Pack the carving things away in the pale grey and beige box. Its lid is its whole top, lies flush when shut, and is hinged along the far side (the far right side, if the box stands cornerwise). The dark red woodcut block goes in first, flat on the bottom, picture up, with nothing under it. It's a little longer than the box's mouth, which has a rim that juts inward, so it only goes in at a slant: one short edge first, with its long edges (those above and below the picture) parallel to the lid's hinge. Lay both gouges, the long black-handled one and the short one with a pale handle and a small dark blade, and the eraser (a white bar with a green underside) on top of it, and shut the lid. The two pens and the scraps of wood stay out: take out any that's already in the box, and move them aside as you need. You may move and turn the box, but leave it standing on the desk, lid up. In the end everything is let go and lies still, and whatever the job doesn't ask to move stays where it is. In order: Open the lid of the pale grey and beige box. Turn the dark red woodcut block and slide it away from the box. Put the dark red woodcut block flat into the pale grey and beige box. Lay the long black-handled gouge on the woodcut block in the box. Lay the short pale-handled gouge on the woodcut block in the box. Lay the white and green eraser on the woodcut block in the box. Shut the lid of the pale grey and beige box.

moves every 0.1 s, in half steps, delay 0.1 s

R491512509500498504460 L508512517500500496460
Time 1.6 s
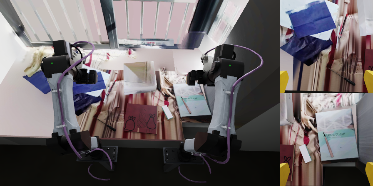C558 R577652364502588547600499498093 L438651367498588547600502500093

R484522521499498511460 L516524532502500490460
R465538546501496521460 L530536578510496478460
R447544570507492532460 L544542618522494468460
R430562584506490540460 L560554645525494461460
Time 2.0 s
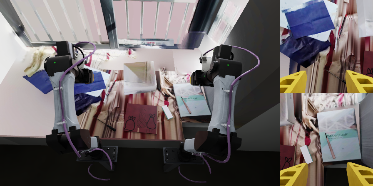C558 R574657368496589546600505499026 L441657374502588547600497502026

R424572588504490544475 L568564651523494456474
R418578585499490544493 L572558657524496454492
R417580583497490545500 L572548662526496453500
R418570585499490546500 L571548659524498454500
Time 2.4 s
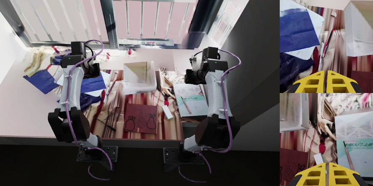C558 R564671380477588542597523504000 L450671395517584552597478505000

R420562586499490544500 L574556654521500455500
R419564584497490545500 L575566647515500454500
R417572578492490545500 L577572642509502453500
R416582571486490544500 L576572639507502452500
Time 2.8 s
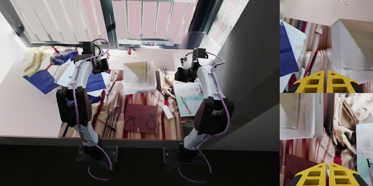C558 R554684393460584537591541507000 L459687415532579553591459506000

R418586567483490545500 L574562643506502454500
R426574558484492539500 L568544633509504458500
R434556555488494534500 L563536620509504462500
R448528544494496526500 L550522587506504472500
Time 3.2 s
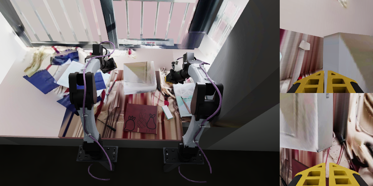C558 R545701400446580524583555504000 L467703434545574550582444509000

R460512534497496521500 L538512564506504478500
R478502514496498514500 L520498533505504489500
R492500498495498506500 L506490516504502495500
R494498493496500505500 L503486508
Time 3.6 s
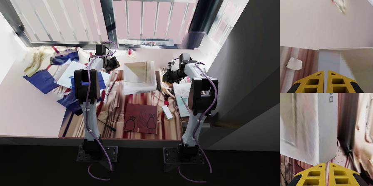C558 R542704404442578523581559504000 L470707439548572550579440510000

R494498495496500505500 L505488509
R494498495496500505500 L505488509
R494498495496498505500 L505488509
R494498495496500505500 L505488509
R494498495496500505500 L505488509
R494498495496500505500 L505486509
R494498495496498505500 L505488509
R494498495496500505500 L504492506
R494498495496500505500 L503496504
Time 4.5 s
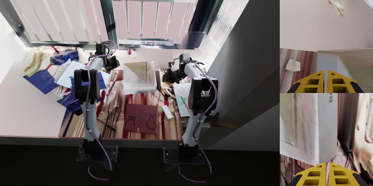C558 R542704404442578523581559504000 L470706440549571551579439509000

R494498495496500505500 L504498502
R494498495496498505500 L504498502
R494498495496500505500 L504498502
R494498495496500505500 L504498502
R494498495496500505500 L504498502
R494498495496500505500 L503498504
R494498495496500505500
R494498495496498505500
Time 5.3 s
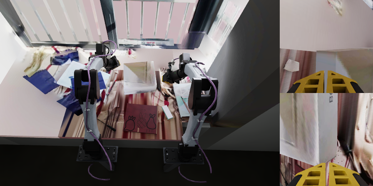C558 R542704404442578523581559504000 L470705440550570551579439508000

R495498496496498505500
R497498496 L500504500
L500504500
L500504500
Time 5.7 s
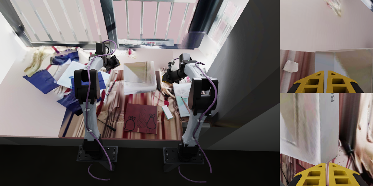C558 R541704404441577523580560504000 L470705440550570551578439508000

L500504500
R496508500498496504500 L503512499504506502500
R493518501500492504500 L507518499510512502500
R491526509508484506500 L509530504526526510500
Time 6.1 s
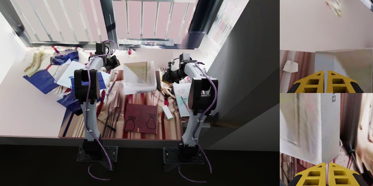C558 R541704404440577522579561504000 L471705441551569551579438506000

R489526519519474507500 L510544507540536514500
R483540512519470507500 L518560500543540518500
R477550502517468506500 L527564495540542519500
R480538506515480500500 L531540499539534516500
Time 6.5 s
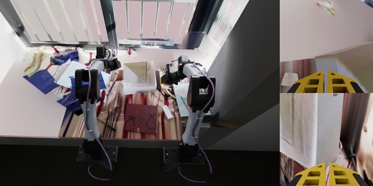C558 R539711404435574516576564513000 L473711441555564554581444483000

R483524512514490493500 L532516506536528512500
R474510512512500493500 L538512500523522508500
R468510507510508493500 L544522490509520504500
R470508499507520494500 L544532490501518503500
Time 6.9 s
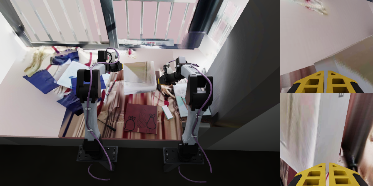C558 R535714405435574517576563518000 L477712442559559556581451467000

R475496497509528495500 L543534494499518502500
R469478495512534497500 L551530500497522501500
R465470495516534499500 L556526502499526502500
R463468494515538500500 L562522500498526499500
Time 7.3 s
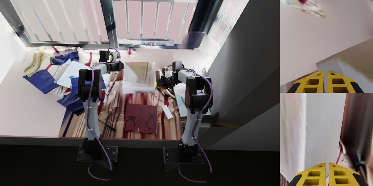C558 R532717400439576524579562505000 L479714446560557556580454461000

R468468498515540500500 L562518496496528498500
R470470497515538500500 L551520491495524497500
R470470497517534501500 L540520490492522498500
R476466500518520504500 L526520477487520499500
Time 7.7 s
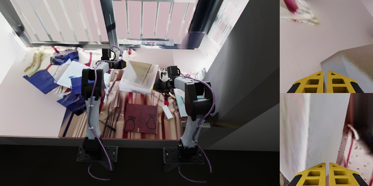C558 R527717395444576532579561492000 L483714450564555553577456453000

R480464500518508508500 L519520469484518497500
R495464502518502508500 L499514455480520495500
R502466501518498508500 L482508445478522494500
R512464499518498508500 L470506427474524494500
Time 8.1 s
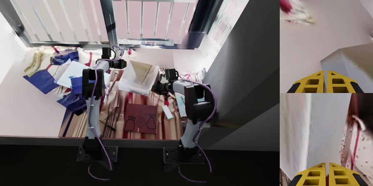C558 R525717393443575534577563490000 L483713449568556547573455448000

R516466499518498508500 L464510412473524496500
R521470499515498505500 L460508393472524498500
R519474498514498502500 L461498376475526497500
R513480501512500497500 L467490359473526496500
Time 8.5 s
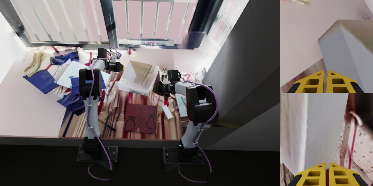C558 R528716392441573535574566489000 L477718438573560534567448447000

R509484504511502496500 L471472354475528497500
R507484503511502496500 L471458363479526497500
R507484503511502496500 L473456368481524498500
R507484503511502496500 L479464389482518496500
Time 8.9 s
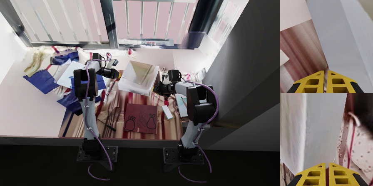C558 R528716392441573535574566489000 L472718422575562520561444444000

R507484503511502496500 L484470411484512497500
R506484505511502496500 L494476442488508497500
R506484505511502496500 L502480463492504498500
R506488507511502496500 L503476470494502499500
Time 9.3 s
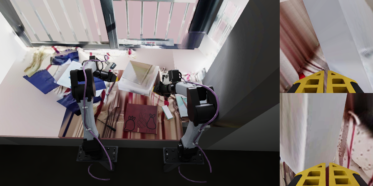C558 R528715391441572536574566490000 L470718416576563516559443443000

R506492507509500495500 L503476470492500498500
R506494507508500497500 L503476470492500498500
R505492509508500497500 L503476470492500498500
R505492509508500497500 L503476470492500498500
R505492509508500497500 L503476470492500498500
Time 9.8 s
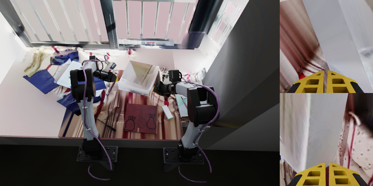C558 R528715391441572536575566490000 L470718416576563515559443443000

R505492509508500497500 L501478474494500499500
R505492509508500497500 L500482480
R505494509506500496500 L501490487
R504494506506500496500 L501500489
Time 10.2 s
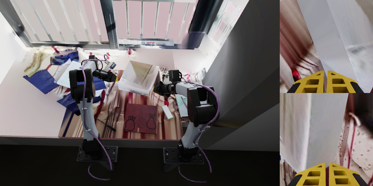C558 R528715392441572537575566491000 L470715414576563515559443443000

R505496504 L501502489
R503496504 L501502489
R503496504 L500502491
R501496503 L500500491
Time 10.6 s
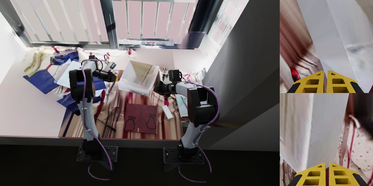C558 R528714392442572537575565491000 L470715414576563514559442444000

R501496503 L500498496
R501496503 L500498496
L500498496
R501496503 L500498496
L500498496
L500498496
L500498496
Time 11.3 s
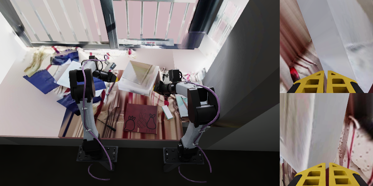C558 R529714392442572538576565492000 L470715413576563514559441444000

L500498496
L500498496
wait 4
R496502500500502500500 L505498498
R492504503501504498500 L510496498
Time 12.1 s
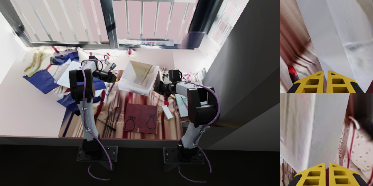C558 R529714392442572538576565492000 L470715413576563514559441445000

R483500512503506499500 L518496500503500504500
R474498519503510499500 L523496502505500504500
R464498516499508502500 L531496504505500504500
R462500515499508502500 L536498508506500505500
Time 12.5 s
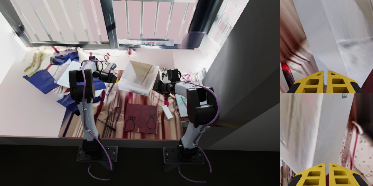C558 R526713394444572541577564493000 L472714410576563512559440446000

R467498509495506502500 L532496506505498504500
R465492504492504503500 L532492502501498503500
R465486499493500506500 L536484499500502500500
R464480496492496507500 L540478494498504495500
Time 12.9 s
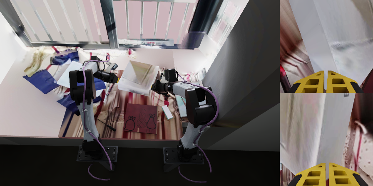C558 R525714394448574542578561489000 L473714410573566515562443447000

R467468496496492509500 L538468494497506492500
R469458496497490512500 L538456494498506490500
R467448496499490513500 L538448494498506490500
R466438497500490513500 L538440498498506490500
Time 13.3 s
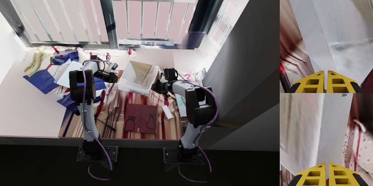C558 R526713394449576540579560487000 L473712410573567514563443447000

R466430502502488514500 L541434502498506490500
R466430502501488516500 L543432502498506490500
R468434503500488515500 L544446501495506491500
R469434501500488515500 L543460498491506491500
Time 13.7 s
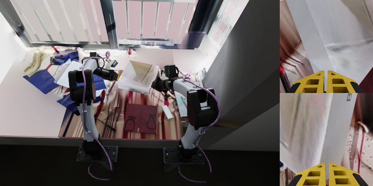C558 R526707395449576540579560487000 L473706411573567515563443447000

R468432503501488516500 L542460500491506491500
R468430503504488515500 L543456502493506490500
R469444496502486514500 L537458502496508489500
R472460489498488514500 L532462502498508486500
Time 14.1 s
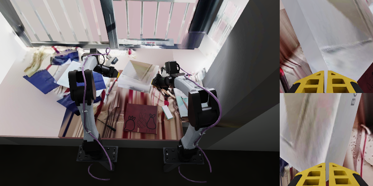C558 R524699397446574541577563489000 L476700412574566513561442446000

R492484479494490508500 L507476508499506488500
R508498473492490507500 L485488513500504491500
R525498470493492506500 L467500520501504494500
R539498468493494506500 L451514525498502495500
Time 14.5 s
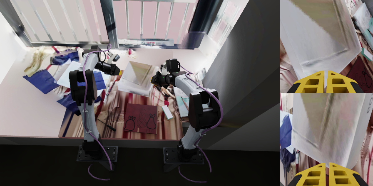C558 R525696396443572540576564493000 L476693412576563512558441443000

R536506466491496505500 L454530527495500496500
R525512465489496504500 L463538522495500497500
R508516477489498504500 L483534517496500500500
R499516488490500502500 L499528517
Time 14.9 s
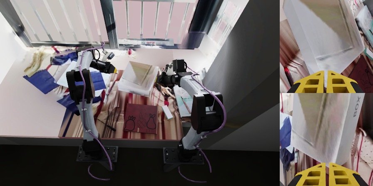C558 R531695395444571542576564493000 L470694414576563513558441444000

R495512491492500503500 L501528516
R495512491492500503500 L501528516
R497512492492500503500 L501528516
R497512492492500503500 L501528516
R495512491492500503500 L501528516
R495512491492500503500 L501528516
R495512491492500503500 L501528516
R497514492492500503500 L501528516
R495514491492500503500 L501528516
R495512491492500503500 L501528516
R495512491492500503500 L500526513
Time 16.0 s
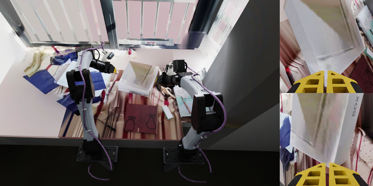C558 R531695395444571542576564493000 L470695415576563513558441444000

R497512492492500503500 L500520509
R497512492492500503500 L499510506
R497512492492500503500 L499500506
R495512491492500503500 L497496505
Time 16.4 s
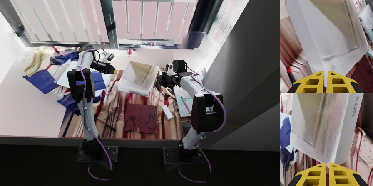C558 R531695395444571542576564493000 L470697416577563512558440445000

R495512491492500503500 L497498505
R497512492492500503500 L498498504
R497512492492500503500 L500500504
R497512492492500503500
R495512491492500503500
R495512491492500503500
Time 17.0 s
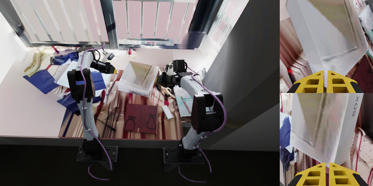C558 R531695395444571542576564493000 L469697416576563512558440445000

R497512492492500503500
R497512492492500503500
R492516489506492501500 L499502502512504497500
R488518488522484499500 L498502499524508491500
R485520495566466491500 L501502503559520481500
R484506510608450486500 L505494504592532473500
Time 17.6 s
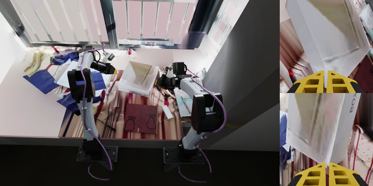C558 R531701391443570543578563500000 L470701415579560512554441440000

R480494515636442484500 L499494502607534470500
R477480520650440482500 L495490502613532471500
R482472525637454480500 L502490496595526476500
R486476531622466480500 L512492493576522480500
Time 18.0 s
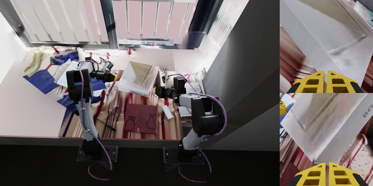C558 R529708389434547559575543550000 L470710412588542520537461416000

R487494527580482489500 L516492494552514487500
R488506521546492497500 L516500494531508490500
R489498519526496501500 L512508493517504497500
R490500517517496501500 L508510493508502502500
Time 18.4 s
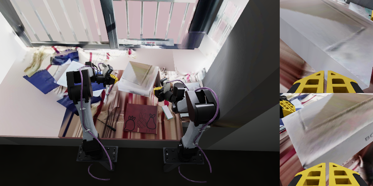C558 R528710392432532566574523564000 L471712412591535522532475409000

R492504507508494502500 L503498493506500501500
R492508498504492502500 L500488491506500501500
R493506497502492501500 L500488491
R495506497502494501500 L500488491
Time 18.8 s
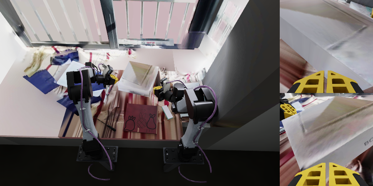C558 R528709392431530566573522565000 L471712412591535523532477408000

R494506499 L502488490
R494506499 L502488490
R494506499 L502488490
R496506500 L502486490
R496506500 L502488490
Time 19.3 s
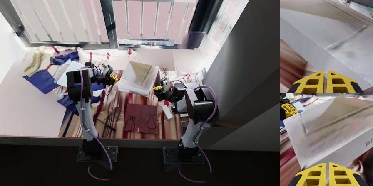C558 R528709392431530566572522565000 L471713411591535523532476408000

R496506500 L501484494506502501500
R494506499 L501480498509502500500
R494506499 L501480498507502499500
R496506500 L501480498
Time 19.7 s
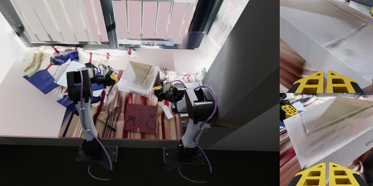C558 R527709392431530566572522566000 L471713411591535523532477408000

R497506501 L501480498
R497508501 L502480496
R497506501 L504480497
R496506500 L504480497
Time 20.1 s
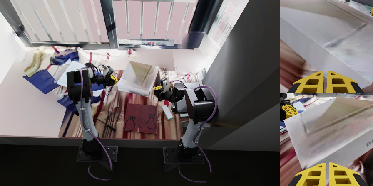C558 R527709392431530566572522566000 L471713411591535523532477408000

R496508500 L502480496
R496508500 L501480498
R497508501 L501480498
R497508501 L502480496
R497508501 L502480496
R497506501 L504480497
L504480497
L502480496
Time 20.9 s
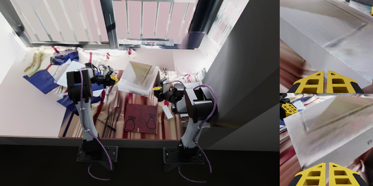C558 R527711392430530565571522566000 L471713411591535523532477408000

L501480498
L501480498
L504480497
L504480497
L502480496
L501480498
L501480498
L502480496
L501480498
L502480496
R496500498 L510470498507502499500
R491500496500498500500 L517462497509504500500
R487500494500496500500 L521454497511504501500
R484500492 L524448496513506501500
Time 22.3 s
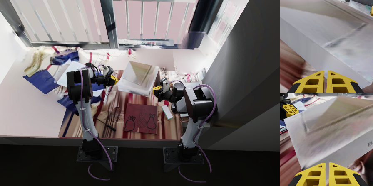C558 R527710392430529565571522567000 L472713411591535522531478408000

R489500495 L517456497511504501500
R496500498 L506470496507502499500
L501478498
L501478498
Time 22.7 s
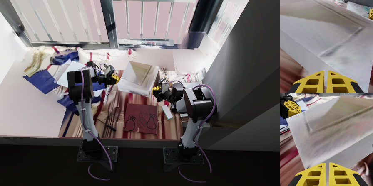C558 R525710391429529564570522568000 L474711411591535521530480407000

L502478496
L502478496
L502478496
L502478496
L502478496
L502478496
L502478496
L502478496
L502478496
L502478496
L502480496
L502484496
L502492496
hold
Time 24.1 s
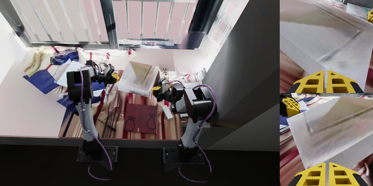C558 R525710391429529564570522568000 L474708411591535522530482406000

L502504496
L501504498
hold
hold
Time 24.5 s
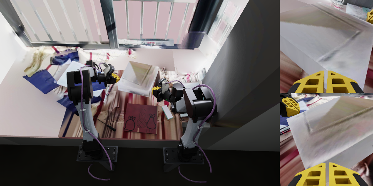C558 R525710391429529564570522568000 L474708410591534522530482406000

hold
L501506498498500499500
L501510498496500500500
L499514497
L499520497494498499500
L499520497494498499500
L499518497494498499500
L499514502
L498512504
L498512504
L498512504
L498512504
L500512504
L500512504
L500512504
L498512504
L498512504
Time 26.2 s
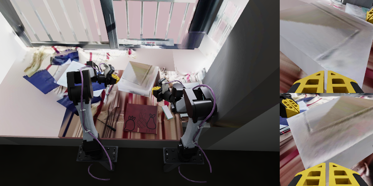C558 R525710391429529564570522568000 L474708410591535522530481406000

L498512504
R493502497 L505512503497502501500
R487502494500496500500 L511510501
R482502492 L515510500498504499500
R478502490500494500500 L518510500
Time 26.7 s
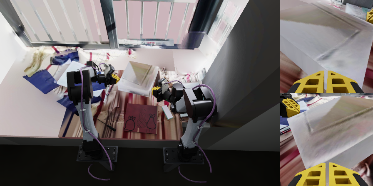C558 R525710391428529563569522569000 L474708410591534522529481406000

R478500490500494500500 L523508498498506499500
R476500489500494500500 L526508497498506499500
R476500489500494500500 L524508496498506499500
R478500490500494500500 L523508498498506499500
R477492492498494499500 L523494498497506501500
R477484493498494499500 L523480498496506500500
R477476492496492500500 L526470497494506499500
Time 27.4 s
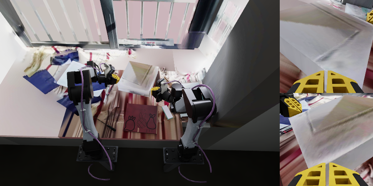C558 R524710391428530563569522569000 L474708410591535522529481406000

R480466491496492500500 L527462495492504498500
R481454489499490502500 L528454493492506498500
R480444491504490502500 L529446494492506498500
R483436494506490501500 L530440497494506499500
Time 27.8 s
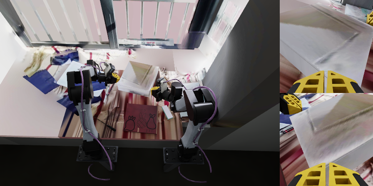C558 R523708390427533560568525569000 L476705410592535519528479406000

R490436498506494501500 L520442500
R496440500506496501500 L506442505
R497444501 L503444508
R498446504 L505448509
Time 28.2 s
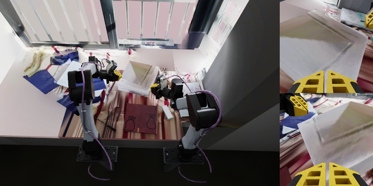C558 R521701391425531559566523571000 L478699410592535518526479406000

R500446504 L506450507
R502450505506500501500 L504460506
R500456504508502502500 L504470506
R500472500506502501500 L502482505500500500500
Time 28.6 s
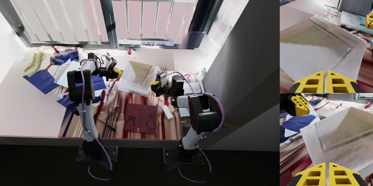C558 R521697392425531558566523572000 L478695412592535518527479406000

R500482500506504501500 L501490503503500499500
R502482501506504501500 L501492503
R504482502506504501500 L501492503
R504482502506504501500 L501492503
R504482502506504501500 L501492503
R504482502506504501500 L501492503
R504482502506504501500 L501492503
R504484502504504500500 L501492503
R504484500504504500500 L501494503
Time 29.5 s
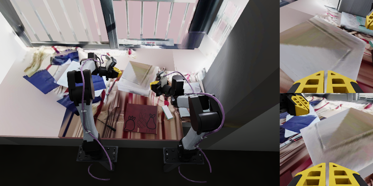C558 R521696392425531559566523572000 L478695412592535518527479406000

R503488499 L501494503
R503494499 L501494503
L501494503
L501494503
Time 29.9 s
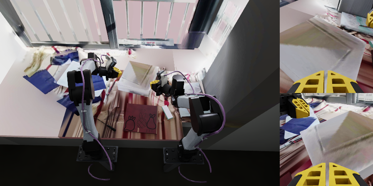C558 R521695392426530560566522572000 L478695412592535518527479406000

L501494503
L501496503
hold
hold
R499504497
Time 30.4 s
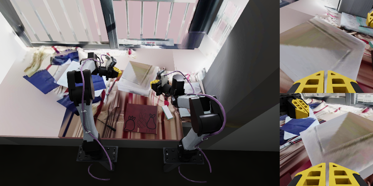C558 R522694392426530561567521571000 L478694412592535518527479406000

R499506497
hold
hold
hold
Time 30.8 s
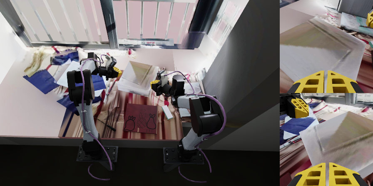C558 R522694392426530561567521571000 L478694412592535518527479406000

R502498501511494490540 L493506501
R505494503521490479540 L485512500498498499500
R509496500537482462535 L471520502
R510498498547476451511 L458526505501496498500
R509498500558470441506 L448546507501494498500
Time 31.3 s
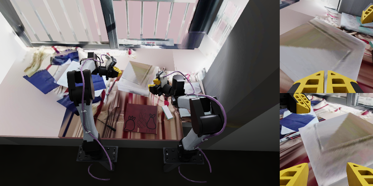C558 R522695391427532560564504577049 L477693413592534519526483405000

R513498501564466435500 L441572503496492498500
R514496504569462433500 L459590498489494499500
R515494505570460431500 L480602495483496499500
R514496504570458431500 L495604491482498500500
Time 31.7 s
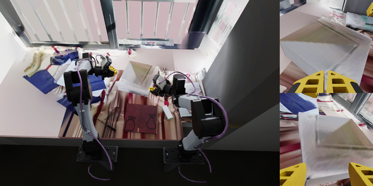C558 R524695391428536559546462580050 L471696414591533524530485406000

R513496501569456433500 L500606487484498501500
R511496501569454433500 L500606485484498501500
R512496499569454433500 L500606485484498501500
R516506503565454431500 L502592486486498502500
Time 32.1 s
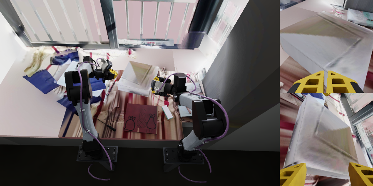C558 R525695391429540557513427567050 L471702414591533524530486406000

R521518508562456429500 L504578486488498501500
R515518509561458436500 L506570483488498503500
R505520509560460442500 L508568482486498502500
R493528510543472460500 L507564481484498501500
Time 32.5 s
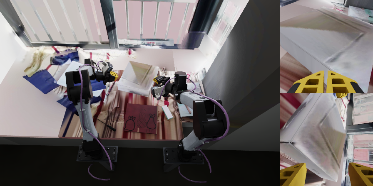C558 R527696391430544557476411539050 L472706413591533524530486406000

R486538516525482474500 L506560483484498501500
R480550515510490487500 L500554485484498501500
R475560510499494493500 L495554482482498500500
R480552506497496496500 L495552482482498500500
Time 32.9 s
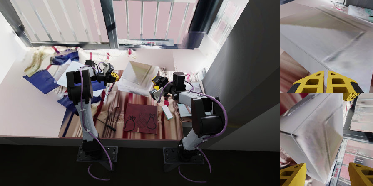C558 R524699393431544557466410528050 L473707413591533524530485406000

R486542502495498497500 L497552483484498501500
R492526498496496500500 L496552485484498501500
R495516496496494500500 L496552485484498501500
R496518494494494499500 L495552482484498501500
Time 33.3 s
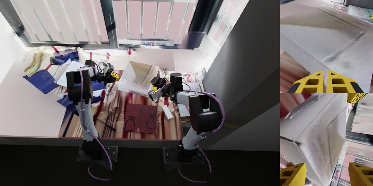C558 R523701394431544557465410527050 L473707413591533524530485406000

R496518494494494499500 L497552483484498501500
R496518494493494501500 L496552485484498501500
R496518494493494501500 L497552483484498501500
R496518494493494501500 L495552482484498501500
R494518493493494501500 L495552482484498501500
R494518493493494501500 L495552482484498501500
R496518494493494501500 L496552485484498501500
R496518494493494501500 L496552485484498501500
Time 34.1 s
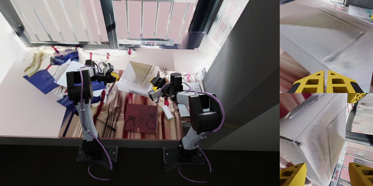C558 R523701394431544557465410527050 L473707413591533524530485406000

R496518494493494501500 L496550485487498500500
R496518494493494501500 L496550485487498500500
R494518493493494501500 L496548485487500500500
R494518493493494501500 L496544489487500500500
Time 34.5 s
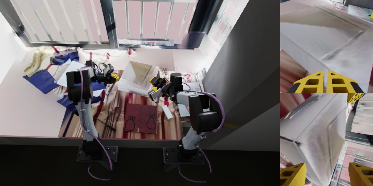C558 R523701394430544557465410526050 L473708412591533524530484406000

R496516494493496501500 L498544490487500500500
R497514496494496499500 L498542490488500501500
R497514496494496499500 L497538492488500501500
R495514496494496499500 L495538491488498501500
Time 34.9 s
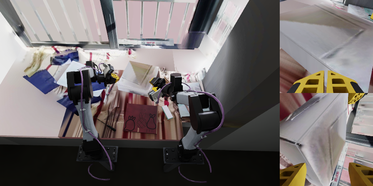C558 R523702393430544556464410526050 L473709412591533524530483406000

R497512496493498501500 L495538491488498501500
R497512496493498501500 L495538491488498501500
R497512496493498501500 L497538492488500501500
R497512496493498501500 L497538492488500501500
R497512496493498501500 L498536490488500501500
R499512497493498501500 L497530492490500502500
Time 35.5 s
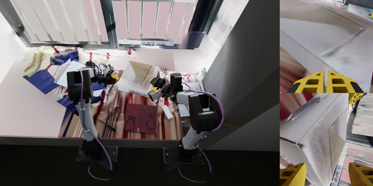C558 R523702393430545556464410526050 L473710412591533523530482406000

R499510497 L497526492492500503500
R498506499 L497526492492500503500
L497526492492500503500
L497526492492500503500
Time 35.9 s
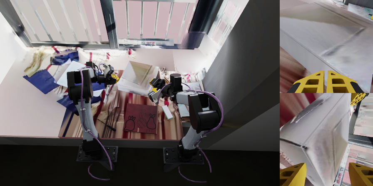C558 R522703393430546554464411528050 L473710412591533523530482406000

L497526492492500503500
L499524493493500501500
L499520493493500501500
R499496502 L500512496
R498496504 L500506496
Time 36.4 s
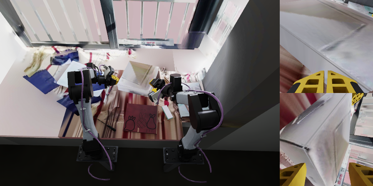C558 R522704392429546554464411529050 L473713411591534522530480407000

R499496502 L499506497
L499506497
L499506497
L499506497
L499506497
L499504497
hold
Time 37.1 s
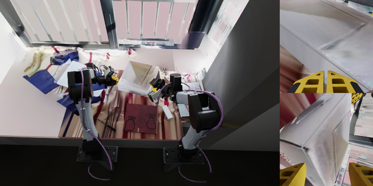C558 R522704393429546554464411529050 L473713411591534522530479407000

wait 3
R495498497 L503500499
R488498497502496501500 L507500499
R485500495 L512500499500502500500
R481498493502494501500 L514500498
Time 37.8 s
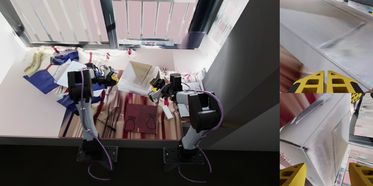C558 R522704393429546553464411529050 L473714410591534522530479407000

R477500492500494500500 L514498498500502500500
R479498492502494501500 L517500497500504500500
R483500494 L515500496
R485498495 L514498498
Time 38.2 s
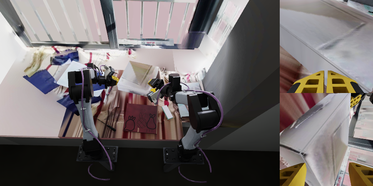C558 R520704392428546552464411528050 L473714410591535521530479407000

R485490495 L514498498
R485482495 L514498498
R485476495 L514498498
R485470495 L514498498
R486462496 L514498498
R486454496504496500500 L514498498
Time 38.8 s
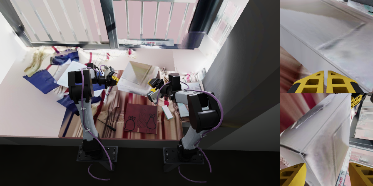C558 R520704392428548551463412530050 L473714410591535521530479407000

R486448496506496501500 L512498497
R490448498508496502500 L512498499
R495468496506498501500 L504498500
R496484494
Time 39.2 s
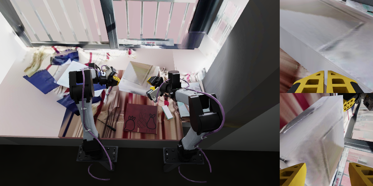C558 R519699392427547551463412529050 L475714410592535520528479406000

R496488494
R498486495
R498486495
R498488495
R496486494
R496486494
R498488495
R498488495
R498488495
R496486494
R498486495
R498488495
R498488495
R504484497493508506460 L493496501
R511480501482518511460 L488492503503498499500
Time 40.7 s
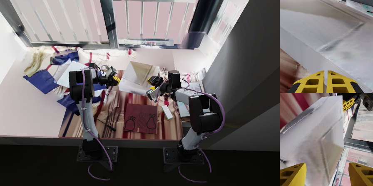C558 R519699392427547550463412529032 L476714410592535520528479406000

R521490497444544525469 L477494507501494503500
R532496493413566539490 L464498510499488506500
R538500494397584547500 L464500510491484509500
R541504493388592551500 L469500510485482513500
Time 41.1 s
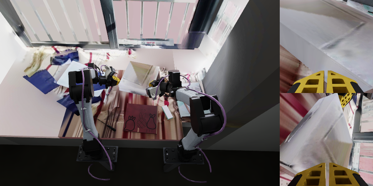C558 R520699391430552549485423562000 L473714411591536522531477408000

R545516494384600550500 L481500498469478519500
R545524493382604549500 L487498490459474523500
R544524492387606549500 L488482497459470527500
R544522490389610549500 L488464507463468527500
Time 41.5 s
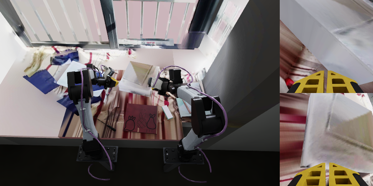C558 R525701390438563546534468589000 L470718410585547523543462418000

R544520490392614547500 L491462505462470529500
R544516492393616545500 L495470496459470527500
R543516494398618543500 L496474494457470526500
R545518494399620541500 L493470497461470526500
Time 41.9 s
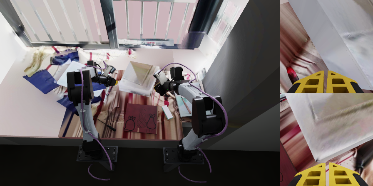C558 R529701389444571543575522562000 L470718410577561522558451435000

R537528497408616541500 L495468506474476523500
R527536504418610539500 L498468510485480522500
R511550510440586529500 L501468512495488515500
R500556520460564519500 L504466511503492512500
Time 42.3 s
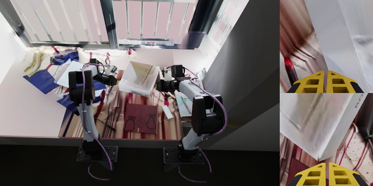C558 R532704389449577538585553506000 L471719410570569519567447448000

R490560522479540508500 L505464509508496506500
R482564520491522500500 L505464509509498504500
R487558509497512496500 L501464507510500502500
R496552503496508494500 L497466505510502502500
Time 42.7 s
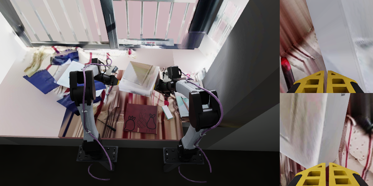C558 R529711390450579537582557489000 L472719410569570519568446451000

R504528500500506496500 L497466505510502502500
R505510503501502498500 L497466505510502502500
R506510501 L497466505510502502500
R506510501 L497466505510502502500
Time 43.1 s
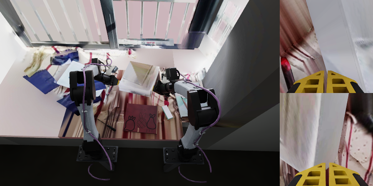C558 R528713390451579537582557488000 L472719410569570519568446450000

R504510500 L497466505510502502500
R504510500 L497466505510502502500
R504510500 L497466505510502502500
R504510500 L499472506510502502500
R504510500 L500484504505502503500
R504510500 L499496502
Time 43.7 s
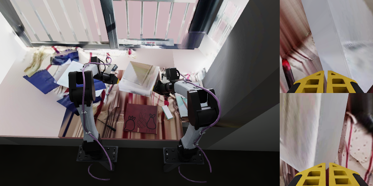C558 R528713390451579537582557488000 L472714410569570521568449448000

R505510498
R504510497 L498502504
R504510497 L498502504
R503508499 L498502504
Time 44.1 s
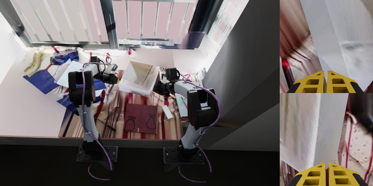C558 R528713390451579537582557488000 L472714410569570521568448448000

R503508499 L497502505
R503508499 L497502505
R504508500 L497502505
R504508500 L497502505
R504508500 L498502504
R503508499 L498504504
R503508499 L499506502
R503508499 L499504502
R499508506502502496500 L502506501501498503500
R496510514503504495500 L506506501502498505500
R492510518503506495500 L515504500504496506500
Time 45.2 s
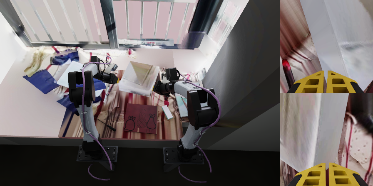C558 R528713391451579537582557488000 L472714410569570521568449448000

R485510522503508495500 L523504502504494506500
R481500513500506496500 L527502495499494506500
R481488507498506495500 L523502493496496505500
R484476501498500499500 L520494490494496499500
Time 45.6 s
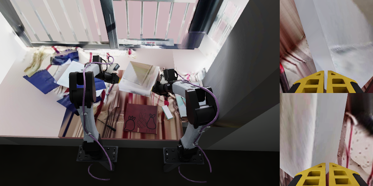C558 R527715391454580537583554486000 L474712410566572522570451448000

R484466497496494503500 L523488484491500496500
R484444497497492505500 L526468483492500494500
R484426497497492505500 L525448485491502496500
R486408502500492504500 L526442492491504496500
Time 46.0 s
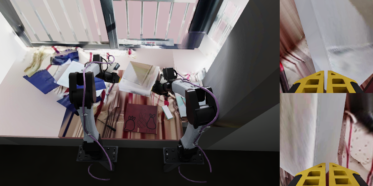C558 R527713391454582534583553484000 L475710409565573521571451449000

R488396507504492506500 L522444499493506497500
R495404502505492504500 L514448502494504493500
R503422493501492503500 L505452504493502490500
R522446482501494503500 L485468508494502489500
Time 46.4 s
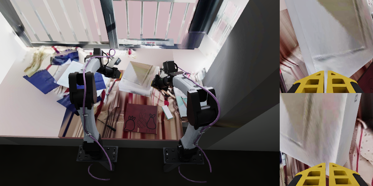C558 R525703393452581534582555486000 L477699411566572521569451447000

R539458478504494502500 L470484512495502491500
R544460481505496503500 L461508513494502493500
R539466478504496502500 L458530514492500494500
R520478485503498499500 L476544509488500497500
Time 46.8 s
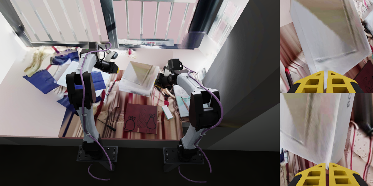C558 R532699393452580536582556486000 L472691414567570524569453445000

R508486493504498497500 L491546505490498498500
R503486493 L500540504492498498500
R503486493 L500536504492498498500
R503486493 L500538504492498498500
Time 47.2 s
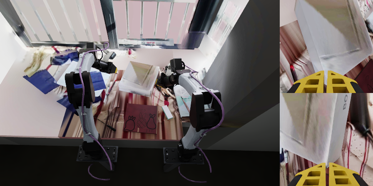C558 R532699393452580536582556486000 L471692414567570523569452445000

R503486493 L500538504492498498500
R503486493 L500538504492498498500
R503486493 L500538504492498498500
R503486493 L500538504492498498500
R503486493 L500538504492498498500
R503488493 L500538504492498498500
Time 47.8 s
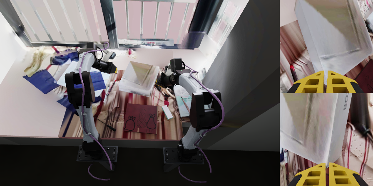C558 R532698393452580537582556487000 L471692414567570523569452445000

R503494495 L499536502492498498500
R502502496 L499532502492498498500
R502504496 L499524502
R501504498 L501514503
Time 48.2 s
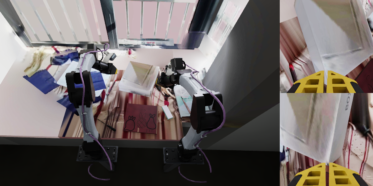C558 R532697393452579537582555488000 L471695414567571521569450447000

R501504498 L501512503
R503504499 L501512503
R503504499 L498512504
R501504498 L498512504
R501504498 L501512503
R501504498 L501508503
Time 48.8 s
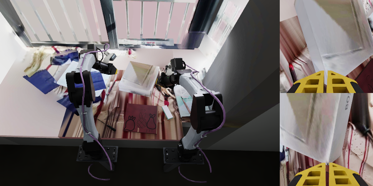C558 R532697392452579537582555488000 L471696414568571521569450448000

L501508503
L499508502
L499508502
L499508502
L501508503
L501508503
L499508502
L499508502
L499508502
R496514498499502502500 L502520501501502498500
R493526497 L504534500500504496500
R486538507504504506500 L505548503503506493500
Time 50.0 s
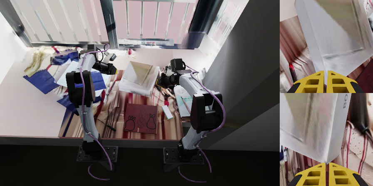C558 R533700391453581535583554487000 L471697414568571521569450448000

R480536524512504508500 L506556507510508493500
R480542528514506507500 L506558505511508492500
R481550526515506505500 L505556503510508493500
R483558518509506504500 L510540502510506493500
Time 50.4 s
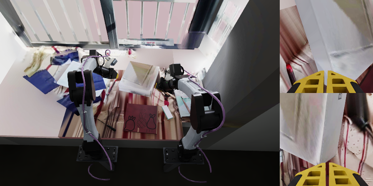C558 R532706390452579538582556487000 L472708413569570519567448447000

R484564515505506503500 L513526500508506493500
R480542524505506503500 L513520500507502499500
R476524533505506503500 L512520499505502504500
R470508535507504503500 L513514495
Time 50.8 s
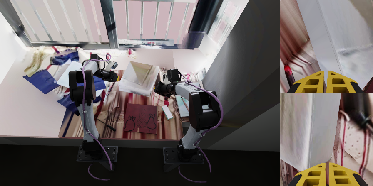C558 R530713389453579539582556486000 L472713412570569519566448446000

R471506533505504503500 L519504498
R470506532 L524500496
R469504534 L524494496
R471508528499502502500 L520490496505498504500
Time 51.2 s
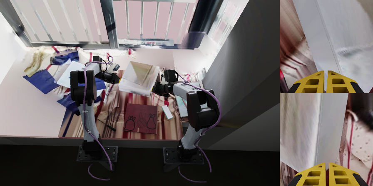C558 R527714390453579539582555486000 L475716411570569518566447447000

R473510520495502502500 L523488493
R469498519497498505500 L525470490503502499500
R467484518503494508500 L526454488502506496500
R470480517505494509500 L526448488502506496500
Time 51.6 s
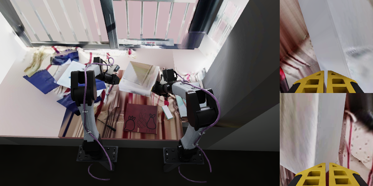C558 R527714390455581539583554483000 L474717411569570520568448448000

R470478517504492511500 L526444488502508496500
R470474517504492511500 L526440488502506496500
R470468517504494511500 L526436488502506496500
R469464519506494511500 L527434490504506497500
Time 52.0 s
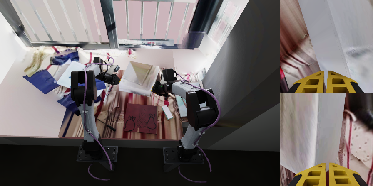C558 R527714390456581538583553483000 L474717411569570519568447449000

R469462519507494510500 L527430490504506495500
R468460521508494511500 L526428492506506496500
R469460523510494511500 L525426494506506496500
R469468523510494511500 L524436496506508496500
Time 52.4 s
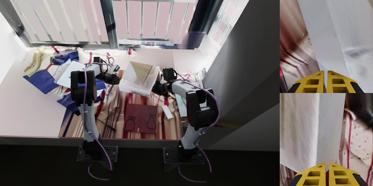C558 R527713390456582537583553482000 L475717410568571518568447449000

R468476521510494511500 L524448496507506494500
R468476521510494511500 L524450496507506494500
R470476521510494511500 L524450496507506494500
R470476521510494511500 L524450496507506494500
R470476521510494511500 L524450496507506494500
R468476521510494511500 L524450496507506494500
R468476521510494511500 L524450496507506494500
R470476521508494511500 L524452496507506494500
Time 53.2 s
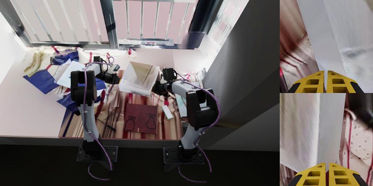C558 R527713390456582537583553482000 L475716410568571518568448449000

R470476521508494511500 L522458495505506494500
R470478521508494511500 L520470494503506495500
R471478520508494511500 L517486492499504493500
R471478520508494511500 L517490492498504495500
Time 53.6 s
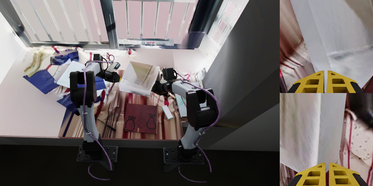C558 R527713390456582537583553482000 L476711411568571520568450446000

R471478520508494511500 L515492492498504495500
R471478520508494511500 L515492492498504495500
R471478520508494511500 L515492492498504495500
R471478520508494511500 L515490492498504495500
R473478520508494511500 L515492492498504495500
R474480519508494511500 L514492493498504495500
R474482519508494511500 L515492492496504494500
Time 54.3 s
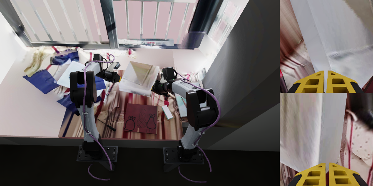C558 R527712390456582537583553482000 L475711411568571520568450446000

R473484516508494511500 L515492492496504494500
R473484516508494511500 L515494492496504494500
R473486516508494511500 L515494492496504494500
R474486514508494511500 L516494490496504494500
R474486514508494511500 L515494492496504494500
R474486514508494511500 L515494492496504494500
R474486514508494511500 L516494490496504494500
R474486514508494511500 L516494490496504494500
R474486514508494511500 L515494492496504494500
R475486515508494511500 L516494490496504494500
R474486514508494511500 L516494490496504494500
R481484513511492514500 L511494492495504491500
R487482509512488517500 L503496493494506489500
R497490507514484522500 L494502495496506485500
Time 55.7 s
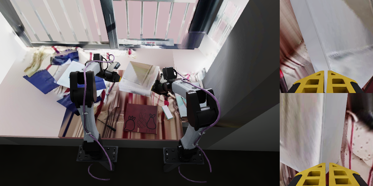C558 R526712390454581537582554483000 L475710411568571521568451446000

R508500502515480525500 L483512494497508483500
R516512499513484519500 L483526494494506484500
R522522495508490511500 L479538497494502489500
R523536493503500499500 L482544500493498497500
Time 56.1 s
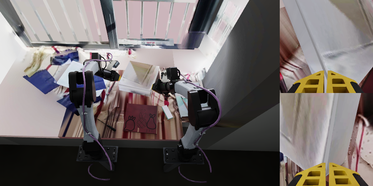C558 R526709392442572538576565493000 L475707411573566520563448442000

R524550491497508492500 L486546502491496500500
R520544500498510490500 L486552502491494505500
R515534509498510490500 L484560501490492507500
R508534511496510489500 L489558499489492508500
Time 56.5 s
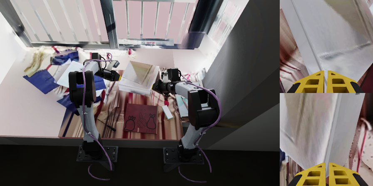C558 R526710392442570540575566495000 L476707411574565520562447442000

R502530510493510490500 L495558496489492508500
R496528503491510491500 L503552495492492507500
R496530498485510491500 L503546495494492508500
R490516498488506492500 L506536487491494509500
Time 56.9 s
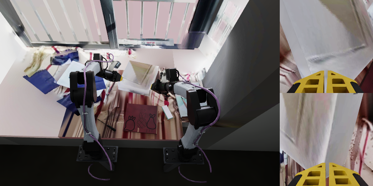C558 R524711393444572541576564492000 L479707410574564520562446443000

R483500499492504494500 L509526485487494509500
R493494501494502493500 L502518486487494509500
R509494500495504491500 L490512489489492510500
R523498493491504491500 L477502493491492509500
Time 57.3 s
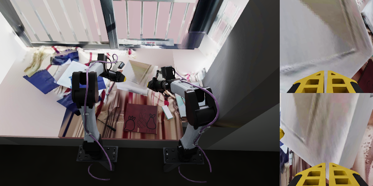C558 R518707395442570541576565496000 L485707408575564516560444443000

R525500485487504494500 L471494502494492508500
R527494484486504496500 L471490506496492509500
R529490485489504495500 L470484512498492508500
R530496479487504494500 L469488514499494506500
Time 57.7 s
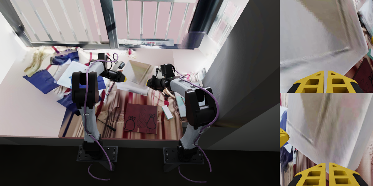C558 R517704395440570539575566496000 L485704406575565514560442445000

R531502471486502493500 L469494514500496504500
R545502470488502492500 L456498515
R557502472491502491500 L446502517
R574502473493504490500 L430508522
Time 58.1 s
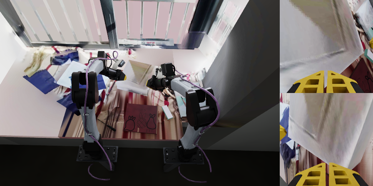C558 R518702393439570536574567495000 L485701407575564513559442444000

R583506468495504491500 L414516528
R578514466493504490500 L416528529498494504500
R569524462491504491500 L426544525494494504500
R550532468489506490500 L447554515491496505500
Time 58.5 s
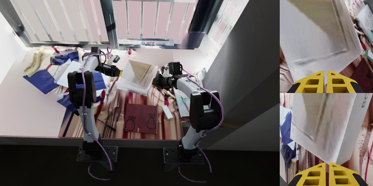C558 R526699394439569540574567496000 L476696411575564517560445443000

R539534478488508488500 L461552513494496508500
R532532479490506489500 L466548511494494508500
R532530479490506489500 L468546512494494508500
R533530480490506489500 L468546512494494508500
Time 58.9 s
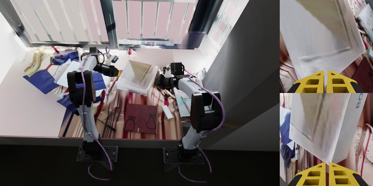C558 R527699393439569540574567496000 L476697411575564517560444443000

R533530480490506489500 L466546511494494508500
R532530479490506489500 L466546511494494508500
R532530479490506489500 L466546511494494508500
R532530479490506489500 L468546512494494508500
R532530479490506489500 L466546511494494508500
R532530479490506489500 L468544512495494506500
R531530481490506489500 L469542510497494507500
R526524483491506491500 L469542510497494507500
R515512492494504493500 L469542510497494507500
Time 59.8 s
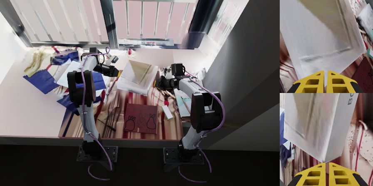C558 R530702392442572538576565493000 L476698411575564516560444443000

R510506493 L469542510497494507500
R507504494 L469542510497494507500
R506504496 L472538509497496507500
R506502496 L482530505497498507500
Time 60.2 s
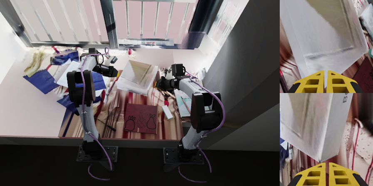C558 R530702391443573538576564492000 L473701412574565517562444446000

R506502496 L494518504
R506502496 L499506502
R506502496
R506502496
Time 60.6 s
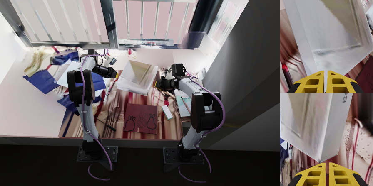C558 R530703391443573538577564491000 L472702412573567516563444447000

R504502497
R504502497
R504502497
R504502497
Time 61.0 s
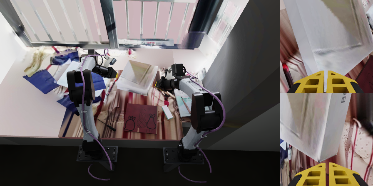C558 R531703391444574538577563491000 L471703412572567516563444446000

hold
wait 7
R502496510517502483540 L495490511514496498540
R504492520535502468540 L492480518528494497540
R490484513555502453529 L491480500539492496530
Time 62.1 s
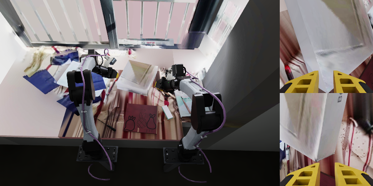C558 R533704390449576541581558491039 L471705413572567519564447444039

R469472510571498443505 L487464481550490497505
R457466502580504442500 L482440472564488499500
R460458506588510444500 L480426477575486500500
R469466505588520453500 L481428480580488500500
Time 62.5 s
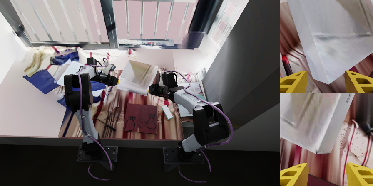C558 R525704383467573560594533512043 L469707404570563534567458439043

R472470507588526459500 L481438480580488500500
R475464510583530473500 L481456484575488504500
R475450510582532485500 L483466485572486507500
R468456531565524502500 L489468499565488508500
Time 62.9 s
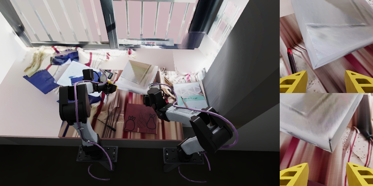C558 R518706377483553583598508516043 L467709396566553553572478434043

R458468542547512513500 L493466510557488507500
R466486550529506514500 L501464536547490504500
R474502547519502511500 L512470545534492503500
R481504544514502509500 L515482544522494501500
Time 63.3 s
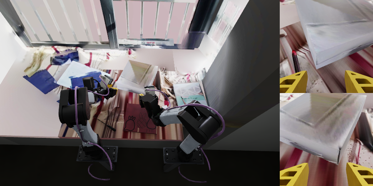C558 R514708380485543589599505514043 L467708398562543565574493433043

R488500545512502508500 L518498533510496498500
R485486546511500510500 L512492532507496499500
R481482544511498510500 L510482536510496498500
R480484537509498509500 L508474535512496499500
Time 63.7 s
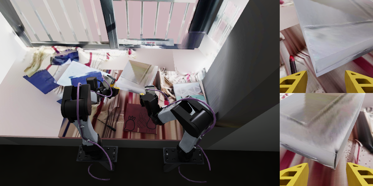C558 R516710384487542590599505512043 L470712400563544564574492433043

R482488529507498508500 L506474529510496498500
R487494518506500507500 L504478515507498499500
R490498511504502506500 L503480504505500498500
R489498508504502506500 L502480501
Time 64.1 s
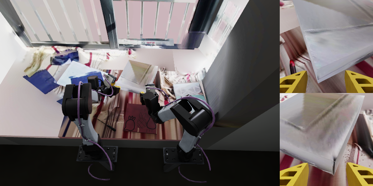C558 R516710386488542590599504512043 L471712401563543564574492433043

R489498508504502506500 L501480503
R489498510504502506500 L503480504
R489498510504502506500 L503480504
R489498510504502506500 L504480502
R489498508504502506500 L501480503
R489498510504502506500 L501482503
R490496511504502506500 L503480504
R490496511504502506500 L501480503
R490496511504502506500 L503480504
R490496511504502506500 L503480504
R490496511504502506500 L501480503
R491492509504502506500 L501480503
R492488507506502507500 L503480504
R495490506505502504500 L503480504
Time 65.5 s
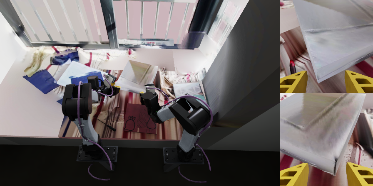C558 R516710386487541590599506511043 L471712401563543564574492433043

R498494504 L503480504
R498496504 L501482503
R498496504 L501480503
R501496503 L501480503
R501496503 L501482503
R499496502 L501482503
R499496502 L501482503
R501496503 L501482503
R499496502 L501482503
R499496502 L502482501
R501496503 L502482501
R497498505 L503476508504498500500
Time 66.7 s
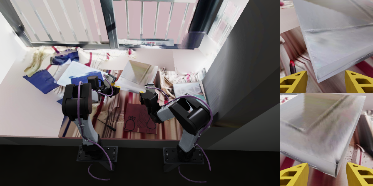C558 R516710387487541591599506511043 L471712401563543564574492433043

R496500509501500503500 L503468512503496499500
R495498511 L505466513
R496498509 L505464513
R494496508 L504470511
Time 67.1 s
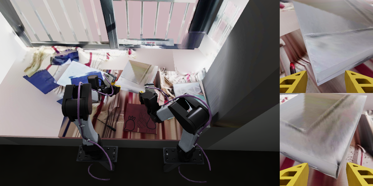C558 R515710387487540591599506511043 L472709402563542565574492433043

R494498508 L503476508
R497496505 L503492504502498501500
R499496502501502503500 L501506498502500501500
L500508500
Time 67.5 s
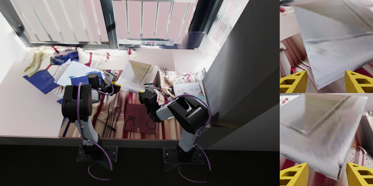C558 R515710388487540591599506511043 L472708402563542565574492433043

R502496501 L501508498
R502496501 L499508497
R502496501 L500510496
L500510496
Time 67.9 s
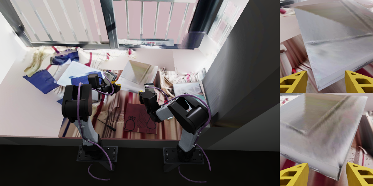C558 R515710388487540591599507511043 L472708403563541566574493433043

L500510496
R502496501 L500510496
L500510496
L500510496
L500512496
L500510496
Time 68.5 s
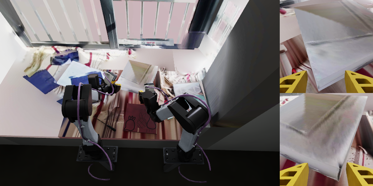C558 R515710388487540591599507511043 L472708403563541566574494433043

L499510497
L501510498
L501510498
R497498501 L503512495496500500500
R495498502 L507516490493500501500
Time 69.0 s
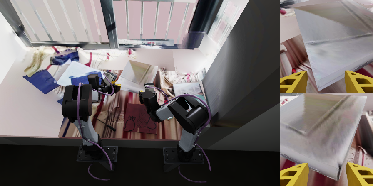C558 R515710388488540591599507510043 L472708403563540566574494433043

R490498502 L511516490493500501500
R487498505 L517516488493500501500
R477496502501494503500 L523512484492504498500
R468496498500488504500 L527510480493508497500
R462498496500486504500 L533510476492512494500
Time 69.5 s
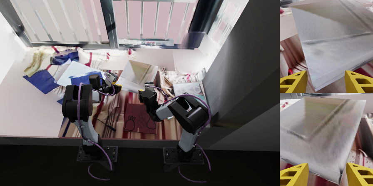C558 R514709389488539591599508510043 L474708402564541565573494432043

R456494495501482507500 L538510471491516491500
R451484497501482507500 L540504470489516490500
R448476498501480507500 L543496469489518490500
R448470498501480507500 L543492469489518490500
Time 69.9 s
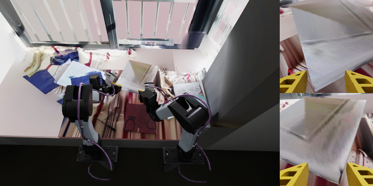C558 R514709389488539591599508509044 L474708402564541566574494432044

R449466496501480507500 L543486469487518490500
R449458496502478510500 L543480469487518490500
R449452496502478510500 L543472469486518491500
R448446498504478511500 L541466473489518490500
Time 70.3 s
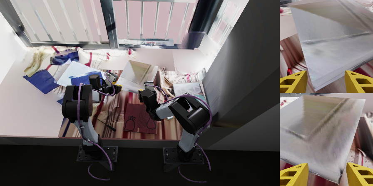C558 R515708389489541591599506509044 L474708401564542565574493433044

R449440500506478511500 L541460479491516491500
R451440501506478511500 L540458481493516492500
R453438502506478511500 L539456483493514492500
R454438503506480511500 L538456485494514493500
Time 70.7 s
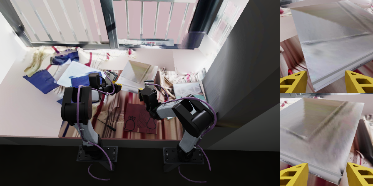C558 R514704389488541590599507510044 L474705401564543564574492433044

R460442501505482509500 L536454488494514493500
R480468495499488502500 L521450499498510495500
R488488492495490497500 L512448503503506495500
R491502491494492495500 L509462500502506496500
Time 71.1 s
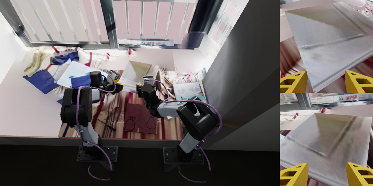C558 R511696391483536592598512514044 L477702400566543561571490430044

R492508489495494496500 L508476497502506496500
R492506489497494496500 L508478497500506496500
R493506492497494496500 L508478497
R493506492497494496500 L507478499
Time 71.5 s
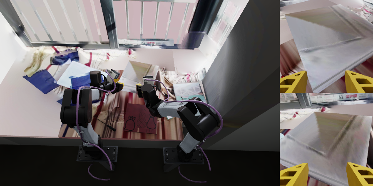C558 R511696391483537591598512514044 L478701400567542561570489430044

R493506492497494496500 L505478498
R493506492497494496500 L505478498
R493506492497494496500 L504480500
R493506492497494496500 L504480500
R493506492497494496500 L504480500
R494504493497496496500 L504480500
R494504493 L504480500
R494504493 L504480500
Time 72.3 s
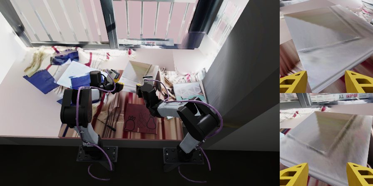C558 R510696390482537591598511514044 L478701400568542560570489429044

R496502494 L504482502
R495502496 L503486499
R495502496 L501490498
R497502496 L500490500
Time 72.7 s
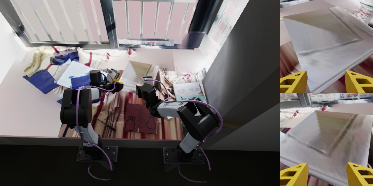C558 R510697390482537591598511515044 L479700400569542559569488428044

R497502496 L500490500
R497502496 L500490500
R497502496 L500490500
R497502496 L500490500
R497500496 L500490500
R497500496 L502490501
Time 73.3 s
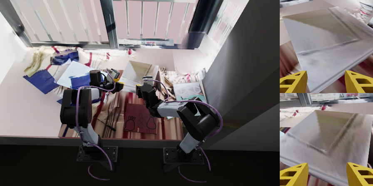C558 R510697390482538591598511515044 L479699400569542559569488428044

R497498496 L501494503
R496496498
R496496498
R496496498
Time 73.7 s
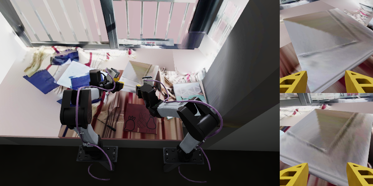C558 R510697390482539591598510515044 L479699400569541560569489428044

R496496498
R502498486498504504511 L491498487498500499460
R507500470497510505511 L479498475497502501460
R495488469498518528506 L458504449487498505478
R489484473499528548500 L439516427478494510500
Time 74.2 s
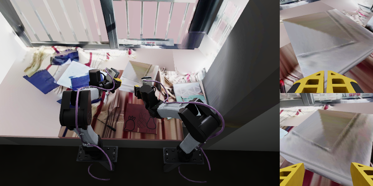C558 R508695387480537591598514516054 L477696398569541559569488428000

R489494486495540577500 L442522411466490515500
R494502495489550599500 L457528398457490517500
R497506505486556619500 L474548377437484521500
R497514512483560631500 L472564366424476526500
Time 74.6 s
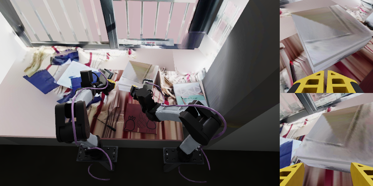C558 R504693384481534592586550500054 L470692387564551557573484433000

R492520516483560636500 L471572354417472536500
R490518517483560640500 L473572346414474542500
R486512525485550632500 L473564340417476550500
R486512529485542621500 L470556338421476556500
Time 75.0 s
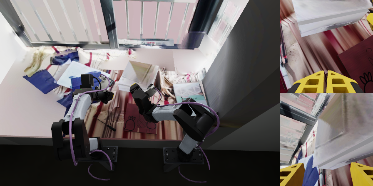C558 R501696384483533593539589476054 L468698368548577542582477448000

R493514534490528583500 L462558332426478565500
R497516539495516548500 L453560328427478572500
R505518542499510526500 L449552350442482572500
R508520544500506513500 L449540372454486569500
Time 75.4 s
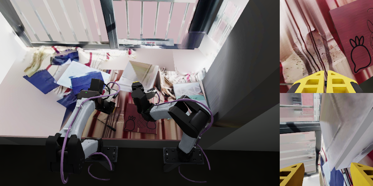C558 R500697387482532593510595470054 L468702349527594522588484455000

R507518536500504509500 L455532408470490554500
R506516529499504506500 L461528433478494543500
R508516515498506504500 L469522463485494526500
R513520506496508503500 L480520482491498515500
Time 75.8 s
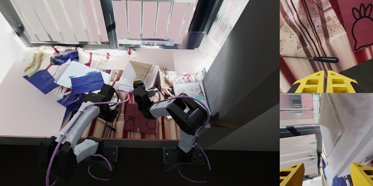C558 R501698391483531593507595469054 L467704338509599511590497457000

R514522504496508503500 L482520487492498512500
R513522506496508503500 L482520487492500512500
R513522506497508501500 L482520487492500512500
R511522505497508501500 L482520487492500512500
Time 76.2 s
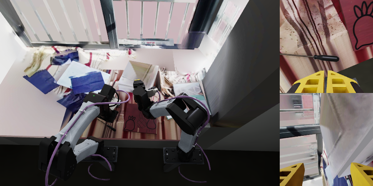C558 R501698391483531593506595469054 L467704338509599511590497457000

R511522505496508500500 L482520487491500514500
R513522506496508500500 L482520487491500514500
R513522506496508498500 L482518487492500512500
R513522506496508498500 L482520487492500512500
R513522506496508498500 L482520487492500512500
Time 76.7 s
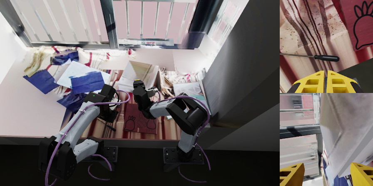C558 R501698391483531593505595469054 L467704338508599511590497457000

R514522507496508498500 L482518487492500512500
R514522507496508498500 L482518487492500512500
R513522506496508498500 L484518486490500511500
R514522504496508498500 L483520485490498511500
R514534504495508497500 L484518488492500512500
R515546505492508494500 L484518488492500512500
R515552505492508494500 L483518485490500511500
R515554505492508494500 L484518486490500511500
R514544504494508495500 L484520486490500511500
R514534504495508497500 L484518486490500511500
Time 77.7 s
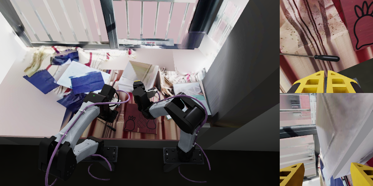C558 R501702391484534593507594467054 L467704338508599511590497457000

R514510504499508502500 L484518486490500511500
R513494506502508505500 L484518486490500511500
R513494506503508504500 L484518486490500511500
R513494506503508504500 L484518486490500511500
R513494506503508504500 L484518486491500509500
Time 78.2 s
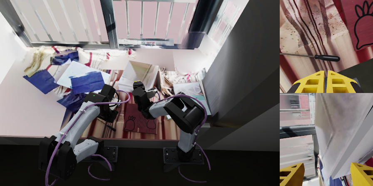C558 R501702391484534593507594467054 L467705338507599510590498457000

R514494507502508505500 L486514487494500508500
R514496507502508505500 L491508491496500505500
R511494505503506504500 L494504495
R511494505503506504500 L496504494
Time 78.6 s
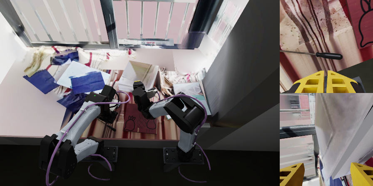C558 R501702391484534593507594467054 L466706337505600509590499457000

R511494505503506504500 L496504494
R511496505503506504500 L496504494
R511496505503506504500 L496504494
R511494505503506504500 L496504494
R511496505503506504500 L496504494
R511496505503506504500 L497502496
R511496505503506504500
R511496505503506504500
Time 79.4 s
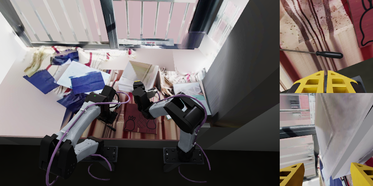C558 R501702391484534593507594467054 L465706336504600508590500457000

R511494505503506504500
R520496509501508503500
R530496516501512503500
R534498518501512503500
R532498517502512501500
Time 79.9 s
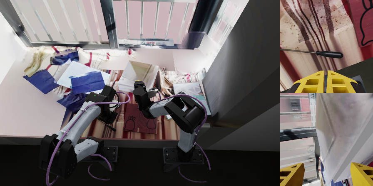C558 R504702392487533593505594467054 L465706336504600507590500457000

R524492515502506501500
R517486517
R508486515500500500500
R499486511500496500500
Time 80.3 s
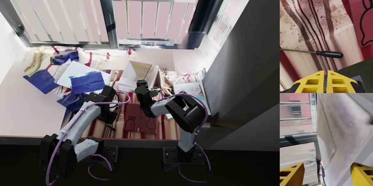C558 R507701394490533594504594467054 L465706336504600507590500457000

R490482511498492499500
R485480513498490499500
R486472516501490498500
R488470516501490498500
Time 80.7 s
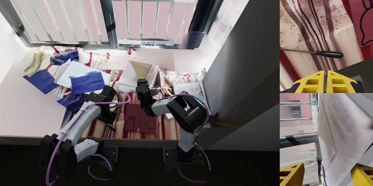C558 R507699395489533594503594467054 L465706336504600507590500457000

R491468515502492496500
R494464517504494497500
R495460515504494497500
R497458516504494495500
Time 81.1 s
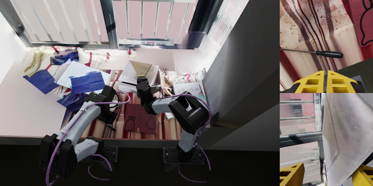C558 R507695397488532594503595469054 L465706336504600507590500457000

R498456514504494495500
R498456514506494496500
R498458514504494495500
R500458515503494495500
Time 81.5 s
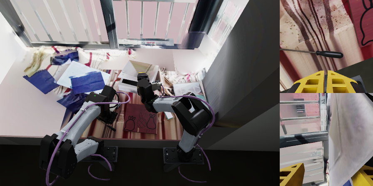C558 R507690399487529595503596471054 L465706336504600507590500457000

R500454515503496495500
R501450516504496497500
R498458514504496497500
R499464513504494497500
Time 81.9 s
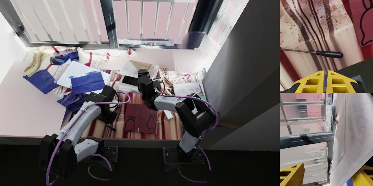C558 R508683401488527596502596474054 L465706336504600507590500457000

R497484507502496496500
R498496504501498498500
R496498503
R496498503
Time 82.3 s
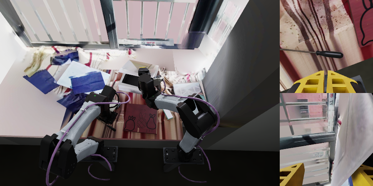C558 R508682401488526596502597474054 L465706336504600507590500457000

R496498503
R496498503
R496498503
R496498503
R496498503
R496498503
R496498503
R496498503
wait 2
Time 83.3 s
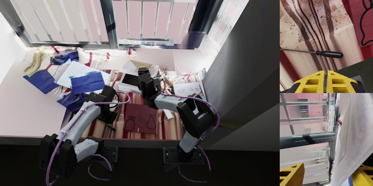C558 R508682402487526596503597475054 L465706336504600507590500457000

hold
R499504502
R499504502
R499492506497496496500
R499482513496494494500
R501476527494494493500
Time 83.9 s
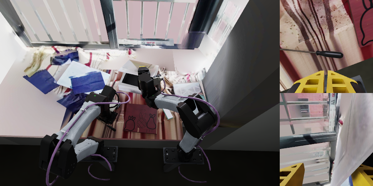C558 R508680403487525596504597475054 L465706336504600507590500457000

R505476536491494491500
R512466545492494494500
R517462550492494494500
R516464556494496495500
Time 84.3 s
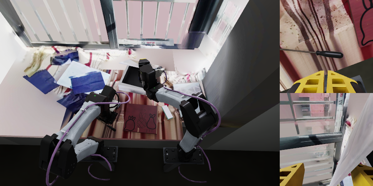C558 R510669410486524596504597477054 L465706336504600507590500457000

R516472560494496495500
R515482567492496494500
R518488570492494494500
R518494575492494494500
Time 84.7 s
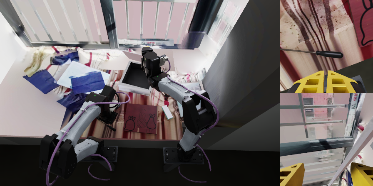C558 R513658422486521597503598479054 L465706336504600507590500457000

R519498577494496495500
R518506579493496497500
R520510580495496497500
R518520575495496497500
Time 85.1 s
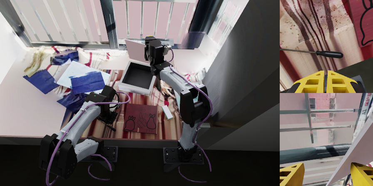C558 R518652435486518597503598482054 L465706336504600507590500457000

R516526569495496497500
R513532561493498497500
R513534557492498498500
R511522538497502501500
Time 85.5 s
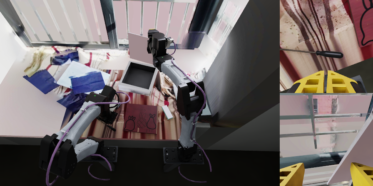C558 R521650446487516598502599484054 L465706336504600507590500457000

R510508522502506505500
R502508501502506501500
R498506490503506499500
R493526459494506493500
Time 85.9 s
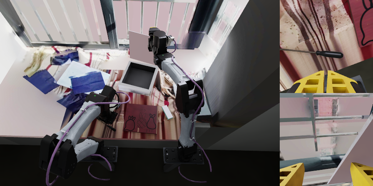C558 R522650447487516598502599484054 L465706336504600507590500457000

R491548430484504486500
R480568387470494475500
R476566363465482466500
R495576350456478453500
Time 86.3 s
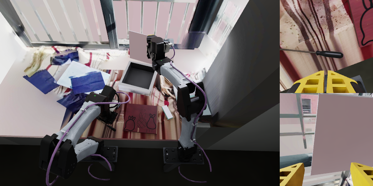C558 R519660435486528595512596473054 L465706336504600507590500457000

R512596347447474440500
R523622347437470431500 L504506502501496503500
R526642340428466427500 L508510502502490505500
R538652334424466422500 L527506499505488504500
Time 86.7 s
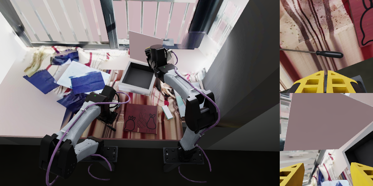C558 R521669415487552584541580457054 L466707336503600507590501457000

R548650331423466420500 L545498499507486499500
R554654329420462421500 L562498489508486497500
R555656329417460422500 L573500486509484495500
R546634349426462428500 L582502481507484494500
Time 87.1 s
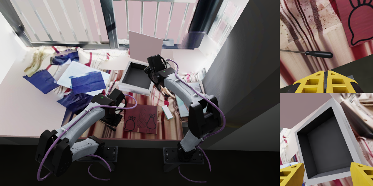C558 R524687394495580560572544447054 L474707332501600507589502455000

R537610369434466434500 L584502480508482493500
R528596398446472441500 L578500484508482493500
R525594419451478448500 L573500486507484490500
R523572442464486459500 L555498495507486490500
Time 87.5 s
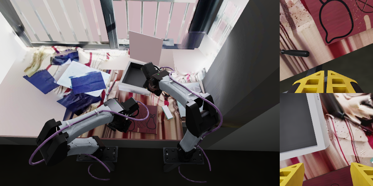C558 R525700381507592539588513454054 L484709325500600506589503454000

R520550457473492468500 L544498501506490492500
R519530469483498479500 L522500499503492493500
R516520475490504489500 L509502495500496496500
R520518476489504490500 L505502498
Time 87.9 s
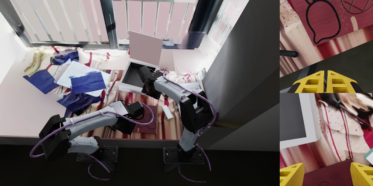C558 R524704379511593534590505457054 L488709324500600506590502456000

R520520476489504490500 L505502498
R520520476490504489500 L504502500
R518520475490504489500 L504502500
R518520475489504490500 L505502498
R520520476490504489500 L505502498
R520520476490504489500 L504502500
R520520476489504490500 L504502500
R520520476490504489500 L504502500
R520520476490504489500 L505502498
R518520475490504489500 L505502498
R520520476489504490500 L504502500
R520520476490504489500 L504502500
R520534476490504489460 L504514500
R520548476490504489460 L504528500
R516570481491504491464 L515548505503498493500
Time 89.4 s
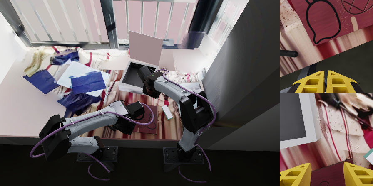C558 R524704379511593534590505457015 L488709324500600506590502456000

R511588490494504493485 L524564511505498489500
R512600488494504493500 L524572511505496489500
R513600486494504493500 L522576510505496489500
R515590483493504492500 L516568508504498491500
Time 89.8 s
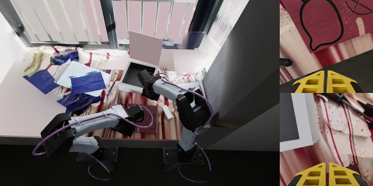C558 R524714379511593534590505457000 L488719324501600506590502456000

R516584481493504492500 L513562506503498493500
R515568478494506493500 L512552503501500494500
R514558475496506494500 L511548501499500493500
R522552457488504492500 L515532509500502491500
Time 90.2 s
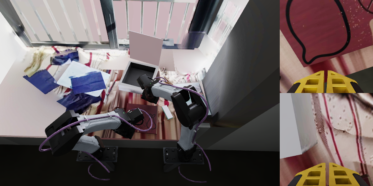C558 R523721380510593535590506457000 L488727324501600506590502456000

R529554438478502490500 L519518520502502490500
R539550421474500490500 L510512536502500492500
R542542409472500494500 L500512553504494491500
R550532402470500497500 L486512568508488493500
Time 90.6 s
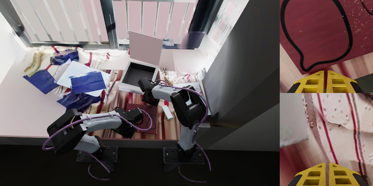C558 R525726375511594531590504457000 L488728326503600504590499457000

R553518401471500500500 L474512574512486497500
R556522394467500500500 L468512578514484498500
R556526389465500499500 L465512579515484500500
R551528382461498499500 L462512586518482504500
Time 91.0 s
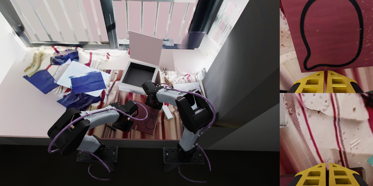C558 R530725369507595529590506457000 L484728335506600505594496467000

R549530377459496498500 L458510589521480508500
R500500500500500500500 L500500500500500500500
R500500500500500500500 L500500500500500500500
L510502483
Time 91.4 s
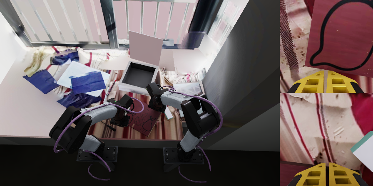C558 R531723367503596529590510458000 L481728338505600505596496471000

R511512485495502496500 L505502489
R512514479492502494500 L502502490
R512514479492500494500 L499502493
R512514479492502494500 L499502493
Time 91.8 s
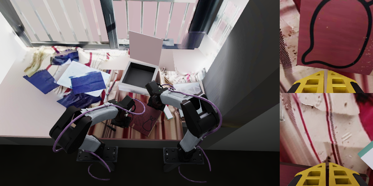C558 R530723368503595530590511458000 L482728338505600505595496470000

R512514479492502494500 L498502495
R512514479492502494500 L500500496
R514514480492502494500 L499500497500500500500
R514514480492502494500 L500500500
R514514480492502494500
R512514479492502494500
R512514479492502494500
R514514480492502494500
R514514480492502494500
R513514482494502495500
R513514482494502495500
R513514482494502495500
R514514480492502494500
R514514480492502494500
R514514480492502494500
R514514480492502494500
R514514480492502494500
R512512484494502495500
R512512484494502495500
R511512485495502496500
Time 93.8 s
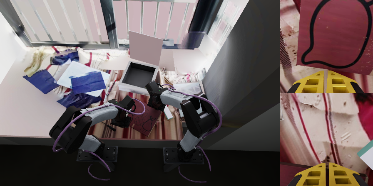C558 R531723367503596529590510458000 L482728338505600505595496470000

R510510487495502496500
R510510489
R506506492
R506506492
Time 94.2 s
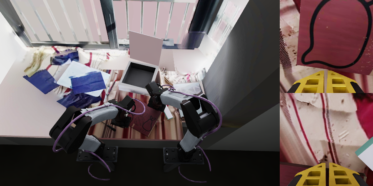C558 R531724367504596528590509458000 L482728338505600505595496470000

R508506493
R508506493
R508506493
R506506492
R506506492
R508506493
R507506494
R507506494
R504504495
R501502498500500500500
R500500500
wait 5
R504502502494500499500
R506502501487500499500
R517502497478500494500
R524498496473500492500
R517504501480500495500
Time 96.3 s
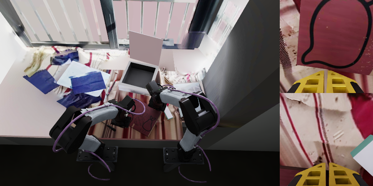C558 R534724367507597521590503456000 L482728338505600505595496470000

R509512504487498499500
R500516500494500499500 L499498506502498501500
R494514504499502502500 L499498511505498504500
R491504505504502502500 L500498520506494505500
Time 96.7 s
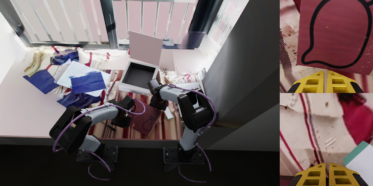C558 R535726367509598517589499455000 L482728338505600506595497470000

R489498504505502503500 L499498526508492506500
R490502489500502504500 L498500532508494506500
R487504472497502507500 L496502533508498506500
R491504463495500506500 L496502538507496503500
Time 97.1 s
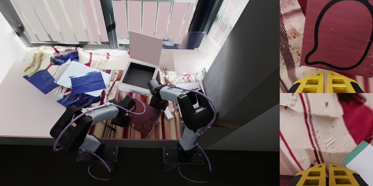C558 R535726367510598517589499455000 L482728339502600507596500472000

R493504455494500508500 L494502541506494501500
R500504449490496507500 L489502548508492502500
R503504442489492506500 L487502551509492500500
R501504441487490505500 L488502554511492501500
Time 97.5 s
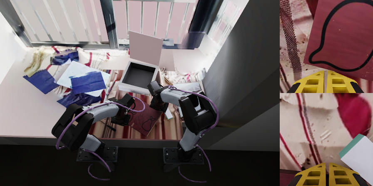C558 R536726363509598518589501455000 L480728342501600507597500476000

R500504443489488506500 L489502557511492501500
R499504446489488506500 L495502553512494499500
R497504450489488506500 L499502548510496498500
R497504463490492502500 L502504529507498499500
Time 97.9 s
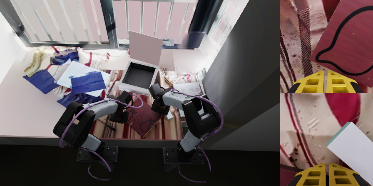C558 R537726359508598518590501456000 L478728345501600507598501480000

R500506476491496500500 L501506516503498499500
R499506478491496500500 L502506514
R498506477491496500500 L502506514
R498506477491496500500 L502506514
R498506477491496500500 L502506514
R498506477491496500500 L502506514
R498506477491496500500 L502506514
R498506477491496500500 L502506514
R499504478491498500500 L502506514
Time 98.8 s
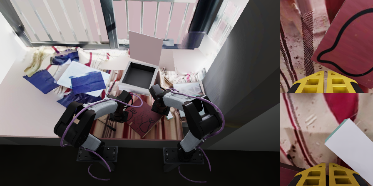C558 R538726359508598518590501457000 L477728345500600507598501481000

R499506478491498500500 L502506514
R499506479491498500500 L502506514
R499506479491498500500 L503506512
R499506479491498500500 L502506514
R499506479490498502500 L502506514
R499506479490498502500 L502506514
R499504479490498502500 L502506514
R499504479490498502500 L503506512
R499506479490498502500 L502506514
R498506471489494504500 L503504526507496499500
R495506463489490506500 L503502537510496498500
R497506446485482504500 L500502551512490499500
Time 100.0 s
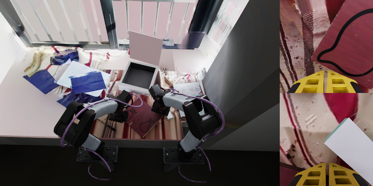C558 R538726358508598518591500458000 L477728346500600507598501481000

R497506435483476503500 L499502564516486499500
R497506435483476503500 L502502567516486499500
R497508437483476503500 L504502566517486497500
R497508441485478504500 L509502566515486496500
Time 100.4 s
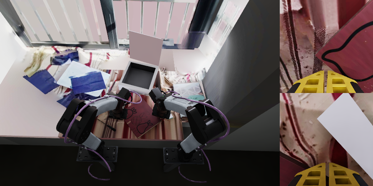C558 R538726351507599515594499467000 L476728351498600509599503487000

R493508444487478505500 L511502562516486494500
R490508445487478505500 L513502561514486493500
R500500500500500500500 L500500500500500500500
R500500500500500500500 L500500500
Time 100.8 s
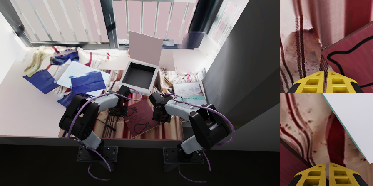C558 R537726345506599513597498475000 L475728356497599511600504491000

R501500516 L501500494
R500500518 L499500493
R500500518 L500500496
R500500518 L501500498500500500500
R499498517 L500500500
R499498517
R499498517
R499498517
R499498517
R499498517
R500498518
R500498518
R497498516
R497498516
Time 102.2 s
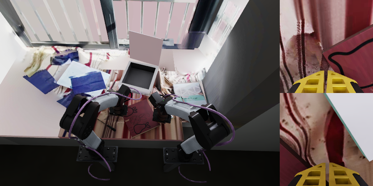C558 R537726345506599512597497476000 L475728356497599511600504491000

R497498516
R499498517
R497498516
R497498516
R497498516
R499498513
R500500504502500501500
R500500500500500500500
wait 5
R497502501501498503500 L501496498497502496500
R497504501499496506500 L503492499494502493500
R496504489497494507500 L504492500491500491500
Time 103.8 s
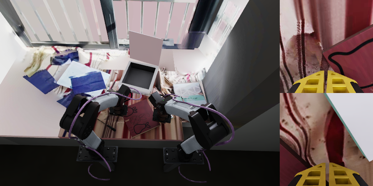C558 R537726345506599511597497476000 L475728356497599511600504491000

R495504478495494506500 L507494503487496490500
R496504471499494502500 L507494514489494495500
R501504465501494498500 L503498521491492500500
R499504460501492498500 L502498523493492501500
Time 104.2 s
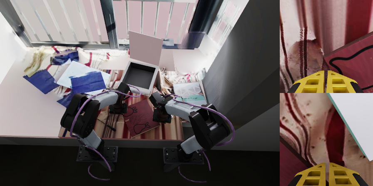C558 R537726343505599511598498479000 L475727359498600509600502494000

R499504460501494498500 L505500527495492502500
R495504458499494497500 L512500526496492500500
R494504457 L519502526496492500500
R492504456498496499500 L517502526496492498500
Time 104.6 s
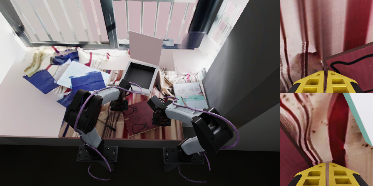C558 R536726339506599513599496485000 L476726363497600508600503497000

R491504458497496501500 L512504526496490498500
R487496467495496506500 L514496518496494494500
R482488478493494510500 L519488511498502490500
R492478485495496511500 L512482503496502489500
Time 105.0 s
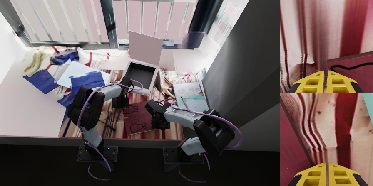C558 R535726335506599511599495489000 L478726367497600509600504499000

R499466488498498510500 L504476502495502491500
R503460499503498508500 L496474500496502494500
R505460509509500504500 L491474496
R507456514510498498500 L493470490494500499500
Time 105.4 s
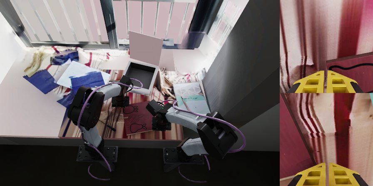C558 R536724331504600506599497490000 L477725367498600508600502499000

R507450519513496495500 L497462488
R508430521515488492500 L497442488497498501500
R512414521516482490500 L494426489498496504500
R514408526518460480500 L502424492498496504500
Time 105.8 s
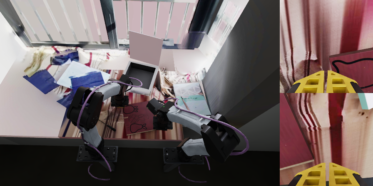C558 R536717331506600506600494493000 L477720367497600507600503499000

R515410529521442470500 L507430499498494504500
R514422531524416458500 L516448503498492504500
R512428536527400451500 L525458507500490504500
R510430540525390446500 L532472511502490505500
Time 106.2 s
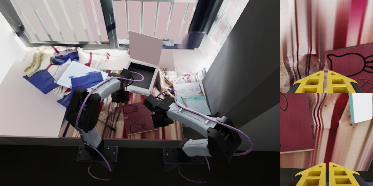C558 R536707333516598516594480528000 L480711370499599510600501502000

R506428543525386441500 L535486514502490505500
R499424544523384436500 L536496512499488506500
R495422544522384433500 L535498514499488506500
R489420541522386429500 L538494518501488507500
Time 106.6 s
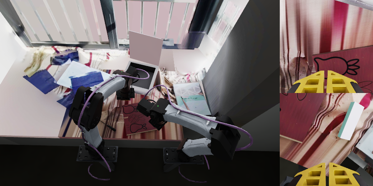C558 R535701335525591532562460567000 L486710373498599513600501504000

R486416540522386429500 L538494518501488507500
R477422531520388425500 L536494517501488507500
R470426526517392422500 L534496516501488507500
R463440514514396418500 L534496518501488507500
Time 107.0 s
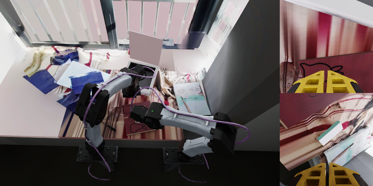C558 R530692337529579553491447584000 L495709378498599516600501508000

R458452505510398417500 L534496516501490507500
R453460496509400414500 L533498515501490507500
R451462492510402412500 L528498511501492507500
R444462487512404413500 L518500508499494506500
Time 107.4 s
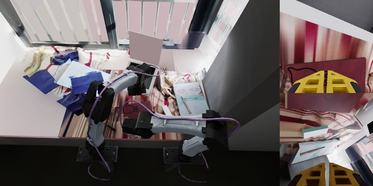C558 R523691333528568567431466564000 L502708381497598518599501512000

R444462483515404412500 L511500505498496508500
R447464482517414422500 L504502502498498504500
R451466482517424431500 L501502498497500501500
R461466488517444450500 L500502496
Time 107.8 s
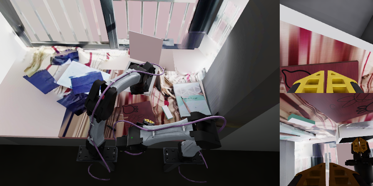C558 R515691327521557579403500525000 L504707383497598519599500512000

R470468493516460466500 L500502496
R482472500513478486500 L500502496
R489480504509490500500 L500502496
R492478507508496506500 L500502496
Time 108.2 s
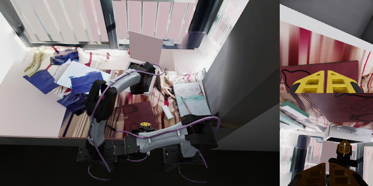C558 R513691325517554582402513512000 L504707383497598519599500512000

R493478510508496506500 L500502496
R492478507508496506500 L500502496
R492478507508496506500 L500502496
R492478507508496506500 L500502496
R491478509510496507500
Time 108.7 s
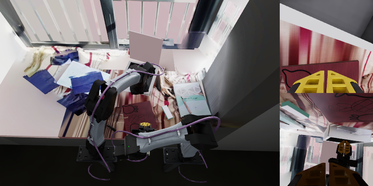C558 R512691325517554582402513512000 L504708382497598518599501512000

R491478509508496506500
R492480507508496506500
R492480507508496506500
R492480507508496506500
R492480507508496506500
R492480507508496506500
R492480507508496506500
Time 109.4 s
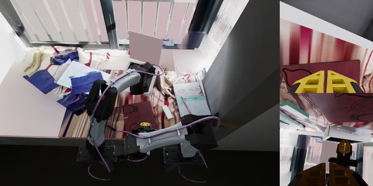C558 R512691325517554582402513512000 L504708382497598518599501512000

R492480507508496506500
R492480507508496506500
R494482508508496506500
R496484505506498507500
R496488503502498505500
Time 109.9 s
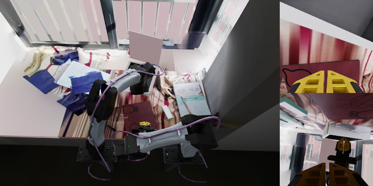C558 R512689326515552584401511511000 L504708382497598518599501512000

R497492501
R497492501
R497494501
R497494501
R492498494501492489540 L501496507506498501540
R486502487500484476540 L505492513512496499540
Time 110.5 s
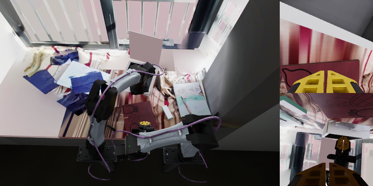C558 R512689326515552584401512510014 L504708382497598518599501512014

R475520473501470452540 L501510521515490500540
R471540462502460430540 L498528528520486500540
R471562449502450410540 L492556527522482501539
R473570443505446401526 L485580522523480502520
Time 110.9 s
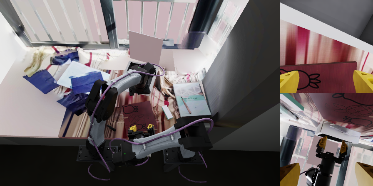C558 R507694320512548587407537493082 L504710383497598521599500517081

R480574440507444395509 L486588516519486502500
R485576438510444394500 L491586515514492502500
R495576440514446394500 L496562518515496500500
R500576443519448394500 L496540518518496500500
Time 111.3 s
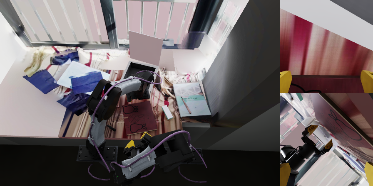C558 R504707309507538592442577472091 L502724381494598521598501521085

R509570451520456401500 L496522503515498500500
R515562458522460411500 L499516488514500502500
R519544474519472432500 L502510472513502501500
R518530484516482448500 L504502462513502501500
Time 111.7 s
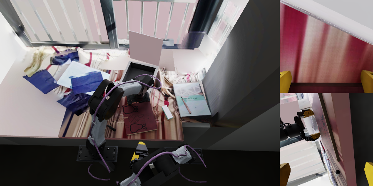C558 R504718301498528596486595473091 L503727379495597524598500521085

R517514497511492468500 L503500451508504502500
R517502506507500481500 L506502441504506500500
R514498507506502487500 L503502437503508499500
R514498507506502487500 L501502436503508499500
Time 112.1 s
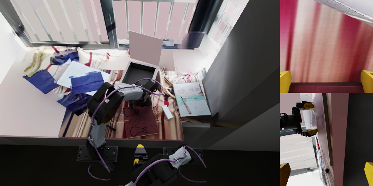C558 R505720300497526597494596474091 L506727372495596528599500517085

R514498507506502487500 L501502436502510501500
R514498507506502487500 L501502436500510500500
R514498507506502487500 L498502437500510500500
R514498507506502487500 L497502437500510500500
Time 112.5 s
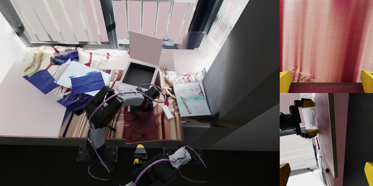C558 R505720300497526597494596474091 L509727364497596528599500511085

R514498507506502487500 L493502444498508499500
R514498507506502487500 L490504451496506498500
R513498506505502489500 L483498470496506500500
R511496505503502493500 L480494482494506504500
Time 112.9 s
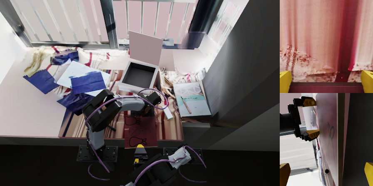C558 R506720301498524597497597476091 L510727358498596528600500507085

R507498503 L480488482492506503500
R508498502 L479484479488506503500
R506498501 L475462484486506507500
R506498501 L473442492488508507500
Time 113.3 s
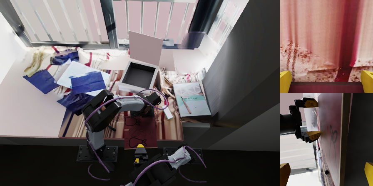C558 R506720301498524597498597476091 L509727356497597524600502506085

R506500501 L466404515496500509500
R506500501 L461376537505492509500
R506500501 L443374528508478506500
R506500501 L422390510507468508500
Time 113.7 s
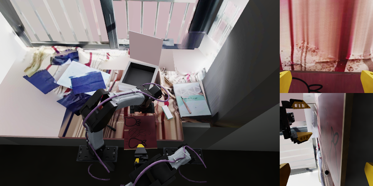C558 R506720301498524597498597476091 L509713360496597522600502509085

R506500501 L390426475507450510500
R504500500 L374450457507436508500
L356476435510422507500
L339498414507412508500
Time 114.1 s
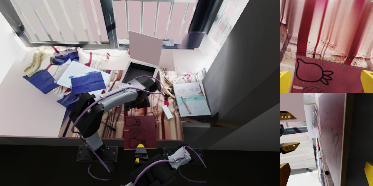C558 R506720301499523597498597477091 L495704356491597521594502533085

L336512408507406510500
L338514407507404510500
L356516415507414510500
L374516421505424509500
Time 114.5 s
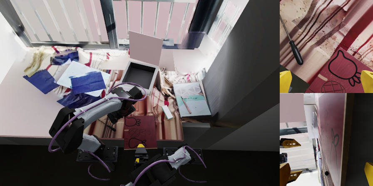C558 R507720301499523597499597477091 L473706341482597515571503571085

L406514441504444506500
L429512454502460505500
L457508478502480505500
L477506493502494505500
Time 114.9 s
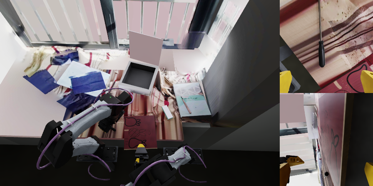C558 R507720301499523597499597477091 L464706335480597512553501585085

L482506496502498505500
L482506496
L482506496502500505500
L482506496
L482506496502500505500
L482506496502498505500
L482506496502498505500
L482506496
L482506496
L482506496
L482506496
L482506496
L486504498
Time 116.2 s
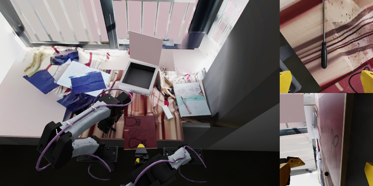C558 R507720301499523597499597477091 L463707334478597511552502585085

L492500503
L496498503
L496498503
L496500503
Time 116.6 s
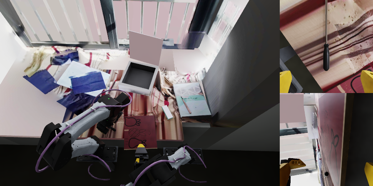C558 R507720301499523597499597477091 L462707334478597512552502585085

L496500503
L496500503
hold
hold
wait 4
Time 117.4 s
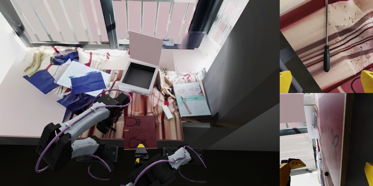C558 R507720301499523597499597477091 L461707334477597512552502586085

hold
R495502511503496504500 L513516506504500497460
R492506521506494505500 L524532511508498493460
R493506534508494506500 L529560509509498491470
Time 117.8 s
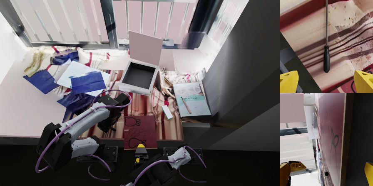C558 R507720301499523597499597477091 L461709334477597512552501586046

R492504545511496505500 L533578509509498491490
R493504543508498506500 L527586508506498492495
R493506534506498507500 L522586510505498494500
R496502518500498504500 L515572509504500495500
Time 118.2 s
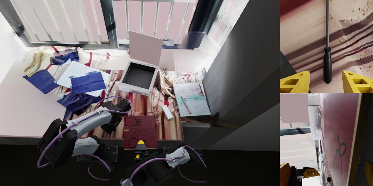C558 R507720307500518598500598482091 L462722333477597513552501585037

R497500505498500504500 L512560508504500497500
R496500503 L510540507502500496500
R495500502 L507530503501500498500
R496500503 L507524499
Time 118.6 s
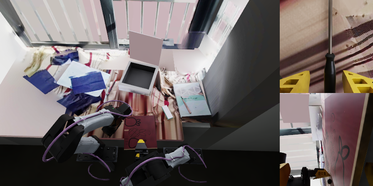C558 R507720308500517599501599483091 L462727333477596513552501585037

R496500503 L508518497
R495500502 L508518497
R496500503 L506520496
R496500503 L504520495
R495500502 L506520496
R496500503 L506520496
R496500503 L506520496
R496500503 L506520496
R496500503 L506520496
R496500503 L506520496
R496500503 L506520496
R496500503 L506520496
R495500502 L506520496
R496500500 L506520496
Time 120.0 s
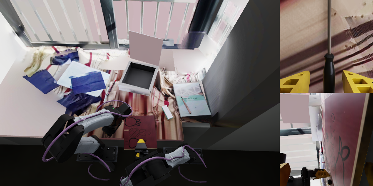C558 R507720308501517598500598483091 L462727333476596514552501585037

R496500500 L506520496
R496498498 L506520496
R496498498499498502460 L506512496496500498464
R496498498499498502460 L508502497498500499464
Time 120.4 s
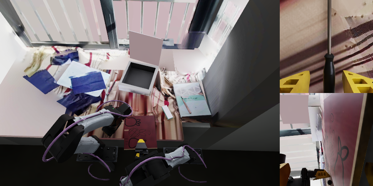C558 R507720308501518598500598482073 L462727333477596515552500585016

R496498498499498502460 L509502495496500498484
R496498498499498502460 L507502494496500498488
R496496498499498502460 L507502494496500498488
R496496500500498500477 L507502494496500498488
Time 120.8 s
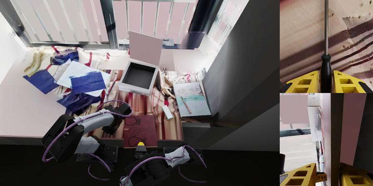C558 R507720308501518598500598482008 L462727333477596515552500585013

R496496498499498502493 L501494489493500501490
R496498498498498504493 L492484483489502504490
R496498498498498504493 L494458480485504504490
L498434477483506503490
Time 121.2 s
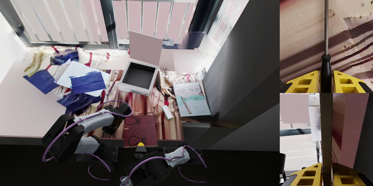C558 R507720308500517599500599483008 L461726332475596513553502585013

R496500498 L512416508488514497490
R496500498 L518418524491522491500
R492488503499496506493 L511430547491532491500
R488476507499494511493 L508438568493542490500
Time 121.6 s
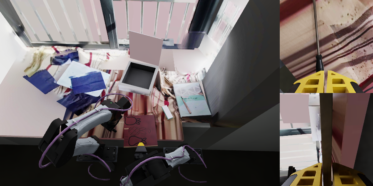C558 R507719308500517599500599483008 L462714339479596516558499581000

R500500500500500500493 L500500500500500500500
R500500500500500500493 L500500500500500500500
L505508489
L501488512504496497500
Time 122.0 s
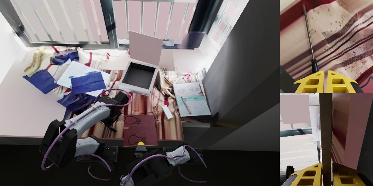C558 R507718309500518598498598482008 L461713340479596516562500579000

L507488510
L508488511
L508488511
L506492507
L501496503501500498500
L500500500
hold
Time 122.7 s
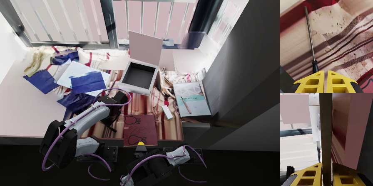C558 R507718309500518598499598482008 L461713341479596516561500579000

hold
hold
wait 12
L505506480495492497536
L508510460492484494536
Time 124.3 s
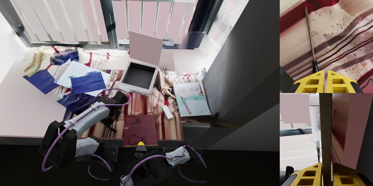C558 R507719309500517598499598483008 L461713341479596517561499579012

L520526452491478491524
L531536448492474489500
L528548458492478489500
L524554472495482491500
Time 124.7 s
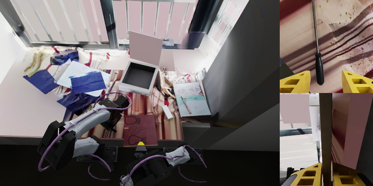C558 R507719309500517598499598483008 L464717335482597514555499584036

L510556487497488496500
L504554497500496500500
L502546501499498502500
L501540498
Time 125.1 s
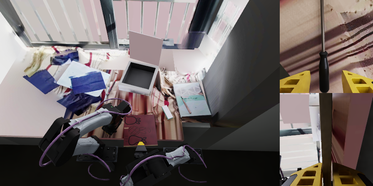C558 R507719309500517598499598483008 L463725332482598512552499585036

L501528498498498504500
L498522495
L496512494
L497508492496498505500
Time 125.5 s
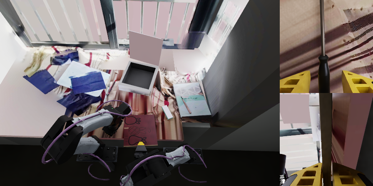C558 R507719309500517598499598483008 L463727333482598512552499585036

L495508491496498505500
L496508494
L496508494
L496508494
L496508494
L496508494
L496508494
L496508494
L496508494
L496508494
L496508494
L496508494
L496508494
L495514491496498505464
L495520491496498505464
L496520494496498505485
L495520491496498505488
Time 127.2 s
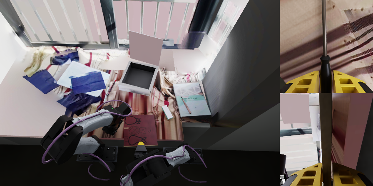C558 R507719309500517598499598483008 L463727332481597512552499585013

L495518491496498505488
L497518492496498503488
L495518491496498505490
L495518491496498505490
L493502488493498506490
L492484485493498506490
L490466484490500507490
L484448482489502510490
L490428489486508507490
L494420493482516505490
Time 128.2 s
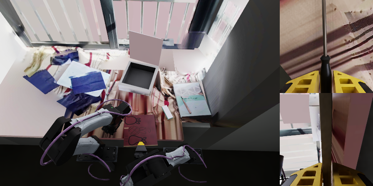C558 R507719309500517598499598483008 L463722333481597512553500585013

R496490505500498504493 L500424524488524501490
R491478509502494510493 L503428550497530496490
R491452524498498523493 L497440572500540496490
R490428535496502538493 L491452584497550496490
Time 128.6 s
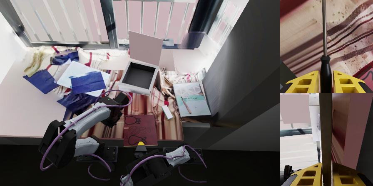C558 R507718309500518598497598482008 L464711341485598516561496579013

R495394562494510561493 L486460591493558501490
R502376580494514579493 L488462601495566502490
R526366596501520589493 L487462602492572498490
R544366600507522594493 L485460599490576498490
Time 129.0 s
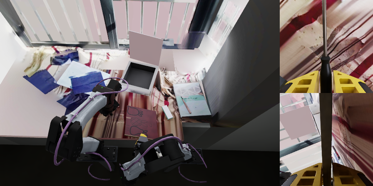C558 R510702320508527596458588479008 L459706355487598515578500563013

R552382586505530597493 L484458610489578495490
R552398573504538599493 L488458616492582494490
R534414555503542598493 L487456622490584493490
R517428543499544597493 L486458619490586493490
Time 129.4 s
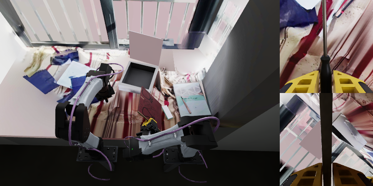C558 R520687333517535592418557493008 L454699375493598517594501534013

R496430531495544595493 L485460617488586492490
R488428525494546594493 L484464610488584492490
R477422525495546601493 L488474592490572493490
R472418527495546606493 L491482575490560493490
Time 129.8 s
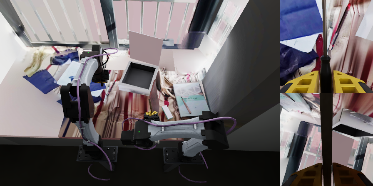C558 R520678336521551583402516515008 L449691397500598519600501499013

R477420527494548608493 L500492547490542493490
R479422526491552608493 L504498533492528494490
R478444527486556601493 L507504512494516495490
R478464529480558594493 L507504508497506496490
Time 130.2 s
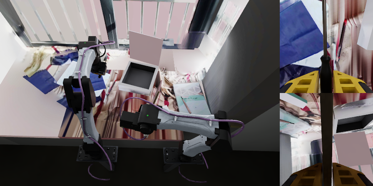C558 R519669340516567572412476542008 L448689405502598519598502482013

R478484532473562591493 L509506504
R474492532468562591493 L509508504
R466486535469564594493 L509508504
R454478538472562597493 L509508504
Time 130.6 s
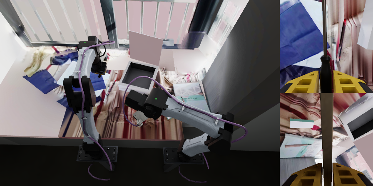C558 R522671343514586550444465575008 L448689405502598519598502482013

R446466545477562602493 L509508504
R441456552479562603493 L509508504
R436440561484560605493 L507508503
R435424569488558607493 L507506503
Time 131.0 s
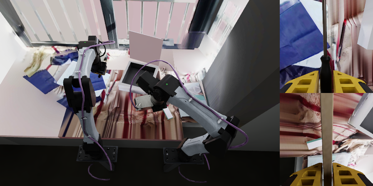C558 R523670346495596529489470595008 L448689405502598519598502482013

R437408579490556610493 L507506503
R442392586494554612493 L505502503
R448390602496552608493 L505500503
R451390614497550605493 L505500503
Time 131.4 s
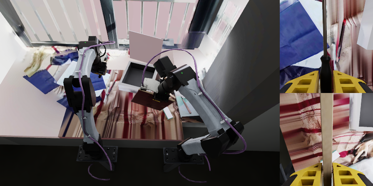C558 R524663353466591522534490593008 L448689405502598518598501482013

R458408637494548597493 L505502503
R466422654494546592493 L505502504
R472436668491546586493 L505502504
R479442673491544582493 L505502503
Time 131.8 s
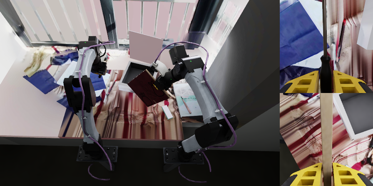C558 R524662370444580521562524575008 L448689405502598518598501482013

R483442673491542580493 L505500503
R488442673492540578493 L505500503
R493440671491536575493 L505500503
R496440670489534575493 L505500503
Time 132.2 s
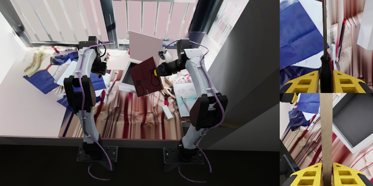C558 R526666392429567522568558545008 L448689405502598518598501482013

R500442657490530568493 L505500503
R502446638494526561493 L505500503
R499442606504516548493 L505500503
R499438583516508536493
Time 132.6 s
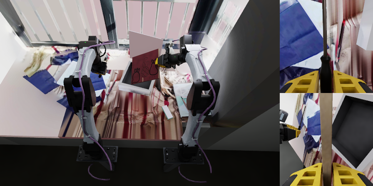C558 R529670411420555525559579516008 L448689405503598519598500481013

R496458551518502522493
R497482530516500508493
R496482522520498505493
R496478522522496506493
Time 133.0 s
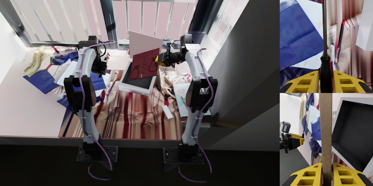C558 R529671413419553525557582510008 L449689405503598518598500481013

R496478522523496507493
R497476525523496507493
R497476525523496507493
R494474526525496507493
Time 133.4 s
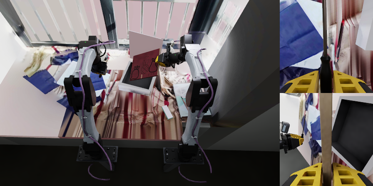C558 R529672413419554525557582509008 L449689405504598518598500481013

R494474526525496507493
R494474526525496507493
R496472527526496506493
R496472527526496506493
R496472527526496506493
R496472527526496506493
R496472527526496506493
R494472526526496506493
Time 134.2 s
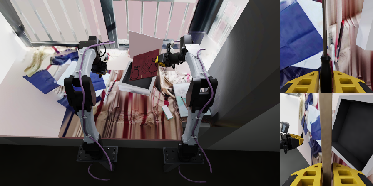C558 R529672413419553525557582509008 L449689405504598518598500481013

R495474524523496507493
R498478519520496505493
R497480516516496503493
R498482514516498503493
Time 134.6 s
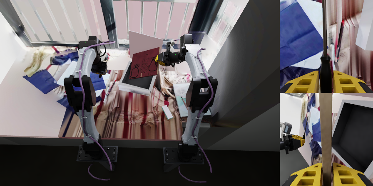C558 R528671414418551526556582512008 L449689405504598518598500482013

R500482515516498503493
R500482515516498503493
R500482515516498503493
R500482515514498502493
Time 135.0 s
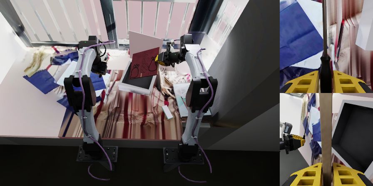C558 R528671414418551526555582512008 L449689405504598518598500482013

R500484515514498502493
R500482515514498502493
R500484515514498502493
R500484515514498502493
R500484515514498502493
R500484515514498502493
R500482515514498502493
R499484513514498502493
R499486511513498501493
R500488509511498501493
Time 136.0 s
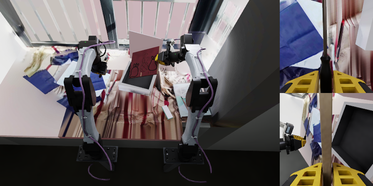C558 R528670415418550527555582515008 L449689405504598518598500482013

R501490507509498500493
R501492507509498500493
R501490507509498500493
R507492512517500497493
R513494519527500495493
R515518516528502493493
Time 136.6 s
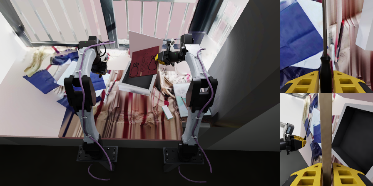C558 R528670416418549528555582517008 L449689405504598518598500482013

R515534509526502492493
R512536503524502491493
R507520503526500492493
R503504504525502494493
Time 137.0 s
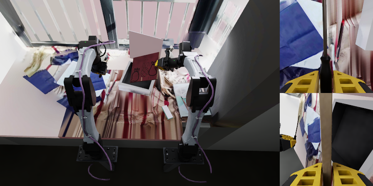C558 R529685415418550527555582515008 L449689405504598518598500482013

R495498502520502494493
R493490497520504496493
R494482495518504495493
R492490494512506497493
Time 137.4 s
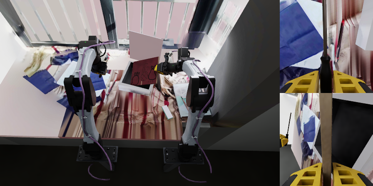C558 R529692413418550528555582515008 L449689405504598518598500482013

R490498498506508496493
R488502501501510498493
R490502507496514500493
R488502512490516502493
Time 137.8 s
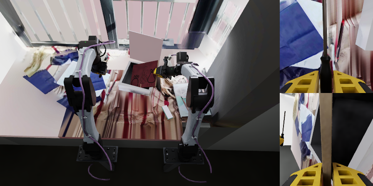C558 R528697412418550528555583510008 L449689405504598518598500482013

R487508514485518504493
R483504523484520506493
R479502530484522506493
R477510531482522505493
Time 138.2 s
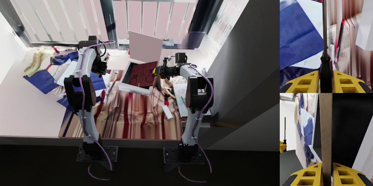C558 R526697414418549530551586499008 L449689405504598518598500482013

R475520530481520502493
R471520528487516500493
R471514528494512499493
R468504531502510496493
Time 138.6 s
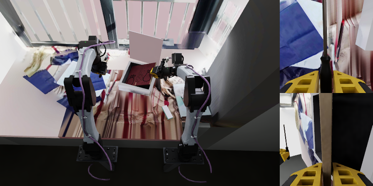C558 R522701415418550529548586486008 L449689405504598518598500482013

R467496533506508496493
R466494535509506495493
R466492535509506495493
R472490531511506496493
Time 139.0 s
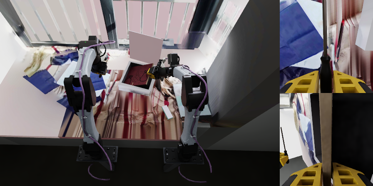C558 R517702416419551528548586484008 L449689405504598518598500482013

R478488529511506496493
R487490518508504497493
R493494510505500498493
R494494508505500498493
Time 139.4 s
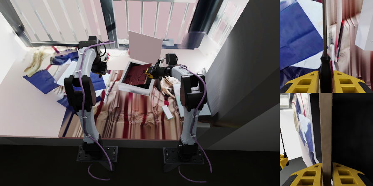C558 R516702416419551529548586483008 L449689405504598518598500482013

R493494510505500498493
R493494510
R493494510
R493494510
R493494510
R494494508
R494494508
R494494508
R494494508
R494494508
R494494508
R494494508
R495494506
R497494505
R500496504
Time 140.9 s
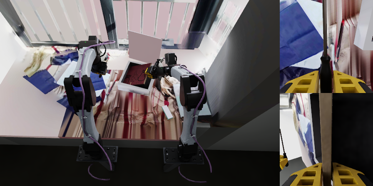C558 R515702417419552529549586484008 L449689405504598518598500482013

R500496504
R500496504
R500496504
R500496504
R500496504
R500496504
R500496504
R500496504
R501496503
R503496504
R501496503
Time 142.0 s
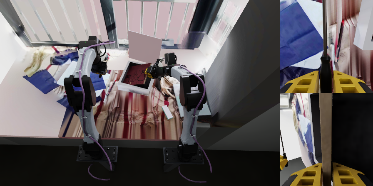C558 R515702417420552529549586485008 L449689405504598518598500482013

R502496501
R502496501
R502498501502500496519
R502500501502500492519
R506512496495502487515
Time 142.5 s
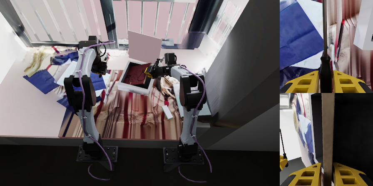C558 R514701418419551530549586487025 L449689405504598518598500482013

R516534485485502480500
R526544477479502468500
R533548471476502458500
R538548465473502450500
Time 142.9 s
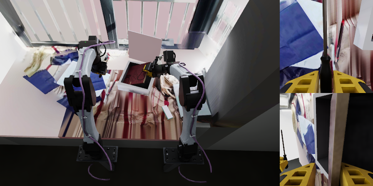C558 R514699419423557530556582487025 L449689405504598518598500482013

R544550459468500445500
R544558457466500445500
R548566454465500444500
R546570453465500446500
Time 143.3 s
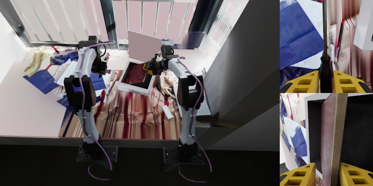C558 R515699420436572528570569484025 L449689405504598518598500482013

R544568454468500450500
R538552452470500464500
R534536450473498477500
R531530453478498485500
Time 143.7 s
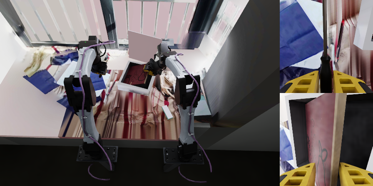C558 R517701419447581525579558481025 L449689405504598518598500482013

R530526459481496489500
R537526458482498492500
R546526453480498491500
R553514452482498492500
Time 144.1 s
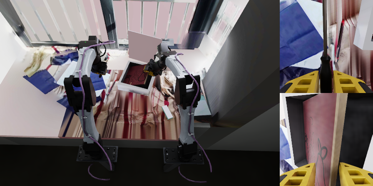C558 R517702418447581524580557482025 L449689405504598518598500482013

R563504450484498492500
R582500437480498486500
R597496424478498481500
R612474422489494477500
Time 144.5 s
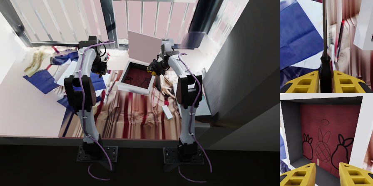C558 R525702418449583523581556482025 L449689405504598518598500482013

R621456426501490474500
R633460410511482463500
R639474391515476454500
R645502360518468442500
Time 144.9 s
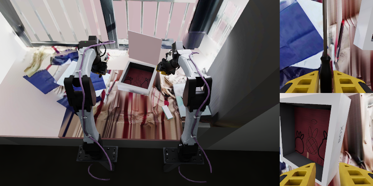C558 R541694411456585529587548491025 L449689405504598518598500482013

R646518348522462435500
R646528339525456432500
R645528340526454430500
R627528347523452440500
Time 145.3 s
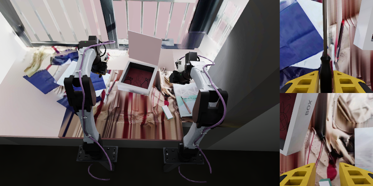C558 R560695390473589537596524512025 L449689405504598518598500482013

R609528352521452450500
R580536361505462465500
R558542366491472476500
R531540395486482487500
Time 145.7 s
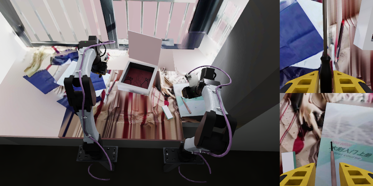C558 R576696373485587546596501529025 L449689405504598518598500482013

R516538413482490496500
R506534435480496500500
R503530451481500498500
R499530451480502500500
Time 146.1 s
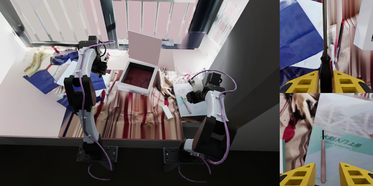C558 R579696370487587547595497531025 L449689405504598518598500482013

R499530451480502500500
R501530452480504500500
R499530451480502500500
R501530452480502500500
R501530452480504500500
R501530452480504500500
R501530452480504500500
R501530452480504500500
R501530452480504500500
R498528453480502500500
R497520459484502501500
R498510471488500501500
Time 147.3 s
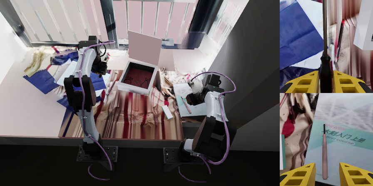C558 R579699366488590542595498531025 L449689405504598518598500482013

R499506478493500501500
R499506479493500501500
R499506479493500501500
R499506479493500501500
R499506479493500501500
R498506481493500501500
R498506481493500501500
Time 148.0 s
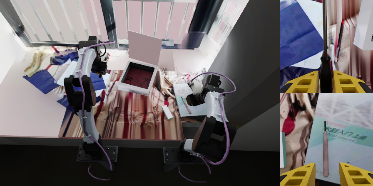C558 R579699366488590542595499531025 L449689405504598518598500482013

R499506484
R498506486
R500504487
R500504487
R500504487
R499504488
R499504488
R499504488
R499504488
R499504488
R499504488
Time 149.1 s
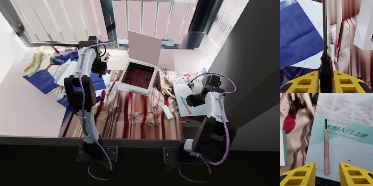C558 R579700365488591540595499531025 L449689405504598518598500482013

R500502491
R500502496
hold
hold
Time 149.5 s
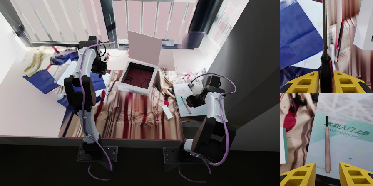C558 R579700364488591539595500531025 L449689405504598518598500482013

hold
R500500500500500500511 L513504515504498502490
R500500500500500500511 L525506532508496506490
R498500499500500500506 L561516540509496504490
R500500500 L597524548509498504490
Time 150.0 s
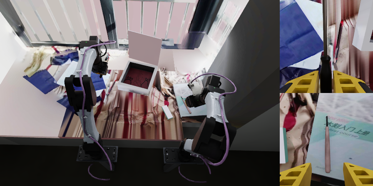C558 R579700364488591539595500531036 L452691407504598518598500482013

L630530552510502502490
R500500500 L647534553513502501490
L643546549510502502490
L634556543509502504490
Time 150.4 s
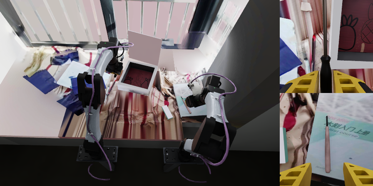C558 R579700364488591539595500531036 L477697411506598518597499475013

R503506504 L601560543510500502490
R506510507501498498500 L574560541513498501490
R505516513505496498500 L539560536513498500490
R506522520510496498500 L515562534514498498490
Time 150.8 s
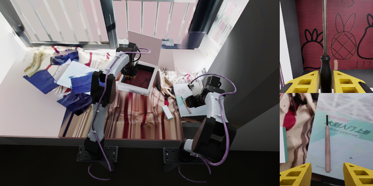C558 R579701363487591539595500531036 L494707414507598519596498470013

R508544526512498499500 L499574522509498500490
R509560528512498497500 L494580513505498503490
R508572526510500498500 L492572512505498503490
R506576525507500499500 L492568512
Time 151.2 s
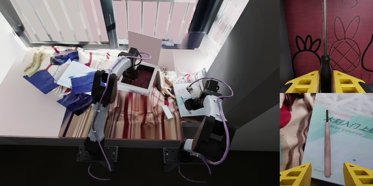C558 R579710362488591539595499532036 L494717414508598519596498470013

R505564522507500499500 L492562507
R506552520505500498500 L490556507503498504490
R504536520504502500500 L491546505
R503526517 L491536505
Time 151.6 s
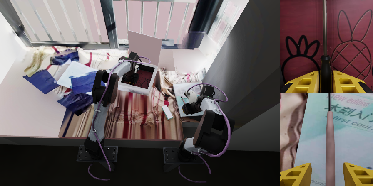C558 R579719362487592538595500532036 L494724414508598520596498470013

R502512514 L488522501
R501502512 L488508501
R501500512 L487506499
R501502512 L487506499
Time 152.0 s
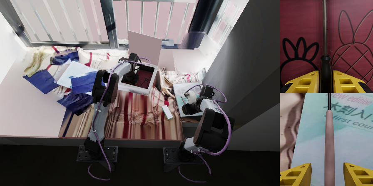C558 R579720362488591538595500532036 L494724414508598520596498470013

R501502512 L487508499
R501502512 L487508499
R501502512 L487508499
R501502512 L487508499
R501502512 L487508499
R501502512 L489508499
R500504504 L489506499
R499504502 L489506499
L489506499
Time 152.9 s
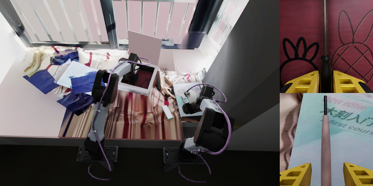C558 R580720364488591541595498531036 L494724414508598521596498470013

L489506499
L489506499
L489506499
L489506499
L489506499
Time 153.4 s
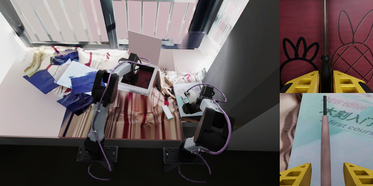C558 R580720364488591540595499531036 L494724414508597521596498470013

L489506499
R499510497497498501464 L490498498497498505515
R497518496496498503464 L488488497497498505515
R500518496496500500485 L486478491495498506513
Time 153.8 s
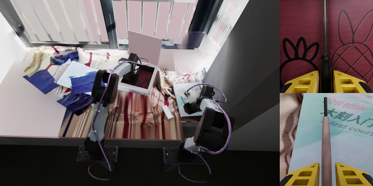C558 R580720364488591541595499531011 L493724415507597521596499471026

R501516494496500500490 L487470485491498505500
R501516494496500500490 L488438483489500504500
R501518494496500500490 L485408484490502502500
R501518494 L488384483494502499500
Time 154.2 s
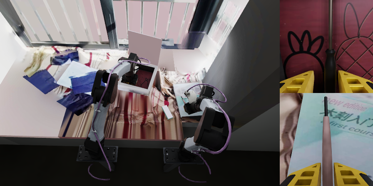C558 R580720364488591541595499531011 L492721413505598518596501471026

R501516494 L487378472493502497500
R498498490493500501490 L475374464503504493500
R497480483490500502490 L465360466516504490500
R497456479487502500490 L437366442520502490500
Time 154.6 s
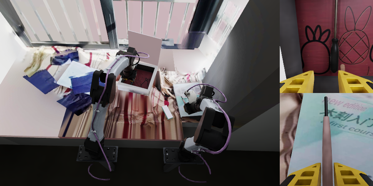C558 R579720364487591540595500531011 L488709411504598518596501472026

R499432478485504500490 L418386415516500490500
R497406492490508498490 L401416381506500492500
R494392499494512499490 L401430372502502492500
R476396533504516497490 L405432374502504490500
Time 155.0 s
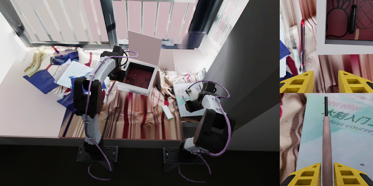C558 R579710364488593536596502528011 L469697394503598520597502477026

R465404561513522495490 L409430378505504489500
R426430582513528500490 L424434389505504489500
R407448596514538504490 L436444395504504491500
R388468602509544509490 L462456420502506490500
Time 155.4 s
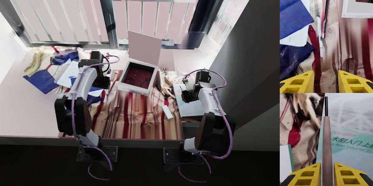C558 R567700375490591540597501522011 L452688378503597526599502483026

R383478609509550513490 L480468438500508491500
R386482603506554511490 L498476471502508492500
R387482595502554510490 L508480493504506495500
R386482597503554508490 L513482495503504495500
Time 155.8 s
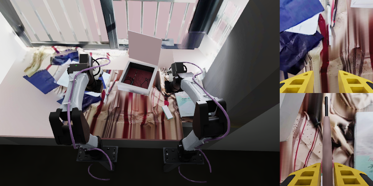C558 R544701389491592539600507505011 L446686373502596526599502484026

R387482595503552508490 L514482493503504495500
R390486590501550507490 L514482493503504495500
R394488585499550506490 L514484493503504495500
R400488581500544504490 L514482493503504495500
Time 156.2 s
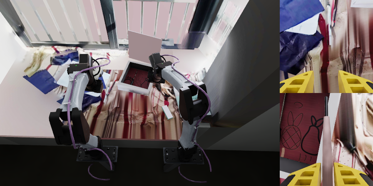C558 R522701405493591541598513486011 L446686373502596526599502484026

R407488576501540503490 L514484493503504495500
R422504567505532504490 L514482493503504495500
R436518561509526504490 L514482493503504495500
R463542542508518502490 L514482493503504495500
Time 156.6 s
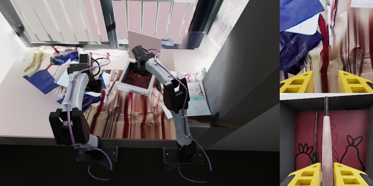C558 R504702419494589544594520473011 L446686373502596526599502484027

R478552534509512500490 L514484493503504495500
R493558525509506500490 L514482493503504495500
R497564521510500502490 L514484493503504495500
R503568512507500499490 L514484493503504495500
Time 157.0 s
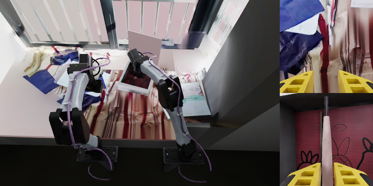C558 R501713420494590544593521470011 L446686373502596526599502484027

R505564509505500498490 L514484493503504495500
R501546512 L512484493503504495500
R504538511505500498490 L512484493503504495500
R504526511 L511484494503504495500
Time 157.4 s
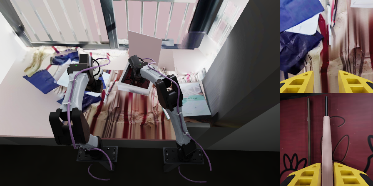C558 R502722419495590543593520470011 L447685373502596527599502484027

R505522509504500497490 L511484496503504495500
R506506505 L511484496503504495500
R508498502 L511484496503504495500
R508498502 L511484496503504495500
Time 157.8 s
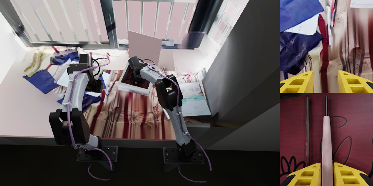C558 R501723420494589544593521470011 L447685373503596527599502483027

R508498502 L511484496503504495500
R508498502 L512484497503504495500
R508498502 L512484497503504495500
R508498502 L511484496502504496500
R508498502 L511484496502504496500
R508498502 L511484496502504496500
R506498501 L511484496
R506498501 L508484497
R503498499 L508484497
L508484497
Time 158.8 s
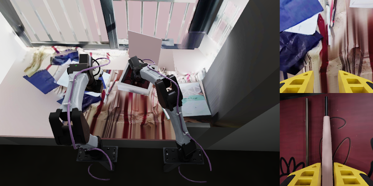C558 R502723420495589545593520469011 L447685373503596526599501483027

L510484498504504495500
L508484497504504495500
R504490497498498499514 L510484498504504495500
R504480497498498499514 L511484496502504496500
R504472491496498498512 L511486496502504496500
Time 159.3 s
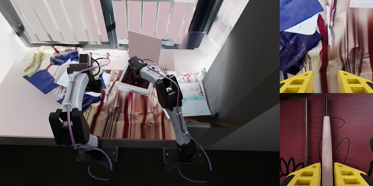C558 R502723420495589545593520470023 L447685373503596527599501483027

R506464487495498497500 L510484498504504497500
R507436486493496497500 L510484498504504495500
R504408486492494498500 L508484497
R499380497501492503500 L508484497
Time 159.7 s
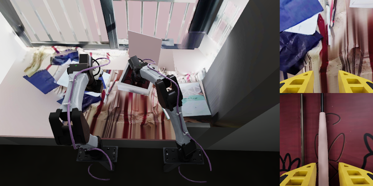C558 R503720418498591541594516469024 L447685373503596527599501483027

R498366504509492509500 L511486496502504496500
R506376492512486508500 L511486496502504496500
R511376485518480508500 L510484498502504496500
R526396464519472507500 L508486497
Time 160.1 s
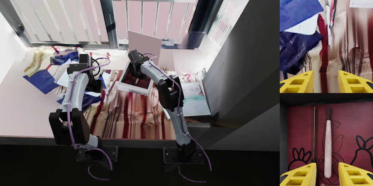C558 R504707418496590543595516474024 L447685373503596527599501483027

R540424443518466504500 L510486498
R553448425517460501500 L510486498
R556456418520454500500 L510486498
R562458405521450499500 L508484497
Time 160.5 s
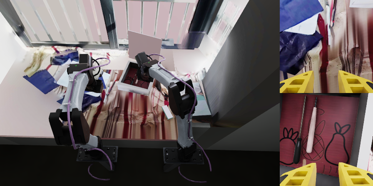C558 R516705402495591542599511489024 L447685373503596527599501483027

R564454400522448499500 L508486497
R571462385516444499500 L507486499
R577474373511444496500 L509484500504502495500
R576486375511444496500 L509484500504502495500
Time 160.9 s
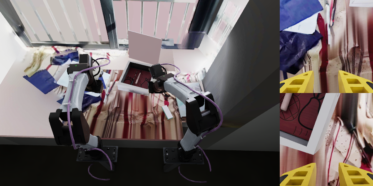C558 R530704384491590542599505509024 L447685373503597526599501483027

R573494377512446497500 L506484501504502495500
R559502393511454501500 L506484501
R548508407512462503500 L506484501
R529510434509472504500 L509484500
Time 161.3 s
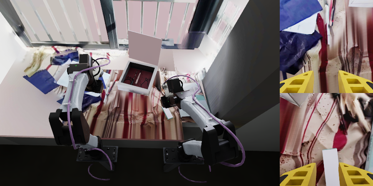C558 R547705362487589543596499529024 L447685373504596526599501483027

R516510452505480504500 L509484500
R499496484506488505500 L509484500
R493488506508494506500 L506484501
R489486510507496508500 L506484501
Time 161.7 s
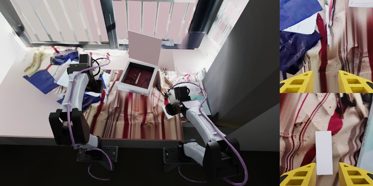C558 R550708357487589543594497534024 L447685373504596526599500483027

R489484510507496508500 L506486501
R489484510507496508500 L506486501
R489484510507498508500 L504486500
R489486510507498508500 L504486502
R489484510507498508500 L504488502
R489484510507498508500 L506488501
R489484510507498508500 L506488501
R489484510507498508500 L504488502
R489486510507498508500 L504488502
R489486510507498508500 L504488502
R489486508507498508500 L504488502
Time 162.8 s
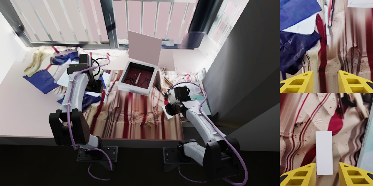C558 R550708357487589544594498534024 L448685373505596526599500483027

R491486509506498505500 L504488502
R492486507506498505500 L504488502
R492486507506498505500 L505488503
R492486507506498505500 L504488502
R492486507506498505500 L504488502
R492486507506498505500 L504488502
R492488507506498505500 L506488501
R495490506505498504500 L506488501
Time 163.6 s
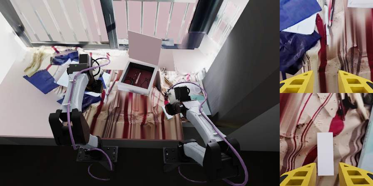C558 R549707357485588545594499535024 L448685373505596526599500483027

R497494505 L504488502
R498496504 L502488501
R498496504 L502490501
R498496504 L504490502
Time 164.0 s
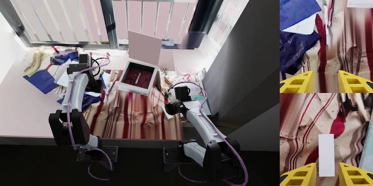C558 R549706358483587546594500535024 L448685372505596527599500483027

R498496504 L503490504
R498496504 L503490504
R500496504 L501490503
R500496504 L503490504
R500496504 L503490504
R500498504 L503490504
R501498503 L501490503
L501490503
L504490502
L504490502
R495508511504500500536 L504490502
R491516520508498502536 L501490503
R491540520510498502519 L501490503
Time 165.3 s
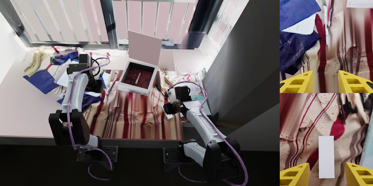C558 R549705360483586549594499535059 L448685372505596527599499483027

R492570512 L501490503
R497590501 L501492503
R499590502 L501492503
R499576497500500500500 L502492501
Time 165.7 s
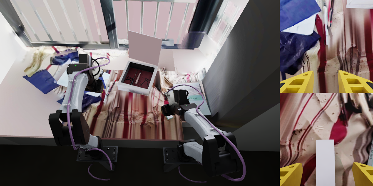C558 R548717360483586549594499535059 L448684373505596527598499483027

R498568495498500499500 L502494501
R499550493 L502494501
R501542489496500498500 L501494503
R501526487 L501494503
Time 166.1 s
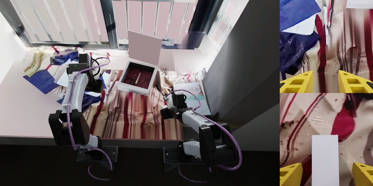C558 R548724359482586549594499535059 L448684373505596527598499483027

R501516487494500499500 L500494500
R502516486492502498500 L500496500
R502516486492500498500 L502496501
R500516485492500498500 L502496501
R500516485492500498500 L502496501
R500516485492500498500 L500496500
R500516485492500498500 L500496500
R500516485492500498500 L500496500
R500516485492500498500 L502496501
R502516486492500498500 L502496501
R502516486492500498500
R502516486492500498500
R500516485492500498500
R500516485492500498500
R502514486492500498500
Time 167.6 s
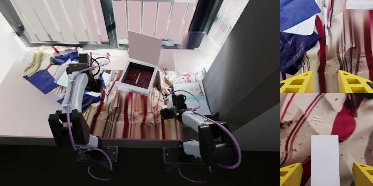C558 R548724360482586549594499535059 L448683373505596528598499483027

R502514486492502498500
R502514486492500498500
R502514486492500498500
R502514486492502498500
R502512486492500498500
R502512486492500498500
R502512486492502498500
R502512486492500498500
R502512486492502498500
R503520484492502498460
R504528482492500498460
R504528482492502498460
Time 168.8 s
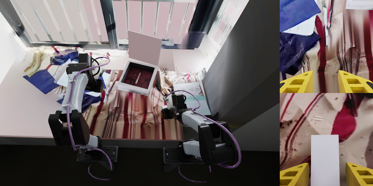C558 R548725359482586548594499535032 L448683373506596528598499483027

R503526484493502497469
R503526484493500497469
R505526485493502497469
R505526485493502497490
R505526485493502497490
R506510478488502497490
R506496472485502495490
R509470471483504494490
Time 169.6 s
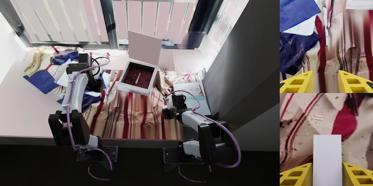C558 R548725359482586548594499535033 L448683373506596528598499483027

R511444472486506493490
R511416481488508492490
R510400483486510493490
R502394519495520496490
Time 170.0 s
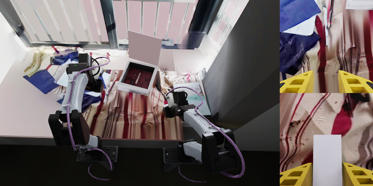C558 R548713359483588545594500535033 L448683373506596528598499483027

R494392550505530498490
R471420586508540497490
R456450614505548498490
R446490620494556495490
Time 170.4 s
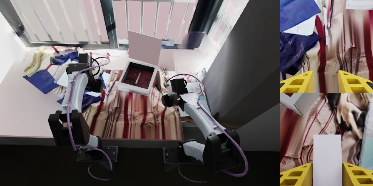C558 R542697371488586550597499526033 L448683373506596528598499482027

R447506619490564493490
R446504625494566493490
R446502620497566492490
R452502612497560492490
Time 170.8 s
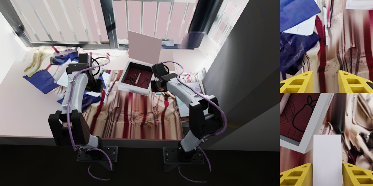C558 R530699390498588547600499505033 L448683373506596528598499482027

R456504603496556489490
R464504591496550489490
R466508581496546489490
R472524569502538492490
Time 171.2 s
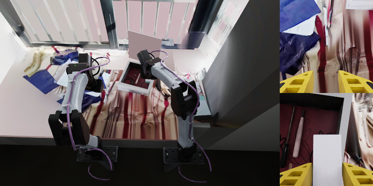C558 R517698413508588548598501482033 L448683373506596528598499482027

R477540562505532494490
R489562541505524494490
R494574532505518494490
R499584517504512495490
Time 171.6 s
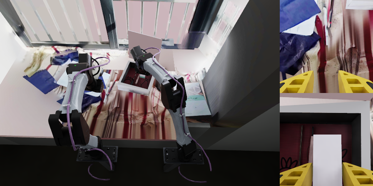C558 R513705421512587548596502472033 L448683373506596528598499482027

R499590511504506497490
R504592502500506496490
R505590498500504496490
R505576498500506496490
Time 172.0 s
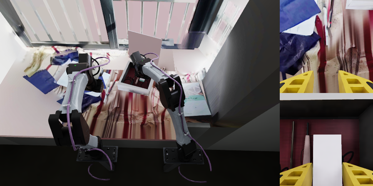C558 R512716422513587547596502472033 L448683373506596528598499482027

R506566496498506495490
R505550498500504496490
R506542496498504495490
R508528493499506493490
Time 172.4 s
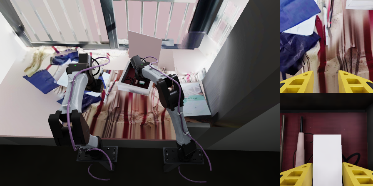C558 R513721421513587547596501472033 L448683373506596528598499482027

R507512494499506493490
R507512494498506495490
R507512494498504495490
R507512494498504495490
R507512494499504493490
R507512494498504495490
R507512494498506495490
R507512494498504495490
R507512494499504493490
R507512494499506493490
R507512494498506495490
R507512494498504495490
R507512494499504493490
R507512494499504493490
R508502493498506495514
R508494493498506495512
R512484488497504492510
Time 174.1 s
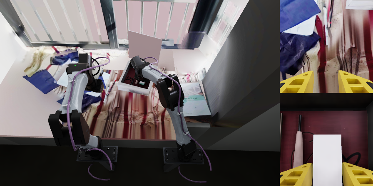C558 R513721421513587547596501472044 L448683373506596528598499482027

R514476484493504490500
R513446482493502492500
R511420485492500494500
R508398493498498499500
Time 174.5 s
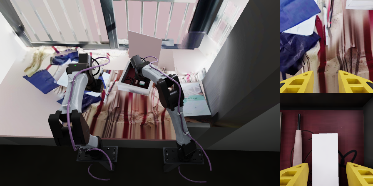C558 R513718421514588545596499472044 L448683373506596528598499482027

R504382500506494505500
R511378501515486511500
R519374507523478517500
R544388496529470518500
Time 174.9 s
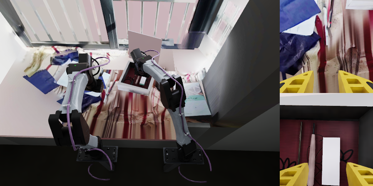C558 R512703421506587549597506478044 L448683373506596528598499482027

R558408490534462518500
R570422482543454516500
R568416487554448516500
R568418496567444512500
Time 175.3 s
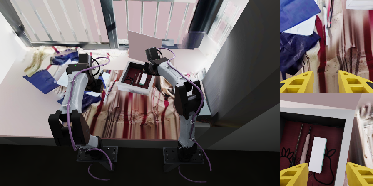C558 R527695415489581558599516495044 L448683373506596528598499482027

R565414508576440507500
R550388539590436507500
R538362566596434507500
R519348597599428511500
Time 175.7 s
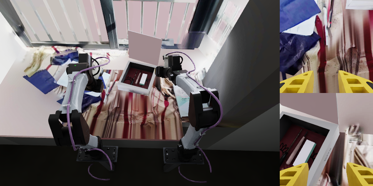C558 R541687417469559575595519524044 L448683373506596528598499482027

R506352609596424512500
R498386607583426508500
R497418596571430504500
R495446562550448501500
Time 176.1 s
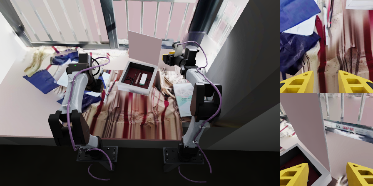C558 R546671435443525578582509557044 L448683373506596528598499482027

R498458543538464500500
R493476519520482500500
R493490510506494501500
R496502505
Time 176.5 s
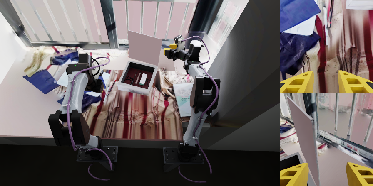C558 R547667440433516573574502567044 L448683373506596528598499482027

R497504505
R499504506
R499504506
R499504506
R499504506
R499504506
R499504506
R499504506
R499504506
R500504504
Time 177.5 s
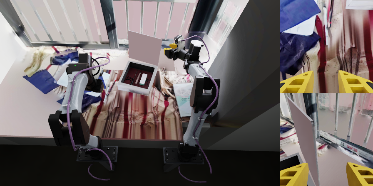C558 R547667441433515573574502567044 L448683373506596528598499482027

hold
hold
hold
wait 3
R490500513502506501540
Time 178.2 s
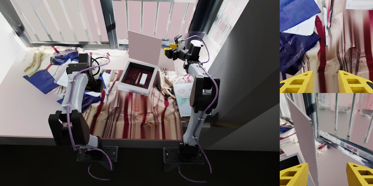C558 R547667441433515573574502567044 L448683373506596528598499482027

R480500524502510501540
R450492527502510501528
R421482527504508502508
R407490510501506498500
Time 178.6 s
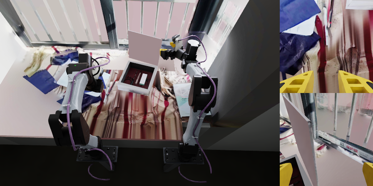C558 R540668444435516574575501566089 L448683373506596528598499482027

R409504497498504495500
R434514462489506490500
R457516431484508488500
R475514398474510481500
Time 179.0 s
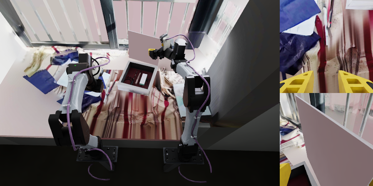C558 R525672441434521572574503567090 L448683373506596528598499482027

R481486376474510475500
R480472369475512473500
R477484366472514474500
R475516369469516472500
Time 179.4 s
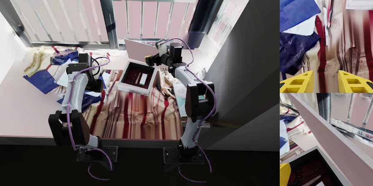C558 R521668424441536572578503562090 L448683373506596528598499482027

R480544373467518471500
R484564382467518471500
R488572388469520472500
R493586402466520473500
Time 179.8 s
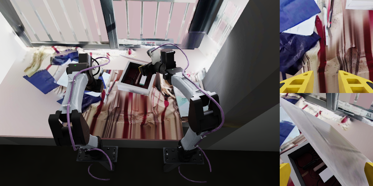C558 R514675407450554568581501559090 L448683373506596528598499482027

R497600412465520475500
R505596427467518476500
R508586435470518479500
R508568451475518482500
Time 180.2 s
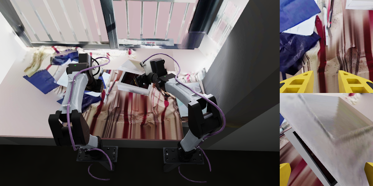C558 R510688397460568561584500555090 L448683373506596528598499482027

R505562460475516482500
R507576461470516479500
R509586462466516478500
R508580468466516478500
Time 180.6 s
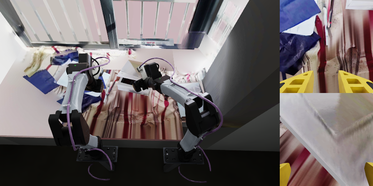C558 R508698392468578554586500551090 L448683373506596528598499482027

R507568477470516479500
R508554484476514485500
R509546486480512486500
R510540487484508488500
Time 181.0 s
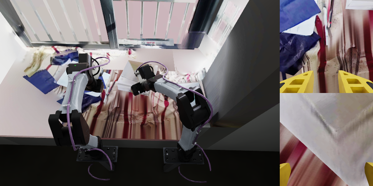C558 R507707391476586545588500547090 L448683373506596528598499482027

R510536489487508490500
R509530486488506492500
R510530483488504492500
R509528480489502495500
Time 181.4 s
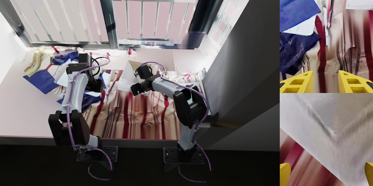C558 R507709393478587544589499546090 L448683373506596528598499482027

R508524477491500496500
R508524477491500496500
R508524477491500496500
R508524477491500496500
R508524477491500496500
R508524477491500496500
R510524478491500496500
R510524478491500496500
R509524480491500496500
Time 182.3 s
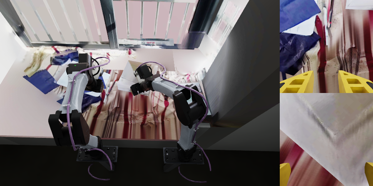C558 R507709393478587545589499546090 L448683373506596528598499482027

R510524478491500496500
R509524480491500496500
R509524480491500496500
R510524478491500496500
R510524478491500496500
R515508476489500495500
R522494473487502494500
R525472465483502494500
R527450457479502497500
R546420449480504495500
R564392448484506497500
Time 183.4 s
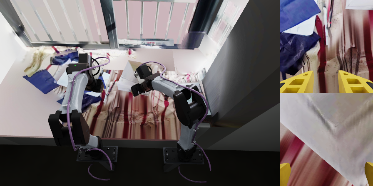C558 R509709388482592536589499546090 L448683373506596528598499482027

R593368448489512499500
R613360447494518499500
R627372436492520498500
R631384429490520498500
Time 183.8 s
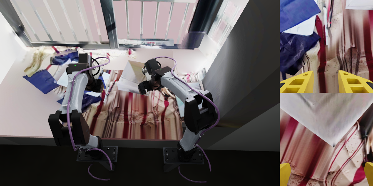C558 R525693382487594533593500536090 L448683373506596528598499482027

R615396434492516498500
R600404441495514497500
R569418457500508500500
R548432467504504502500
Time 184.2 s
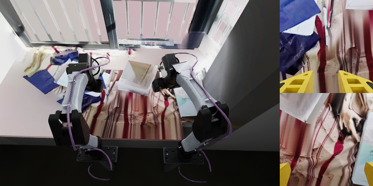C558 R542682376492595530597500524090 L448683373506596528598499482027

R526456481504502500500
R514470493507500499500
R508472497508500497500
R505472498510500498500
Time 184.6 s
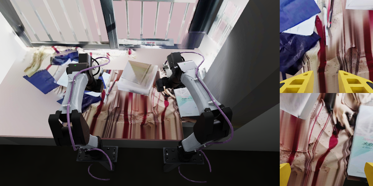C558 R544680374493595529597501523090 L448683373506596528598499482027

R505472498509500500500
R507472499509500500500
R507472499509500500500
R507472499509500500500
R507472499509500500500
R507472499509500500500
R505472498509498500500
R505474498507498499500
R504478500507498499500
R505486498
R505490498
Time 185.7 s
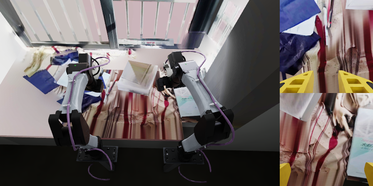C558 R544678374492595531597501523090 L448683373506596528598499482027

R505490498
R505490498
R505490498
R505490498
R505490498
R505490498
R505492498
R505494498
R504496500
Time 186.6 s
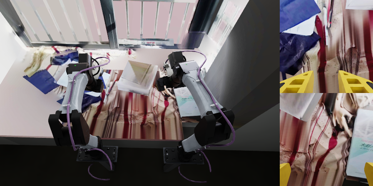C558 R544677374492594532597500524090 L448683373506596528598499482027

hold
hold
hold
hold
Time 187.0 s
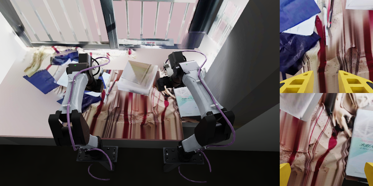C558 R544677374492594532597500524090 L448683373506596528598499482027

hold
hold
hold
hold
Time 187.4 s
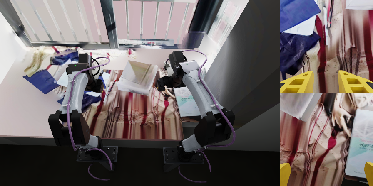C558 R545677374493594533597499524090 L448683373506596528598499482027

hold
hold
hold
hold
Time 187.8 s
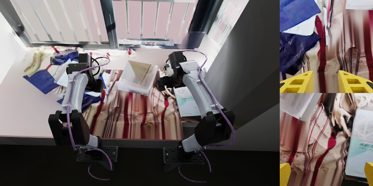C558 R545677374493594533597499524090 L448683373506596528598499482027

done
